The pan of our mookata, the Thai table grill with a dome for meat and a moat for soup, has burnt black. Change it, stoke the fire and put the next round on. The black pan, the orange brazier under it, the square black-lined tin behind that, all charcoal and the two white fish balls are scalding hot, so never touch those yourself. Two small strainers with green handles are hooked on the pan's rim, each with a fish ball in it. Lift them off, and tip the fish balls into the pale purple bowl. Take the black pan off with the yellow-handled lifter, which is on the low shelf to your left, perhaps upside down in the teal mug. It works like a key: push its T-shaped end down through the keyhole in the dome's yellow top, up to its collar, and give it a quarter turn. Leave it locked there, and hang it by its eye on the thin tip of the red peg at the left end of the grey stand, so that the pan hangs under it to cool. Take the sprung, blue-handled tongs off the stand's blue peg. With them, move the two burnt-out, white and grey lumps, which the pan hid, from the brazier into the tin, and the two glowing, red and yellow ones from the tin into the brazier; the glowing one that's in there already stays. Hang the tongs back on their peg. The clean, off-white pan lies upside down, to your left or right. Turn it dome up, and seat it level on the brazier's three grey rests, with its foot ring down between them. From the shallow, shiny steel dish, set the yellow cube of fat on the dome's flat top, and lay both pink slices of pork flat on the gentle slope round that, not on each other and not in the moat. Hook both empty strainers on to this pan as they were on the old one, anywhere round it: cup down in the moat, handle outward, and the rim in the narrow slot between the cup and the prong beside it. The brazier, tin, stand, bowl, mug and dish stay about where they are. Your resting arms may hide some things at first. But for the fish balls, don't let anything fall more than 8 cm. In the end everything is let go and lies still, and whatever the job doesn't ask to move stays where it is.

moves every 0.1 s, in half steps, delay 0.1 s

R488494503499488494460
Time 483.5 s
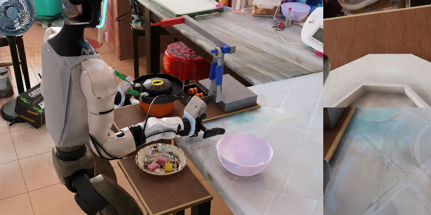C531 R545687532583523550551502414084e466674486 L487706600580537547543519412083e417669554

R476488504497478486460
R463478507496468478464
R459470512498462474483
R457468512496460474494
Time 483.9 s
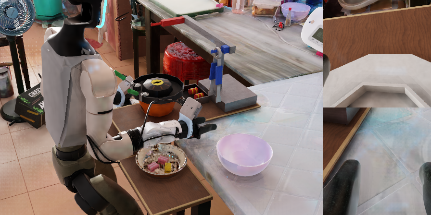C531 R539685532576517563565495424035e465673481 L487706600580537547543519412083e417669554

R455470512496460474500
R453470510496460474500
R453470508498460474500
R453472506498462476500
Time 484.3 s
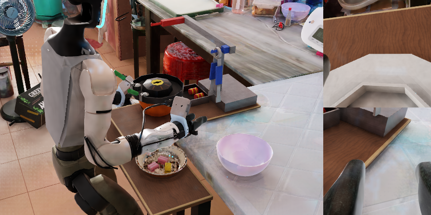C531 R531681534559509580580481443034e465672474 L487706600580537547543519412083e417669554

R453474504496462476500
R452476502496462476500
R452476502496462476500
R452476500496462476500
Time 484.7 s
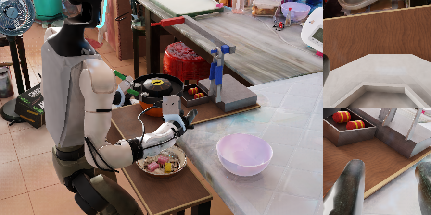C531 R522676535539504592588468465034e466669469 L487706600580537547543519412083e417669554

R454476498496462476500
R454478496496462476500
R454478496496464476500
R456476496496464476500
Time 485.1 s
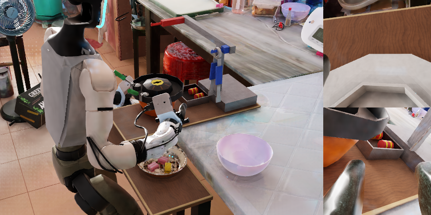C531 R513673536516503599588454488034e469667465 L487706600580537547543519412083e417669554

R456476496496462476500
R456476498498462476500
R456476496498462476500
R456480494498464476500
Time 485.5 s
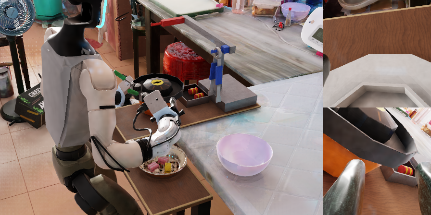C531 R504669536492505600581442510034e473665463 L487706600580537547543519412083e417669554

R458478494498464476500
R456478494498462476500
R458478494498462476500
R459480492498462476500
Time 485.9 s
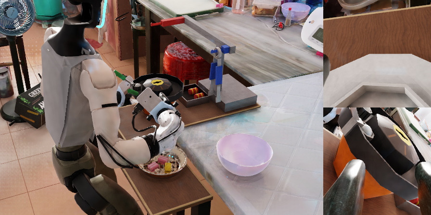C531 R496666535469510594567431529034e478663462 L487706600580537547543519412083e417669554

R463482493500466478500
R475486492501476484500
R481488492501480488500
R485488493499482488500
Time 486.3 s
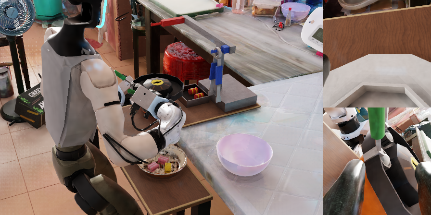C531 R489664534453515587552425541034e482661463 L487706600580537547543519412083e417669554

R486488495499484488500
R488490495501486490500
R494492495501492492500
R494492495501492492500
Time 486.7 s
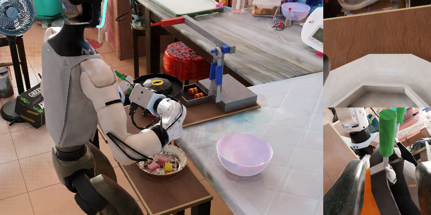C531 R486663534445519582543423546034e484660463 L487706600580537547543519412083e417669554

R494490495501490492500
R492488495501488490500
R496492496501492494500
R502494496
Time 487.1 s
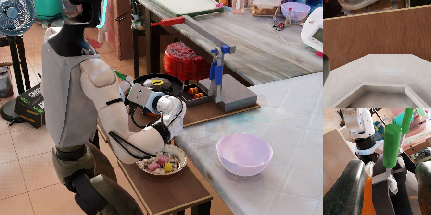C531 R484662533440522577536421550034e486660463 L487706600580537547543519412083e417669554

R506494499
R510494499
R510496499
R510496499
R510496499
R510496499
R510496499
R508496501
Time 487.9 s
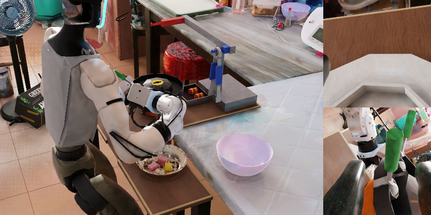C531 R484662533440521577536421550034e486659463 L487706600580537547543519412083e417669554

R506496501
R504498500
R504498500
R504498500
R504498500
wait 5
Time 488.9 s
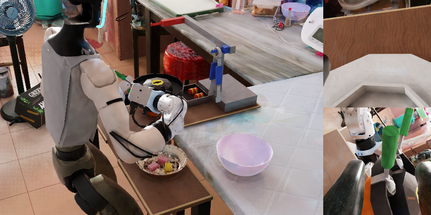C531 R485662533441521578536421549034e486660464 L487706600580537547543519412083e417669554

R489502515
R477506530502498500500
R468510539
R466514539
R476512524498498500466
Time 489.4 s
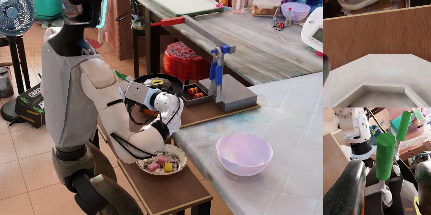C531 R481662539440520578536420548034e486662466 L487706600580537547543519412083e417669554

R487508511498498500466
R494504503498498500480
R494504501498498500488
R494504501498498500488
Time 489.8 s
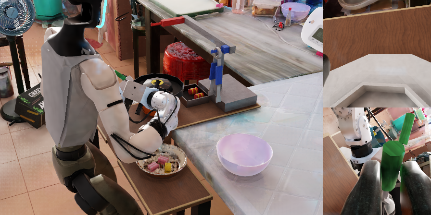C531 R480663540440520578536420548013e486663467 L487706600580537547543519412083e417669554

R494504501498498500488
R494480501
R494456499
R505440492503506506490
R520438484507514513490
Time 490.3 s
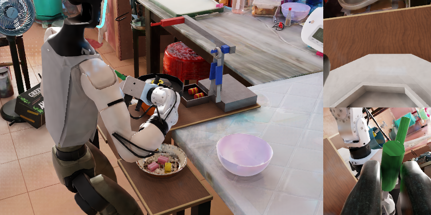C531 R480657539441521578536421549013e486661466 L487706600580537547543519412083e417669554

R538454477508524519490
R550468474510532523490
R559482473512536525490
R563486473512536525490
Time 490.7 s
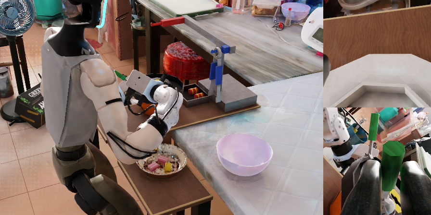C531 R488652535453511588554425538013e484658461 L487706600580537547543519412083e417669554

R565488472510536523490
R563490469510536523490
R563492467510536525490
R563492467512536525490
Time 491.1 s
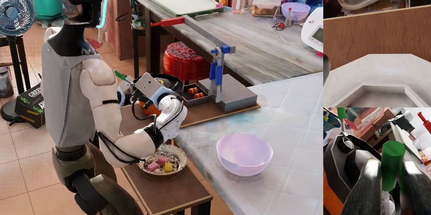C531 R497651530470502595569432523013e479658457 L487706600580537547543519412083e417669554

R565492466512536525490
R566496462510536525490
R566496460510536525490
R566498458510536527490
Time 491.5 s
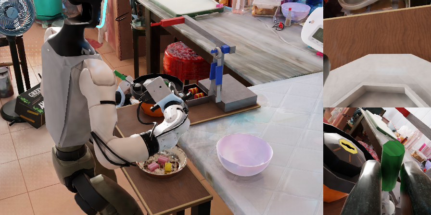C531 R510650523494492599583444500013e475658455 L487706600580537547543519412083e417669554

R566498458510538527490
R566500456510538527490
R566500454510536525490
R567500452510536525490
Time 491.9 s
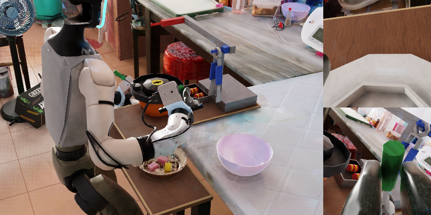C531 R521649516517487598588458479013e472657454 L487706600580537547543519412083e417669554

R567502450512536527490
R567504448512536527490
R567504446510536527490
R565504444510536527490
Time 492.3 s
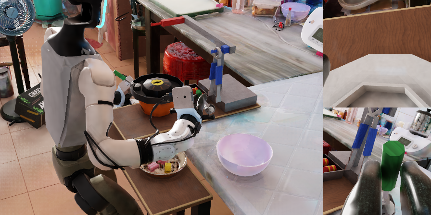C531 R533649508540484590587474457013e471657453 L487706600580537547543519412083e417669554

R565504444510536527490
R561504445510534525490
R542504462504524518490
R535502467505520514490
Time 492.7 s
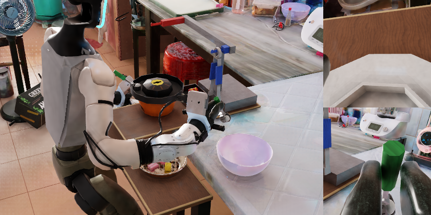C531 R543650499558486580579489440013e472656452 L487706600580537547543519412083e417669554

R531502469503518512490
R531502469503516512490
R526500474503514510490
R520500482501510506490
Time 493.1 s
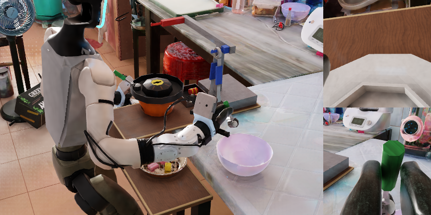C531 R548650495566489574574497433013e473655452 L487706600580537547543519412083e417669554

R516500483501510506490
R513498485500508504490
R513498485500508504490
R513498485500508504490
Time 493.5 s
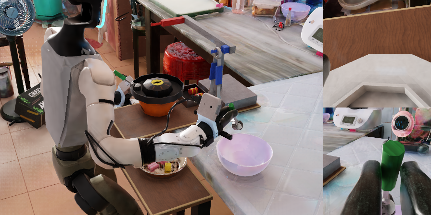C531 R551650493570490571571501430013e473655452 L487706600580537547543519412083e417669554

R514498483502508504490
R511498487500506502490
R507498493
R502498496
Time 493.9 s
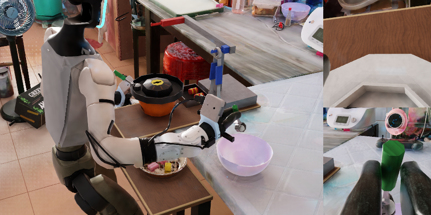C531 R552651491573491568568503427013e474654452 L487706600580537547543519412083e417669554

R500496496
R500496496
R500496498
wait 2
R503498490510500505490
R508500483521500510490
R510502475535502515490
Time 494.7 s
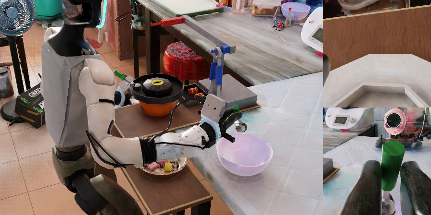C531 R553650490573489567568509427013e474655452 L487706600580537547543519412083e417669554

R513504471538502519490
R513504471540500520490
R513504471540500520490
R510508473542500520490
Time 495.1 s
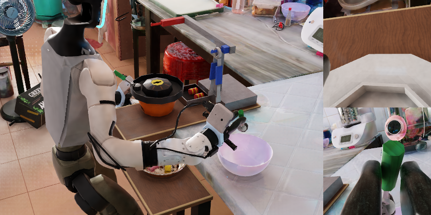C531 R555651486575482563565534432013e475657454 L487706600580537547543519412083e417669554

R510510475542500520490
R510512475542500520490
R508516477540500520490
R508518477540500520490
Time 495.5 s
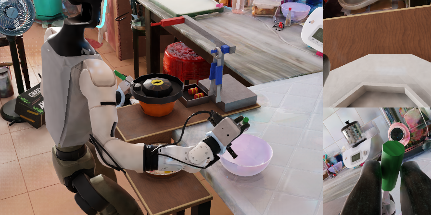C531 R557653481578475557559557444013e476659457 L487706600580537547543519412083e417669554

R508518479538500519490
R505512486527498512490
R503510490523498510490
R503510490523498510490
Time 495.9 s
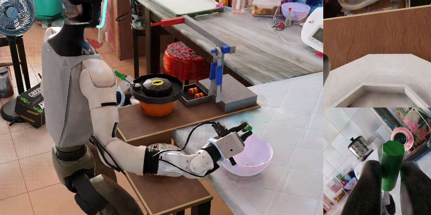C531 R559655478581472552554572456013e477660458 L487706600580537547543519412083e417669554

R503510488525500512490
R503508492519500510490
R503508492519500510490
R503510490521498510490
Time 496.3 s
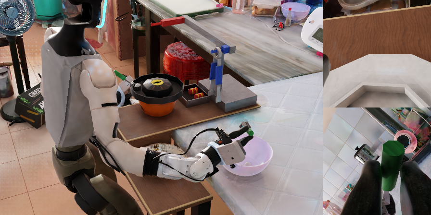C531 R559656477582471549549580465013e477661459 L487706600580537547543519412083e417669554

R503508494515498507490
R500504498508498503490
hold
hold
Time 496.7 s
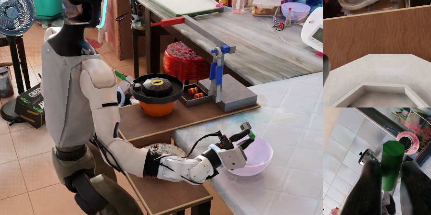C531 R560657475583470546546584471013e478661460 L487706600580537547543519412083e417669554

hold
hold
hold
R489496511491498491490
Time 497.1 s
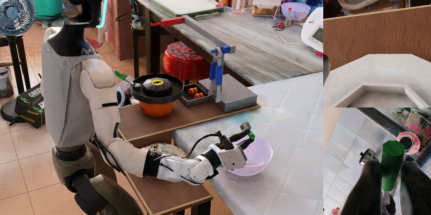C531 R560657476583470547546584472013e478661459 L487706600580537547543519412083e417669554

R478490520479494484490
R471488532470492475490
R468490539466490471490
R468492545465490469490
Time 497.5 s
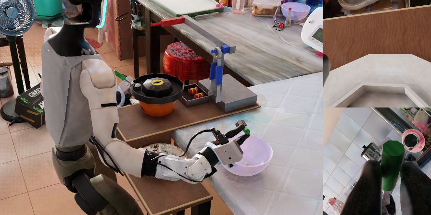C531 R556655480577465554558573464013e476662459 L487706600580537547543519412083e417669554

R467496549463490469490
R467500553465490469490
R469504555465490469490
R469508557465488467490
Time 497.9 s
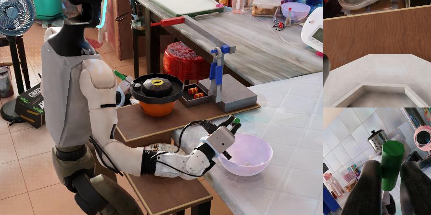C531 R550653488567463565572553456013e475663460 L487706600580537547543519412083e417669554

R469512557465488467490
R469516559467488467490
R469516559467488467490
R469520557465488467490
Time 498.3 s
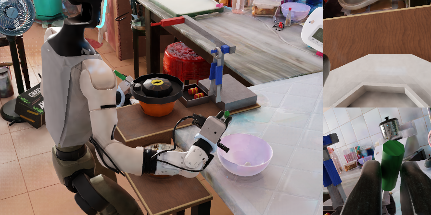C531 R545655497555465576583529453013e475664462 L487706600580537547543519412083e417669554

R469524555465488467490
R469526553465488467490
R469528551467488467490
R469530549467486467490
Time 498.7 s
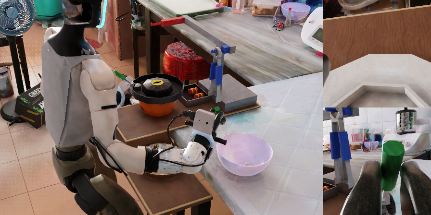C531 R541658506543471586590502456013e476665464 L487706600580537547543519412083e417669554

R471530550467486467490
R472532548467486467490
R470532547467486467490
R470532547467486467490
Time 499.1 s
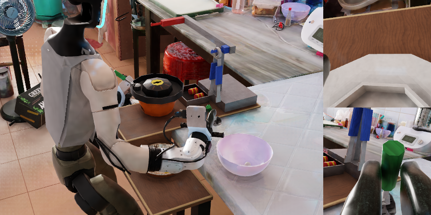C531 R536663514531480593591477465013e478666466 L487706600580537547543519412083e417669554

R470532547469486465490
R472534546469484465490
R472534544471484465490
R472534542471484467490
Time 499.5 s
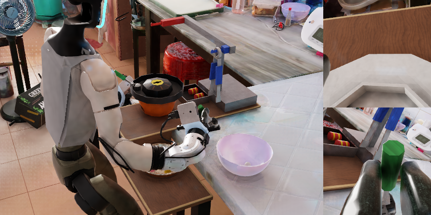C531 R532668521520493598586453479013e480666468 L487706600580537547543519412083e417669554

R472534542471482467490
R472536540471482465490
R475536538473482467490
R480526526482486478490
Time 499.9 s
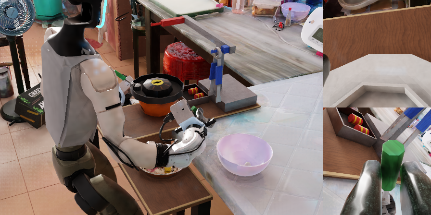C531 R528673527510507599576435497013e482666470 L487706600580537547543519412083e417669554

R484522525486488481490
R484522523485488483490
R484522523485488483490
R486518519487490485490
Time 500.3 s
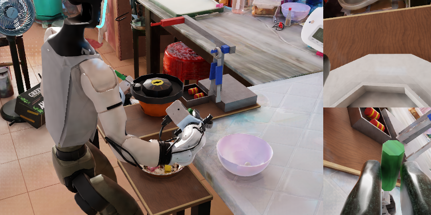C531 R526677530505515599568427508013e484666472 L487706600580537547543519412083e417669554

R488516517491492487490
R489516515493492489490
R489516515493492491490
R489516515493492491490
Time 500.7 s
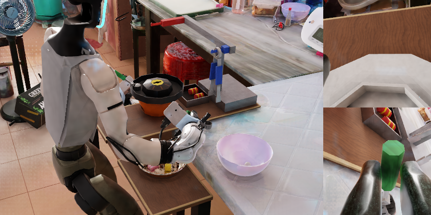C531 R525679531503520598563423514013e484666473 L487706600580537547543519412083e417669554

R489510513495494493490
R491506509498496496490
R493500507
R493502507
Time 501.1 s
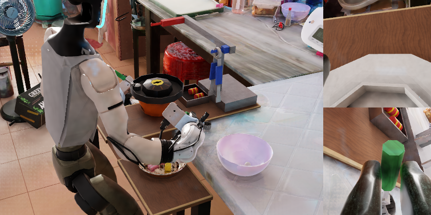C531 R525680532502523597560422517013e485666473 L487706600580537547543519412083e417669554

R495502506
R495500506
R495500506
R495498506
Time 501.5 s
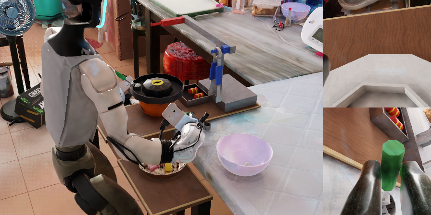C531 R525681532502523597561422517013e485666473 L487706600580537547543519412083e417669554

R495498506
R495498506
R495498506
R495500506
R495498506
R498498504
R498500504
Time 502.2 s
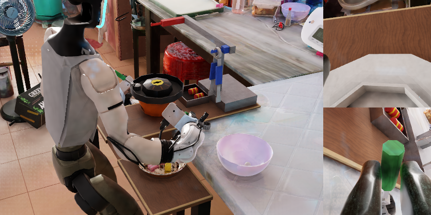C531 R524680533502523597560422517013e485666473 L487706600580537547543519412083e417669554

hold
hold
R498506504
R498512504500500498490
R498516504500502496490
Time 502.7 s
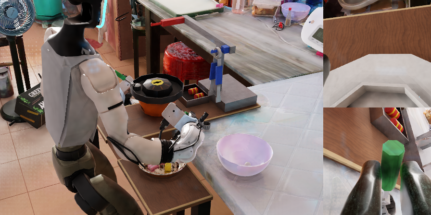C531 R524681533502522597560422517013e485667474 L487706600580537547543519412083e417669554

R496518502
R500510500500504498518
R500506498500502498518
R500502498500502500514
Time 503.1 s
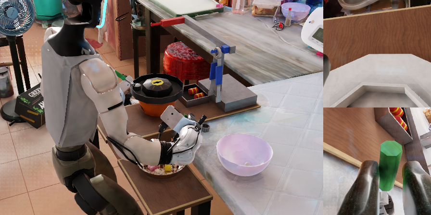C531 R524683534503522598559421516028e484667475 L487706600580537547543519412083e417669554

hold
hold
hold
hold
R497492472498498500500
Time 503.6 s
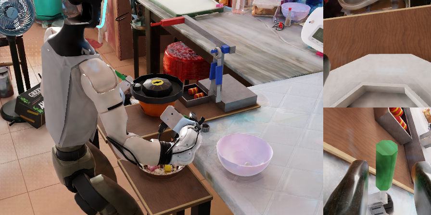C531 R524683533503522597559421516029e484667473 L487706600580537547543519412083e417669554

R493482443496496500500
R492480449
R480468480490488497500
R466460499478480498500
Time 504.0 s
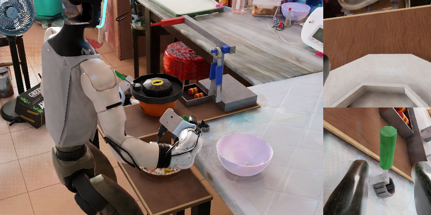C531 R522681526501526597558421521029e483664468 L487706600580537547543519412083e417669554

R458456518468474497500
R457456536468472499500
R462460547466474499500
R464460547464476499500
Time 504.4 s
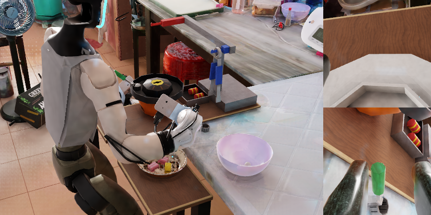C531 R516673530487545588550426545029e487660465 L487706600580537547543519412083e417669554

R460464547462478499500
R458466544462480499500
R454466544460482498500
R452468542460482498500e569442542
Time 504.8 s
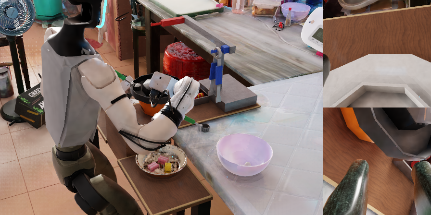C531 R509665539477563574540437567029e497654471 L487706600580537547543519412083e417669554

R448478544458484496500e567436554
R444492543456486498500
R459504530470492501500
R465506529470496497500
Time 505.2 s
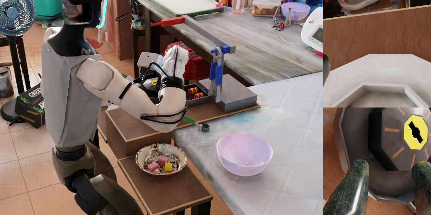C531 R498660547471578555529452583029e507644482 L487706600580537547543519412083e417669554

R463502537469494491500e527444575
R471496536477496490500e525440560
R469504529470498493500
R455502536468496495500
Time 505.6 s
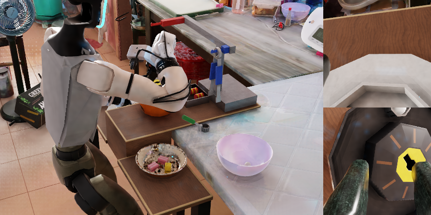C531 R492660553473587541523465591029e511636494 L487706600580537547543519412083e417669554

R465494533475498492500
R469498529473502490500e488440571
R463494535471502487500e475430580
R463492533477500490500
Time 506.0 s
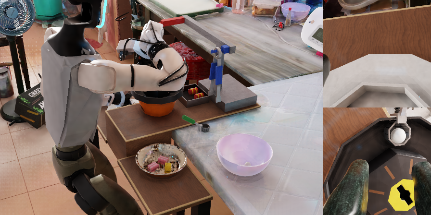C531 R482658559477594524514479597029e509628508 L487706600580537547543519412083e417669554

R470498525479504492500
R474492524483504490500
R470488525483502488500e460448549
R480490522487506491500e463450535
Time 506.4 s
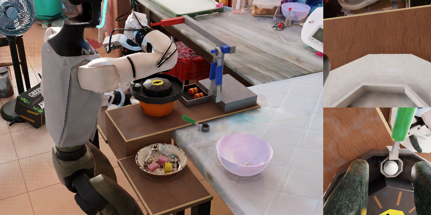C531 R475658563482598511510491599029e503620519 L487706600580537547543519412083e417669554

R486492517490506495500
R489496515494504497500
R491492515496504496500
R491490515496504496500e477470514
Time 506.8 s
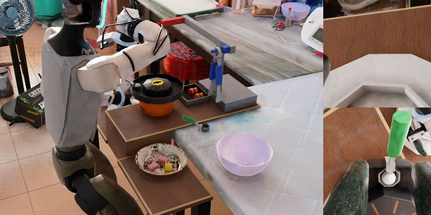C531 R471658564485599504510497599029e498615524 L487706600580537547543519412083e417669554

R493488515496504496500e475466512
R493490513496504496500
R489494513
R495492514500502498500
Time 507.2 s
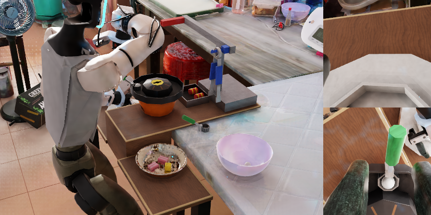C531 R468657565487599500510501599029e494611526 L487706600580537547543519412083e417669554

R501492512e488480503
R505492510e490480499
R505492509
R505492510
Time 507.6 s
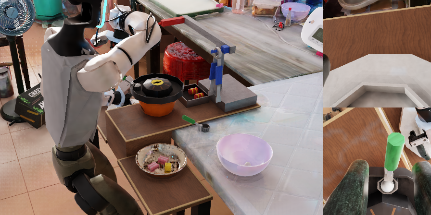C531 R468657565488599498510503599029e492609527 L487706600580537547543519412083e417669554

R507490513504504498500
R507490513506504499500
R505492510506504499500
R505492510
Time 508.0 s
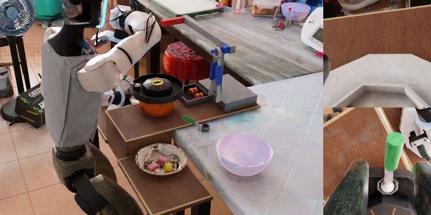C531 R468657565488599499510503599029e492609527 L487706600580537547543519412083e417669554

R505490510
R507490511
R505490510
R505490510
R505490510
R505490510
R507490511
R505492509
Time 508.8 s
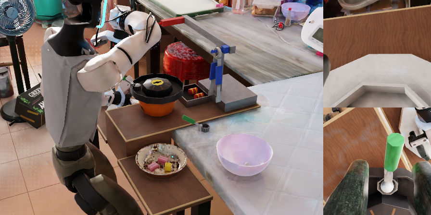C531 R468657566488599499511502599029e492609527 L487706600580537547543519412083e417669554

R503494506
R501494506
R502494504
R502494504
R498512504
R496530504502498500500
R496544504
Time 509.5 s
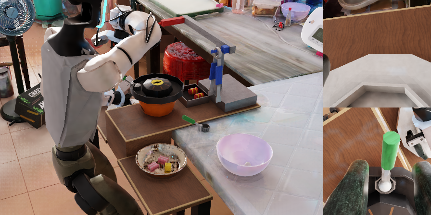C531 R467659566487599500511501599029e492610527 L487706600580537547543519412083e417669554

R498546502502498500500
R502528504502500498470
R502512504502500498470
R502502504502500498484
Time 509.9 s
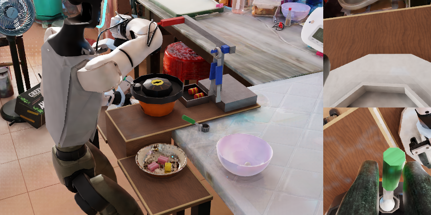C531 R467664566486599500511501599013e493614527 L487706600580537547543519412083e417669554

R504502502500500498488
R502502502500500498488
R502502502500500498488
R504476504
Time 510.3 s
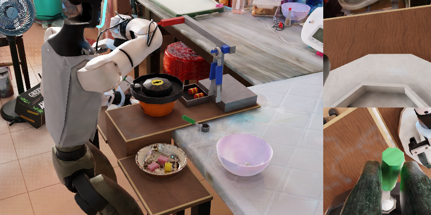C531 R467664566486599500511501599013e493613527 L487706600580537547543519412083e417669554

R504452502
R520430498508508501490
R537424491514516501490e520442456
R554446479518520502490e537454441
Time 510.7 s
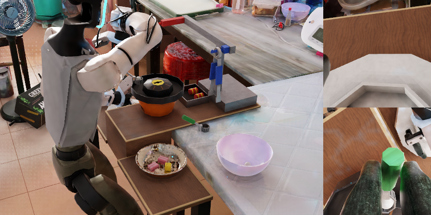C531 R471654565488599505516497599013e495608523 L487706600580537547543519412083e417669554

R561474471518522502490
R557494471514520501490
R559498471516522499490
R563498471518524500490
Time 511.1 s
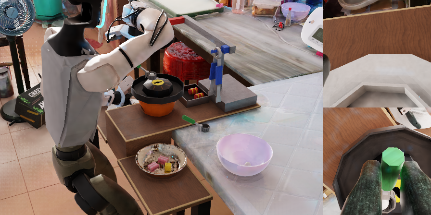C531 R483651560489598517529487595013e502604512 L487706600580537547543519412083e417669554

R554498475518522500490
R552500477520522498490
R559502473522524498490
R550500476518520500490
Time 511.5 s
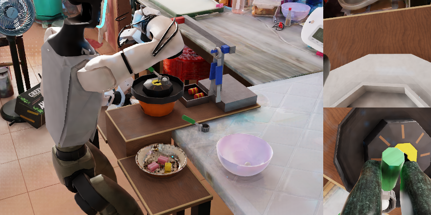C531 R494651554493595529546477586013e508607500 L487706600580537547543519412083e417669554

R548500476520520498490
R555500473522524496490
R548500476518520498490
R546500476520520496490
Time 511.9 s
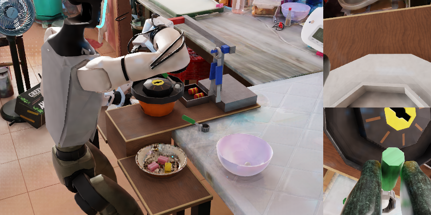C531 R504652548499592539558469575013e510610488 L487706600580537547543519412083e417669554

R555498473522524496490
R546498476518520496490
R542496480521520494490
R553496473523526494490
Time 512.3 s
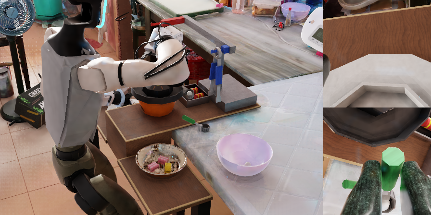C531 R513653543506587548567460562013e509613478 L487706600580537547543519412083e417669554

R542496478518522496490
R542492480519520494490
R553492473521526492490
R542494476517520493490
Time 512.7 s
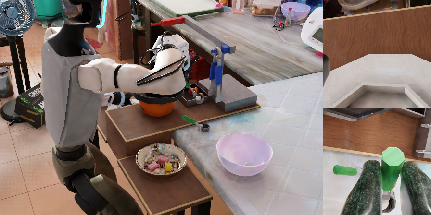C531 R522654536518582555576453544013e506615470 L487706600580537547543519412083e417669554

R542492478519520494490
R551492470521526492490
R543494474517522493490
R542490476517522493490
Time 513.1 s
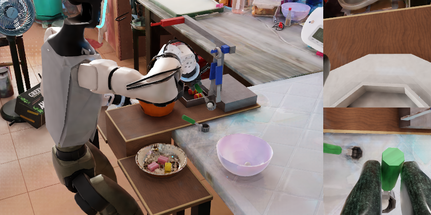C531 R530654530530576558580447528013e501616463 L487706600580537547543519412083e417669554

R551490468521528492490
R565492452523538492490
R562492453525538490490
R563492451525538490490
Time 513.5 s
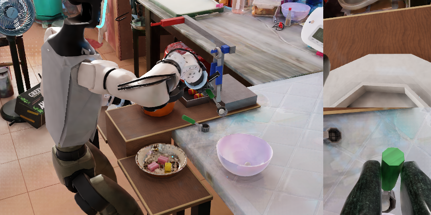C531 R539654522545567559581442505013e497616458 L487706600580537547543519412083e417669554

R561494445525538492490
R559494443525538492490
R555494445523536492490
R537496463517524493490
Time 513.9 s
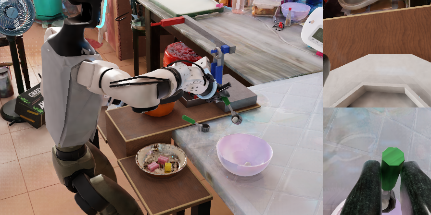C531 R549654512561557555577440478013e493615455 L487706600580537547543519412083e417669554

R533494467515520493490
R529496468512520495490
R529496464512520495490
R525498470510518495490
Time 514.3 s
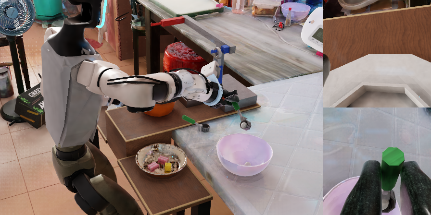C531 R554653506569552551572440465013e491615454 L487706600580537547543519412083e417669554

R518496478506512497490
R516496483506510497490
R514498483504510496490
R514498481506510497490
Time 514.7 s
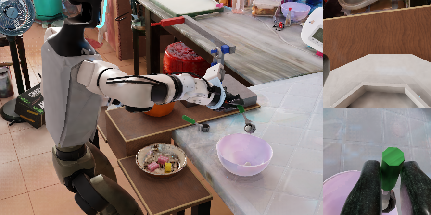C531 R557653503573549548568440458013e491615454 L487706600580537547543519412083e417669554

R514498481504510496490
R514496481506510497490
R511496485504508498490
R509498491
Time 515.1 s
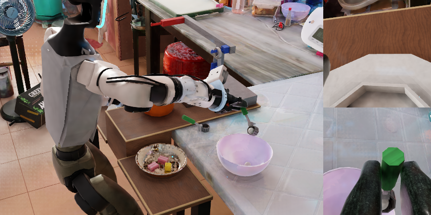C531 R558653501575547546565441453013e491615454 L487706600580537547543519412083e417669554

R507498493
R505498494
R502498496
R502498498
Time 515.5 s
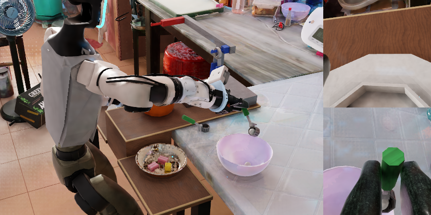C531 R559653500576547545565441452013e491615453 L487706600580537547543519412083e417669554

hold
R502498498
R502498498
R502498498
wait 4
R496498496505500488490 L482484517494504503461
R493498493510500479490 L463468533487506507461
R488500497510498479490 L463464537486504505475
R486500501510496477490 L461462537484504505494
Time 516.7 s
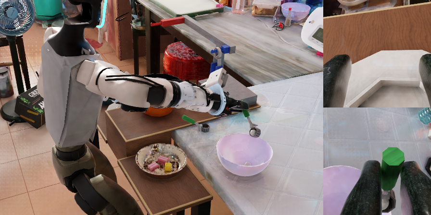C531 R558653499580540545560438449013e490615453 L483704604580541544540518410048e413668556

R486498499510498475490 L454462540483506507500
R484500497512498473490 L445456549481506508500
R488500499510498481490 L465470533486502503500
R486502499510498481490 L461470533484500503500
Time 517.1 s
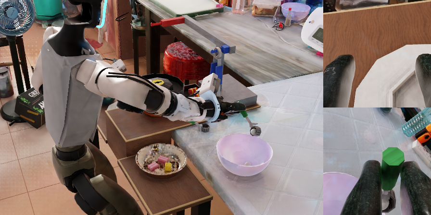C531 R557653498584525548551434445013e489615453 L475697610579549537536511407045e407664562

R486504495510498479490 L452468540482502504500
R482506494510498475490 L439462551481502508500
R488502497508498483490 L459472536486500505500
R488504497508498483490 L451478534483498507500
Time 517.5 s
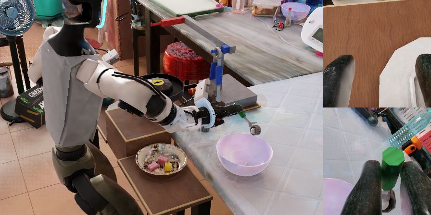C531 R555653498587509549541431441013e491618453 L467692617578556529533503406045e403659568

R486506495510500479490 L440478539481498508500
R482510494510498475490 L427470550479498512500
R489506493506500482490 L451478536485498507500
R489506493506498482490 L447478533483496507500
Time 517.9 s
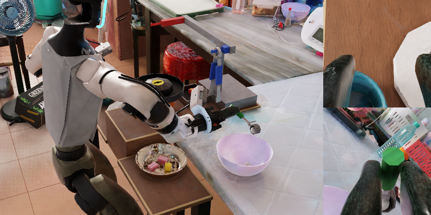C531 R553653497587494549531430436013e494622454 L458689623574564521531495405045e401653574

R487510493508500481490 L438476537481496508500
R484516495510498477490 L423468547479496512500
R488510495506500482490 L447476533485494507500
R489508493506500482490 L444486523483492507500
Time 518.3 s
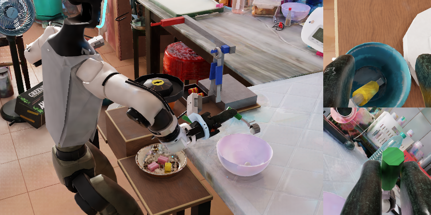C531 R551655497585480549523430432013e496627456 L448686627569571513532486406045e400646579

R489508493508500481490 L442490519483494507500
R486512495508498481490 L436490522483494509500
R490508495506498482490 L446494519485494507500
R494504495503498488490 L467494513491496505500
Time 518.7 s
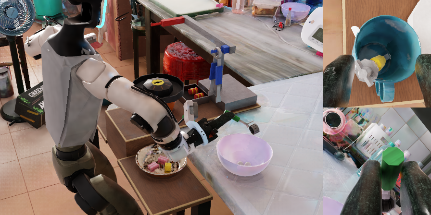C531 R550656496582468547514432428013e497633457 L439686629566575506534477409045e401642582

R492506495503498488490e494524499 L473502508495496506500
R490506495505500486490e492530499 L476506504495498506500
R492502499505500484490 L475506506495498506500
R496494502505500484490 L477504506495496506500
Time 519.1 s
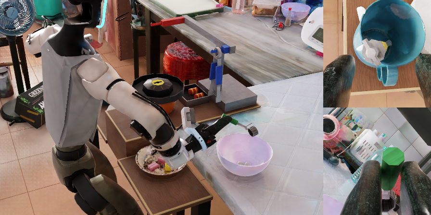C531 R549657495580460545509433426013e497637458 L436688628564577503536473410045e401641583

R494502497503498486490 L479502506498496504500
R492506497503498488490 L481502506498498504500
R494506497501498494490e486522495 L485498507
R492506497503500488490e484532499 L489496507
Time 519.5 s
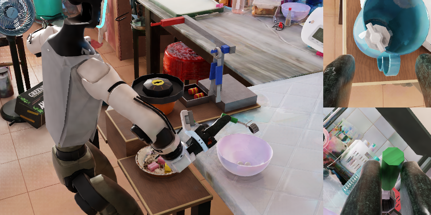C531 R548658494577454545505435424013e497642459 L433690628563578500536471411045e402641583

R490504497508500481490 L493492509
R496496502508498483490 L493492509
R496500498501498492490 L493492509
L493490509
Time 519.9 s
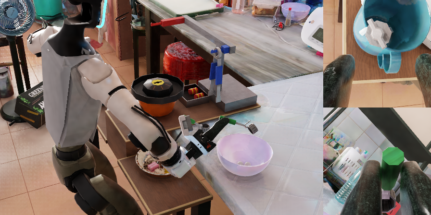C531 R547658494573446542499438422013e495646460 L433690628563578500536471411045e402641584

R498502504 L493490509
R498504504 L493490509
R498504502 L493490509
R498504502 L493490509
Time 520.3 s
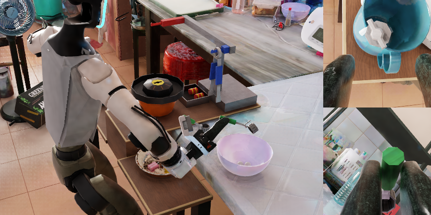C531 R547658494573446542499438422013e495646460 L433690628562578500536471411045e402641584

R498502504 L495492508
R498502504 L495494508
R498502504 L497494508
R498502502 L495494508
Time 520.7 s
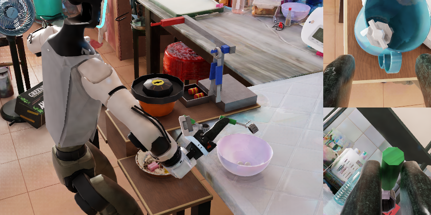C531 R547658494573446542499438422013e495646460 L433690628562578501536472411045e402641584

R498504502 L495494506
R498504502 L497494506
R498504502 L497494506
R498502504 L497494508
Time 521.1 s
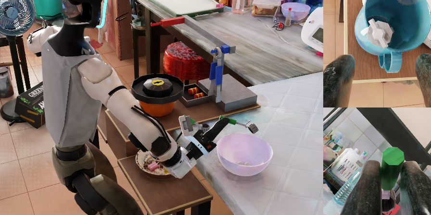C531 R547658494573446542499438422013e495646460 L433690628562578500536472411045e402641584

R498502504 L495494508
R498502504 L495494508
R498504502 L497494506
R498502502 L497494506
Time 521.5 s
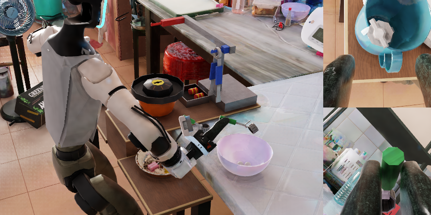C531 R547658494573446542499438422013e495646460 L433690628562578501537472411045e402641584

R491504507486492503490 L497494506
R483504515476484504490 L495494508
R478510520466478503490 L495494508
R478518526461474505490 L495496506
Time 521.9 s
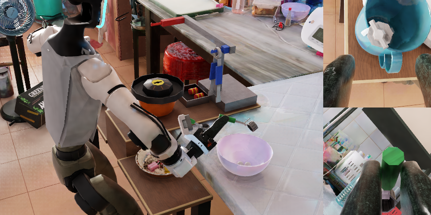C531 R546657495569450552504430429013e495643458 L433689628562578501537472411045e402641584

R480520526459474504490e489478483 L499494506
R484518527460474502490e489478483 L499494506
R486512525462474501490 L500494504
R490506525462474499490 L500496504
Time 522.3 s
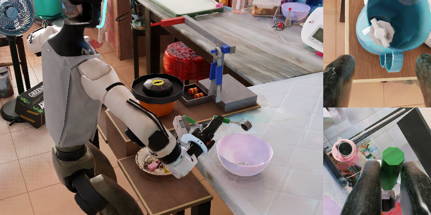C531 R543660499561467572514415449013e494639456 L433689628562578501537472411045e402641584

R488512523460476498490 L500496504
R486514521460476498490 L497496506
R484518521460474500490 L497496506
R482520518460474502490 L497496506
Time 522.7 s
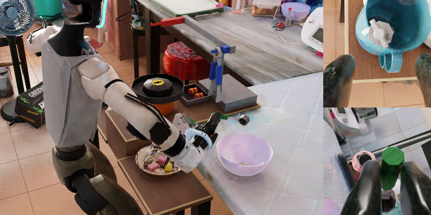C531 R542661503549484586518406472013e495634455 L433689628562578501537472411045e402641584

R482520517458476502490 L500496504
R483520515458476500490 L500496504
R483518515460476500490 L500496504
R483520515460476500490 L500496504
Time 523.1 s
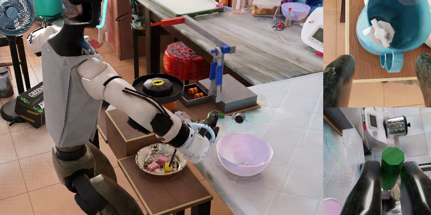C531 R539663506535505593519402498013e495629455 L433689629562578501537472411045e402641584

R483518513460476500490 L500496504
R483516511460476498490 L500496504
R483516511460476496490 L500496504
R483516509460476496490 L500496504
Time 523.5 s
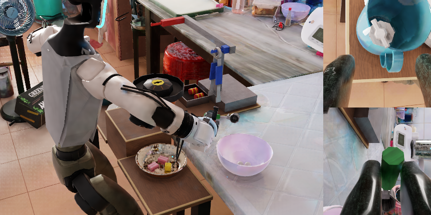C531 R537665509522528594516404525013e496626456 L433689629562578501537472411045e402641584

R483516507460476496490 L500496504
R484518505460478496490 L500496504
R484518501460478496490 L500498504
R486518501460478496490 L500498504
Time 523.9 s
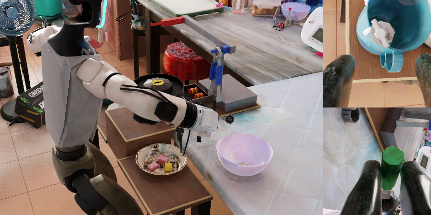C531 R534668510510549586509413549013e497624457 L433689629562578501537472411045e402641584

R484518501462476497490
R484520501462476497490
R484520499462476495490
R484518501462476495490
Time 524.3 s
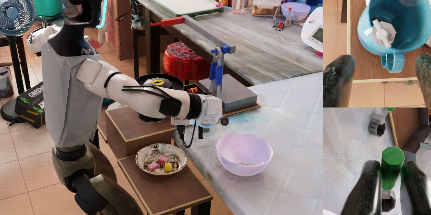C531 R532671511500568574498426568013e500624459 L432689629562578502537472411045e402641584

R484518499462474495490
R482518498462474497490
R482518498462474497490
R482518496462476497490
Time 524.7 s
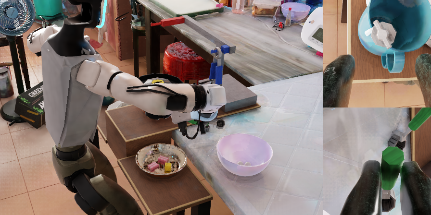C531 R530674510493583555483445581013e503624463 L432689629562578502537472411045e402641584

R482518496464474497490
R482516494464474497490
R484516495464474497490
R486516495462474497490
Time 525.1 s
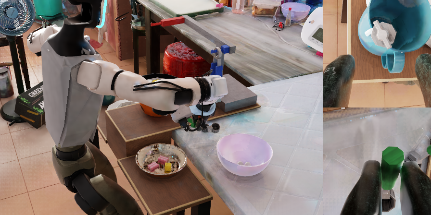C531 R527677510489593534468464588013e506624468 L432689629562578502537472411045e402641584

R486516495462474497490
R489514493462474497490
R489514491464476497490
R491514491464476499490
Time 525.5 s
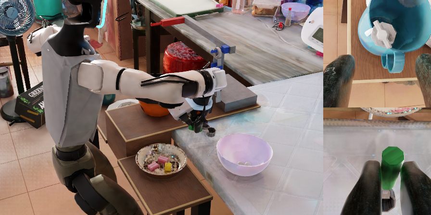C531 R526679510488599510453485587013e509623474 L432689629562578502537472411045e402641584

R493510493476484500490
R495510493480488500490
R497510494480488498490
R498506498486490499490
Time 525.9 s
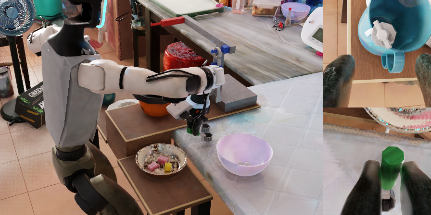C531 R524681509487599495444497583013e511623479 L432689629562578502537472411045e402641584

R500502498492496499490
hold
hold
R500496502
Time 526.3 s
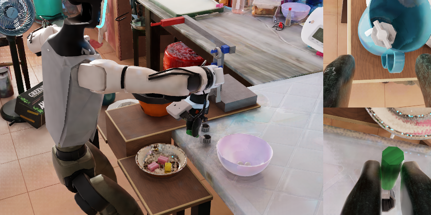C531 R524682508487599492443499582013e511623481 L432689629562578502537472411045e402641584

R500496502
hold
hold
R502504502 L502500500496488500500
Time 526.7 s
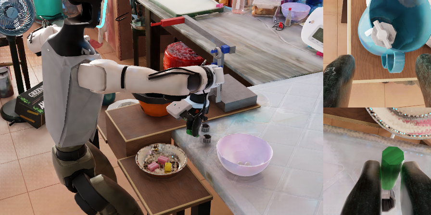C531 R524682508488599492443500582013e511623481 L432689629562578502537472411045e402641584

R502510502 L504502500492478499500
R502514500 L508506499488468499500
R502516498500498498490 L510508497484464499500
R502512500502498498518 L510508497482462498500
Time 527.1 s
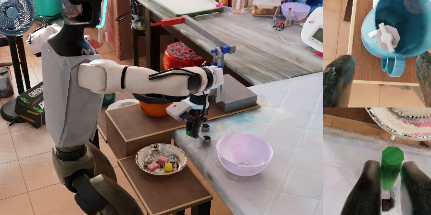C531 R524684508487599491443500582013e511624481 L433690630560579508551469420045e402641583

R502506500502498498518 L510508497482462498500
R504490502500500498513 L510508497484466499500
R504480500 L508504497488472499500
R502476500 L506504497490478499500
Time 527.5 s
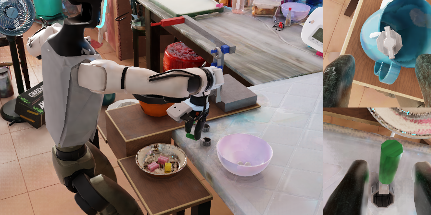C531 R525682509489599492443500582029e511624481 L434691630557581514566464435045e402643582

R498482498 L508504497492484497500
R498484498 L508504497494488497500
R500484498 L506504497494490497500
R500484500 L507502495494490497500
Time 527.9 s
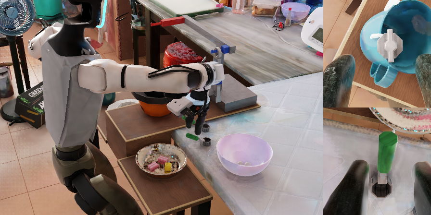C531 R525679509489599492442500582029e511622481 L434691630556581516572462442045e403645582

R500484498 L507502495494490497500
R500490498 L507502495494492497500
R500494498 L504502496
L504502496
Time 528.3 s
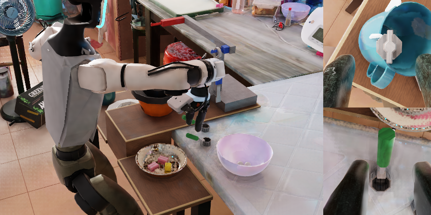C531 R525677509488599492443500582029e511620482 L435691630555581517574461446045e403645582

L502502496
L504502496
L504502496
L504502496
L504502496
L502502496
L502502496
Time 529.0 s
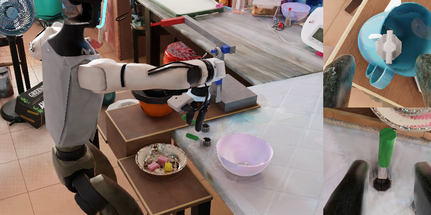C531 R525677509488599492443500582029e511620482 L435691630556581517574460446045e403645582

L502502496
hold
hold
hold
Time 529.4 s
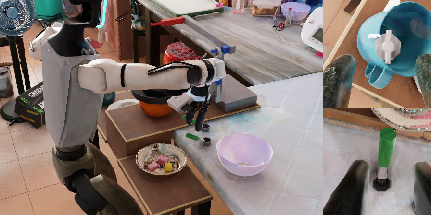C531 R525677509488599492443500582029e511620482 L435691630556581516574460447045e403645582

hold
hold
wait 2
R491488513503510506513 L508512503
R482476526507522513513 L516524505496502500500
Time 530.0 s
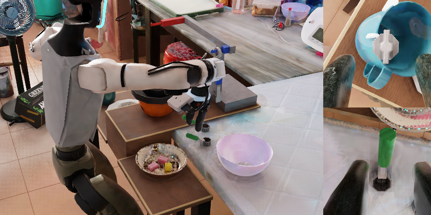C531 R525676509488599492443499582035e511619482 L436692630557581516574459447045e404646582

R471476536508534521507 L522534506
R461482537506538527500 L516538505494502501500
R457490536503538530500 L508524505498500504460
R457492536503538530500 L498516502498500504460
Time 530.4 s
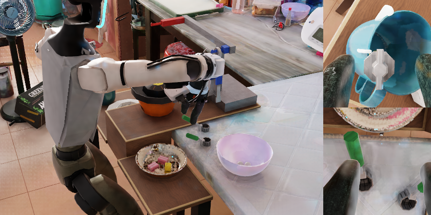C531 R519672516474597500461489592041e511617483 L441696631559580513573455448030e407647584

R461494533503536528500 L494476499502502504470
R465492529504532526500 L496444500500502504479
R474494524502526522500 L498432500502502502479
R478494522500524520500 L506424503500500498479
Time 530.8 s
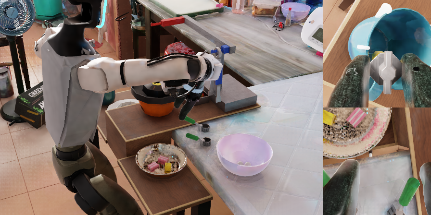C531 R513671521460591508481483597041e511616484 L439690631557581513574457447022e406644585

R478492520500524520500 L502422500
R476492522500524522500 L502414502
R483494515501516514500 L502442498
R484494517501516516500 L506442497502502496490
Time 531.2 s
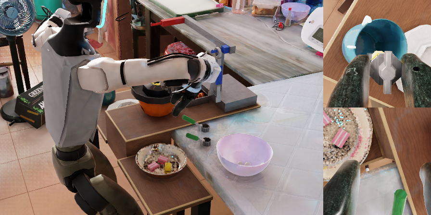C531 R510670524452587514495482598041e511616484 L439677631557581514574457448022e405638586

R480492518502520520500 L508430497505504494490
R480490522502522522500 L508422499507506495490
R476488524500526526500e500496504 L520450496514510483490
R475484528499530532500e500496504 L531478491520514476490e476516480
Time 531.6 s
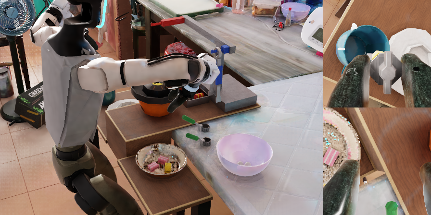C531 R507668528444580520509481598041e511616484 L441667631560579515571457444022e403636586

R473480530499532536500 L539486487529518468490e471534469
R475480530499532538500 L545478486533518467490
R477478530497530538500 L550476482535516465490
R481476530497530538500 L546476480537516469490
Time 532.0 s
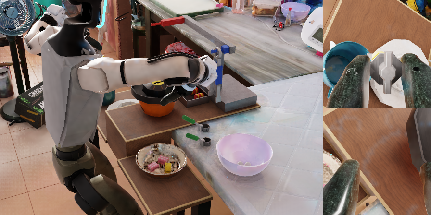C531 R502664533433568531530486594041e511616484 L447667627575563520556455431022e399642581

R483474529496530540500 L544474476537514469490
R486474527496528540500 L543474472537514471490
R488472527496526542500 L543474468537514471490
R489468529496526542500 L543474468539512471490
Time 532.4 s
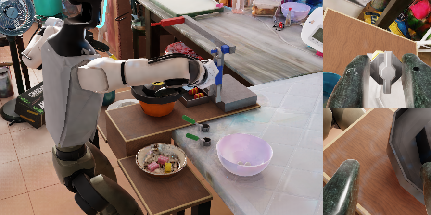C531 R500660538426552542547497588041e511617484 L455663622587543524542460419022e399651573

R493466530496524542500 L544474462537512471490
R496466528496524542500 L544474458537512471490
R500466526496522542500 L546472454537512473490
R502464524496522542500 L546472452537512473490
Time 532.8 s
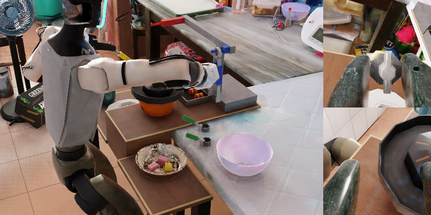C531 R499655542422537550557510581041e512618485 L462660616594524525532468411022e400658565

R504464524496522544500 L547470448537512473490
R504464524496522544500 L547468446537512471490
R506464525496520544500 L547464442537512471490
R506464525496520544500e501524488 L548464438537512471490
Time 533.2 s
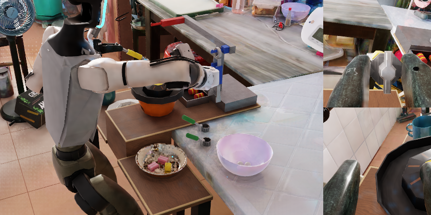C531 R500649546422517561563530572041e512620485 L470654607597499523522484404022e405664556

R508464523496520544500e501528486 L548464436537512469490
R510460523498520542500 L546464434537512469490
R510454525498518540500 L546462430537512469490
R510458523498518544500 L544464430537512471490
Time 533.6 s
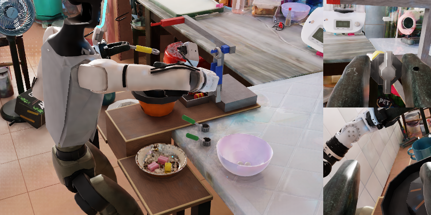C531 R501643550428499569561548564041e512624483 L477648597596477516516500401022e411668550

R507472515497512530500e499516492 L533476449524508482490e513504489
R509472513500510528500 L531476449524510482490
R507476509501506516500e499518492 L523484462515508487490e504502498
R503484506501504510500e499512494 L516490473509506489490e502500500
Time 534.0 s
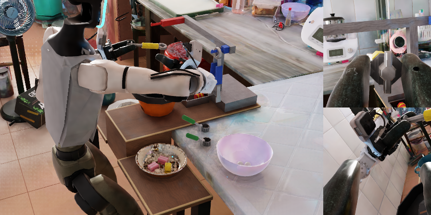C531 R503640552434488575555560558041e512626482 L481643590593465508513513402022e414669548

R505476510501506516500 L521484462515506485490
R503484508499506514500e499520494 L519486466513506487490e508502499
R509474511500508526500 L529476450520508482490
R505476509501506516500e496524496 L521484462515508487490e510502503
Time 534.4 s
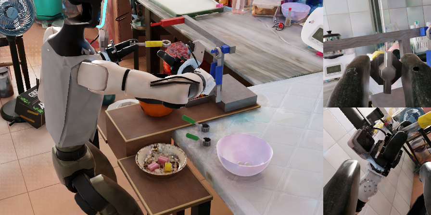C531 R504638554439483577551566555041e511630482 L484641586591458504513520403022e415669548

R504482504501504510500e498514496 L515488471509506491490e501500506
R507474507501506516500 L520484460515508485490
R505482507501504514500e496524498 L517484463511508487490e510502503
R511472509502508524500 L525478448520510480490
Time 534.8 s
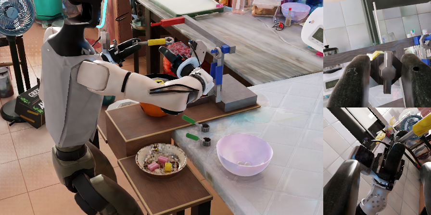C531 R505636556444478580546572552041e511634481 L486639581587451498513526404022e417670549

R510474505501506514500e494528499 L518484459513508487490e512502505
R512472505500508522500 L523480450518508482490
R512474505501506514500 L518484457515508485490
R506482501501504508500e494520503 L515488467509506489490e512502505
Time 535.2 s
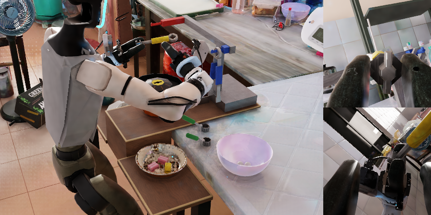C531 R506633558450473582539578549041e509640482 L489636576583444491513534407022e420670549

R508482501501504508500 L515488465511508489490
R506486501501502510500 L518484457513508485490
R506486503501502510500 L518480455516508483490
R504488498501502506500e494518503 L513488465511506491490e516502501
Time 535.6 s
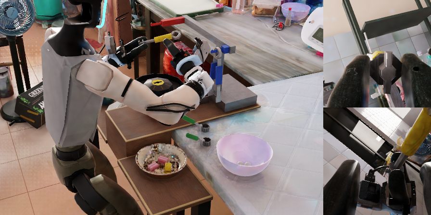C531 R508631558453470583536580548041e508643483 L491634572579440486514539409022e422671550

R502488498501502506500 L511488469509508491490
R502490496 L511490471507508493490
R500494498 L511488469507508491490
R498494496e493518507 L511490469507506491490
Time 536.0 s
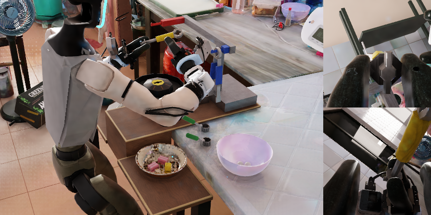C531 R508631559455469584534581548041e508645484 L492633570577438483514543411022e425671551

R498494496e491522509 L511488469509506491490
R500498496e493516505 L508490475507506493490e507500507
R502498496 L508490473507508493490
L509490471507508493490
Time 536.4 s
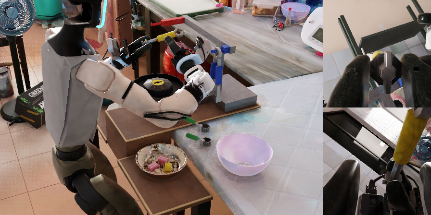C531 R508630559455468584533581549041e507647485 L493632568575436480515545412022e426671551

R498498496 L508490475505506492490
R498498496 L506492478503506494490
R496498498e493512505 L504494480502506496490
R498498498e493512505 L504494482500506496490
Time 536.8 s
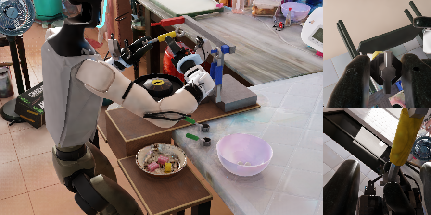C531 R508630559455468583533581549041e507648485 L494632566573435478516547413022e427671552

R498500496 L504492482500506496490
R501500494 L504494482500506498490
R498500496 L504492482500506498490
R496500498 L503492484500506496490
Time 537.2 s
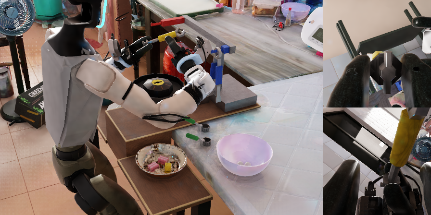C531 R508630559455468584533581549041e506649486 L494631566573435478515547413022e427671552

R496500498 L503494484502506496490
R496500498 L503496484500506496490
R496500498 L503494484
R496500498 L504494482
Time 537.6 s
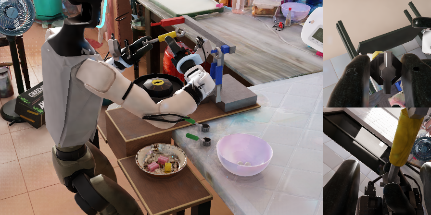C531 R508630559455468584533581549041e506649486 L494632566573435478515547413022e427671552

R496500498 L504494482
R498500498 L504494482
R498498498 L503494484
L503492484
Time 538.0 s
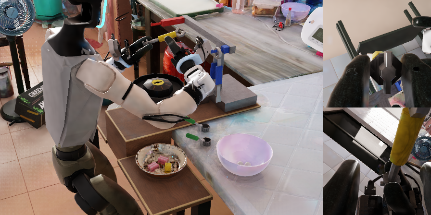C531 R508630558455468584534581549041e506649486 L494632566573435478515547413022e427671552

R493498509498498504500 L504492482
R490498519497496506500 L502492482
R488496523497494506500 L502492482
R492498517498494504500e495508530 L503494484
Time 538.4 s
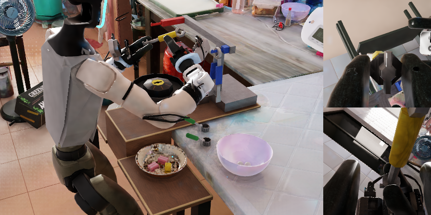C531 R507630561455468583532582548041e506650488 L494631566573435478515547413022e427671552

R493500515498496504500e493512532 L503494484
R497500514498498502500 L503494484
R499502512 L503494484
R495502514496496502500 L503494484
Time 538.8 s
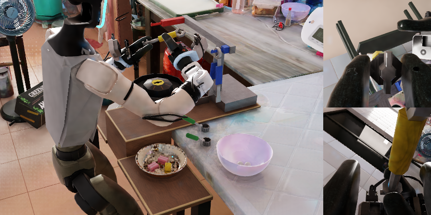C531 R506630564454468583529583548041e505651493 L494632566573435478515547413022e427671552

R493498515 L504494482
R495498512e494504526 L502492482
R493502507e494508520 L502492482
L502492482
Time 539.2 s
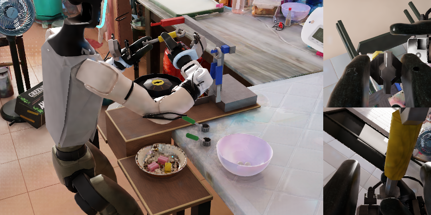C531 R504629566452468581526583549041e505651495 L494632566573435478515547413022e427671552

R504504498 L503494484
L503494484
L503494488
L503496488
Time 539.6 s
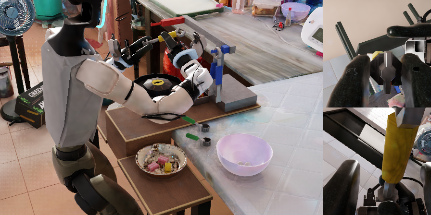C531 R505630566452468582527583548041e505651497 L494631566573435478515547413022e427671552

L503496488
L501496488
L501494490
L501496490
L503496490
L503496490
L503496490
L503496490
L503496490
R495496512502498500500 L503496490
R490492521502496500500 L501496490
R492494519502496500460 L501496490
R497498510502500500460 L501496490
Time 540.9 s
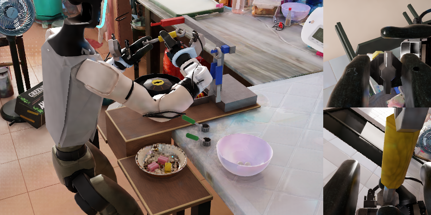C531 R504629568450468581526583549027e505651498 L494631565572435477514547413022e427671552

R500500504502500500473 L501496492
R500496502502500500483 L503498494
R500498502502500500483 L503498494
R500496502502500500483 L503498492
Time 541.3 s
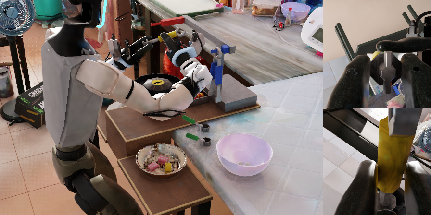C531 R504629568450469581526583549018e505650498 L494631565572435477514547413022e427671552

L501496492502502500523
L501496494502502500523
L501498494500502500518
L503500494
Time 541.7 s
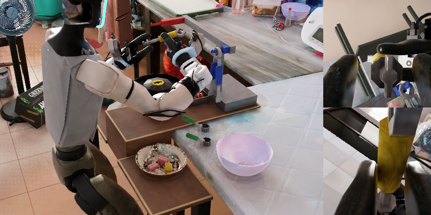C531 R504629568450468581526583549018e505650499 L494631565572434477515547413043e427671552

L503500494
L503500494
L501500494
L480520500
L459540510500502502500
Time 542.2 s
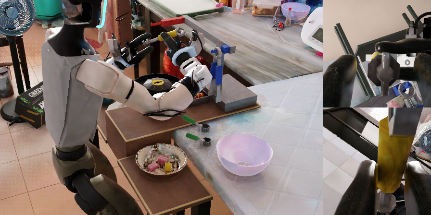C531 R504629568450468581526583549018e505650499 L493632565572435476514547413043e426671552

L459538512
R502504498499504488490 L479522512497506514500
R504508498498506476490 L497512510494510528500
R504514496497508464490e505492494 L505510507491512537500
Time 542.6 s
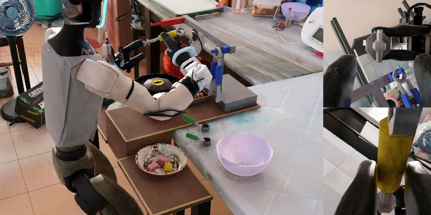C531 R504629568450471582532581549018e505650498 L489638567577442475508548413043e420670554

R506516497498508460490e507492493 L507508507489512537500
R510516495498510458490 L507510507490512539500
R512514497498510456490 L507510507490512539500
R508520499498508456490 L505510507490512539500
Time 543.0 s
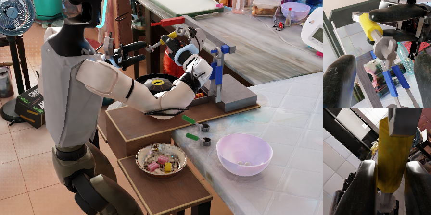C531 R505632568449485584553572545018e507648496 L490640568587461471490543411043e413667558

R504524498498508456490 L505510507488510539500
R496528498498506456490 L503510506488510541500
R490528497498504456490 L503510506488508541500
R488532497496504455490 L503508506490508541500
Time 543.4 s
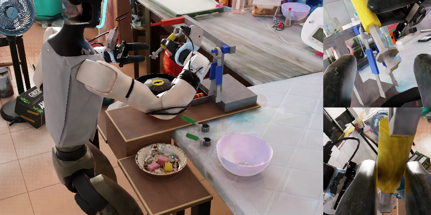C531 R505635567449499586571555543018e507647494 L491642568592482466474534410043e409663565

R486534497496504455490 L503508506490508541500
R488534497496504455490 L502506504490508541500
R488534497496504455490 L500508504490506541500
R490532497498504456490 L500508504490506541500
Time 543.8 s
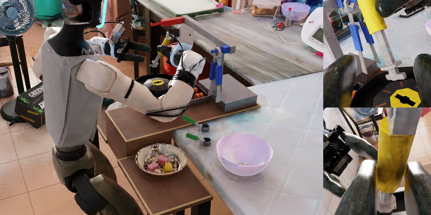C531 R502641567451514586584535542018e507647491 L492644568592504461461522410043e408657574

R490532497498504458490 L500506504490506541500
R496522498499504472490 L497502506494502528500
R498520498498504476490 L496502504494500522500
R502520498498504478490 L497500506494500520500
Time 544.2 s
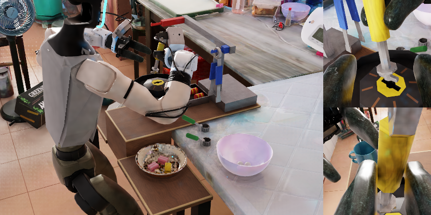C531 R499644567455524586589518542018e507647489 L492646568588520458455510411043e409651582

R502522498496504478490 L498498504496502520500e505464531
R502520498498504482490 L497498506496500518500e504466526
R502518498498506482490 L497498508497500516500
R502518496498506482490 L499496506497500516500
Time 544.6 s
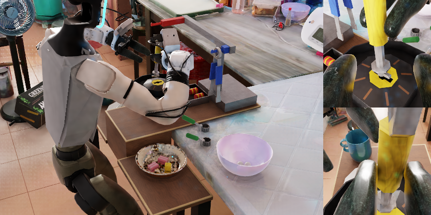C531 R498647566458531585591508542018e507647488 L491647567584530455452503412043e410647585

R502518496497504484490 L499496508497498514500
R506516497499504490490 L499496510497498508500
R508510499500504496490 L499494510
R510504499 L501492510
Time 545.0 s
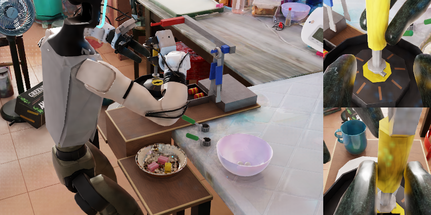C531 R497649566460534585591502542018e507647488 L491647567582535454452498413043e412645587

R510504499 L501492510
R510504499 L503492510
R510504499 L503492510
R510504499 L503492510
R510504499 L501492510
R510504499 L501492510
R510504499 L501492508
R510504499 L501494508
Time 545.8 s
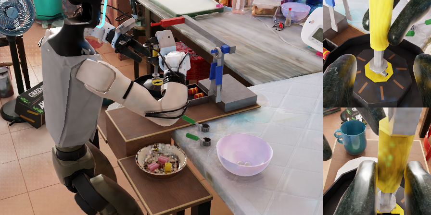C531 R497649566460534585591501542018e507647487 L491647567582534454452498412043e412645587

R510504499 L501494506
R508502501 L501494506
R506500501 L501494506
L501494506
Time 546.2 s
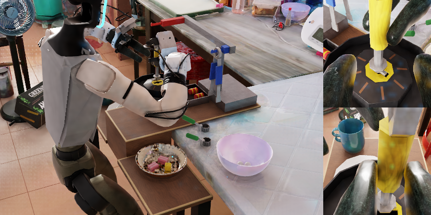C531 R498650566461534586591502541018e507648487 L491647567582534454452498412043e412645587

L501494506
L501494506
L499496506
L499496506
L499496506
L501494506
L501494506
L501496506
L502496504
R501500494 L502496504
R503502490504500500490 L500496504
R501502492 L500496504
R498498498 L500496504
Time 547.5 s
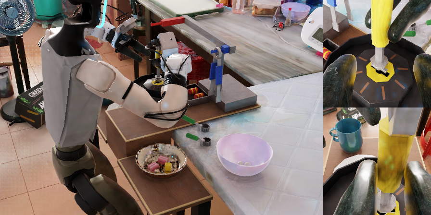C531 R499650565462533587592502539018e507648486 L491647568582534455452499412043e412645587

R498496500 L500496504
L502496504
hold
hold
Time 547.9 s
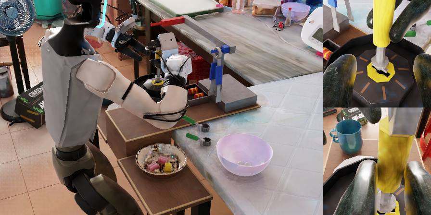C531 R499650565462532587592501540018e506649485 L491646568582534455453499412043e412645587

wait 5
R498502500
R498504498
hold
hold
hold
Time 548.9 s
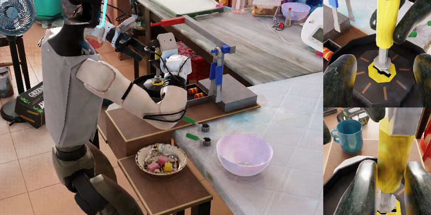C531 R499650565462532587592500540018e506649485 L491646568582534455452499412043e412645587

hold
R500506500
R500510500
R500514500
R500516500
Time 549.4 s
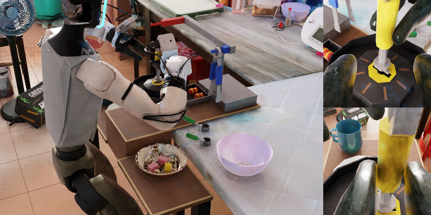C531 R499651565462532587592500540018e506649485 L491646568582534455452499412043e412645587

R500512502
R500508502
R498506502
R498504500
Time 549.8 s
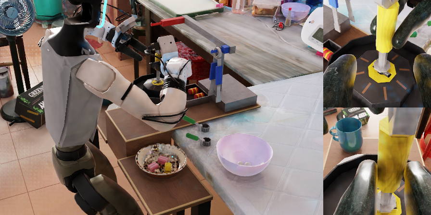C531 R499652565462532587592501540018e506650485 L491646568583534455452499412043e412645587

R498504500
R498504500
R498504500
R498504502
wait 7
R502506500
R502514500498500502490
R502512500
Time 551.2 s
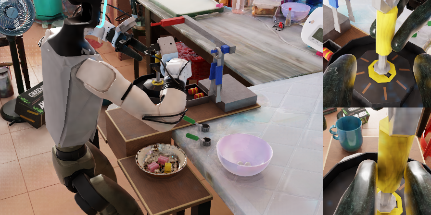C531 R499653565462533587592501540018e505650485 L491646568583534455452499412043e412645587

R500508500
R500502500500510500490
R500500500500522500490
R502500498498534502490
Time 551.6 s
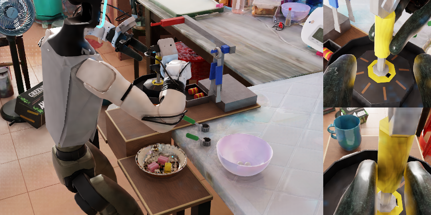C531 R499654565465533588593501537018e505651485 L491646568583534455452499412043e412645587

R502500496498538502490
R502500496498540500490
R500500496498540500490
R500500496498540500490
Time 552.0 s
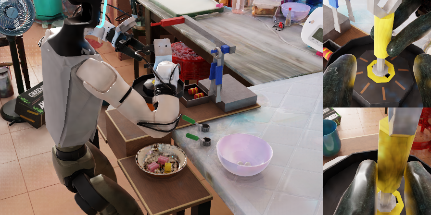C531 R500654565489533594599501511018e501656486 L491646568583534455452499412043e412645587

R501500494498540500490
R503500494496540500490
R503502494496540498490
R503504494496540498490
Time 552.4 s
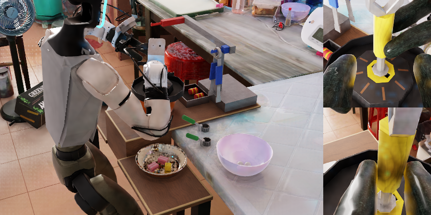C531 R500654565513534593599501486018e496662492 L491646568583534455452499412043e412645587

R503504494498538498490e473518532
R503504494498532498490e486508517
R498502496498524500490 Le494490501
R496504498498514500523 Le494490501
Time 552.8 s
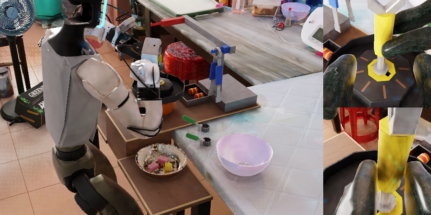C531 R501654565532534589594500466018e492665497 L491646568583534455452500412043e412644588

R496504498498506500523
R492506499498500500518 L498504498
R490506501 L498504498
R488506501
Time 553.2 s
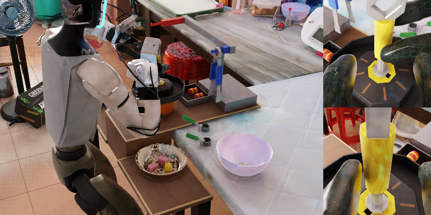C531 R502654564537534587592499461039e491665498 L491646568583534455452499412043e411643588

R488506501
R488504501
R485500489498482502500
R482494476498470502500
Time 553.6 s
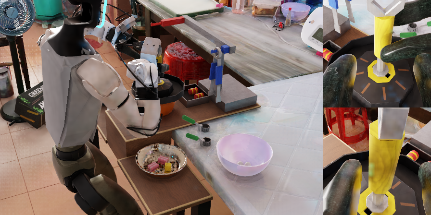C531 R501654564534534587593500463039e493664495 L491646568583534455452499412043e411643588

R485488463500462500500e545470424
R484484458502458500500e542464409
R514490459502478502522 L510506495500496500500
R539498463504498504522 L523510488500492500500
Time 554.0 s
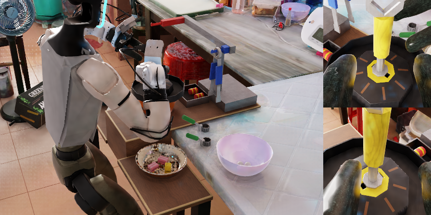C531 R501652557516536592599499483049e497660484 L491646568583534456453499412043e412644588

R561506465502514502512 L530512483498492500500
R571510464502518502500 L530516481498492502500
R574510462502518500500 L532518483498490502500
R576512461502520500500 L532518481500490502500
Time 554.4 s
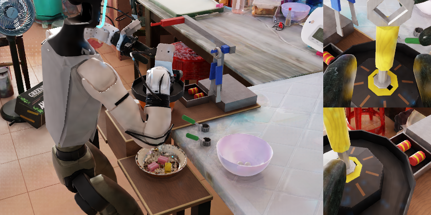C531 R512654550523535591597501474061e496659476 L497648565585533460458499409043e417646588

R574510460502520498500 L530516483500492502500
R574512458500520500500 L526514484500492502500
R574512458500518498500 L525514486498492502500
R574512456500518498500 L515510489500496502460
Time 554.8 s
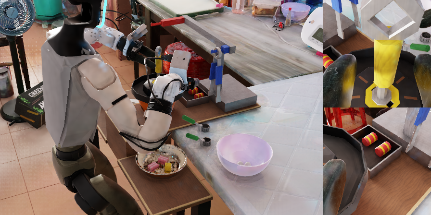C531 R525656543534535587593502464061e494657469 L502650563587534465463498407043e422649588

R574512454500520498500 L507504495500500502460e506496505
R570512456500518498500 L502500498500500500472
R562512459500516498500 L502498498500510500483
R551510464500514498500 L502498496500518498483
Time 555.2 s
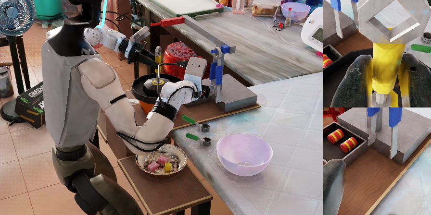C531 R537658536543534584589502454061e493656466 L503651562587535464463497407018e423649589

R539508471500510500500 L500498498500520498483
R522504482 L500498498500526498490
R511502489 L500498496502534498490
R503500494 L500498496502540498490
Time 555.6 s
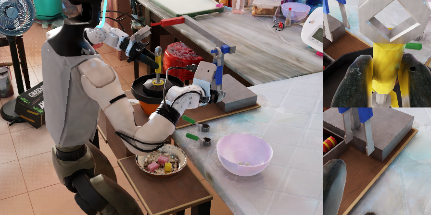C531 R541659534546534582587502451061e493655465 L503651561580534451449496414018e424647590

R503500494 L500498498502540496490
R503500494 L498498498502542496490
R503500494 L498498498502542496490
R503500494 L498498498502542496490
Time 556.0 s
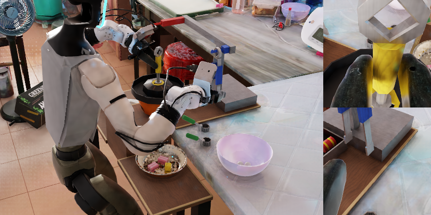C531 R541659534546534582587502451061e493655465 L502651561566534433429497429018e428644591

R503500494 L498498498502540496490
R503500494 L498498498502540498490
R500502496 L498498498502540498490
L498498498502534498490
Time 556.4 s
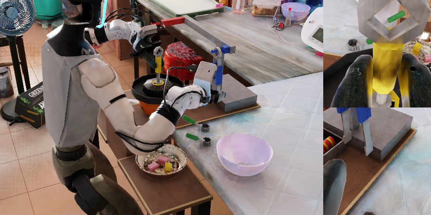C531 R541659533546534582587502450061e493655465 L502651560547534419414497449018e434643592

L498498500502528496490
L498488500502516496490
L500480500502508498490
L500474498
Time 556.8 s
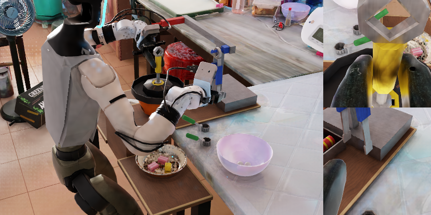C531 R542660533546534582587502450061e493655465 L501651560538534414409497459018e439642592

L502470498
L502468496501504494490
L502466496501504494490e501474508
L502464498501502494490e499474510
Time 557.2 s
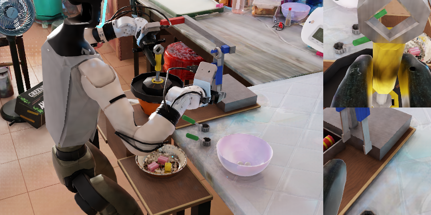C531 R542660533546534582587502450061e493655465 L501648560537535414409496459018e439640593

L502470496499502494490
L503478494497502494490
L502482496499502494490
L502484496501502494490
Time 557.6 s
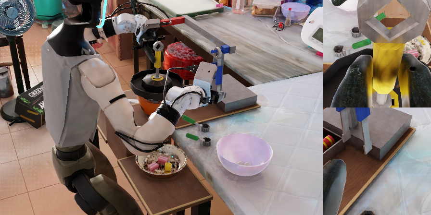C531 R542660533546534582587502450061e493655465 L501647560537535414409496459018e439638593

L502484498501502494490
L502484498501502494490
L502484498501502494490
L504484498501502494490
L504484498501502494490
L504484498501502494490
L504484498501502494490
L504484498501502492490
L502488498
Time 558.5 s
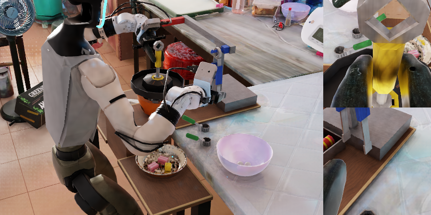C531 R542660533546534582587502450061e493655465 L501646560537535414409497459018e439637593

L500488498
L500490498
L500490498
L502490500
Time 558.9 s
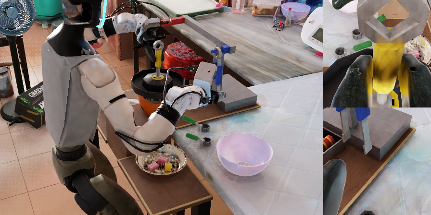C531 R542660533546534582587502450061e493655465 L501646560537535414409497460018e439637593

L502490500
L502490500
L502490500
L502490498
L500492498
L500492498
L500492498
L500492500
L502492500
L502492500
L502492500
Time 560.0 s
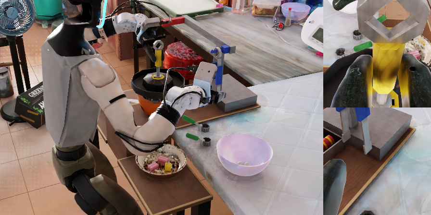C531 R542660533546534582587502450061e493655465 L501646560537535414409498459018e439637593

L500492498
L500492498
L500494498
L500494498
L500494498
L500494498
L501476506500494498490
L501456512500488498490
L501464528498474498490
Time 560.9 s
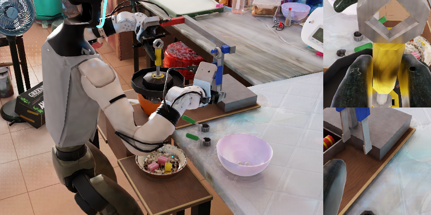C531 R542660533546534582587502450061e493655465 L501643561540535415410498457018e437637594

L502484540498464498490
L502498548496458498490
L504498551498458498490
L504494551498458498490
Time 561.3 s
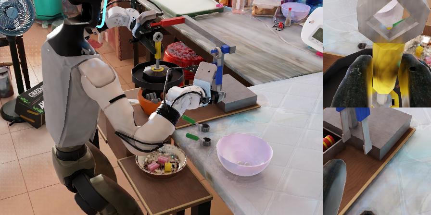C531 R542660533546534582587502450061e493655465 L501642569559534426422497437018e430635595

L503494553498458498490
L499496552498456498490
L499494554500456496490
L497492554502456496490
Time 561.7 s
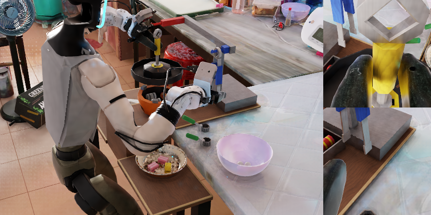C531 R542660533546534582587502450061e493655465 L501643579576534444442496419018e423635594

L497490556502456496490
L493496556500456496490
L493498556502456496490
L491500555502456498490
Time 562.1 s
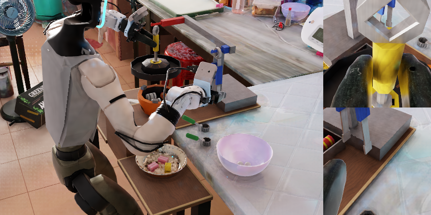C531 R542660533546534582587502450061e493655465 L500644588588533467466496406018e417635593

L491500555502456498490
L489504555502456498490
L487504555502456498490
L485506555504456498490
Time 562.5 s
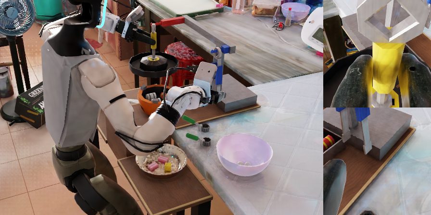C531 R542660533546534582587502450061e493655465 L498645598594534492492497400018e412637591

L483508557504456500490
L481510555502456500490
L481510553502456500490
L487506535502470500490
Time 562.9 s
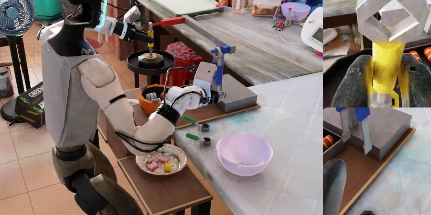C531 R542660533546534582587502450061e493655465 L495647607592534517519497402018e410639589

L487504533504476500490
L487504533502478502490
L487504533502476502490
L489502529502480502490
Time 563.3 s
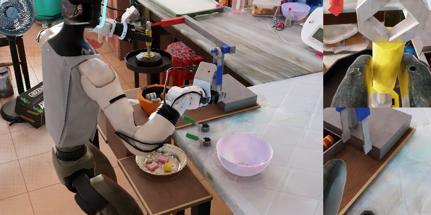C531 R542660533546534582587502450061e493655465 L493648612589535529532498405018e410641589

L494500520502486500490
L496498518502490500490
L496498520502488500490
L496500522502488500490
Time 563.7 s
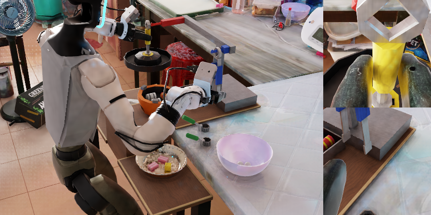C531 R542660533546534582587502450061e493655465 L493648615587535535538498408018e411641589

L496502522502488500490
L494502518502490500490
L497500512502494500490
L497500508
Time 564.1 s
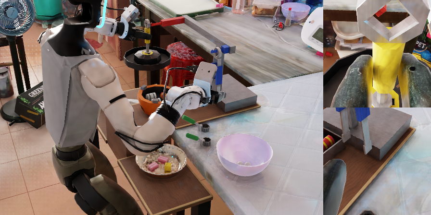C531 R542660533546534582587502450061e493655465 L492648617585535540543498410018e411641589

L497500506
L498500504
L498500504
L498500504
L498500504
L498500504
L498500504
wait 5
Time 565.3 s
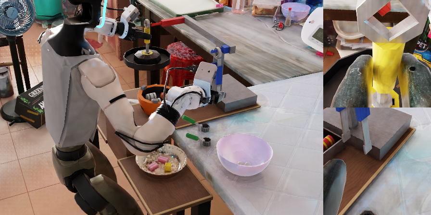C531 R542660533546534582587502450061e493655465 L492648618585535540543498410018e411641589

hold
hold
hold
hold
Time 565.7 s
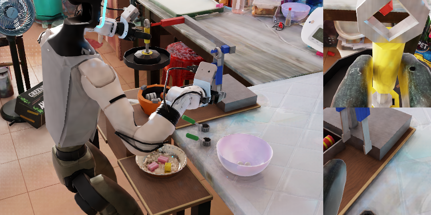C531 R542660533546534582587502450061e493656466 L492648618584535541544499410018e411641589

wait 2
R502502522500512500500 L504504502
R504508545500526500500 L508512505
R500512566498534502500 L517512510
R498516570496540504500 L525508510
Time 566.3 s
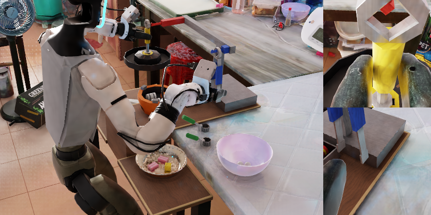C531 R543659538555533577581502441061e493658471 L493649618584535541544499410018e412642589

R492514572494540503500 L527502512
R490510563492538503500 L525506512
R494508542490528501500 L517506508
R495506532490524501500 L513506507
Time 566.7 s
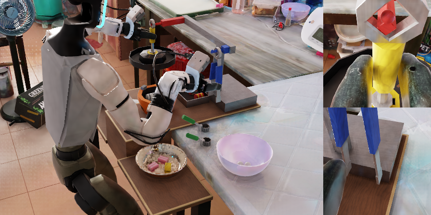C531 R542661551572536560563504423061e493664491 L497650621584535541544499410018e416642590

R493502532490520501500 L514506505
R489498535494518501500 L514502505
R492498527492514501500 L512504503
R490498523494510499500 L510502501
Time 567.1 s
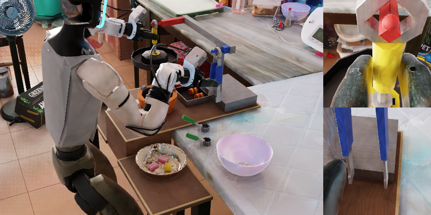C531 R542661555578539549552503415061e492664500 L499651622584535541544499410018e418642591

R490496523496506500500 L508504501
R490494525496506500500 L504506498
R492490527498506498500 L504508498
R492490527496508498500 L502510498
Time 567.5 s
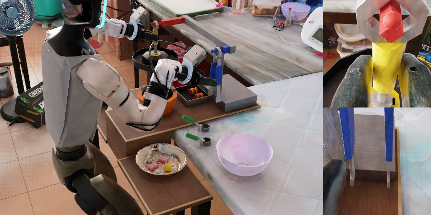C531 R542661557580541543546501411061e491663505 L500652622584535541544499410018e419643591

R492490523498506498500 L502508498
R492490519 L502508498
R493490515 L502506496
R491490515500494496500 L502506496
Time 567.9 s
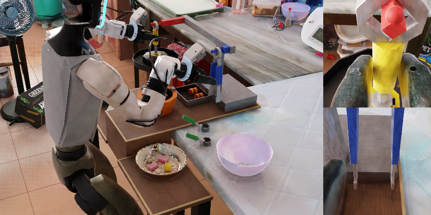C531 R542661558582542538542501409061e490662508 L500652622584534541544499410018e419643591

R491488515500494496500 L502506496
R491488515500494496500 L502506496
R489490515500494496500 L502506496
R489490515500494496500 L502506496
R489490515500494496500 L502506496
R491490515500496496500 L500506496
R491490515500496496500 L500506496
R493490511 L500506496
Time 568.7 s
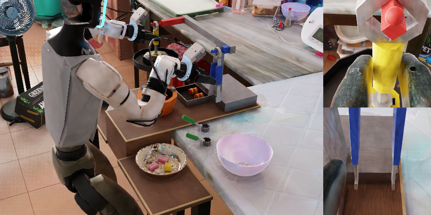C531 R542661558582542539543500410061e490662508 L500652622584534541544499410018e419643591

R493492509 L500506496
R493492509 L500506496
R493492511 L500506496
R493492509 L500506496
R493492509 L500504496
R493492509 L500504496
R493492509 L500506496
R493492509 L500504496
R495494508 L500504496
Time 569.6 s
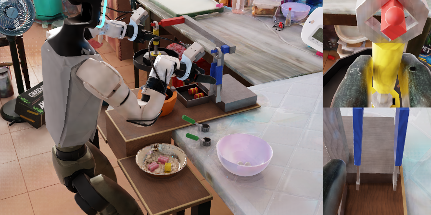C531 R541660559582541539543500410061e490662508 L500652622584534542544499410018e419643591

R497496506 L500504496
R498498504 L500504496
L500504496
L500504498
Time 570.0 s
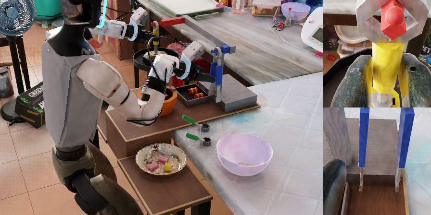C531 R541660559582541540544500410061e490662509 L500652622584534542545499410018e419643590

L500504498
L500504498
R517508510 L500504498500500502527
R532516519 L500504498500500502527
R542522526 L477490490500498500521
R544526524502502500500 L455470486502496496500
R529518515502502500461 L447462481502496496500
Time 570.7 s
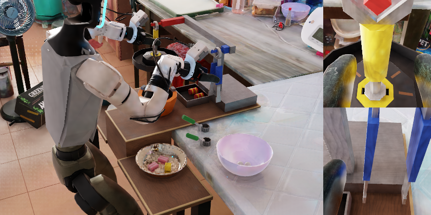C531 R546663564582541541544500410061e492660509 L496654619584538539543499410043e416643590

R516508505502502500461 L455452484505496492500
R506488499502500500474 L472462496505496492500
R504474498502500498492 L488472503505496494500
R502478498 L497480510504496496500
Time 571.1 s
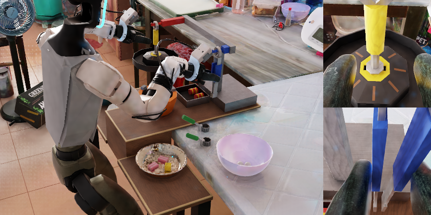C531 R548663565582541540544500410025e493659510 L491650616585536539543499409043e410642588

R502488498 L497488510
R489494493 L497486512502496496500
R475494486 L497488512502496496500
R466494479 L497488512502494496500
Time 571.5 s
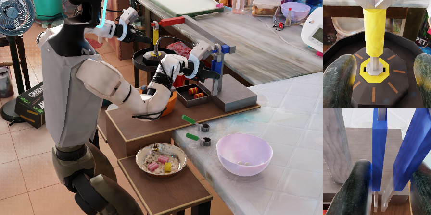C531 R547662563583540540543500410024e493659509 L491650616585536539542499409043e410642588

R462494481 L495488514502494496500
R461492482 L497488512502494496500
R461492482502498500500 L497488512502496496500
R464492493502482498500 L497490512
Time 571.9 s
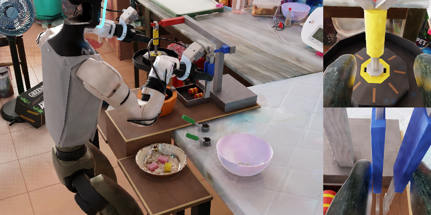C531 R540661560583540540543500410024e490663507 L491650616585536539543499409043e410642588

R468494503504468496500 L497490512
R469492513505458494500 L497488512502494498500
R469492515504454496500 L495490512502494498500
R466490517504452498500 L495490512502494498500
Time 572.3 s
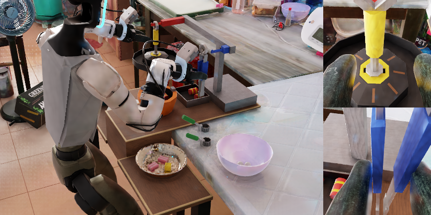C531 R535659561574536557561500421024e491664502 L491650616585536539542499409043e410642588

R467490513504452498500 L497490512502496496500
R463490511504454498500 L497490512502496496500
R463488509504454500500 L497490512502494496500
R461484511504454500500 L495490512502494498500
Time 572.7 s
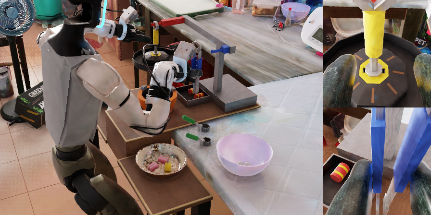C531 R530657563556534576581499441024e496662494 L491649616585536539542499409043e410642588

R463482507504454500500 L495490512502494498500
R461476507504454500500 L495490512502496498500
R459474504504454500500 L497490512502496496500
R456478502502454500500 L497490512502496496500
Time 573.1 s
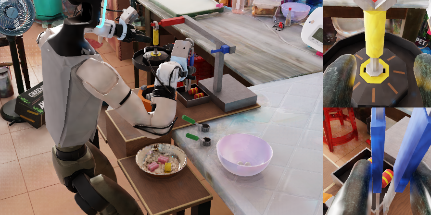C531 R523655564532534588594498466024e500658488 L491649616585536539542499409043e410642588

R454486500502456502500 L495490514502494498500
R450490500500456502500e512482481 L495492512502494498500
R452490498500456502500 L495492514502494498500
R456492494500458500500 L495490512502494496500
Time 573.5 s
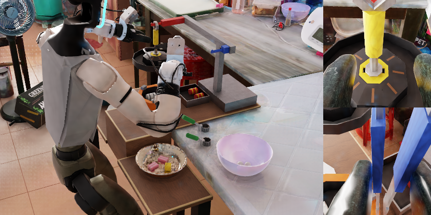C531 R513654564505536593600499495024e503654484 L491649616585536539542499409043e410642588

R459492492498460500500 L497490512502494496500
R457494492498460502500 L497490512502494496500
R457494492498460502500 L497490512502494498500
R476494494500474502500 L497490512502496498500
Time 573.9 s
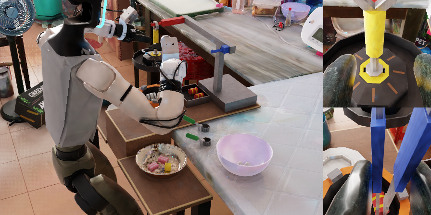C531 R503654563480538590598500522024e505650483 L491649616584536539543499410043e410642588

R481494492500478500500 L497490512
R483494492500480500500 L497492512
R483494492500480500500 L497490512502494496500
R490494495500486500500 L497490512504494496500
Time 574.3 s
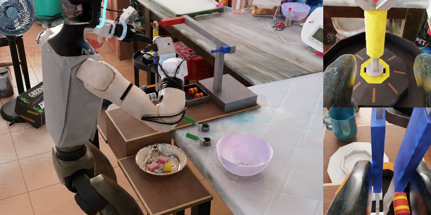C531 R498654561466540585593501536024e506649482 L491650616585536539542499409043e410642588

R498500496502492500500 L497490512504494496500
R504504498 L497490510
R506506499502500500500 L495492512
R506508499502500500500 L495492512
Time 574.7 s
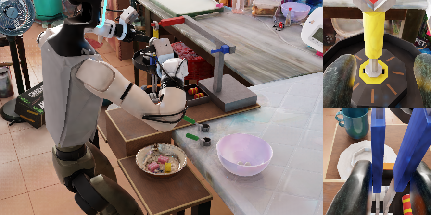C531 R496655561462540583591501541024e506648482 L491649615585536539542499409043e410642588

R506510499502498500500 L495492512
R506506499 L497492512
R508500499502502500514 L497492512
R510496499502502502514 L495492514
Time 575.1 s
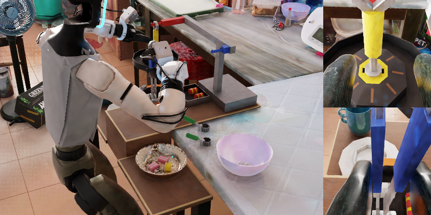C531 R495658561460541582590501543030e506649482 L491649615585536539542499409043e410642588

R510494499502502502507 L495492514
R510492499 L495492514
R510490501 L497490514502494498500
R510490501 L497490514502494498500
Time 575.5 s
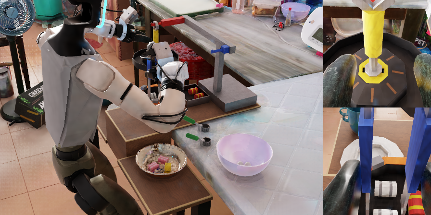C531 R495658561459541582590502544038e506649482 L491649615585536539542499409043e410642588

R510492501 L497492512
R510490501 L497492510
R510490501504504500500 L497492508
R510490501504504500500 L497492506
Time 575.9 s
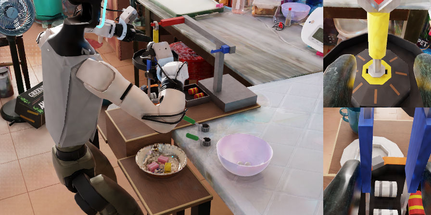C531 R495658561459541581590502544038e506649482 L491649616584536541544499410043e410642588

R510490501 L497494506
R510490499 L500494504
R510490499 L500496504
R510492499 L498496504
R510492499 L498496504
R510494499 L500496504
R510494499 L500496504
R510494499 L500496504
R510494499 L500496504
R510494499 L500496504
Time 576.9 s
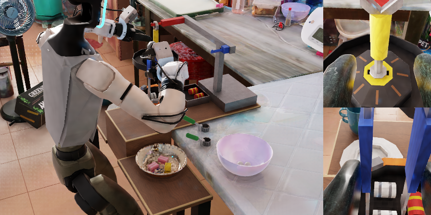C531 R496658561460541582590501544038e506649482 L491649617584535541544499410043e410642588

R508494501 L500496504
R504496500 L500496502
L500496502
L500496502
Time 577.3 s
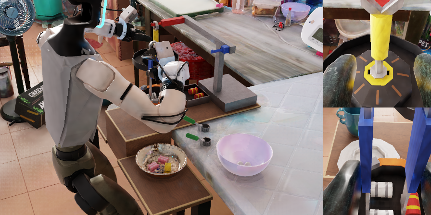C531 R497657561461540583591501543038e505649482 L491649617584535541544500410043e410642588

L500496502
L500496502
R500502496502500504500
R501506492501500508500
R501504494501500506500
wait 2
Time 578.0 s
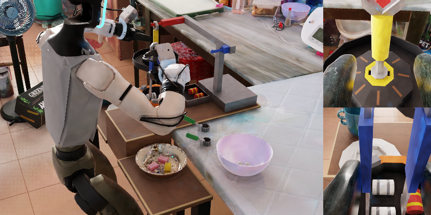C531 R497658560460539583591503542038e505650481 L491649617584535541544500410043e410641588

hold
R498510500
R498520500
R500528502
R498532502
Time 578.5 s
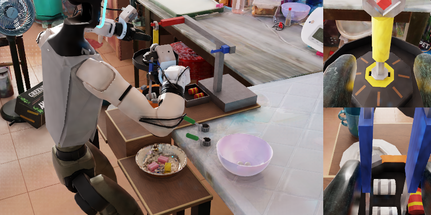C531 R497660560460538583591504542038e504651480 L491648617584535542545500410043e410641588

R498534502
R498534502
R498522502500498498476
R496512502500498498476
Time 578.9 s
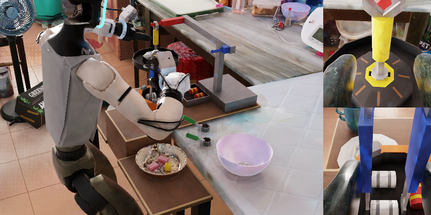C531 R497665560460537584591504542035e503653480 L491648617584535542545499410043e410641588

R496506500500498498480
R496506500498500500480
R496506500498500500480
R496480500
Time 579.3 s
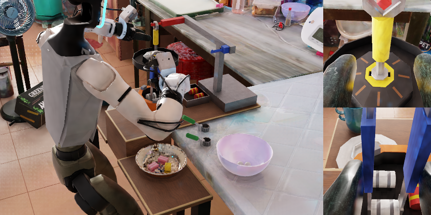C531 R497665560460537584591503542035e503652480 L491648617584535542545499410043e410641588

R496454500
R507434509500504500490
R517430518502510502490
R537454531502522502490
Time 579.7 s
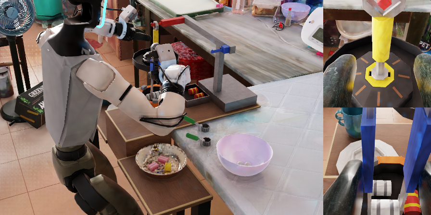C531 R499655561462537585592502540035e505650482 L491648617584535542545499410043e410641588

R552476545502530502490
R551492539500526502490
R555498541500530500490
R562502546500534500490
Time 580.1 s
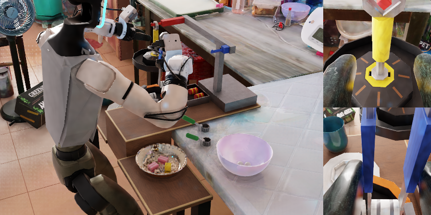C531 R506652568475536590597504525035e507649488 L491648617584535542545499410043e410641588

R551502539500528498490
R555514537498530498490
R555522539498532498490
R545520536498526498490
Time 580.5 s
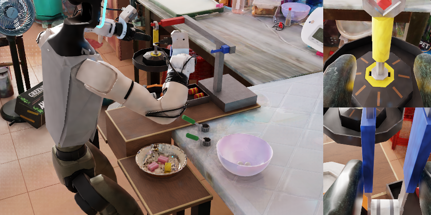C531 R515654576492535593600505506035e506650494 L491648617584535542545499410043e410641588

R536524527498524496490
R528528523496520496490
R520528522498518496490
R518528518496516498490
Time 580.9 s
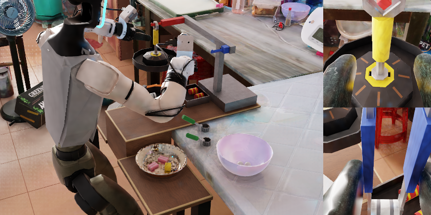C531 R521659580505537593600505493035e504652498 L491648617584535542545499410043e410641588

R513520515498510498490
R509518511498508496490
R505516509498506496490
R501514510
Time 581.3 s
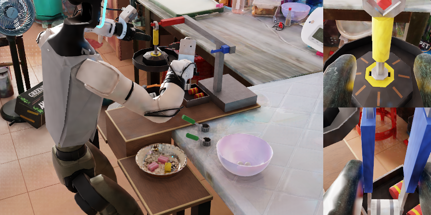C531 R524663581511538592599505486035e503653500 L491648617584535542545499410043e410641588

R501512510498504498490
R501514510
R497512508498504496490
R497508506
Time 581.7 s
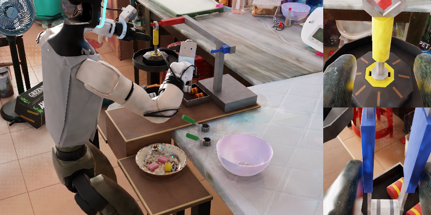C531 R525666582514538591598506482035e502654500 L491648617584535542545499410043e410641588

R493502505
R493496507
R491496507
R491496505
R491496505
R491496505
R493498505
R493498505
R493498505
R493498505
R493498505
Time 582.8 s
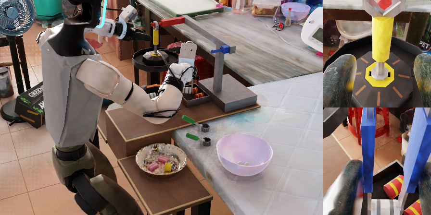C531 R525666582516539591598505481035e502654501 L491648617584535542545499410043e410641588

R493496505
R496494504
R498494504
R498494502
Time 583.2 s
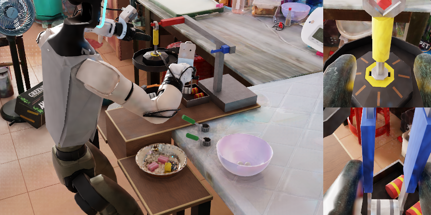C531 R524666583515538591598504482035e502654501 L491648617584535542545499410043e410641588

R498494502
R498496502
R498496502
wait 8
R502502500
R504504500502500498490
R504502500
hold
R500518498
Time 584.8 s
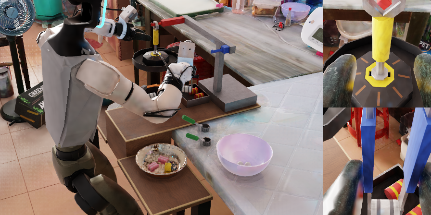C531 R525666583515537591598502482035e501655501 L491648617584535542545499410043e410641588

R500532498
R502540498
R502540500
R502528498500500500514
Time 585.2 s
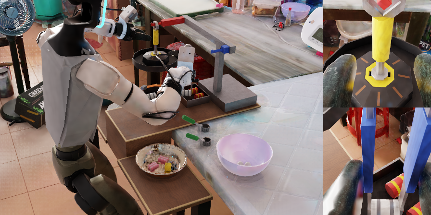C531 R525671583516537591598502482035e501656501 L491648617584535542545499410043e410641588

R500516498
R500508498500500500496
R500508496498500500489
R500508496498500502494
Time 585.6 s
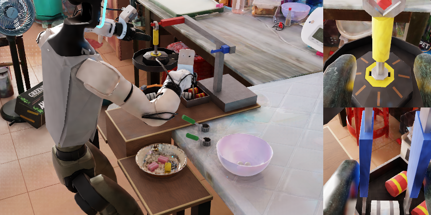C531 R525672583515537592598502483038e500656501 L491648617584535542545499410043e410641588

R500508496
R500508496
R500508496
R500482496
R500454496
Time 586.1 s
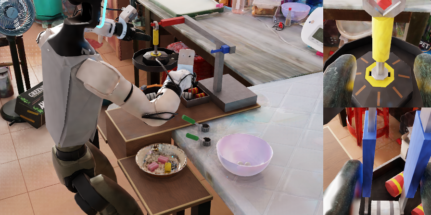C531 R525671583515538591599502483038e500656501 L491648617584535542545499410043e410641588

R510448499502516500500
R518456504506528501500
R526478502506540501500
R526490502504542502500
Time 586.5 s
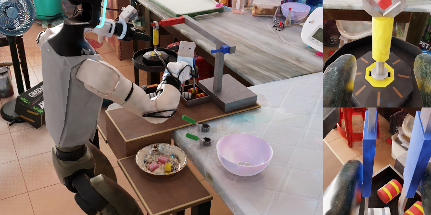C531 R527665583525537589596501473038e500655502 L491648617584535542545499410043e410641588

R528498499504544502500
R528498497502544500500
R527500492502544500500
R527500492500544500500
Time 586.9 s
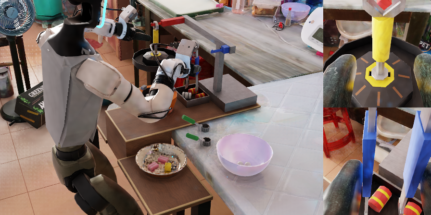C531 R531664584549536580585503447038e495658508 L491648617584535542545499410043e410641588

R527504488498546500500
R525504488498546500500
R521502486500546500500
R519500486500544500500
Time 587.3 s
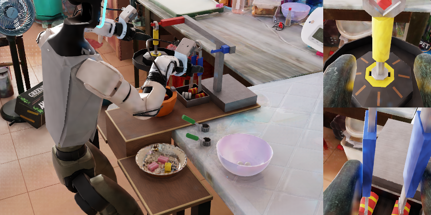C531 R534664583565537566570503429038e491658513 L491648617584535542545499410043e410641588

R518500483498544500500
R518500483498544500500
R513502487498534498500
R509508491498524498500
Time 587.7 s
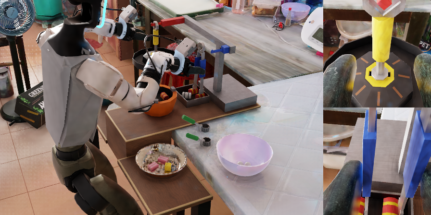C531 R537665580580539545548503412038e486657519 L491648617584535542545499410043e410641588

R505506494498514496500
R500500500500506496500
R498494502
R495492506
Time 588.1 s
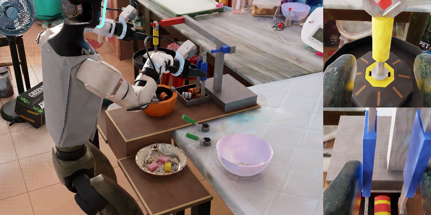C531 R538667579583539539542502409038e485657520 L491648617584535542545499410043e410641588

R495492506
R495492506
R495492506
R495492506
R495492506
R496494504
R498496504
R498496504
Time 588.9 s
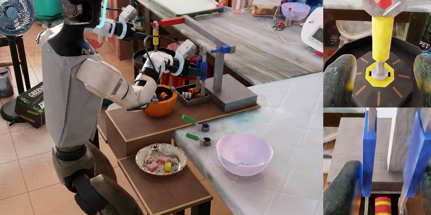C531 R538666579584538539542502409038e485657520 L491648617584535542545499410043e410641588

hold
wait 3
R500494502498498498500
R504490504496498496500
R502492504496498496500
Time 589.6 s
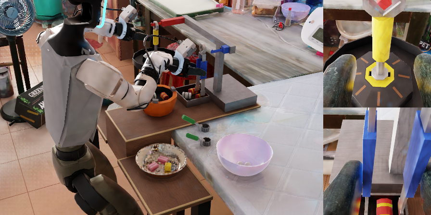C531 R537665580584537540543501410038e485656521 L491648617584535542545499410043e410641588

hold
R500516498
R502530498
R502540496
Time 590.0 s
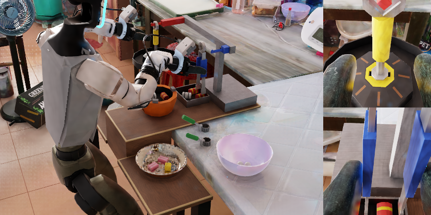C531 R537666581584537540543500410038e485656521 L491648617584535542545499410043e410641588

R502542496
R502528496498502500477
R502514496498502500477
R500508498498500502486
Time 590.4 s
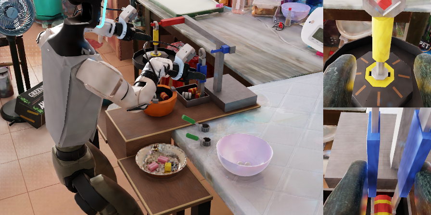C531 R538670580585536539542499409030e484657520 L491648617584535542545499410043e410641588

R500508498498500502485
R500508498498500502485
R498478498
R498450498
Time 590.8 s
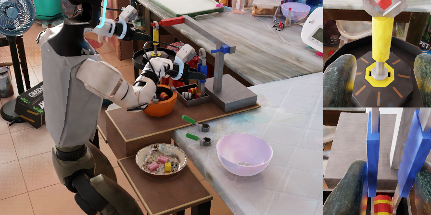C531 R538670580585536539543498410030e485657520 L491648617584535542545499410043e410641588

R488444495502484502490
R479458490504470502490
R467470485504458500490
R457474488504454500490
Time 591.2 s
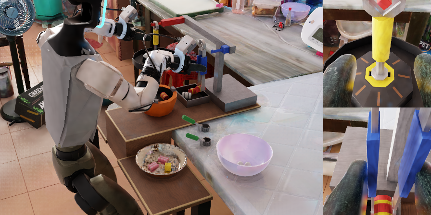C531 R536661578580535549553499415030e488658517 L491648617584535542545499410043e410641588

R451476488504452500490
R449478485502452500490
R447478481502452500490
R446478477502452502490
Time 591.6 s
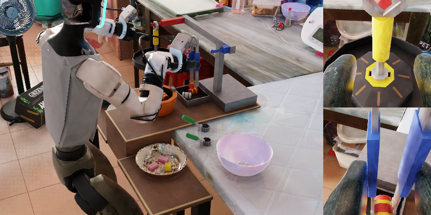C531 R528656576563533570575498434030e491661509 L491648617584535542545499410043e410641588

R446476473502452502490
R447476469502454502490
R443484467500454504490
R441490463498454504490
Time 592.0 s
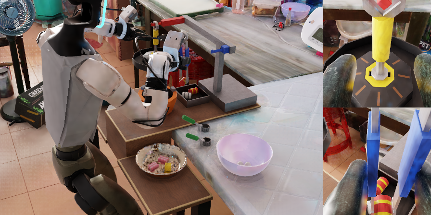C531 R519651572541532586591498458030e496660502 L491648617584535542545499410043e410641588

R437496460498454504490
R435500458495456506490
R456502472497472506490
R462504475497476506490e514488457
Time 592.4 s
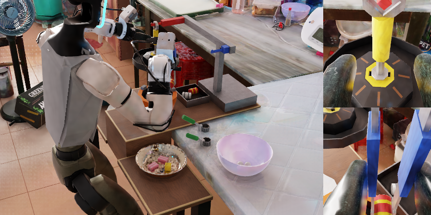C531 R508650566517534593598498482030e499659494 L491648617584535542545499410043e410641588

R468508473495480506490e514486451
R464508473495478506490
R464504481499480506490
R481504486499490506490
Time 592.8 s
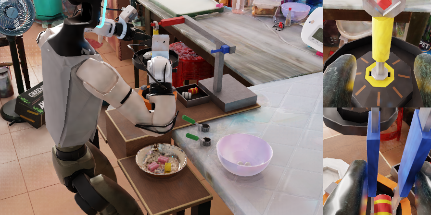C531 R502651562506536593600498495030e501657488 L491648617584535542545499410043e410641588

R491508489499494506490
R497514492e500496472
R501516490500498504490e499496470
R501516492
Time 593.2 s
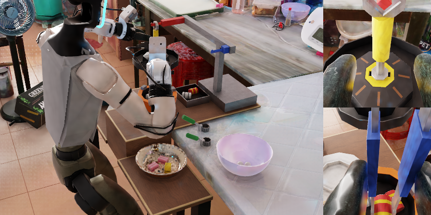C531 R500653561501537593600499499030e501657485 L491648617584535542545499410043e410641588

R499514494500498502490
R501516492
R505512492
R507506493
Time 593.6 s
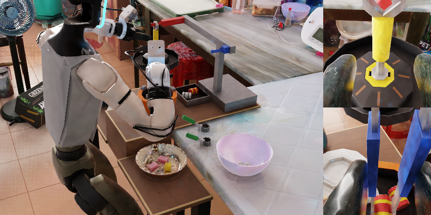C531 R498655560498537593600499502030e500657483 L491648617584535542545499410043e410641588

R510502495
R510502495
R510502495
R510502495
R510502495
R510502495
R510502495
R510502495
R510502497
R508502497
R508500497
R508500497
R508500497
R508500497
R508500497
R508500497
R508500497
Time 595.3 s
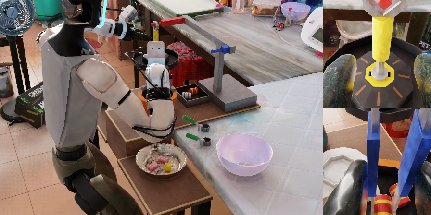C531 R498655560499537593600499502030e500658482 L491648617584535542545499410043e410641588

R506500497
R506500499
R506500499
R506500499
R504500498
R504500498
R504500498
R504500498
R504500498
R504500498
R504500498
R502502498
R502504498502502500490
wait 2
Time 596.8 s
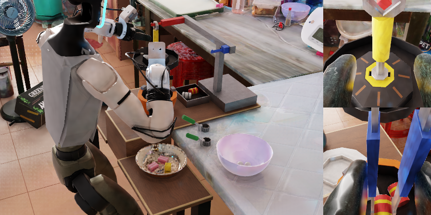C531 R499655560500536593600500500030e499658482 L491648617584535542545499410043e410641588

R500512498
R500522498
R500528500
R500528502
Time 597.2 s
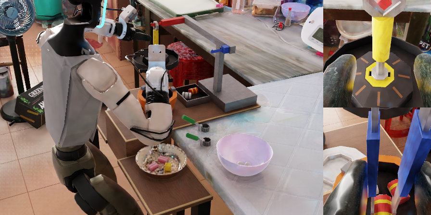C531 R499658560500536593600500500030e498659480 L491648617584535542545499410043e410641588

R502530500
R502530500
R502518500500500498514
R502508500500500498509
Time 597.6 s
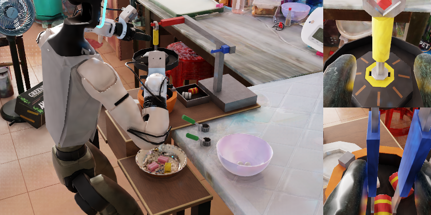C531 R499663560500536593600500500033e496660478 L491648617584535542545499410043e410641588

R502502500500500500505
hold
hold
hold
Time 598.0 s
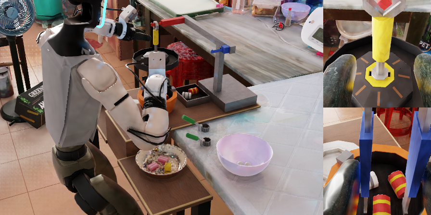C531 R499663560500536593600499500040e496660478 L491648617584535542545499410043e410641588

R498476500
R498450500
R496432502500496500500
R494434501500490500500
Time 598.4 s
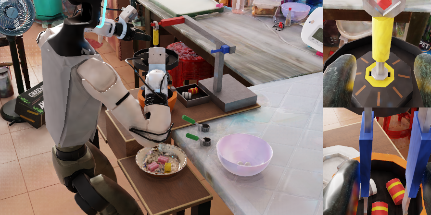C531 R499656560500535594600498501040e499658481 L491648617584535542545499410043e410641588

R489460509498478502500
R484482517498468504500
R484498523498462502500
R488502525500462500500
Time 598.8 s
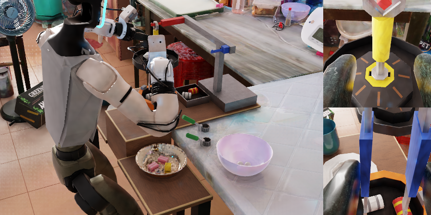C531 R496650563483536592598499518040e504653485 L491648617584535542545499410043e410641588

R488506523500462500500
R488506521500464500500
R495504514500476500500
R499508508500488498500
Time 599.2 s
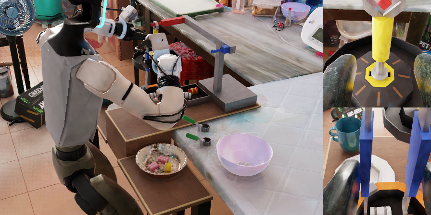C531 R494652566464536586592500539040e506650487 L491648617584535542545499410043e410641588

R499510506500494498500
R500510504
R500512504500496500500
R500512504
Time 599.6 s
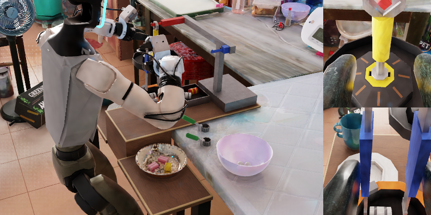C531 R493654567461536585591500542040e506650487 L491648617584535542545499410043e410641588

R502508504
hold
hold
hold
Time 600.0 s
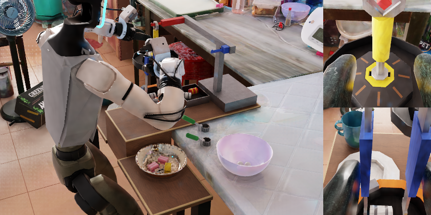C531 R494655567461536584591500542040e506650487 L491648617584535542545499410043e410641588

hold
R502498500500494502500
R502500500498490504500
R502502502498488504500
R500502502498490502500
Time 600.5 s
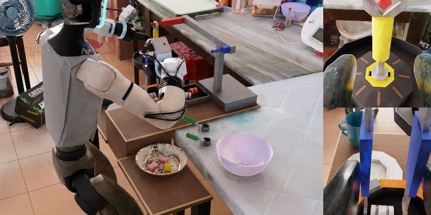C531 R494656567456536582589503546040e506650488 L491648617584535542545499410043e410641588

R500500500500494502500
hold
R500506502
R500518502
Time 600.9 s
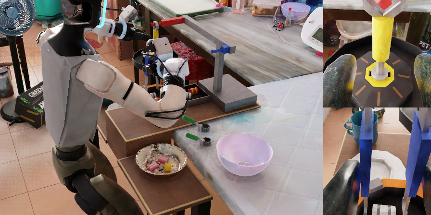C531 R494656567453536581587504549040e506650488 L491648617584535542545499410043e410641588

R500526500
R500528500
R500528500
R500528502
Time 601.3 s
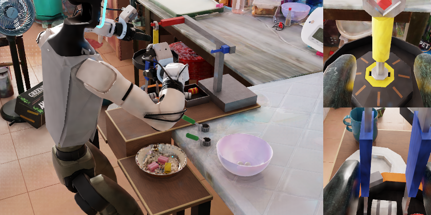C531 R494661567454536581587504548040e505651488 L491648617584535542545499410043e410641588

R500518502500498498475
R500506500500498498475
R500502500500500498480
R500502500498500500480
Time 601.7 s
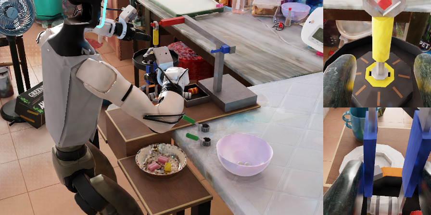C531 R494663567453536581587503549035e504652488 L491648617584535542545499410043e410641588

R500500500498500500480
R500472500
R500442500
R508424505502508500490
R519426508504518502490
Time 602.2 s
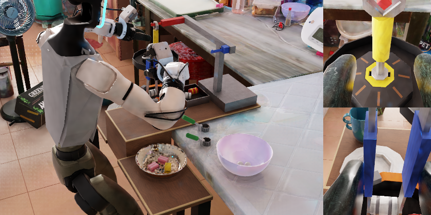C531 R494656568454537581588502548035e506650489 L491648617584535542545499410043e410641588

R537452515506532503490
R548470522508540503490
R552484525508544503490
R554490525506546503490
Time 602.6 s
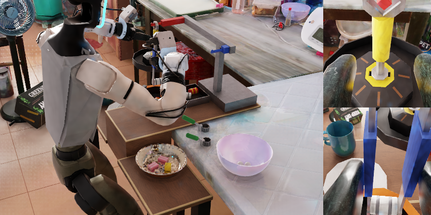C531 R501651572473533590596502528035e506650491 L491648617584535542545499410043e410641588

R556494523504546502490
R556496521504546500490
R557502519504548500490
R555506517504548502490
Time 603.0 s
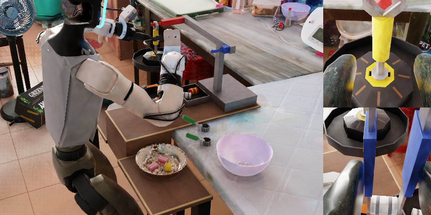C531 R510651576499531595600503501035e504653495 L491648617584535542545499410043e410641588

R553512515502548500490
R555518511500548500490
R551522509498548500490
R550522506498548500490
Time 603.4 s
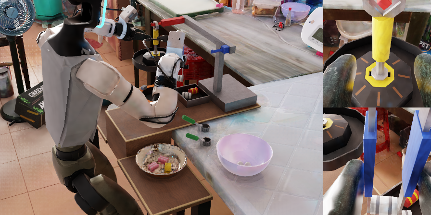C531 R519654579525530592596504473035e499657500 L491648617584535542545499410043e410641588

R548520504496548500490
R544518506496548500490
R542516504496548500490e464512543
R540518502496548500490
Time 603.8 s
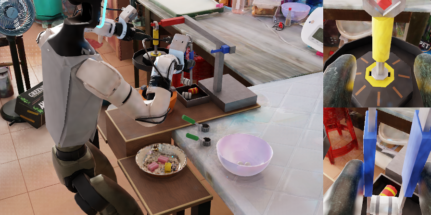C531 R526658580550533580584505446035e494660506 L491648617584535542545499410043e410641588

R540516498496546500490
R539512495494544499490
R524506498496530498490
R516498501498526498490
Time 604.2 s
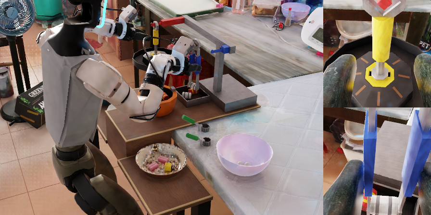C531 R532662580568536564568504426035e489660513 L491648617584535542545499410043e410641588

R516496501498526496490
R514496503498526498490
R510494501498516496490
R506496503498510496490
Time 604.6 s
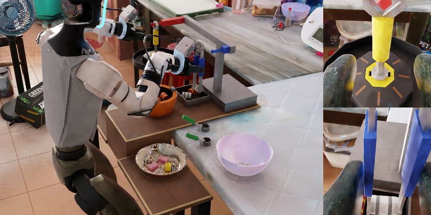C531 R535663579576538553556504417035e487659516 L491648617584535542545499410043e410641588

R504498504498510496490
R501500506500510496490
R499494506501506494490
R497488506501502494490
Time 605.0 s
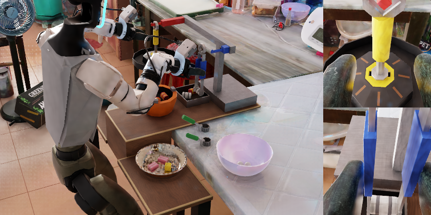C531 R537665579579539547550503413035e486659518 L491648617584535542545499410043e410641588

R495488508
R493486509503498494490
R493484509503498494490
R493484509503496494490
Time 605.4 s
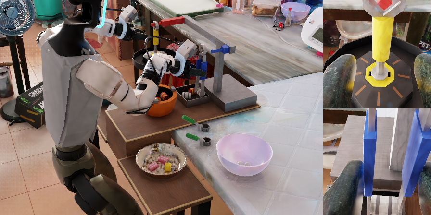C531 R537665578580539546549503413035e486659518 L491648617584535542545499410043e410641588

R493486509501496494490
R493486509501496494490
R493486507501496494490
R493486507501496494490
R493486509501496494490
R493486509500496496490
R493486509500496496490
R493486509501496494490
R491486509501496494490
R491486509501496494490
R493488507501494494490
R493490507499494492490
R493490507501494492490
R491490509501494494490
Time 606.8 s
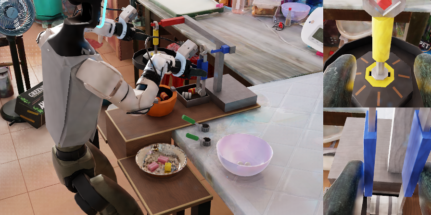C531 R537666578580538546549502413035e486659517 L491648617584535542545499410043e410641588

R493488509501496494490
R491486509501496494490
R491488509501496494490
R491486509501496494490
R491486509501496494490
R491486509501496494490
R491486509501496494490
R491486509501496494490
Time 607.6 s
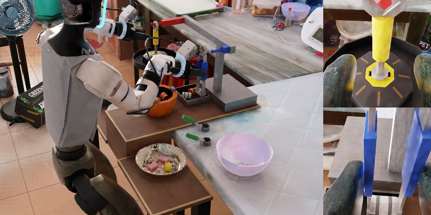C531 R537666578580538547550502413035e486659517 L491648617584535542545499410043e410641588

R493502507
R495518506
R498532504
R500538500
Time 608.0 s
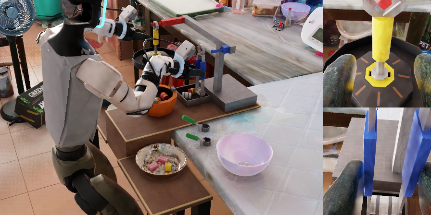C531 R536668579580536548551502414035e485660517 L491648617584535542545499410043e410641588

R502524500500500500514
R502510500
R500504500500500500496
R500502498498500500489
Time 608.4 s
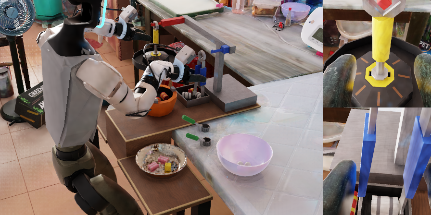C531 R536670579580536548551502414042e485660516 L491648617584535542545499410043e410641588

R500502498498500500494
hold
hold
hold
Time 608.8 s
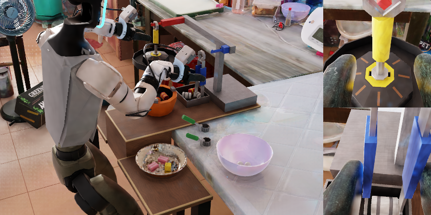C531 R536670579580536548551502414037e485660517 L491648617584535542545499410043e410641588

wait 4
R500478500
R500452500
R494450518
R489464531
R487484537
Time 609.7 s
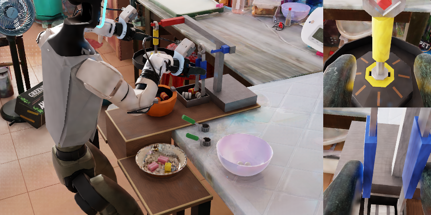C531 R535663582580536548552500414037e486657519 L491648617584535542545499410043e410641588

R491490529
R494492522
R497496516
R497498516
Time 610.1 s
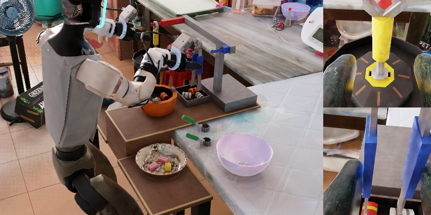C531 R534663586579537548552500414037e485654523 L491648617584535542545499410043e410641588

R495500516
R495500516
R495500516
R495496514
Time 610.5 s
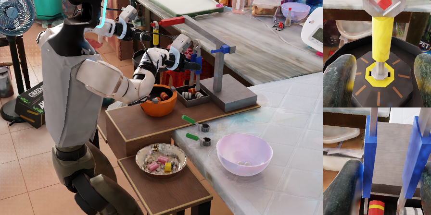C531 R533664588580538547551500414037e484653524 L491648617584535542545499410043e410641588

R497494510
R499492506
R500492504
R500492504
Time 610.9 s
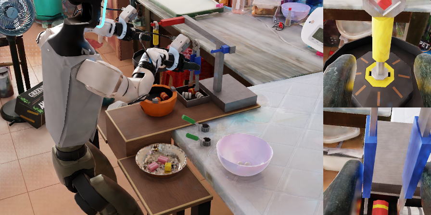C531 R532665589580538547551500414037e484653524 L491648617584535542545499410043e410641588

R500490504
R500490504
R500492504
R500492504
R500492504
R500492504
R500492504
R500492504
R500492504
R500492504
R500494502
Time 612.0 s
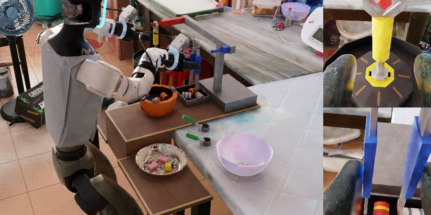C531 R532664589580537547551501414037e484652525 L491648617584535542545499410043e410641588

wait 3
R498496500498500498500
R498494502
R498508502
R498524502
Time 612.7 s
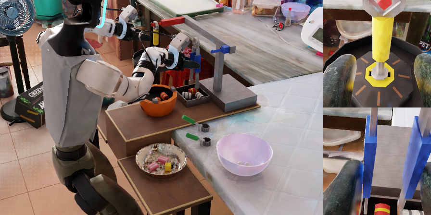C531 R532663589580536547551500414037e483652525 L491648617584535542545499410043e410641588

R500536500
R498540500
R498526500498498498478
R498514500498498498478
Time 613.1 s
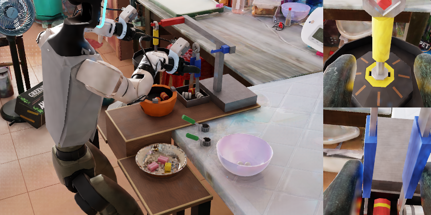C531 R533669589580536547550500414030e483653524 L491648617584535542545499410043e410641588

R498506500498498498485
R498506498498500500485
R500506498498500500485
R500478498
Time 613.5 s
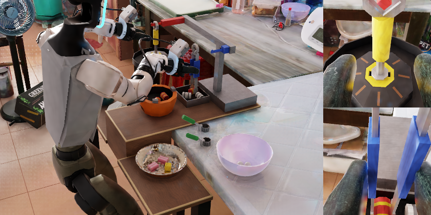C531 R532669589580536548551500414030e483653524 L491648617584535542545499410043e410641588

R498452498
R490446497502486500490
R484458495502472500490
R473472492502462498490
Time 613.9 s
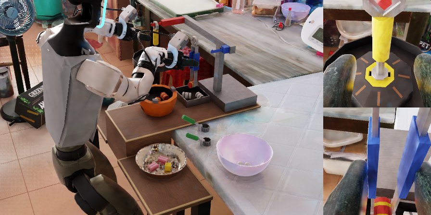C531 R532661588578534552556499417030e485654523 L491648617584535542545499410043e410641588

R458480494502456498490
R453484492502454500490
R453482490502454500490
R451482488502452500490
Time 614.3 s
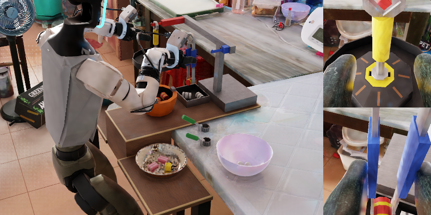C531 R527657586563532571575499434030e489658516 L491648617584535542545499410043e410641588

R449484483502452500490
R448484479500454500490
R446482479500454502490
R448482475500454502490
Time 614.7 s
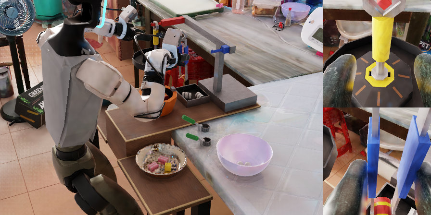C531 R518653583542530586590497457030e494659509 L491648617584535542545499410043e410641588

R450480471500456502490
R447482467500456504490
R447486463498456504490
R445492461498456504490
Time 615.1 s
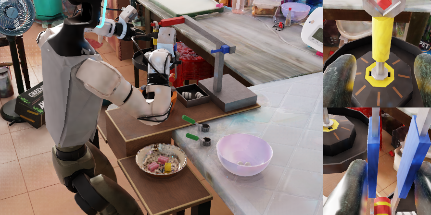C531 R509650578517531594599497483030e499657502 L491648617584535542545499410043e410641588

R445496461496458504490
R462498473498472504490
R470502475497478506490
R474504476497480506490
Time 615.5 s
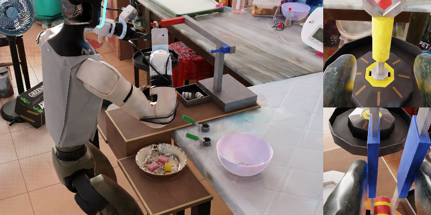C531 R501649573497533594600497504030e502656496 L491648617584535542545499410043e410641588

R474504474497480506490
R480502478500484504490
R487506485500490504490
R495512490500496504490
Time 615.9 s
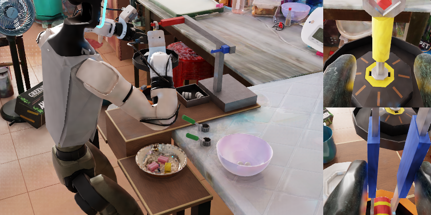C531 R496650570487535593599497515030e502655493 L491648617584535542545499410043e410641588

R499516492498498504490
R503518492498498504490
R505516494
R505516494
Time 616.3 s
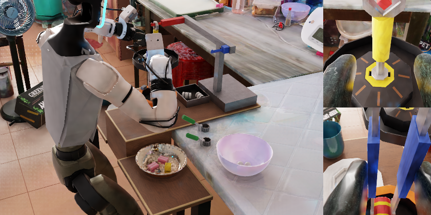C531 R494653569483535592598498519030e502656491 L491648617584535542545499410043e410641588

R506510497
R508504497
R508502497
R510502497
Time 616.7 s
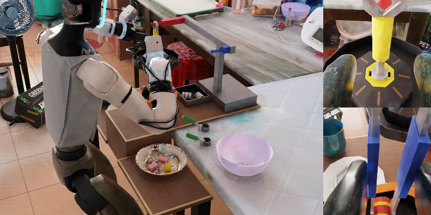C531 R493654568482535592598498519030e501656490 L491648617584535542545499410043e410641588

R510502497
R510502497
R510502497
R510502497
R510502497
R510504497
R510502499
R508500499
R506498499
R506498499
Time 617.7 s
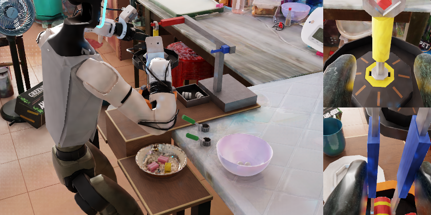C531 R494654568483536592598499519030e501657490 L491648617584535542545499410043e410641588

R506498501
R504498500
R504498500
R504498500
R504498498
R504498498
R504498500
R504498500
R504500498
hold
R504500502 L485518483501510506484
R504502504 L469536465503520510485
R504502502 L460540452505528514491
L462530448507530513500
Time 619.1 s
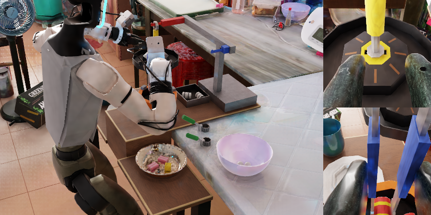C531 R494654568483535592598499518030e501657490 L485655612585542534536501407029e405641585

L470522459505524509500
R502510500 L468526459505524510500
R502518500 L464532455505524512500
R502520500 L466530459505522512500
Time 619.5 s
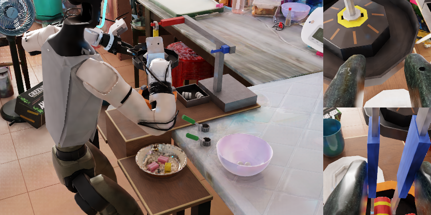C531 R494656568483535592598500518030e501657489 L479662604585549521521505402028e398639581

R502520500 L473538463503524512500
R502522500 L475550464503526514500
R504520500 L477554468501522514500
R504520500 L480566474499522516500
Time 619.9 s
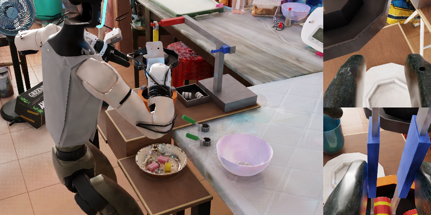C531 R494659568483535592598500518030e500659488 L474669597583555509507507400028e395638578

R502522500 L486574477498524518500
R502522500 L488568481501522516500
R502512500502500500514 L488572479500524518500
R502506500500500500506 L486578477500526520500
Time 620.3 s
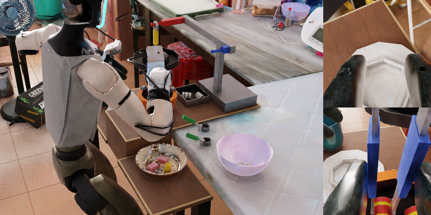C531 R494662569483535592598499518033e499659487 L473680594578562499493507401028e396639579

R502504498 L486570481498522520500
R502476498 L482574476498522520500
R502448498 L482578474498526522500
R500446498 L484568478500522518500
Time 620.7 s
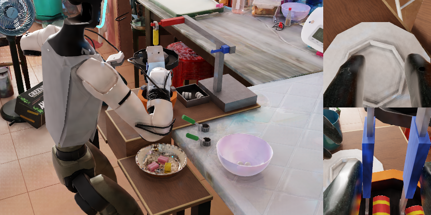C531 R495659569484535592598498518038e499659488 L471692591570570488478506403028e399642581

R512450499502510500492 L482572476498524520500
R528450499504518500492 L482578474498526522500
R526456498504516500495 L486564479498522518500
R540472498504524500500 L483556482498518518500
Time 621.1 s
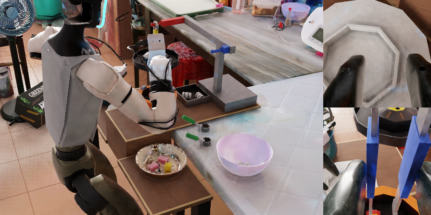C531 R498650569490533594599498511032e501657492 L470703588560577479464503407028e404645583

R556480499506534501500 L487550485497516516500
R568486498508544501500 L493534489497512512500
R571494494508546501500 L491520491497506508500
R569500492506546501500 L493508491
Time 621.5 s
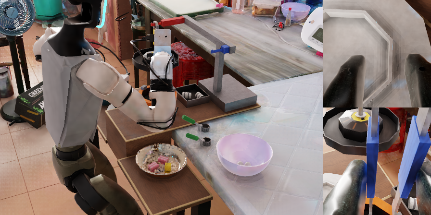C531 R507647569511529595599498489032e500658495 L469708587554580474458499409028e407648583

R571500490504548498500 L497504494
R569506490502548500500 L497504494
R567512488500548500500 L499504494
R562522483498548502500 L499504494
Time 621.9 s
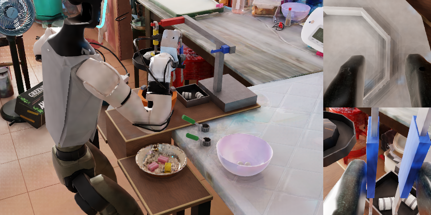C531 R519648568537526589592499462032e496661498 L469708587554580474458499409028e407648583

R556526481498548502500 L497504494
R548530480498548504500 L499504494
R544532482496548504500 L499504494
R538532481494546503500e478510516 L499504494
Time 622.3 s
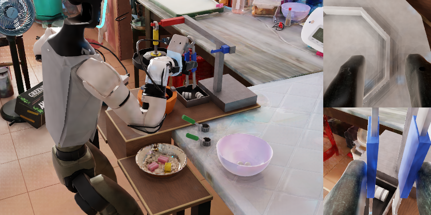C531 R528652565561528574577500436032e492664501 L469708587554580474458499409028e407648583

R534530479494542503500e481508514 L498504496
R519520488496528502500 L499504494
R515516489496524502500 L498502496
R517512489496522502500 L498502496
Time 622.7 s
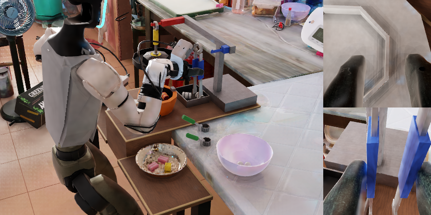C531 R533656561575531558561499421032e488665504 L469709587553581474458499409028e407648583

R515514491496520502500 L498502496
R513512491498518502500 L498502496
R507506495498512500500 L500502496
R506504499498510502500 L498502496
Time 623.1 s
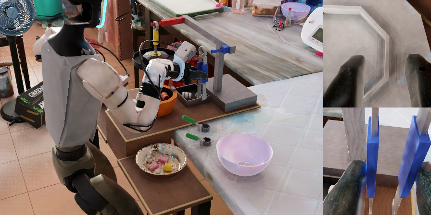C531 R536658560581533549552500414032e487665506 L469709587553581474458499409028e407648583

R508502497498510502500
R512500497498512502500
R512498497498512500500
R506496501498506498500
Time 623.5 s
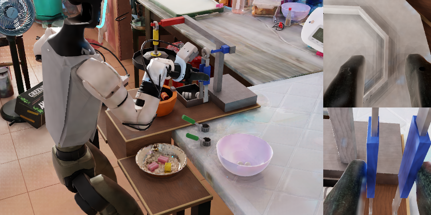C531 R538659558584536542545499411032e486665507 L469709586553581474458499409028e407648583

R500496502
R497494506
R497494506
R495494506
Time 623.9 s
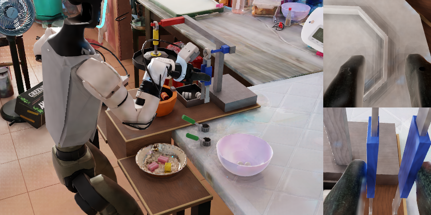C531 R539660558584536541544499410032e486665508 L469709586553581474457499409028e407648583

R495494506
R495494506
R495494506
R495494506
R495494506
R495494506
R498494504
R500496502
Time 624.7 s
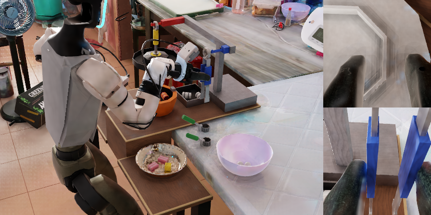C531 R539659558584535541544498410032e486665508 L468709586553581474457498410028e407648583

hold
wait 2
R506500505502500500500
R511498507502502502500
R521500510
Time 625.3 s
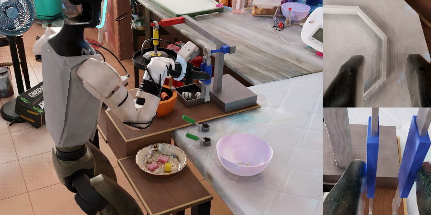C531 R539658559584534541544499410032e487664508 L468709586553581474457498410028e407648583

R525502512
R529504513
R529504511
R522502506
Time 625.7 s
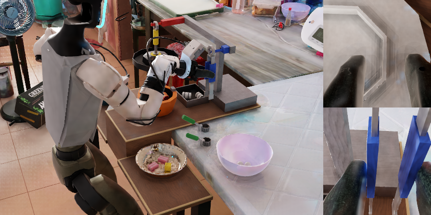C531 R543658562584535541544499410032e489662509 L468709586553581474457498410028e407648583

R518502506
R518502506
R520500506
R518500504
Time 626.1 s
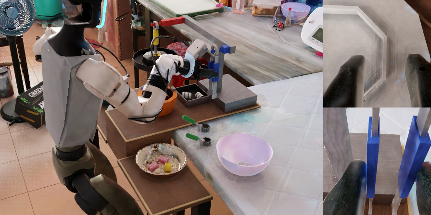C531 R546659563584535541544499410032e491661510 L468709586553581474457498410028e407648583

R512506501
R508512499
R506512499
R502510498
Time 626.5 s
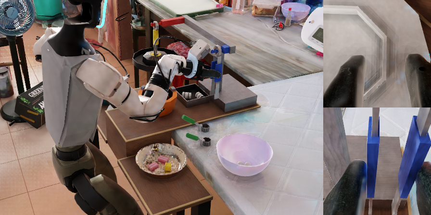C531 R548660563584535541544500410032e491660510 L468709586553581474457498410028e407648583

R500506500
R500504498
hold
R500504498
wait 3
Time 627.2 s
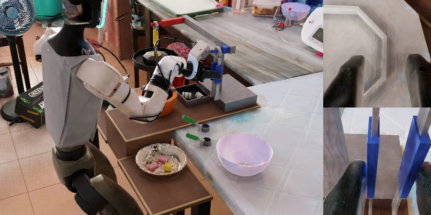C531 R548660563584535541544500410032e491660510 L468709586553581474457498410028e407648583

hold
hold
R500500500500500500530 L506512499
R500500500500500500530 L514524497496500502500
R481492490500500500517 L512526499
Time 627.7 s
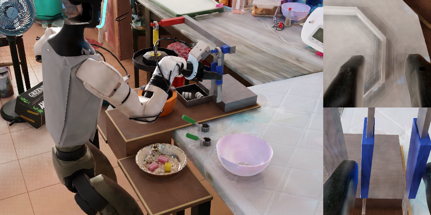C531 R548660563584535541543500410059e491661510 L470711585553580473457497410028e408649583

R462484481 L502524502
R452482478 L496522502
R451480484 L500520502
R471488489 L502512502502500500472
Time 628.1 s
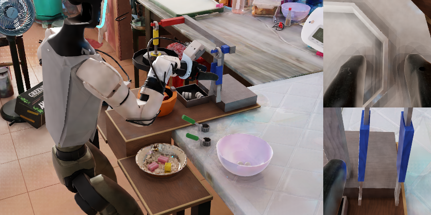C531 R541657560585534540543499410061e489663509 L470715585553580472458496410028e411652582

R486496497 L502506502502500500472
R496504500 L500504502502500500486
R496506500
R496506502
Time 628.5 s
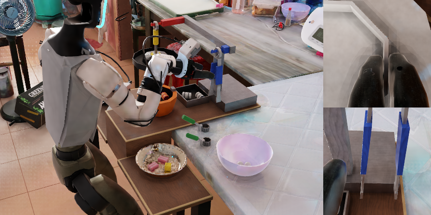C531 R540656559585534540543499410061e487663509 L470715585553580472457496410003e411652582

R498506502
R498506502 L500486502
R498506502 L500474502
R498506502 L500466500
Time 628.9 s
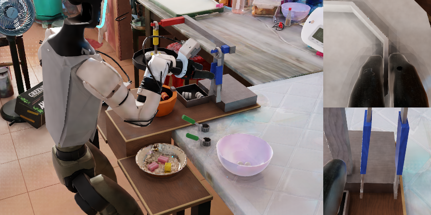C531 R540656559585534540543499410061e487663509 L469714585551582473457497410003e410651582

R498506502 L508466501
R498506502 L510468501
R498504502 L508472503
L508474503
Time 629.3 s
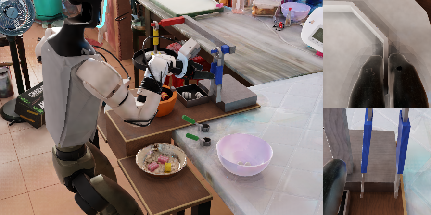C531 R540657559585534540543499410061e487663509 L469710585551581472457496410003e409649583

L510474503
L508474505
L508474505
L508480505
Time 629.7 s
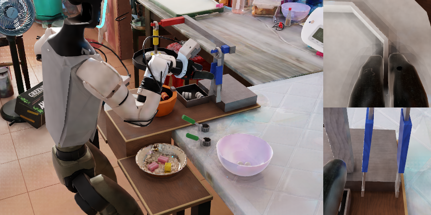C531 R540657559585535540543499410061e487663509 L469708585551581472457496410003e408648584

L508486503
L508490505
L508490505
L508490505
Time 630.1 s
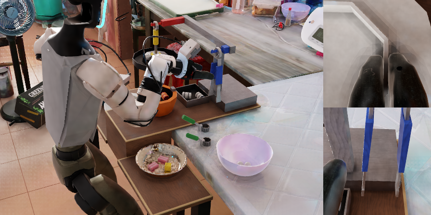C531 R540657559585535540543499410061e487663509 L469707585551581472457496410003e408647584

L508490505
L508490505
L508490505
L508490505
L508490505
L506492505
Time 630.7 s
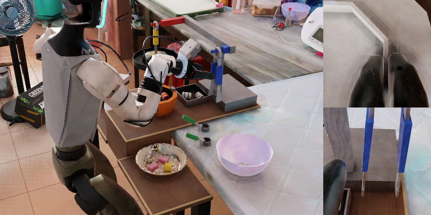C531 R540657559585535540543499410061e487663509 L469706585552581472457496410003e408647584

L504494502
L504496502
hold
hold
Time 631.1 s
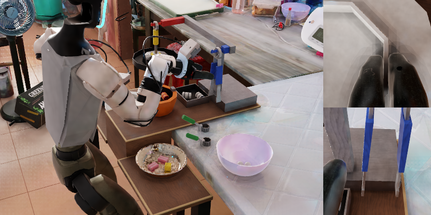C531 R540657559585535540543499410061e487663509 L470706585552581473457497410003e407646584

hold
R494496497504488498479 L490474497499502492498
R486492497508476499479 L477450492497502486498
R484486497510464497488 L469430487498502480498
R484482499512458497500 L477420484498500476498
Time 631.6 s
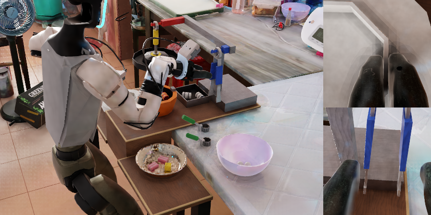C531 R538656559580533551553502415041e489664505 L464700584555578471457497410003e402641583

R482480498514454499500 L479416484500500472498
R480480498514454501500 L476418480500500472498
R478476496514454501500 L472426473501498468498
R478474494514456501500 L471430467503498466498
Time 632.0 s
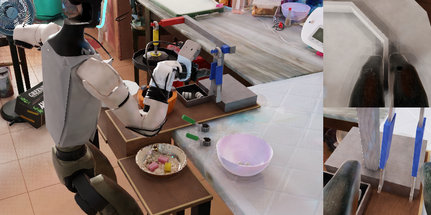C531 R536654559565529570572506431040e493664497 L458690581564572471458501409003e393633578

R479472492514456503500 L485430465510496461498
R479468488514456503500 L499430464516498459498
R477468486514456503500 L525430468518500455498
R477466484514458503500 L539434471516500457498
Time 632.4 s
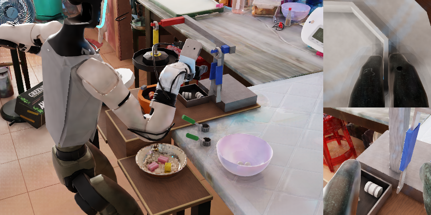C531 R531649557542525587588511454040e497661488 L456678575579556476463514408003e385629568

R478466482514458505500 L552440481514500459498
R478464478512460505500 L560444485512500461498
R487470483510474503500 L541466488506500474498
R487466483510474503500 L541470490504500476498
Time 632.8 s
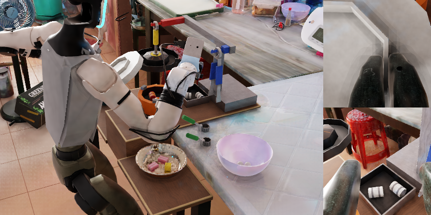C531 R526645554516520597597516481040e500656480 L467665573592534481469533411003e385634565

R484464480510468503500 L549466492506498472498
R490468481508476501500 L541470494504498476498
R488466481510474503500 L541470490504500476498
R482462478510470503500 L549466492504500474498
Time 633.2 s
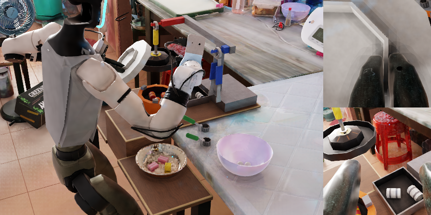C531 R522640552497517599598519499040e502653477 L475660573596521482475540412003e388641567

R490466479508476501500 L543468492504500476498
R489474483508480503500 L543474490504498478498
R489478485506482503500 L553472489504498474498
R495480486506486501500 L549472488504500474498
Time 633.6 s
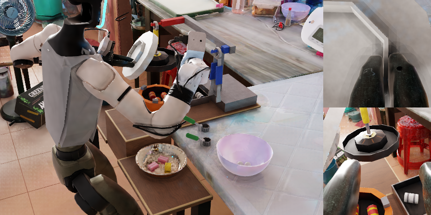C531 R519636550482513598597521515040e504650476 L485652572598504482483549414003e395648570

R501484490504494500500 L551486489504500478498
R505490494 L561488487504498476498
R507490495 L562486485506498476498
R507492495 L558492481506500480498
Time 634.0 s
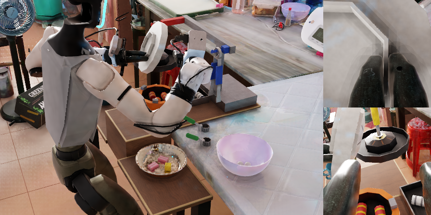C531 R518635549478512597596521519040e504649476 L494647571598489483491553416003e404656573

R507492495 L554492483506500482498
R507492495 L550488482504500482498
R507492495 L540492481503500484498
R507492495 L527496484503500490498
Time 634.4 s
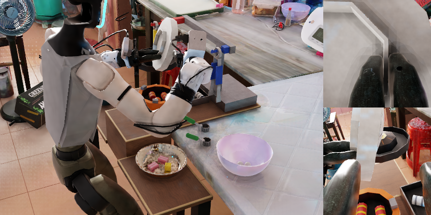C531 R518635549478512597596521519040e504649476 L504644569596478484499556417003e415662573

R507492495 L524494484503502490498
R507492495 L520492484503502490498
R506492497 L520490484503502490498
R504494496 L516490483503502492498
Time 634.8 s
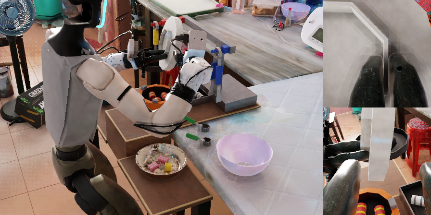C531 R518635549479512597596521518040e504649476 L508644568595474484502558419003e420663573

R504496498 L516490483503502492498
R504496498 L516490483501502492498
R504498498 L516490483501502492498
L509492485501504494498
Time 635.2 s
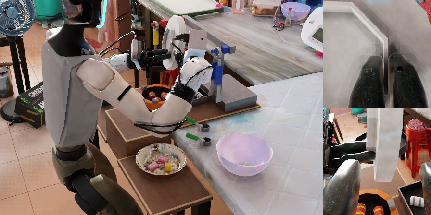C531 R519634549479511597596521518040e504648476 L511643568594471484504558419003e422664573

L505494486500504496498
L501494486
L501492486
L501492486
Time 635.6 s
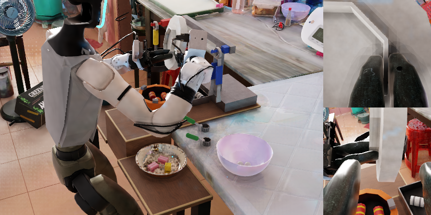C531 R519634548479511597596521518040e504648476 L512643568594471484504559419003e423664573

L501492486
L501492486
L501492486
L501492486
L499494490
L499496494
hold
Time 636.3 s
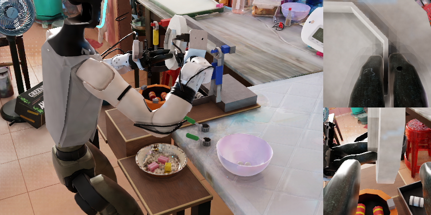C531 R519634548479511597596521518040e504648476 L512642566594470482504558419003e424664572

hold
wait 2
R498504518500498500500
R497506534
R494510544500496500500
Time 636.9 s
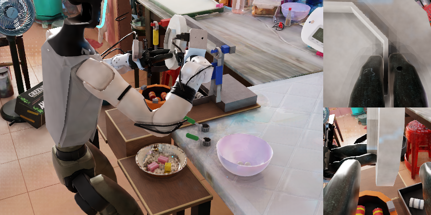C531 R519634551479510597596520519040e505649477 L512642566594470482504559419003e424664572

R492514543
R490514539
R491512537
R494510524498498502460
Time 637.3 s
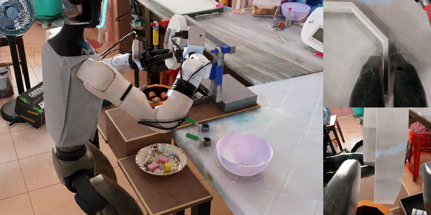C531 R518635558478510597596520520040e506649482 L512642566594470482504559419003e424664572

R495506512498498502460
R496506504498500500475
R496504504498500500479
R496504504498500500479
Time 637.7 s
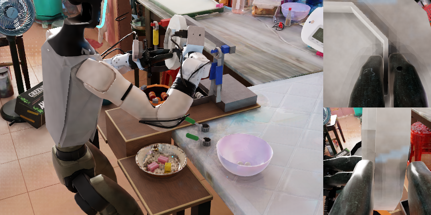C531 R518635559477510597596520520022e506649484 L512642566594470482504559419003e424665572

R496504504498498500479
R496504504 L500502500500500500526
R496504504 L500502498500500500526
R496502502 L502504500502500502518
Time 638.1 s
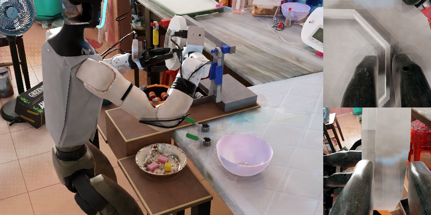C531 R518636559478512597596521519022e506649484 L511641566593468482504558419025e424665572

R494498501 L504506502
R496496502 L504508502
R496498502 L502508502
R496498502 L502510502
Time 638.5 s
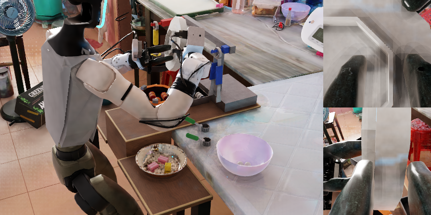C531 R518636559478512597596521520022e506649484 L511640565593468482505559419027e422664572

R496496502 L473520508
R496496502 L447530513
R496496502 L447524513
R496496502 L456514518493504513500
R496496502 L460516525484508527500
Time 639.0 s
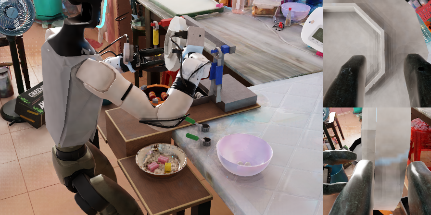C531 R518636559478512597596521520022e506650483 L503645567594471481502559420027e415662572

R492506499505500488490 L461524531479512536500
R490514499506502476490 L469524531479512536500
R488522497507504464490 L473524534479512538500
R486524495508504459490 L473526534479510538500
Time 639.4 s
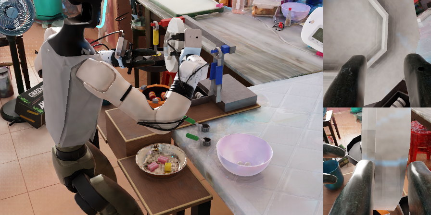C531 R516639559480512597598510519022e504652481 L497648571596489475484549415027e407656576

R484524495508504457490 L471524534476510540500
R484524495508504455490 L469524533479510538500
R485522493508504455490 L467522533479510538500
R485524493508506455490 L465522535479510538500
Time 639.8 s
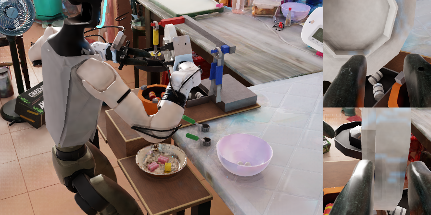C531 R514644557485512598597485517022e500655477 L491652575594507467467534412027e403648580

R485522493506506454490 L465520535478510540500
R485522493506506452490 L463518535478510540500
R483520492506504452490 L463514535479508538500
R481522490506504454490 L461512535479508538500
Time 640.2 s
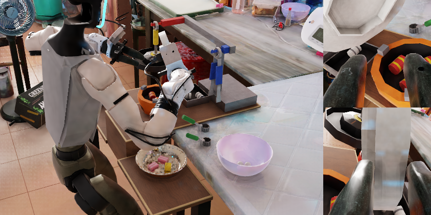C531 R511648556491512599590459514022e495658472 L485656579588524458454515412027e401640583

R481520490506504454490 L467508531481506532500
R481520490506506454490 L471504528486502527500
R481520490506506454490 L484502521491498515500
R479520488506504454490 L491500515495498508500
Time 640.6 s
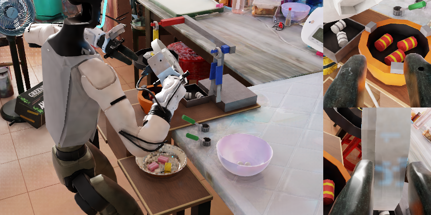C531 R508652554497512599577437510022e491659468 L480657582581533452449500414027e401635585

R479518488506504454490 L497498512
R479518488506504454490 L497498512
R477518488506504454490 L499498512
R477520488506502454490 L499498512
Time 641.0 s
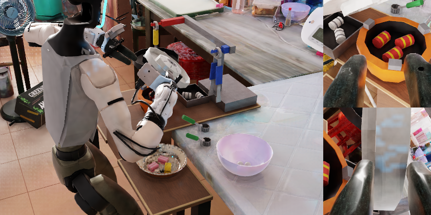C531 R506656551503510599557418506022e487660464 L480657582581533451449499414027e401634585

R475520488506502454490 L499498512
R477520486506502456490 L499500512
R479522484506504456490 L499500512
R479520486506502458490e467506487 L499498510
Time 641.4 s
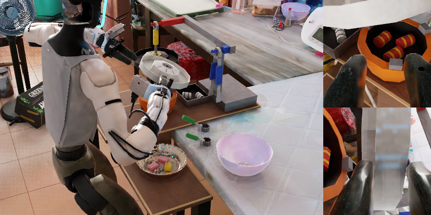C531 R502660549506506600533406503022e483660462 L480657582581533452449499414027e401634585

R483514490502502472490e475508492 L499498508
R489510491504502476490 L499498508
R493508489504504478490 L499498506
R489510489504502478490 L499498508
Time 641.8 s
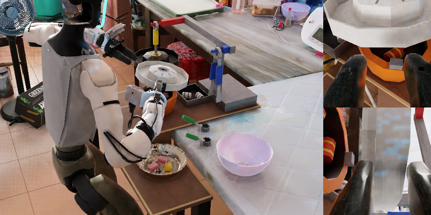C531 R500662547507504600515401503022e479661460 L480657582581533452449498414027e401634585

R491508491504502482490 L499498508
R491506491506502482490 L499500508
R491510491504502482490 L499500508
R493508491503502486490 L497498506
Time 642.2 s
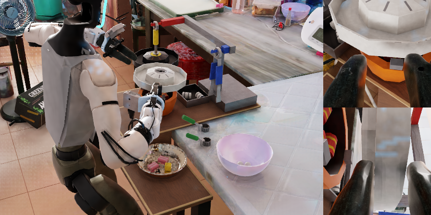C531 R499664546507502600503400502022e478660459 L480657583581533452449499414027e401634585

R494504495503502494490 L497500506
R496500498 L497500506
L499498506
L499498506
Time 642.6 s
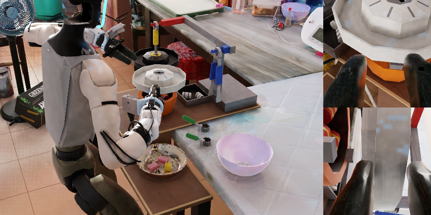C531 R498665546507502600499400502022e477660459 L480657582581533452449498414027e401634585

L499500506
L499498506
R498496498 L499498506
L499500506
L499500506
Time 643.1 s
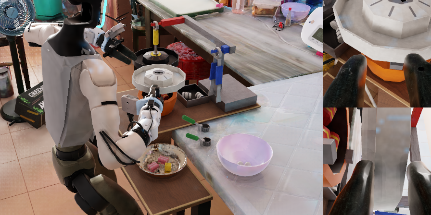C531 R498664546507501600500400501022e476660458 L480657582581533452449499414027e401634585

L499500506
L499500506
L499500506
L499500506
L500498504
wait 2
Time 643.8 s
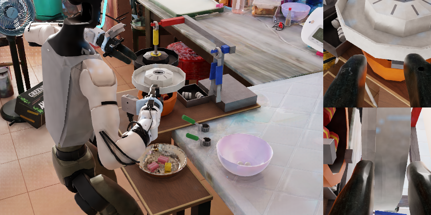C531 R498664546507501600500400501022e476660458 L480657583581534453450498413027e401634585

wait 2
R498508498
R496512496
R494516495
R494520497
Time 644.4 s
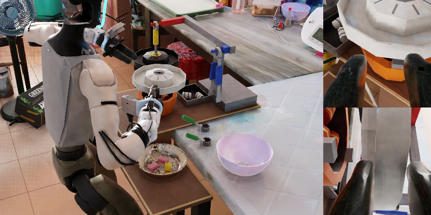C531 R498665545508500600501400500022e476660458 L480657583581534453450498413027e401634585

R494520497500500498490
R492520495
R494514497
R494508499
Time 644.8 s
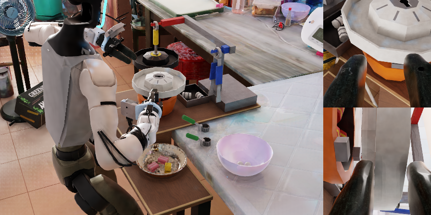C531 R497668544509500600500400500022e475661458 L480657583581534453450498413027e401634585

R496504502
R496504502
R496504502
R496504502
R496504502
R496504502
hold
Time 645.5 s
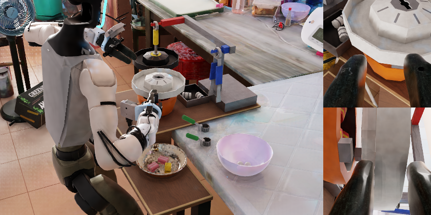C531 R497668544509500600500400500022e474661458 L480657583581534453450498413027e401634585

hold
hold
hold
hold
R500498500
R498498500
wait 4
R498506500
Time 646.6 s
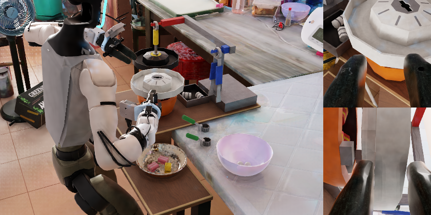C531 R496668544508500600500400500022e474661458 L480657583581534452450498413027e401634585

R500512500
R500518500
R500520500
R500514500
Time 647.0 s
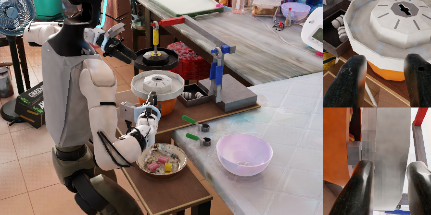C531 R496671544509500600500400500022e474661458 L480657583581534452450498413027e401634585

R500512500
R500514502
R500510502
R500506502
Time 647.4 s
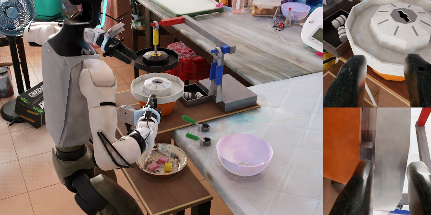C531 R496673544509501600500400501022e474662459 L480657583581534452450498413027e401634585

hold
hold
hold
R500500500500500500515
R500500500500500500515
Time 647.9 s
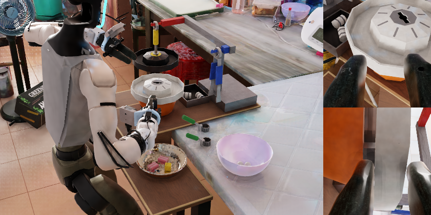C531 R496673544509500600500400500023e474662459 L480657583581534452450498413027e401634585

R500502500498500500512
R502506500
R500506500
R500506498
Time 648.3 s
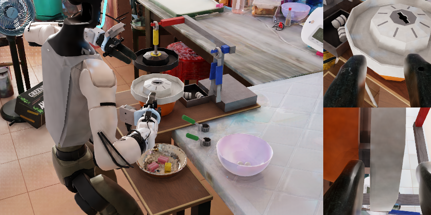C531 R496672544508499600500400499035e474662459 L480657583581534452450498413027e401634585

R500506498
R499508472
R497508446
R503508444493508511505
R512506459492514521505
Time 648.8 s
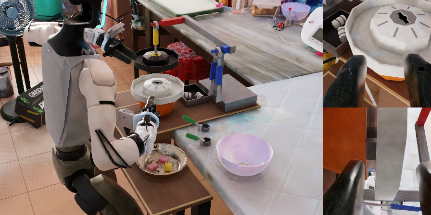C531 R495673538509501600502400501037e472658455 L480657583581534452450498413027e401634585

R518510474491520531500
R522516478487524535500
R524518480487526537500
R522518480487524537500
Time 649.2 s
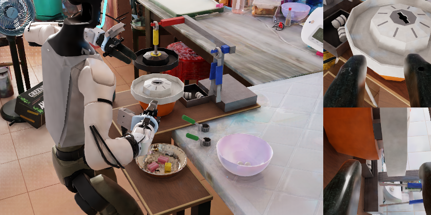C531 R498675534520509597521402505040e468655452 L480657583581534452450498413027e401634585

R520520480487524537500
R520522480487524537500
R518522478486524539500
R518524476486524539500
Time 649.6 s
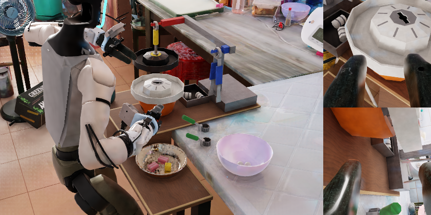C531 R501678531531520593542410506040e465654451 L480657583581534452450498413027e401634585

R516524475486524539500
R514524473484524539500
R512524473484522539500
R510524473484522539500
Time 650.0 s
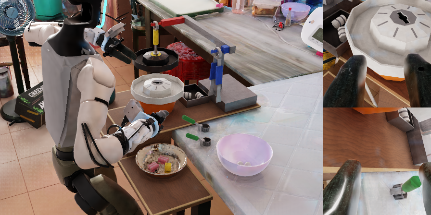C531 R504681527537534586562422504040e463654450 L480657583581534452450498413027e401634585

R510526473486522539500
R509530471486522541500
R504532472486522541500
R502534474486522541500
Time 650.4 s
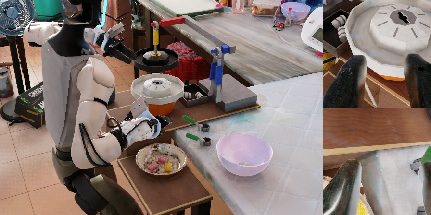C531 R506684523539548579578438499040e462655451 L480657583581534452450498413027e401634585

R500536476486522541500
R500538476484522539500
R498538476484522541500
R496538476484522541500
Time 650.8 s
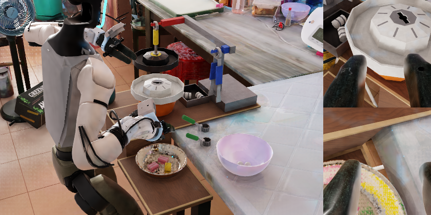C531 R506689520538559571588454492040e462657452 L480657583581534452450498413027e401634585

R492538477486520541500
R492538475484522541500
R492536475484522541500
R490532475485520537500
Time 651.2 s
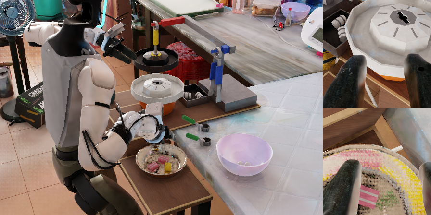C531 R507694518531573561595476481040e465661456 L480657583581534452450498413027e401634585

R488526479489514529500
R490520481490514525500
R491518483490514525500
R492518481488514527500
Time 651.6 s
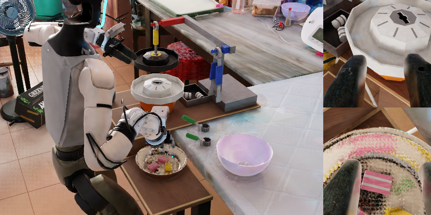C531 R506697515525580554596489473040e469663459 L480657583581534452450498413027e401634585

R489520483490514525500
R489520483490514525500
R491516487492510517500
R495510490493504509500
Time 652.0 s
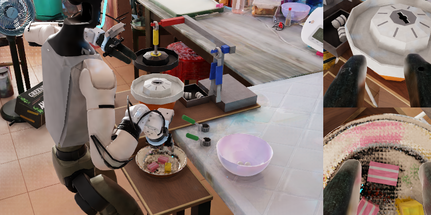C531 R505699514519585549594499466040e471664461 L480657583581534452450498413027e401634585

R495506491497502506500
R497504494
R497504494
R496504496
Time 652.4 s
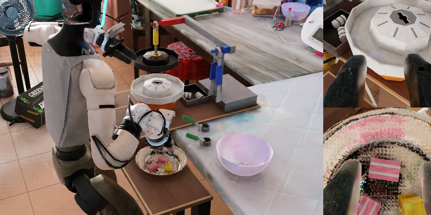C531 R505700513518586548594500466040e472664462 L480657583581534452450498413027e401634585

R496504496
R496504496
R496504496
R496504496
R496504496
R498504496
R498502496
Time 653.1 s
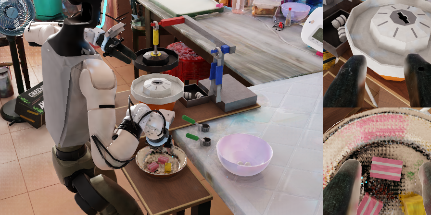C531 R504700513517586548594501466040e472664462 L480657583581534452450498413027e401634585

hold
hold
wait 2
R502510498498510500500
R502520498498522500500
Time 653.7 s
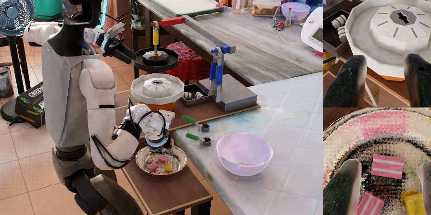C531 R504700513517586548594501465040e471665462 L480657583581534452450498413027e401634585

R502528498498522500500
R500530496498516500500
R502530496498508498500
R502528500
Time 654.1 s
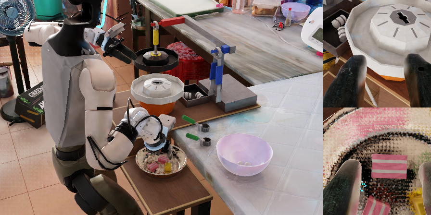C531 R504705513522586545589502454040e467667464 L480657583581534452450498413027e401634585

R502518502498500498460
R500508502500498500460
R498502502500498500474
R498504502500498500474
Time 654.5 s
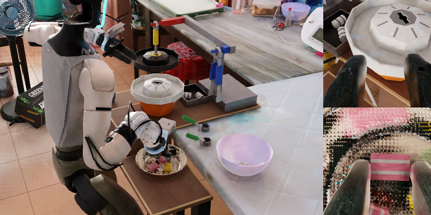C531 R504707513523586545589501454027e466667464 L480657583581534452450498413027e401634585

R498504502500500500474
R498472502500494502490
R500440504502490502490
R503428510504474500490
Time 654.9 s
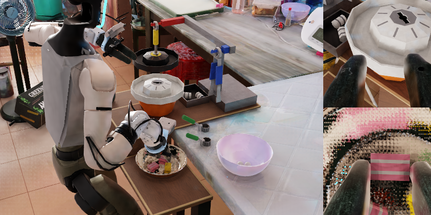C531 R505703513522586546590500457027e469666464 L480657583581534452450498413027e401634585

R505440516506464503490
R506444525506458503490
R505440535506456503490
R504440543504456502490
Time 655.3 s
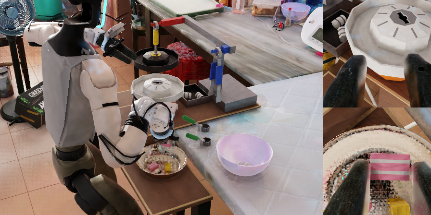C531 R507691517511584553598500479027e482661463 L480657583581534452450498413027e401634585

R502442546500454504490
R498442550495456506490
R497440552493456505490
R495434558490458505490
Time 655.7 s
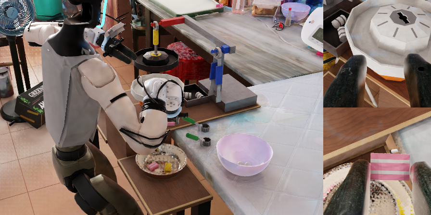C531 R509678527497584554600499508027e498651469 L480657583581534452450498413027e401634585

R495430560486458503490
R485432573482460500490
R477442582480462500490
R473464580480470500490
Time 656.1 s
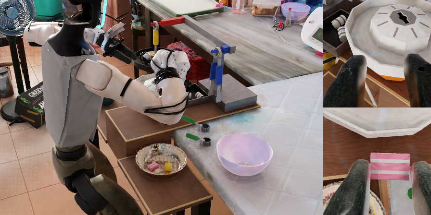C531 R506664541485587546593497536027e509638485 L480657583581534452450498413027e401634585

R476482570480480498490
R478488570482482496490
R490488549490490495490e495456556
R492496549491490493490e489460553
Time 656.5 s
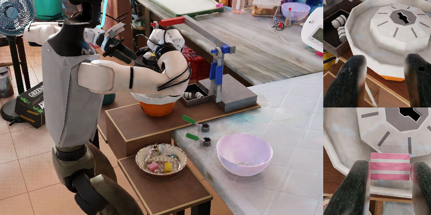C531 R501661552480592535587501548027e511630500 L480657583581534452450498413027e401634585

R481500551490488495490
R481500561493486491490
R490498549495492491490
R499494538497496492490
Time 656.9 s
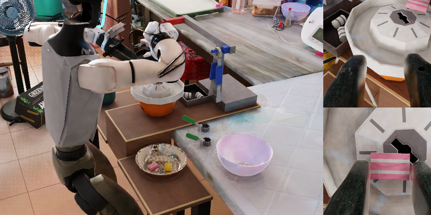C531 R496663561479594526582503557027e508625510 L480657583581534452450498413027e401634585

R501494532499496494490
R501494528499496494490
R500494526501496494490
R502492524501498492490
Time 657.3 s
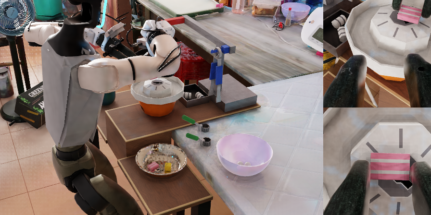C531 R494664565480595522580503560027e506624516 L480657583581534452450498413027e401634585

R502492522503498492490
R502490522503498492490
R502492522503498494490
R504490520503498494490
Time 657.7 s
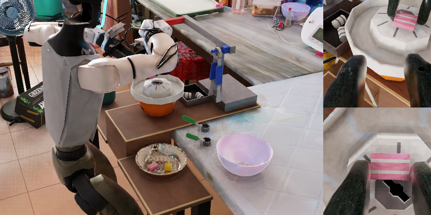C531 R493665567480596520579503562027e504624518 L480657583581534452450498413027e401634585

R507488517e493480509
R509486511503502494490e496480504
R503488508
R505490507
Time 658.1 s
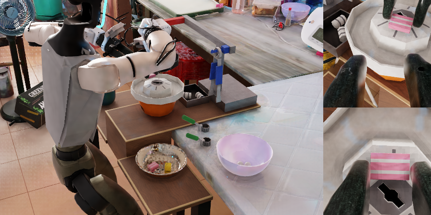C531 R493665568481596520578502562027e503622519 L480657583581534452450498413027e401634585

R505488509
R503486508
R505486509
R505486509
R503486508
R503486508
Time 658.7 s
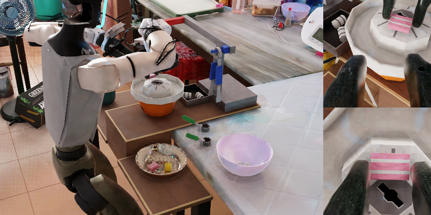C531 R494665568482596520579502562027e503622520 L480657583581534452450498413027e401634585

R503486508
R503486508
R505486509
R503490506
R504492504
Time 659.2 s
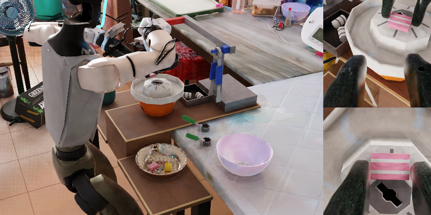C531 R494665569482596520578502562027e503622520 L480657583581534452450498413027e401634585

R502492504
R502492504
R504492504
R504492504
R504492504
R504492504
R504492504
R504492504
R502494504
R500496502
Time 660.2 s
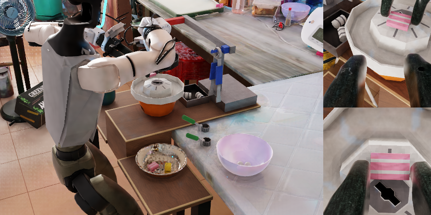C531 R494664569483596521579501562027e503622520 L480657583581534452450498413027e401634585

R500496502
R500496502
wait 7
R500506500
R502512502
R502520500
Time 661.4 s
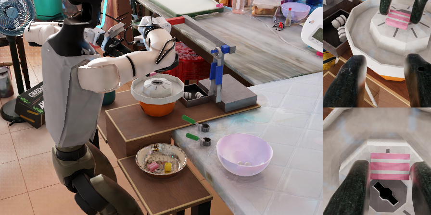C531 R494664570483596521579500562027e503622520 L480657583581534452450498413027e401634585

R500524500
R498518500498500500514
R500510500498500500512
R500508498498500500510
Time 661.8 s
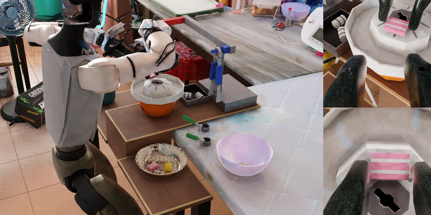C531 R494666570482596521579501561037e503623520 L480657583581534452450498413027e401634585

R502506498
R502506498
R502506498
R502478496
R505450494
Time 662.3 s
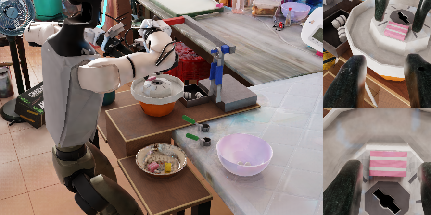C531 R494666570482596521579501561038e503622519 L480657583581534452450498413027e401634585

R511458467502498502500
R515482439503496506500
R509498439503492506500
R502506438504490504500
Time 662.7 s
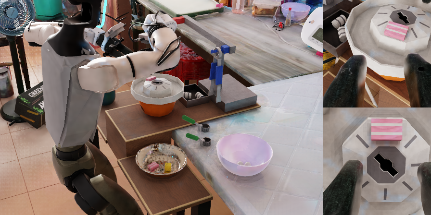C531 R498659562482595523579500561038e507620511 L480657583581534452450498413027e401634585

R504512432503490506500
R509514422505492507500
R498508452506492505500
R494510451506490503500
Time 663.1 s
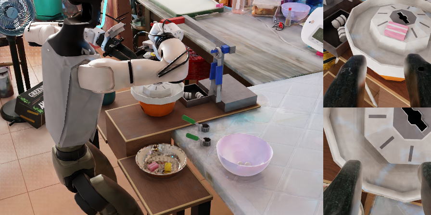C531 R501661550478594525578501563038e512622498 L480657583581534452450498413027e401634585

R499516442506492503500e506510430
R505522424506492505500
R492514453504492504500
R488526459504490504500
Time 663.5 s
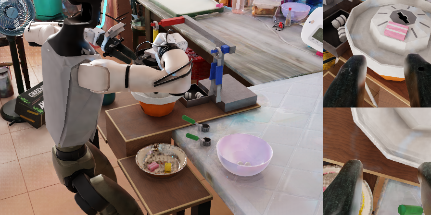C531 R502664539477593527577501564038e512624486 L480657583581534452450498413027e401634585

R490538453504492504500
R495548439504494504500
R489552447506492503500
R486558453506492503500
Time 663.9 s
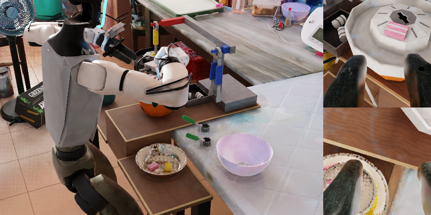C531 R501672529473592527576502565038e509628475 L480657583581534452450498413027e401634585

R488562455506494501500
R486562453504494500500
R482566450502494500500
R480564450502494500500
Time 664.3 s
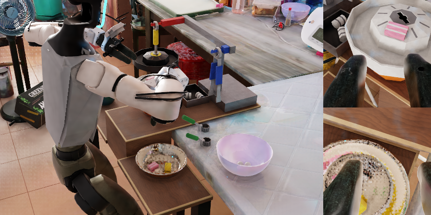C531 R500683520473592529575501566038e504630465 L480657583581534452450498413027e401634585

R481564448
R480556452
R482548458
R483540464502496504500
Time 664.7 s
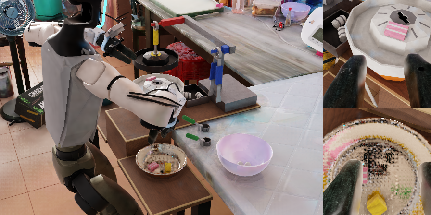C531 R498692513474592530574499567038e500630460 L480657583581534452450498413027e401634585

R485532471
R486528473
R486524475
R488522475
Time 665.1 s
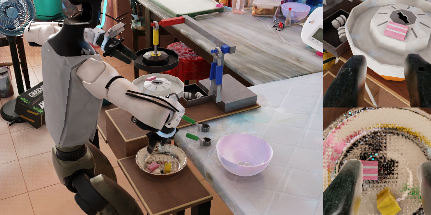C531 R498696509473591531574498568038e498630458 L480657583581534452450498413027e401634585

R488520477
R486520477
R486520477
R486520477498502504500
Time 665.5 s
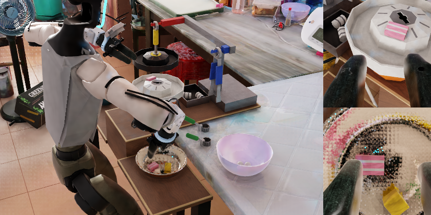C531 R498699507473591531573498568038e498631457 L480657583581534452450498413027e401634585

R486516481
R485510485
R485508489495500506500
R485508487495500506500
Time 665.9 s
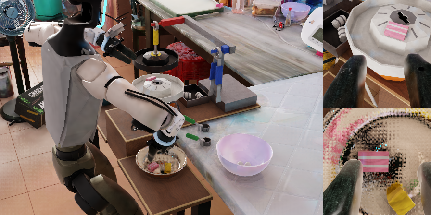C531 R498700506474591532574497567038e497631457 L480657583581534452450498413027e401634585

R485508489495500506500
R485506489497498506500
R485506489497498506500
R485506489497498506500
R485508489495500506500
R485508489495500506500
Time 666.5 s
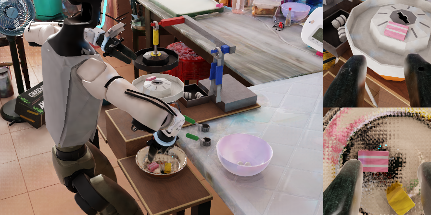C531 R498700506474591532574497567038e497631457 L480657583581534452450498413027e401634585

R485508489496500504500
R485506491
R483506490497500506500
R485506489497500506500
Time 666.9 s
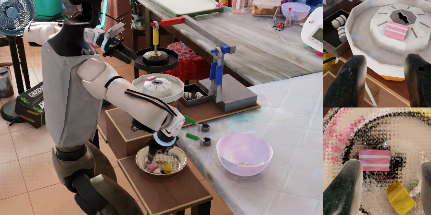C531 R498700506474591532574498567038e497631457 L480657583581534452450498413027e401634585

R485506489497500506500
R485506489495500506500
R485508489495500506500
R485508489495500506500
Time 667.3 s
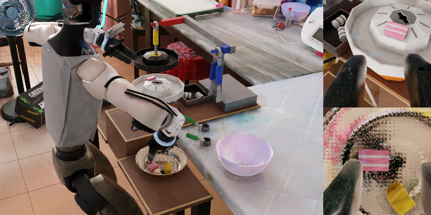C531 R498700506474591532574498567038e497631457 L480657583581534452450498413027e401634585

R485506491
R485506491
R485506491
R485506491
R485506491
R485506491
R483522488
R481534488
R485538489
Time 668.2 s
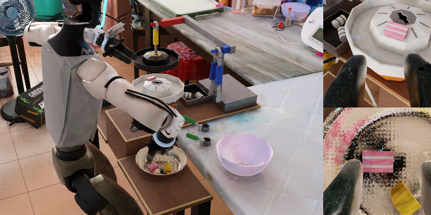C531 R497702505473591531574499567038e497632457 L480657583581534452450498413027e401634585

R489532489
R489528491
R489526491
R489520491498498502462
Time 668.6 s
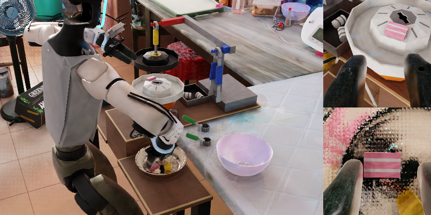C531 R497706505473591531574499567038e498635458 L480657583581534452450498413027e401634585

R489512491498498504462
R489508491498500504474
R489508491498500504474
R489508493498500504474
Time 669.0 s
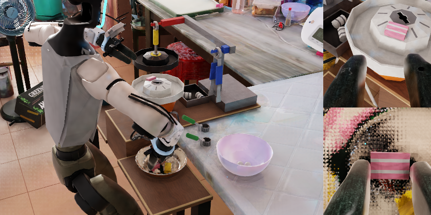C531 R497707505473591531574499568027e498634458 L480657583581534452450498413027e401634585

R488470501
R489434509
R494408544505500510490
R500406572509500513490
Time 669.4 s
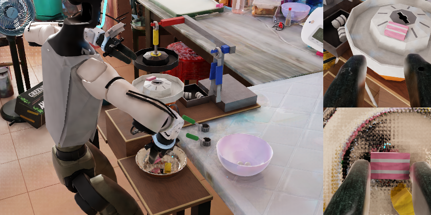C531 R498698508473591531573498568027e499632459 L480657583581534452450498413027e401634585

R508408585511502515490
R515406582509504517490
R519404578509506517490
R523402576509508515490
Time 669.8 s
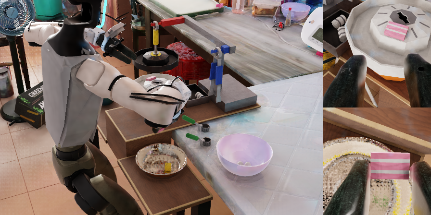C531 R501680524468587538573497568027e504630465 L480657583581534452450498413027e401634585

R519408580509510515490
R516412586509510515490
R510442585507510513490
R507468575505510510490
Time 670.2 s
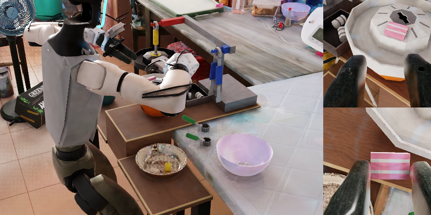C531 R504665540463582545575498566027e510629476 L480657583581534452450498413027e401634585

R505488559503508508490
R506492549504506504490
R505494535e503512532
R505500529502504502490
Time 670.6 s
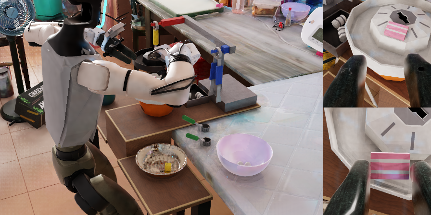C531 R503663549461579547577501564027e512630485 L480657583581534452450498413027e401634585

R506500527
R506500525
R502500520
R502500518502502500490
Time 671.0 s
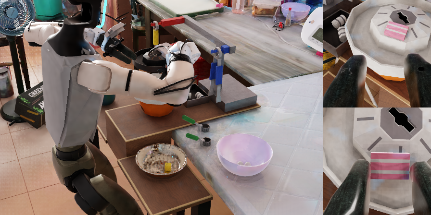C531 R504664553460578548578501563027e512632490 L480657583581534452450498413027e401634585

R502502518
R502500518
R503500516
R503500510
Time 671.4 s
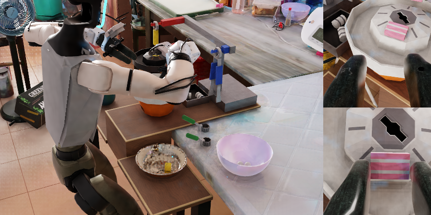C531 R503664556460578548578502562027e512632492 L480657583581534452450498413027e401634585

R501498506
R502496504
R500496504
R500498504
R500498504
R500498504
R500498504
R500498502
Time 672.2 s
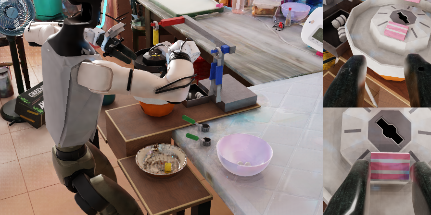C531 R504664557460578548578502562027e512632493 L480657583581534452450498413027e401634585

R502498502
hold
R502504500500502500490
R502510500498502500490
R500518500
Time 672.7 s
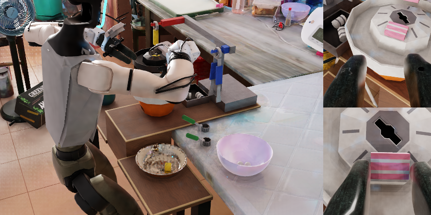C531 R504664557461578549579501562027e512632493 L480657583581534452450498413027e401634585

R500524500
R500518500500500502514
R500508500500498500513
R500504500500498500510
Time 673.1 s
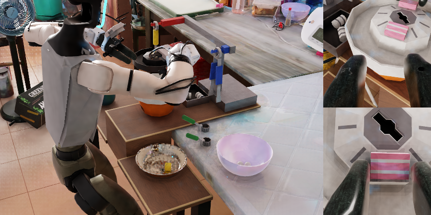C531 R504667557461578548579501561037e512633493 L480657583581534452450498413027e401634585

hold
hold
hold
R500472496
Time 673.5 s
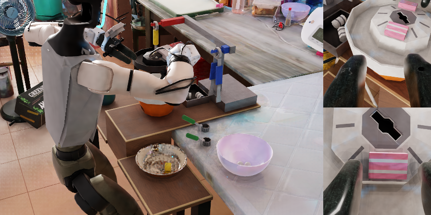C531 R504667557461579548579501561038e512633493 L480657583581534452450498413027e401634585

R503442490
R509456465502512502492
R511488441504524504492
R508510432504526504495
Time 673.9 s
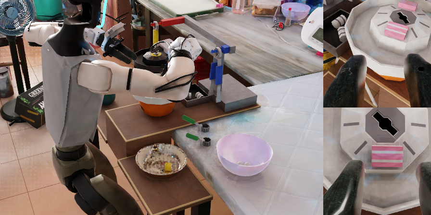C531 R507663551465579550583502556031e512631487 L480657583581534452450498413027e401634585

R504518436504524502500
R504524436504526500500
R504530434504528500500
R499514462504516500500
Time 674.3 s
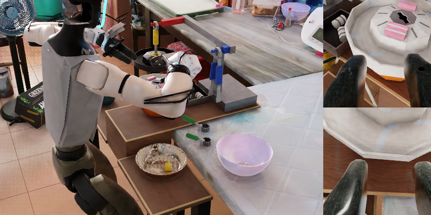C531 R509669538474579556592502540031e508634473 L480657583581534452450498413027e401634585

R497520468504516500500
R495534461502522498500
R495548445500528500500
R492542449502530498500
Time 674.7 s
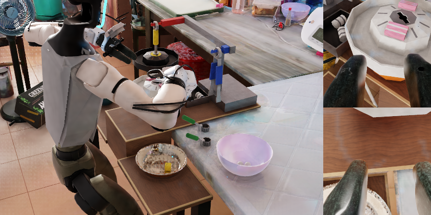C531 R508676530481579558596503527031e502634463 L480657583581534452450498413027e401634585

R492542449502532498500
R492536455502528498500
R494536455500528498500e459488462
R494540453500530498500e459486466
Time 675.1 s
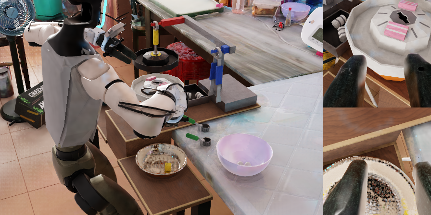C531 R507685520493580559600503508031e495633455 L480657583581534452450498413027e401634585

R496536455500528496500
R504530460501526494500
R505528464500524498500
R505530466498522500500
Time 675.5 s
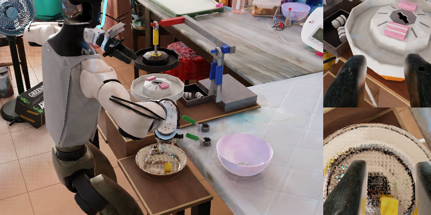C531 R506692511504581558600501491031e489631450 L480657583581534452450498413027e401634585

R507526470498520500500
R502520476498514500500
R498518478498512502500
R498516480498510502500
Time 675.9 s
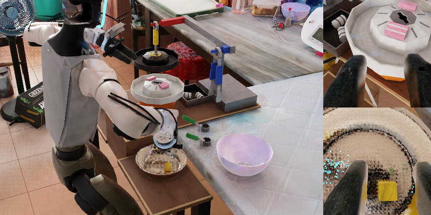C531 R508695507511581557598500481031e487630449 L480657583581534452450498413027e401634585

R498516480498508502500
R498514482498508502500
R496514482496508502500
R494516481496508502500
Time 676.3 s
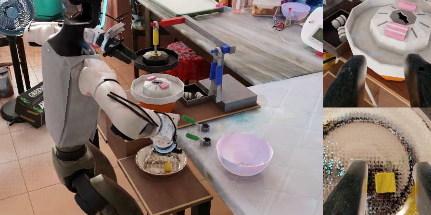C531 R508697505514582556597500476031e487630449 L480657583581534452450498413027e401634585

R493514483498506504500
R493512487
R491508491
R489508493
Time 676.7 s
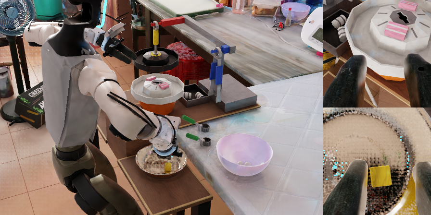C531 R509698504516582556596499474031e486630448 L480657583581534452450498413027e401634585

R489506493
R489506493
R489506493
R489506493
R489508493
R490506495
R492504495
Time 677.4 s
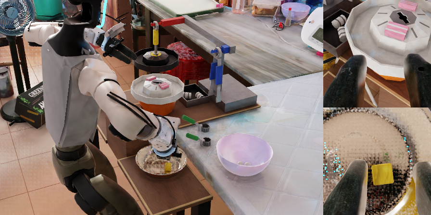C531 R509699503515582555596500474031e486630448 L480657583581534452450498413027e401634585

R494504495
R494502497
R496502498
R496502498
R496502496
R496502496
R496502498
R496502498
R496502498
R496502498
R496502498
R494514495498488500500
R493524493498476500500
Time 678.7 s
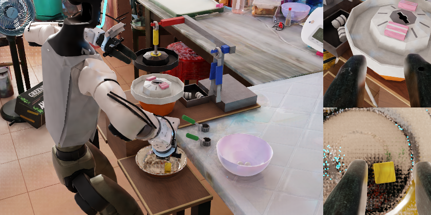C531 R508699503514582555597501475031e486631448 L480657583581534452450498413027e401634585

R495530491498476500500
R495532491498482500500
R495532493498490500500
R496532496
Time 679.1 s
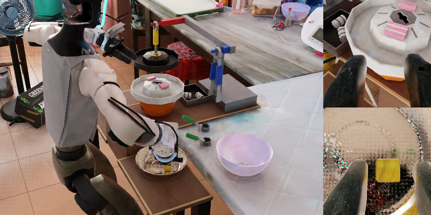C531 R507703503508582557599500486031e485635449 L480657583581534452450498413027e401634585

R498522496498498502469
R498510496498500502469
R498504496498500500483
R496504496498500500484
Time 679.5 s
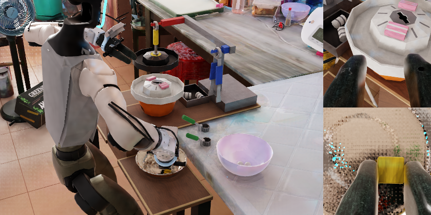C531 R507706503507582557599500487017e485637449 L480657583581534452450498413027e401634585

R496504496498500502484
R496468504498496502490
R495434512500494502490
R490410545502480502490
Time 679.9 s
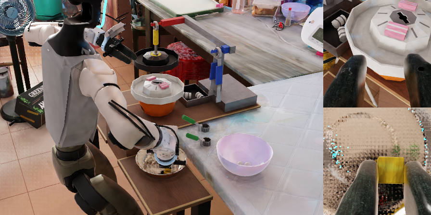C531 R507702502506583555600499490017e487635450 L480657583581534452450498413027e401634585

R485406579506468505490
R486408591506460505490
R487416581501458506490
R487422577497458506490
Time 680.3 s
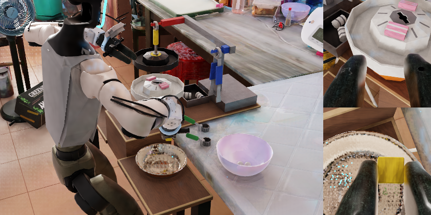C531 R508685517496580560600498510017e492631453 L480657583581534452450498413027e401634585

R490428571495460506490
R490430569491464505490
R494430570490466505490
R492448568490474503490
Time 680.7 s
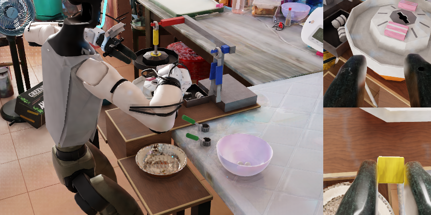C531 R505667535476578557592498540017e505634468 L480657583581534452450498413027e401634585

R492468562490480501490
R492476562492484501490
R500484542494492499490
R500492544494492499490
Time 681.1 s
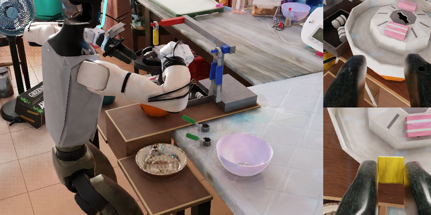C531 R502661546468580551586501552017e511632483 L480657583581534452450498413027e401634585

R495494552496490498490
R493490560498488496490
R498492550498492496490
R501492536500496496490
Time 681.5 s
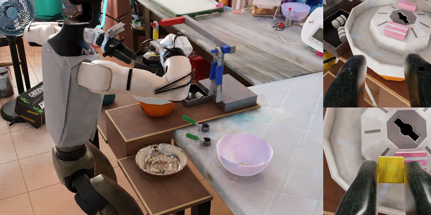C531 R500661555465582546582502558017e512630493 L480657583581534452450498413027e401634585

R501496530500496496490
R500498526
R500498526500496496490
R500496522
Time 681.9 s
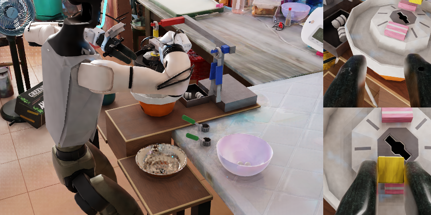C531 R499662559464582544581503559017e512630498 L480657583581534452450498413027e401634585

R500496522502496496490
R500496522
R498494522502496496490
R500492518
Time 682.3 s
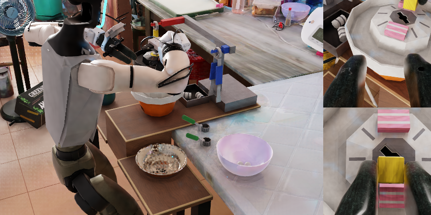C531 R499663562464582543579503561017e511630500 L480657583581534452450498413027e401634585

R501492512
R503492508
R501490508
R501490508
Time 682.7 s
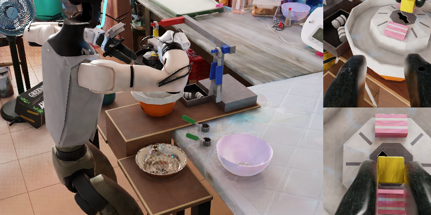C531 R498663563463583543579503561017e511630502 L480657583581534452450498413027e401634585

R501490508
R503490506
R503490506
R503490506
R503490506
R503490506
R503490506
R501490506
R501492506
R502492504
R502492504
R500492504
R500492504
R502492504
R502492504
R502492504
R502492504
R502492504
R501496508
R499500510500500500490
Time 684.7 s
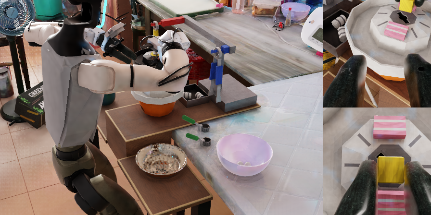C531 R499663563464583543579502561017e511630502 L480657583581534452450498413027e401634585

R499500508
R502498504
R502504502
R502512504
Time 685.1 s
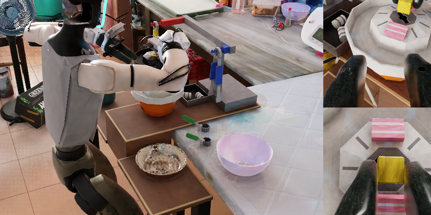C531 R499664564464583543579503561017e511630503 L480657583581534452450498413027e401634585

R500510504502500498514
R500506502500500498512
R500502502500500498510
hold
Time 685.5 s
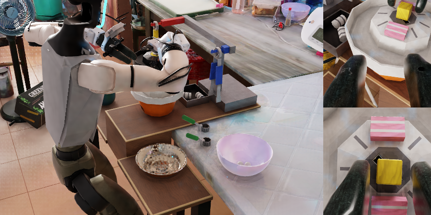C531 R499665564464583543579503561028e511630503 L480657583581534452450498413027e401634585

hold
hold
R502470498
R505442494
R516450477510510503505
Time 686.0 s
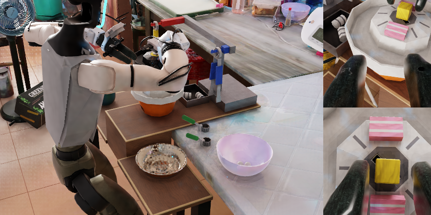C531 R499663564465583543579501561028e511630502 L480657583581534452450498413027e401634585

R523476464522522506505
R528500454528530504500
R524502456532530499500
R524500454532532497500
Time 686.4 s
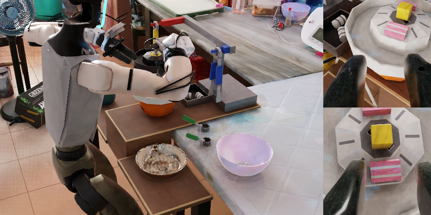C531 R505661555473577558589497546033e511634489 L480657583581534452450498413027e401634585

R524498454534532497500
R524494454532532497500
R524492454533534495500
R524492454533534493500
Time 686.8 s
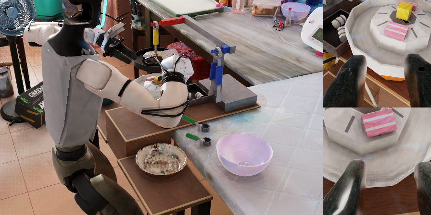C531 R510665545488567574597491524033e505642472 L480657583581534452450498413027e401634585

R522494454531536493500
R522496456529536493500e430534433
R518498457529538493500e423534443
R520502454527540492500
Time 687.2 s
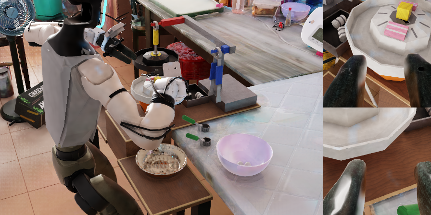C531 R513668536507555583599489499033e492648460 L480657583581534452450498413027e401634585

R522500452525540490500
R518498451523540490500
R517498449521540490500
R513500447519540492500
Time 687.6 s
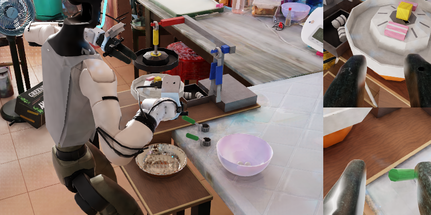C531 R516671527530544585595489471033e476653452 L480657583581534452450498413027e401634585

R511500445517540493500
R505500444517540493500
R503498444516540495500
R499500444514540495500e422484497
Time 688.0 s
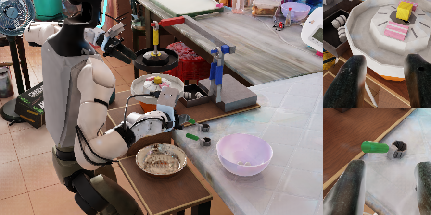C531 R518672516553535577584492446033e461654450 L480657583581534452450498413027e401634585

R497500446514538497500e430482500
R493500467510524499500
R494512477508522503500
R494522481505520507500
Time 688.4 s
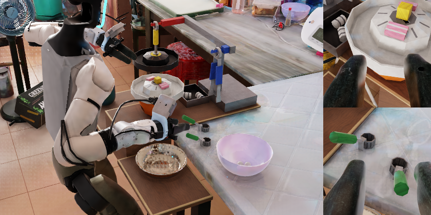C531 R519672508568528567571494430033e451653451 L480657583581534452450498413027e401634585

R492528479505522509500
R491524485503514508500
R493522491503510506500
R492522497503508506500
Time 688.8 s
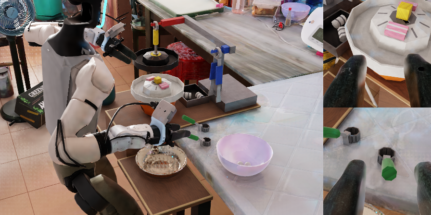C531 R520676505575529559563497422033e448655453 L480657583581534452450498413027e401634585

R494522499503508506500
R494520501501506506500e500500500
R494520501501506506500e500500500
R492518503503504506500
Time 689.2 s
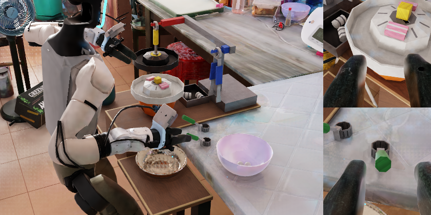C531 R521679504578530555558499419033e447656455 L480657583581534452450498413027e401634585

R492512503504502504500
R490506505
R488504505
R488504505
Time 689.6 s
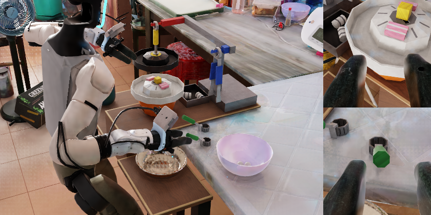C531 R521680504579529554557500418033e448656455 L480657583581534452450498413027e401634585

R488502505
R488504505
R488504505
R488504505
R488502505
R488502505
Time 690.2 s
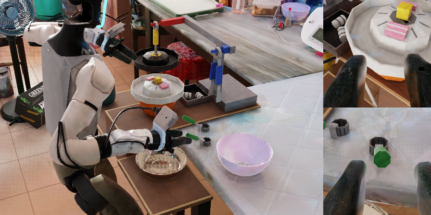C531 R521680504579530554557500418033e448656455 L480657583581534452450498413027e401634585

R490502503
R492502503
R492502503
R492504501
R492504501
R492502503
R492502501
R492502503
R492502503
R492502503
R492502503
R492502503
R492502503
R492502503
R492502503
R507508513
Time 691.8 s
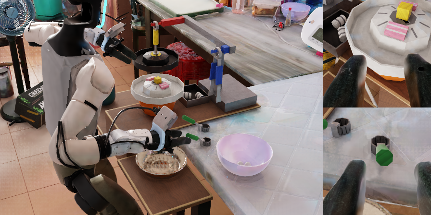C531 R520680504578530555557500418033e448657455 L480657583581534452450498413027e401634585

R522514520
R532522525500500500500
R532528523
R519522512496500502467
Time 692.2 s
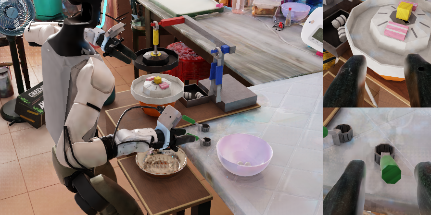C531 R525682509578528556558501418033e452660457 L480657583581534452450498413027e401634585

R508514503496500502467
R500506498498500500481
R500506498498500500488
R500504500498500500488
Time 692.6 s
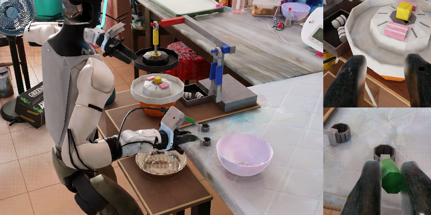C531 R526683509578528555558500418013e454662458 L480657583581534452450498413027e401634585

R500504500498500502488
R500476504498494502490
R497446508500488500490
R500438520502476498490
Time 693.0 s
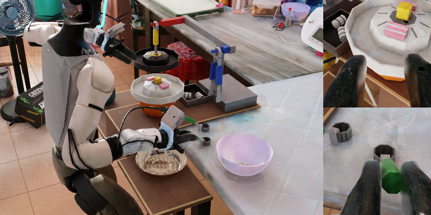C531 R526680510576529558560499420013e456661457 L480657583581534452450498413027e401634585

R501448530504466496490
R501458534504458496490
R501458532506458497490
R500460528504458496490
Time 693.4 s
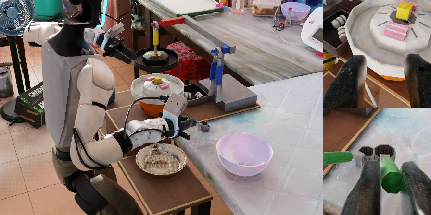C531 R525672516561527575578499437013e463658453 L480657583581534452450498413027e401634585

R498462528504458496490
R494464528504458498490
R494464528504458498490
R492462525504458498490
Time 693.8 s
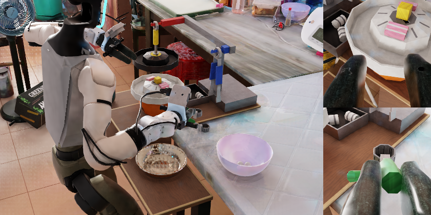C531 R524667521541525588591499458013e470655452 L480657583581534452450498413027e401634585

R490462523502458498490
R488460523502458498490
R486460523502458500490
R486462523502458502490
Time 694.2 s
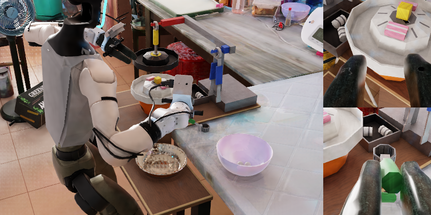C531 R520659527513524596599498487013e481652453 L480657583581534452450498413027e401634585

R484464521502458502490
R482470520500458502490
R480476520498460502490
R487484513498474502490
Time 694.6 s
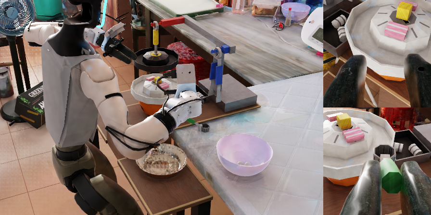C531 R516654532486524596599498515013e489649456 L480657583581534452450498413027e401634585

R489494511498480504490
R491500511496480502490
R493498513498480500490
R495502510496484500490
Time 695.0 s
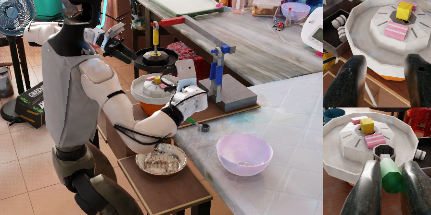C531 R513654534472526593596500529013e493648460 L480657583581534452450498413027e401634585

R495500508498486498490
R497500508498488498490
R499500510498488498490
R501498508498490498490
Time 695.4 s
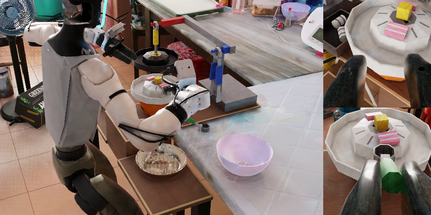C531 R510656536463528589593502538013e496648462 L480657583581534452450498413027e401634585

R506496505
R508492501
R510488501504502496490
R510486501505502494490
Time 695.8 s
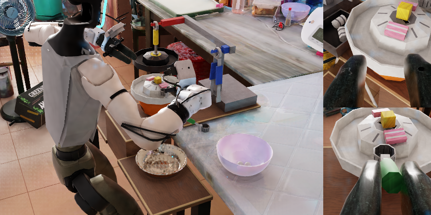C531 R510657536460529587591503541013e497649463 L480657583581534452450498413027e401634585

R510486503504502496490
R510488501504504496490
R510488501504504496490
R510486501
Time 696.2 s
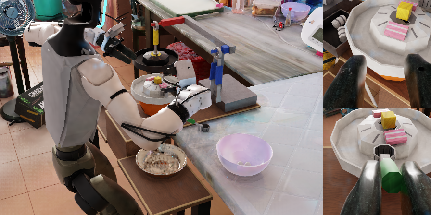C531 R509658536460529587591504541013e497649463 L480657583581534452450498413027e401634585

R512484501505502494490
R512484501504502496490
R512484501504502496490
R512484501504502496490
R512484503504502496490
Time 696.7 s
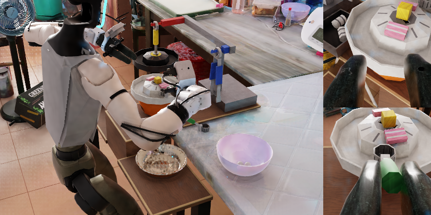C531 R510658536460529587591503541013e497649463 L480657583581534452450498413027e401634585

R512484503505502494490
R512484501505504494490
R512486501502504496490
R510486501
R512486501
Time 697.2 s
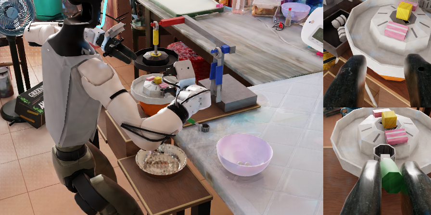C531 R509658536460529587591503541013e497649463 L480657583581534452450498413027e401634585

R512484501504502496490
R512484501504502496490
R512484499503504494490
R508482497503504492490
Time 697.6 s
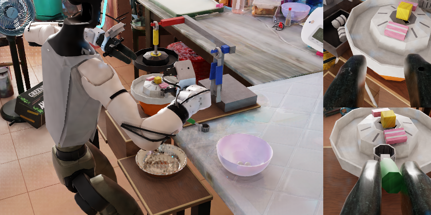C531 R510658536460529587591503540013e497649463 L480657583581534452450498413027e401634585

R508482497503504492490
R510484499505502494490
R512484501
R512486499
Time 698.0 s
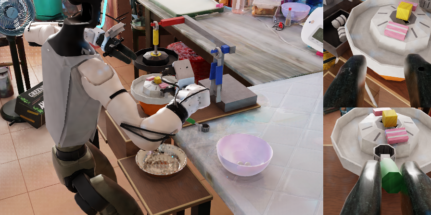C531 R509657536461530587591502540013e496648463 L480657583581534452450498413027e401634585

R512484501
R512484501
R512492501
R512498501
R512498501
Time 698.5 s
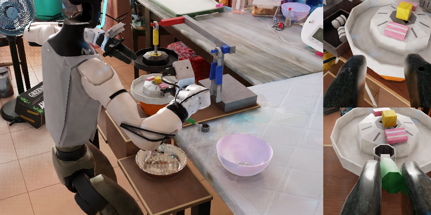C531 R509658536461529587591501540013e496649463 L480657583581534452450498413027e401634585

R510502501
R510504501
R510502501
R510496499
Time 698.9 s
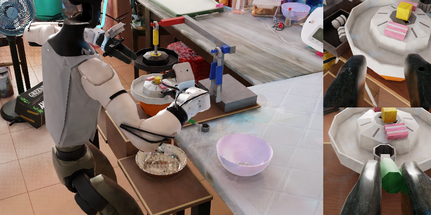C531 R509660536461529587592501540013e496650463 L480657583581534452450498413027e401634585

R510492499
R510490501
R512490501
R510488501
R510488501
R510488501
R510488501
R510488501
R510488501
R510488501
R510488501
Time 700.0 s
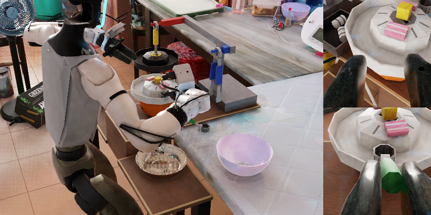C531 R510660536461529587592501540013e496650463 L480657583581534452450498413027e401634585

R508490501
R504494500
R504494500
R504494500
R504494500
R502494500
R502496500
R502496500
R502496500
R502496500
R502496500
R502496500
R502496500
hold
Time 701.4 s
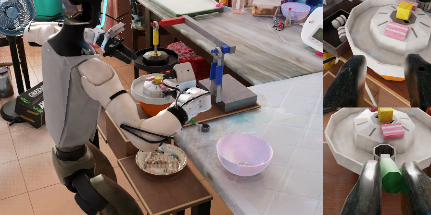C531 R511659536462529588592500540013e496650463 L480657583581534452450498413027e401634585

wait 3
R500506500
R500512500
R500518500
R498524500
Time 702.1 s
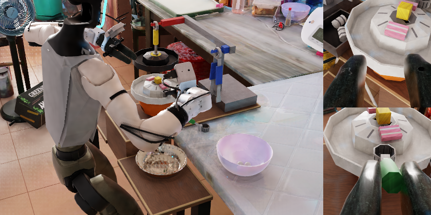C531 R511659536463528588592499539013e496650463 L480657583581534452450498413027e401634585

R496520500496500502520
R496514500496500502520
R496510500496498502515
R496510500
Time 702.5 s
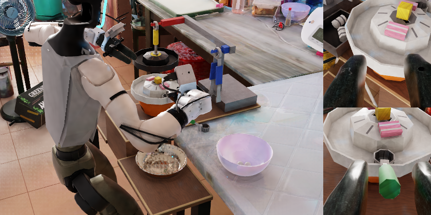C531 R511661536463528588592499539031e496651464 L480657583581534452450498413028e401634585

R496510500
R496510498
R496508500
R506500476
R516494451
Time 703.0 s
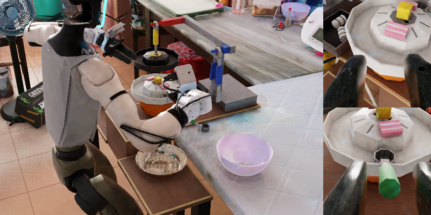C531 R511661535462529588592499540031e495650462 L480657583581534452450498413027e401634585

R523500444497506490500
R523512450498510480500
R515524471495512467500
R513530487493514461500
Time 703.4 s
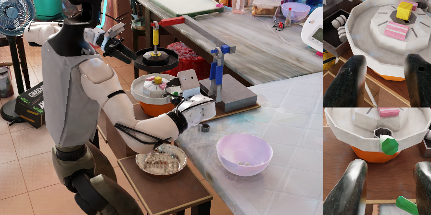C531 R515662526469534589593492535031e492648458 L480657583581534452450498413028e401634585

R508532499492514459500
R508532501492514459500
R508530503492514457500
R508530503492514457500
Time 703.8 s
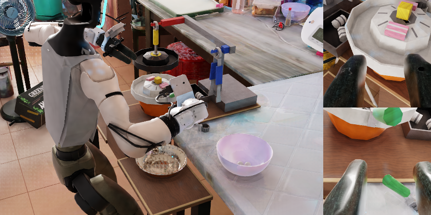C531 R517668526487543589592471527031e488648455 L480657583581534452450498413027e401634585

R506530501492514459500
R504530500492514459500
R504528500492514459500
R504528498492514459500
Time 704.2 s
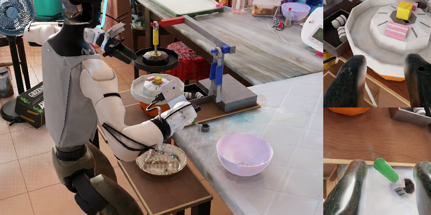C531 R518673526506548587585451521031e484649453 L480657583581534452450498413027e401634585

R504528496490514459500
R500530496489514461500
R498522498492510473500
R498520498494508477500
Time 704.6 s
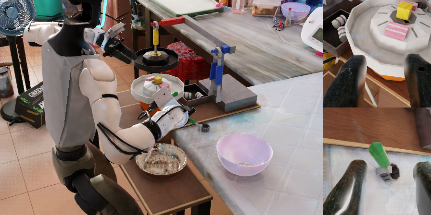C531 R519676526525548584573434517031e480650451 L480657583581534452450498413028e401634585

R500522498492510477500
R496524498492508479500
R498520504494506481500
R497520508495506484500
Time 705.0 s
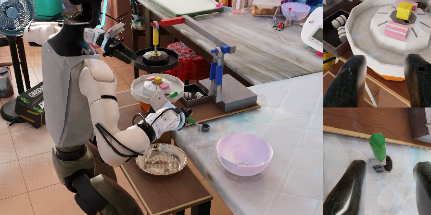C531 R521678526535547581564425515031e478652452 L480657583581534452450498413028e401634585

R497518508495506486500
R493512505497502492500
R492508501
R492506501
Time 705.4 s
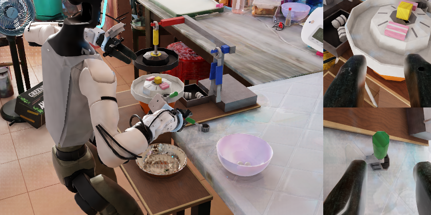C531 R521679526540545579560421515031e477653452 L480657583581534452450498413028e401634585

R492508501
R492508501
R492508501
R490506501
R490506501
R490506501
R492508499
R492508499
R492506499
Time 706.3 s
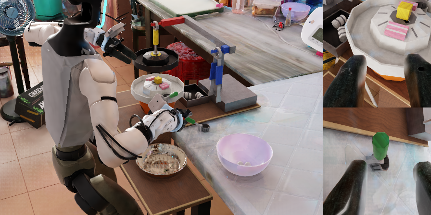C531 R521679527540545580559421515031e477653452 L480657583581534452450498413028e401634585

R492506499
R492506499
R492506501
R494506501
R496506500
R496504500
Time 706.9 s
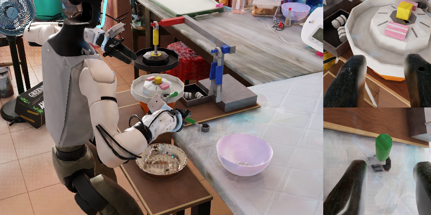C531 R521679527540545580560421515031e477654453 L480657583581534452450498413028e401634585

R505512514
R510522527498498500500
R515532535
R513538533
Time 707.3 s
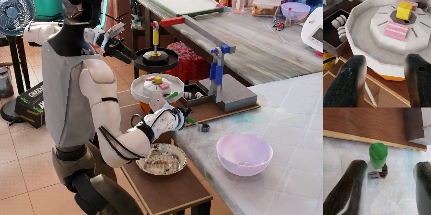C531 R523681531540544580558420515031e479656455 L480657583581534452450498413028e401634585

R506528519496498502468
R499518506496498502468
R496510500496498500482
R496506502498500500488
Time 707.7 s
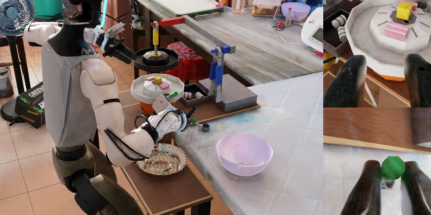C531 R524684534539545580559421516013e481658458 L480657583581534452450498413028e401634585

R496504500498500500488
R498504500498500502488
R498474496498492502490
R501446494498486500490
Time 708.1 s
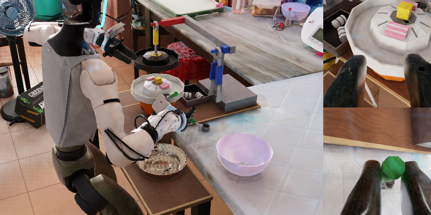C531 R524684533539546580559421517013e482657458 L480657583581534452450498413028e401634585

R507420489502474500490
R511412487504464498490
R510410483504458498490
R504408482506456501490
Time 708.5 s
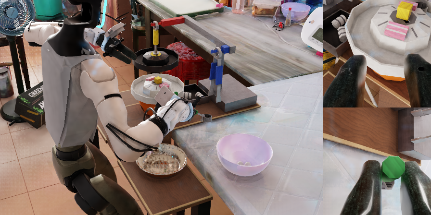C531 R526670530523548585553421530013e487649455 L480657583581534452450498413028e401634585

R493406485506456501490
R485406487508458499490
R472416496508458499490
R461424505508458499490
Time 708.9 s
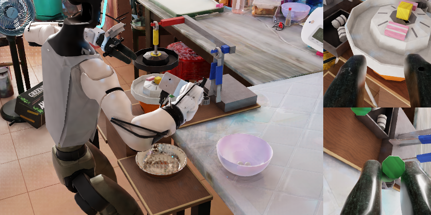C531 R523655528500546589542420542013e493642456 L480657583581534452450498413028e401634585

R452440516508458501490
R444458521506458503490
R440474525506458503490
R436484524504458504490
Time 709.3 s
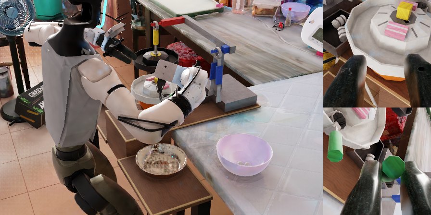C531 R514646532477543587529417548013e497640459 L480657583581534452450498413028e401634585

R432500516502458504490
R431508508500458504490
R454508502500472504490
R464512499500476502490
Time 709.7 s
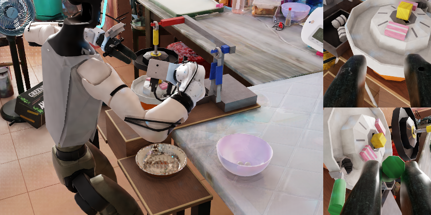C531 R503647535457543579518418554013e500643463 L480657583581534452450498413028e401634585

R468516495498478502490
R468516495498478502490
R476514496498482502490
R484512499500486502490
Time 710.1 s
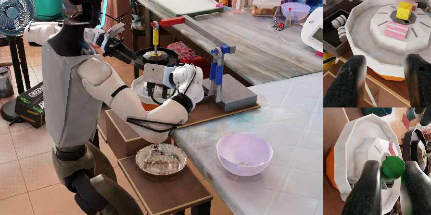C531 R498651534448544573512419558013e500644465 L480657583581534452450498413028e401634585

R490510501500490502490
R492510501500492502490e506492503
R492510501500492502490e506490501
R492512499500494502490
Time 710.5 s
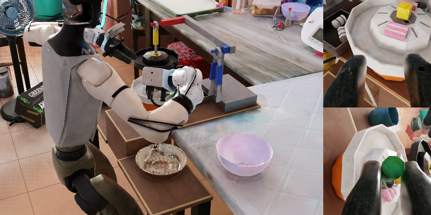C531 R495653533443545568508420560013e501645466 L480657583581534452450498413028e401634585

R492512501500494502490
R498508502
R500504502
hold
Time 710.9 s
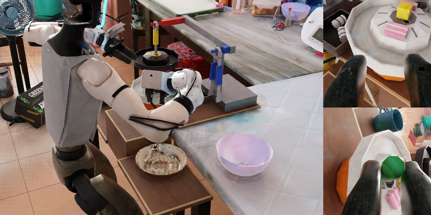C531 R494655533440545566507420560013e501645466 L480657583581534452450498413028e401634585

hold
hold
hold
hold
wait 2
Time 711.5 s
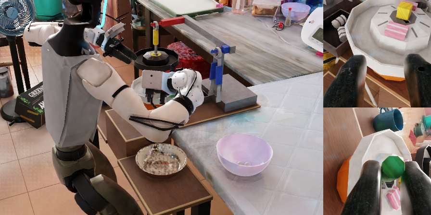C531 R494655533441545567507420560013e501645466 L480657583581534452450498413028e401634585

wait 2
R500506498502500502490
R498512496504502502490
R499516494
R500512496
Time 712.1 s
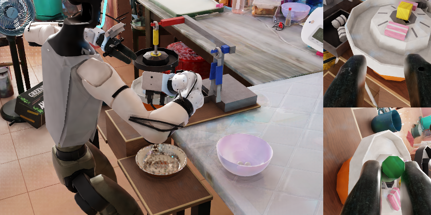C531 R494657533440543567508420559013e501646466 L480657583581534452450498413028e401634585

R502504498
hold
hold
R502508498
R502514498
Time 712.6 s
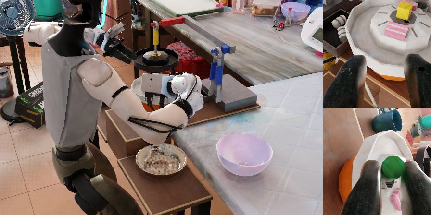C531 R494657533440543568508419559013e500646466 L480657583581534452450498413028e401634585

R502516500
R502516500
R502510498
R500506498
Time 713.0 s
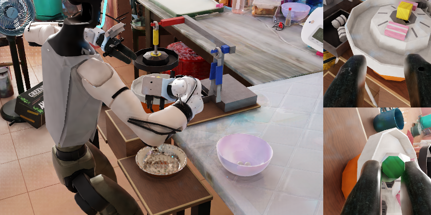C531 R494660533441543568508419558013e500647466 L480657583581534452450498413028e401634585

hold
hold
hold
hold
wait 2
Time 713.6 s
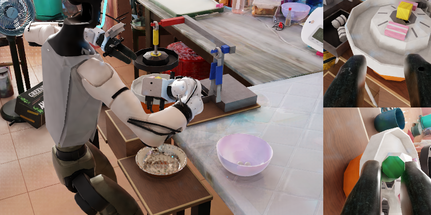C531 R494660533441543568508419559013e499648466 L480657583581534452450498413028e401634585

hold
R502506500
R502512500
R502516500
R500518500
R500512500502500500520
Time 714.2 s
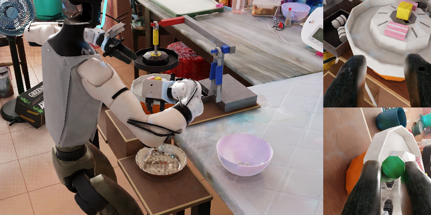C531 R494662533441544568508419559013e499649467 L480657583581534452450498413028e401634585

R498506500502500500520
R500502500500498500515
hold
hold
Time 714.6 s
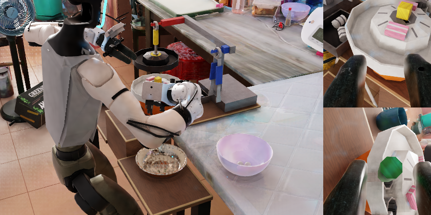C531 R495663533441544568508419558031e499649467 L480657583581534452450498413028e401634585

hold
R496498502
R514486481
R531476463
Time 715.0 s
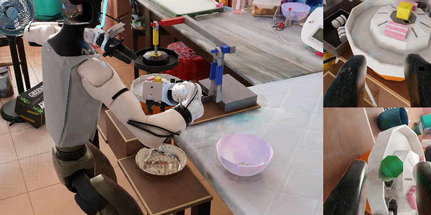C531 R495662532441544567507419559031e499648466 L480657583581534452450498413028e401634585

R529478468
R524484474501512508500e498466476
R527486472501524512500e489466465
R526488474500534518500
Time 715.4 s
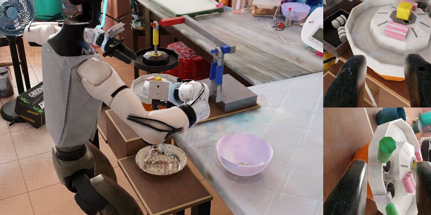C531 R500659526444543571513420559031e499644463 L480657583581534452450498413028e401634585

R520490484502538520500
R519486490502540518500
R519488490501540516500
R519486492500538518500
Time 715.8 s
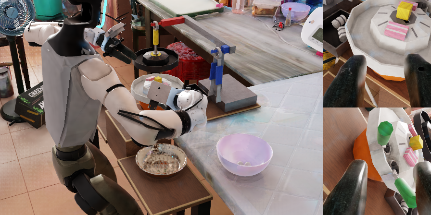C531 R503658522457535583538424552031e494638455 L480657583581534452450498413028e401634585

R521486492501538516500
R516488495501526510500
R514488495501522508500
R515488493501524510500
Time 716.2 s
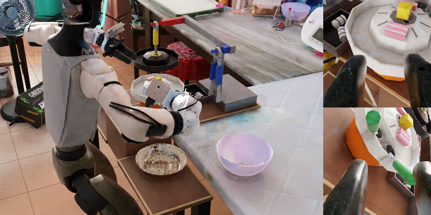C531 R505657521469533589553428545031e490632451 L480657583581534452450498413028e401634585

R515492491499526512500
R515488493501524510500
R515486493503524508500
R510490497504516504500
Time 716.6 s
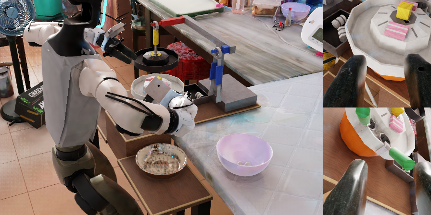C531 R507657518481533593566434537031e488626450 L480657583581534452450498413028e401634585

R506488503504506498500
R506488505
hold
hold
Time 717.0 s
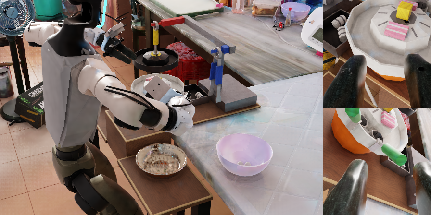C531 R508655519484531594566433534031e488623450 L480657583581534452450498413028e401634585

hold
hold
hold
hold
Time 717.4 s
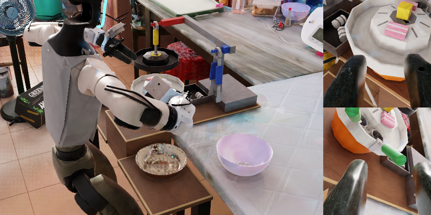C531 R508655519484531594566433534031e488623450 L480657583581534452450498413028e401634585

hold
hold
hold
hold
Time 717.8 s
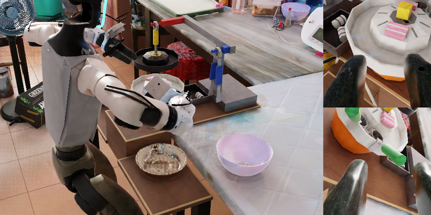C531 R508655519484531594566433534031e488623450 L480657583581534452450498413028e401634585

hold
hold
hold
hold
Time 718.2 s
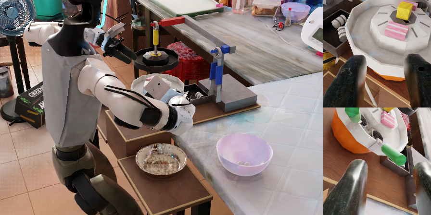C531 R508655519484531594566433534031e488623450 L480657583581534452450498413028e401634585

hold
hold
hold
hold
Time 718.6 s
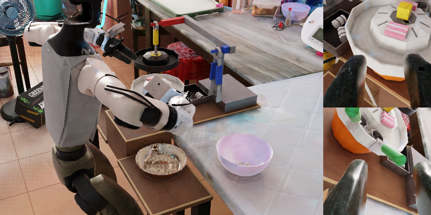C531 R508655519484531594566433534031e488623450 L480657583581534452450498413028e401634585

done
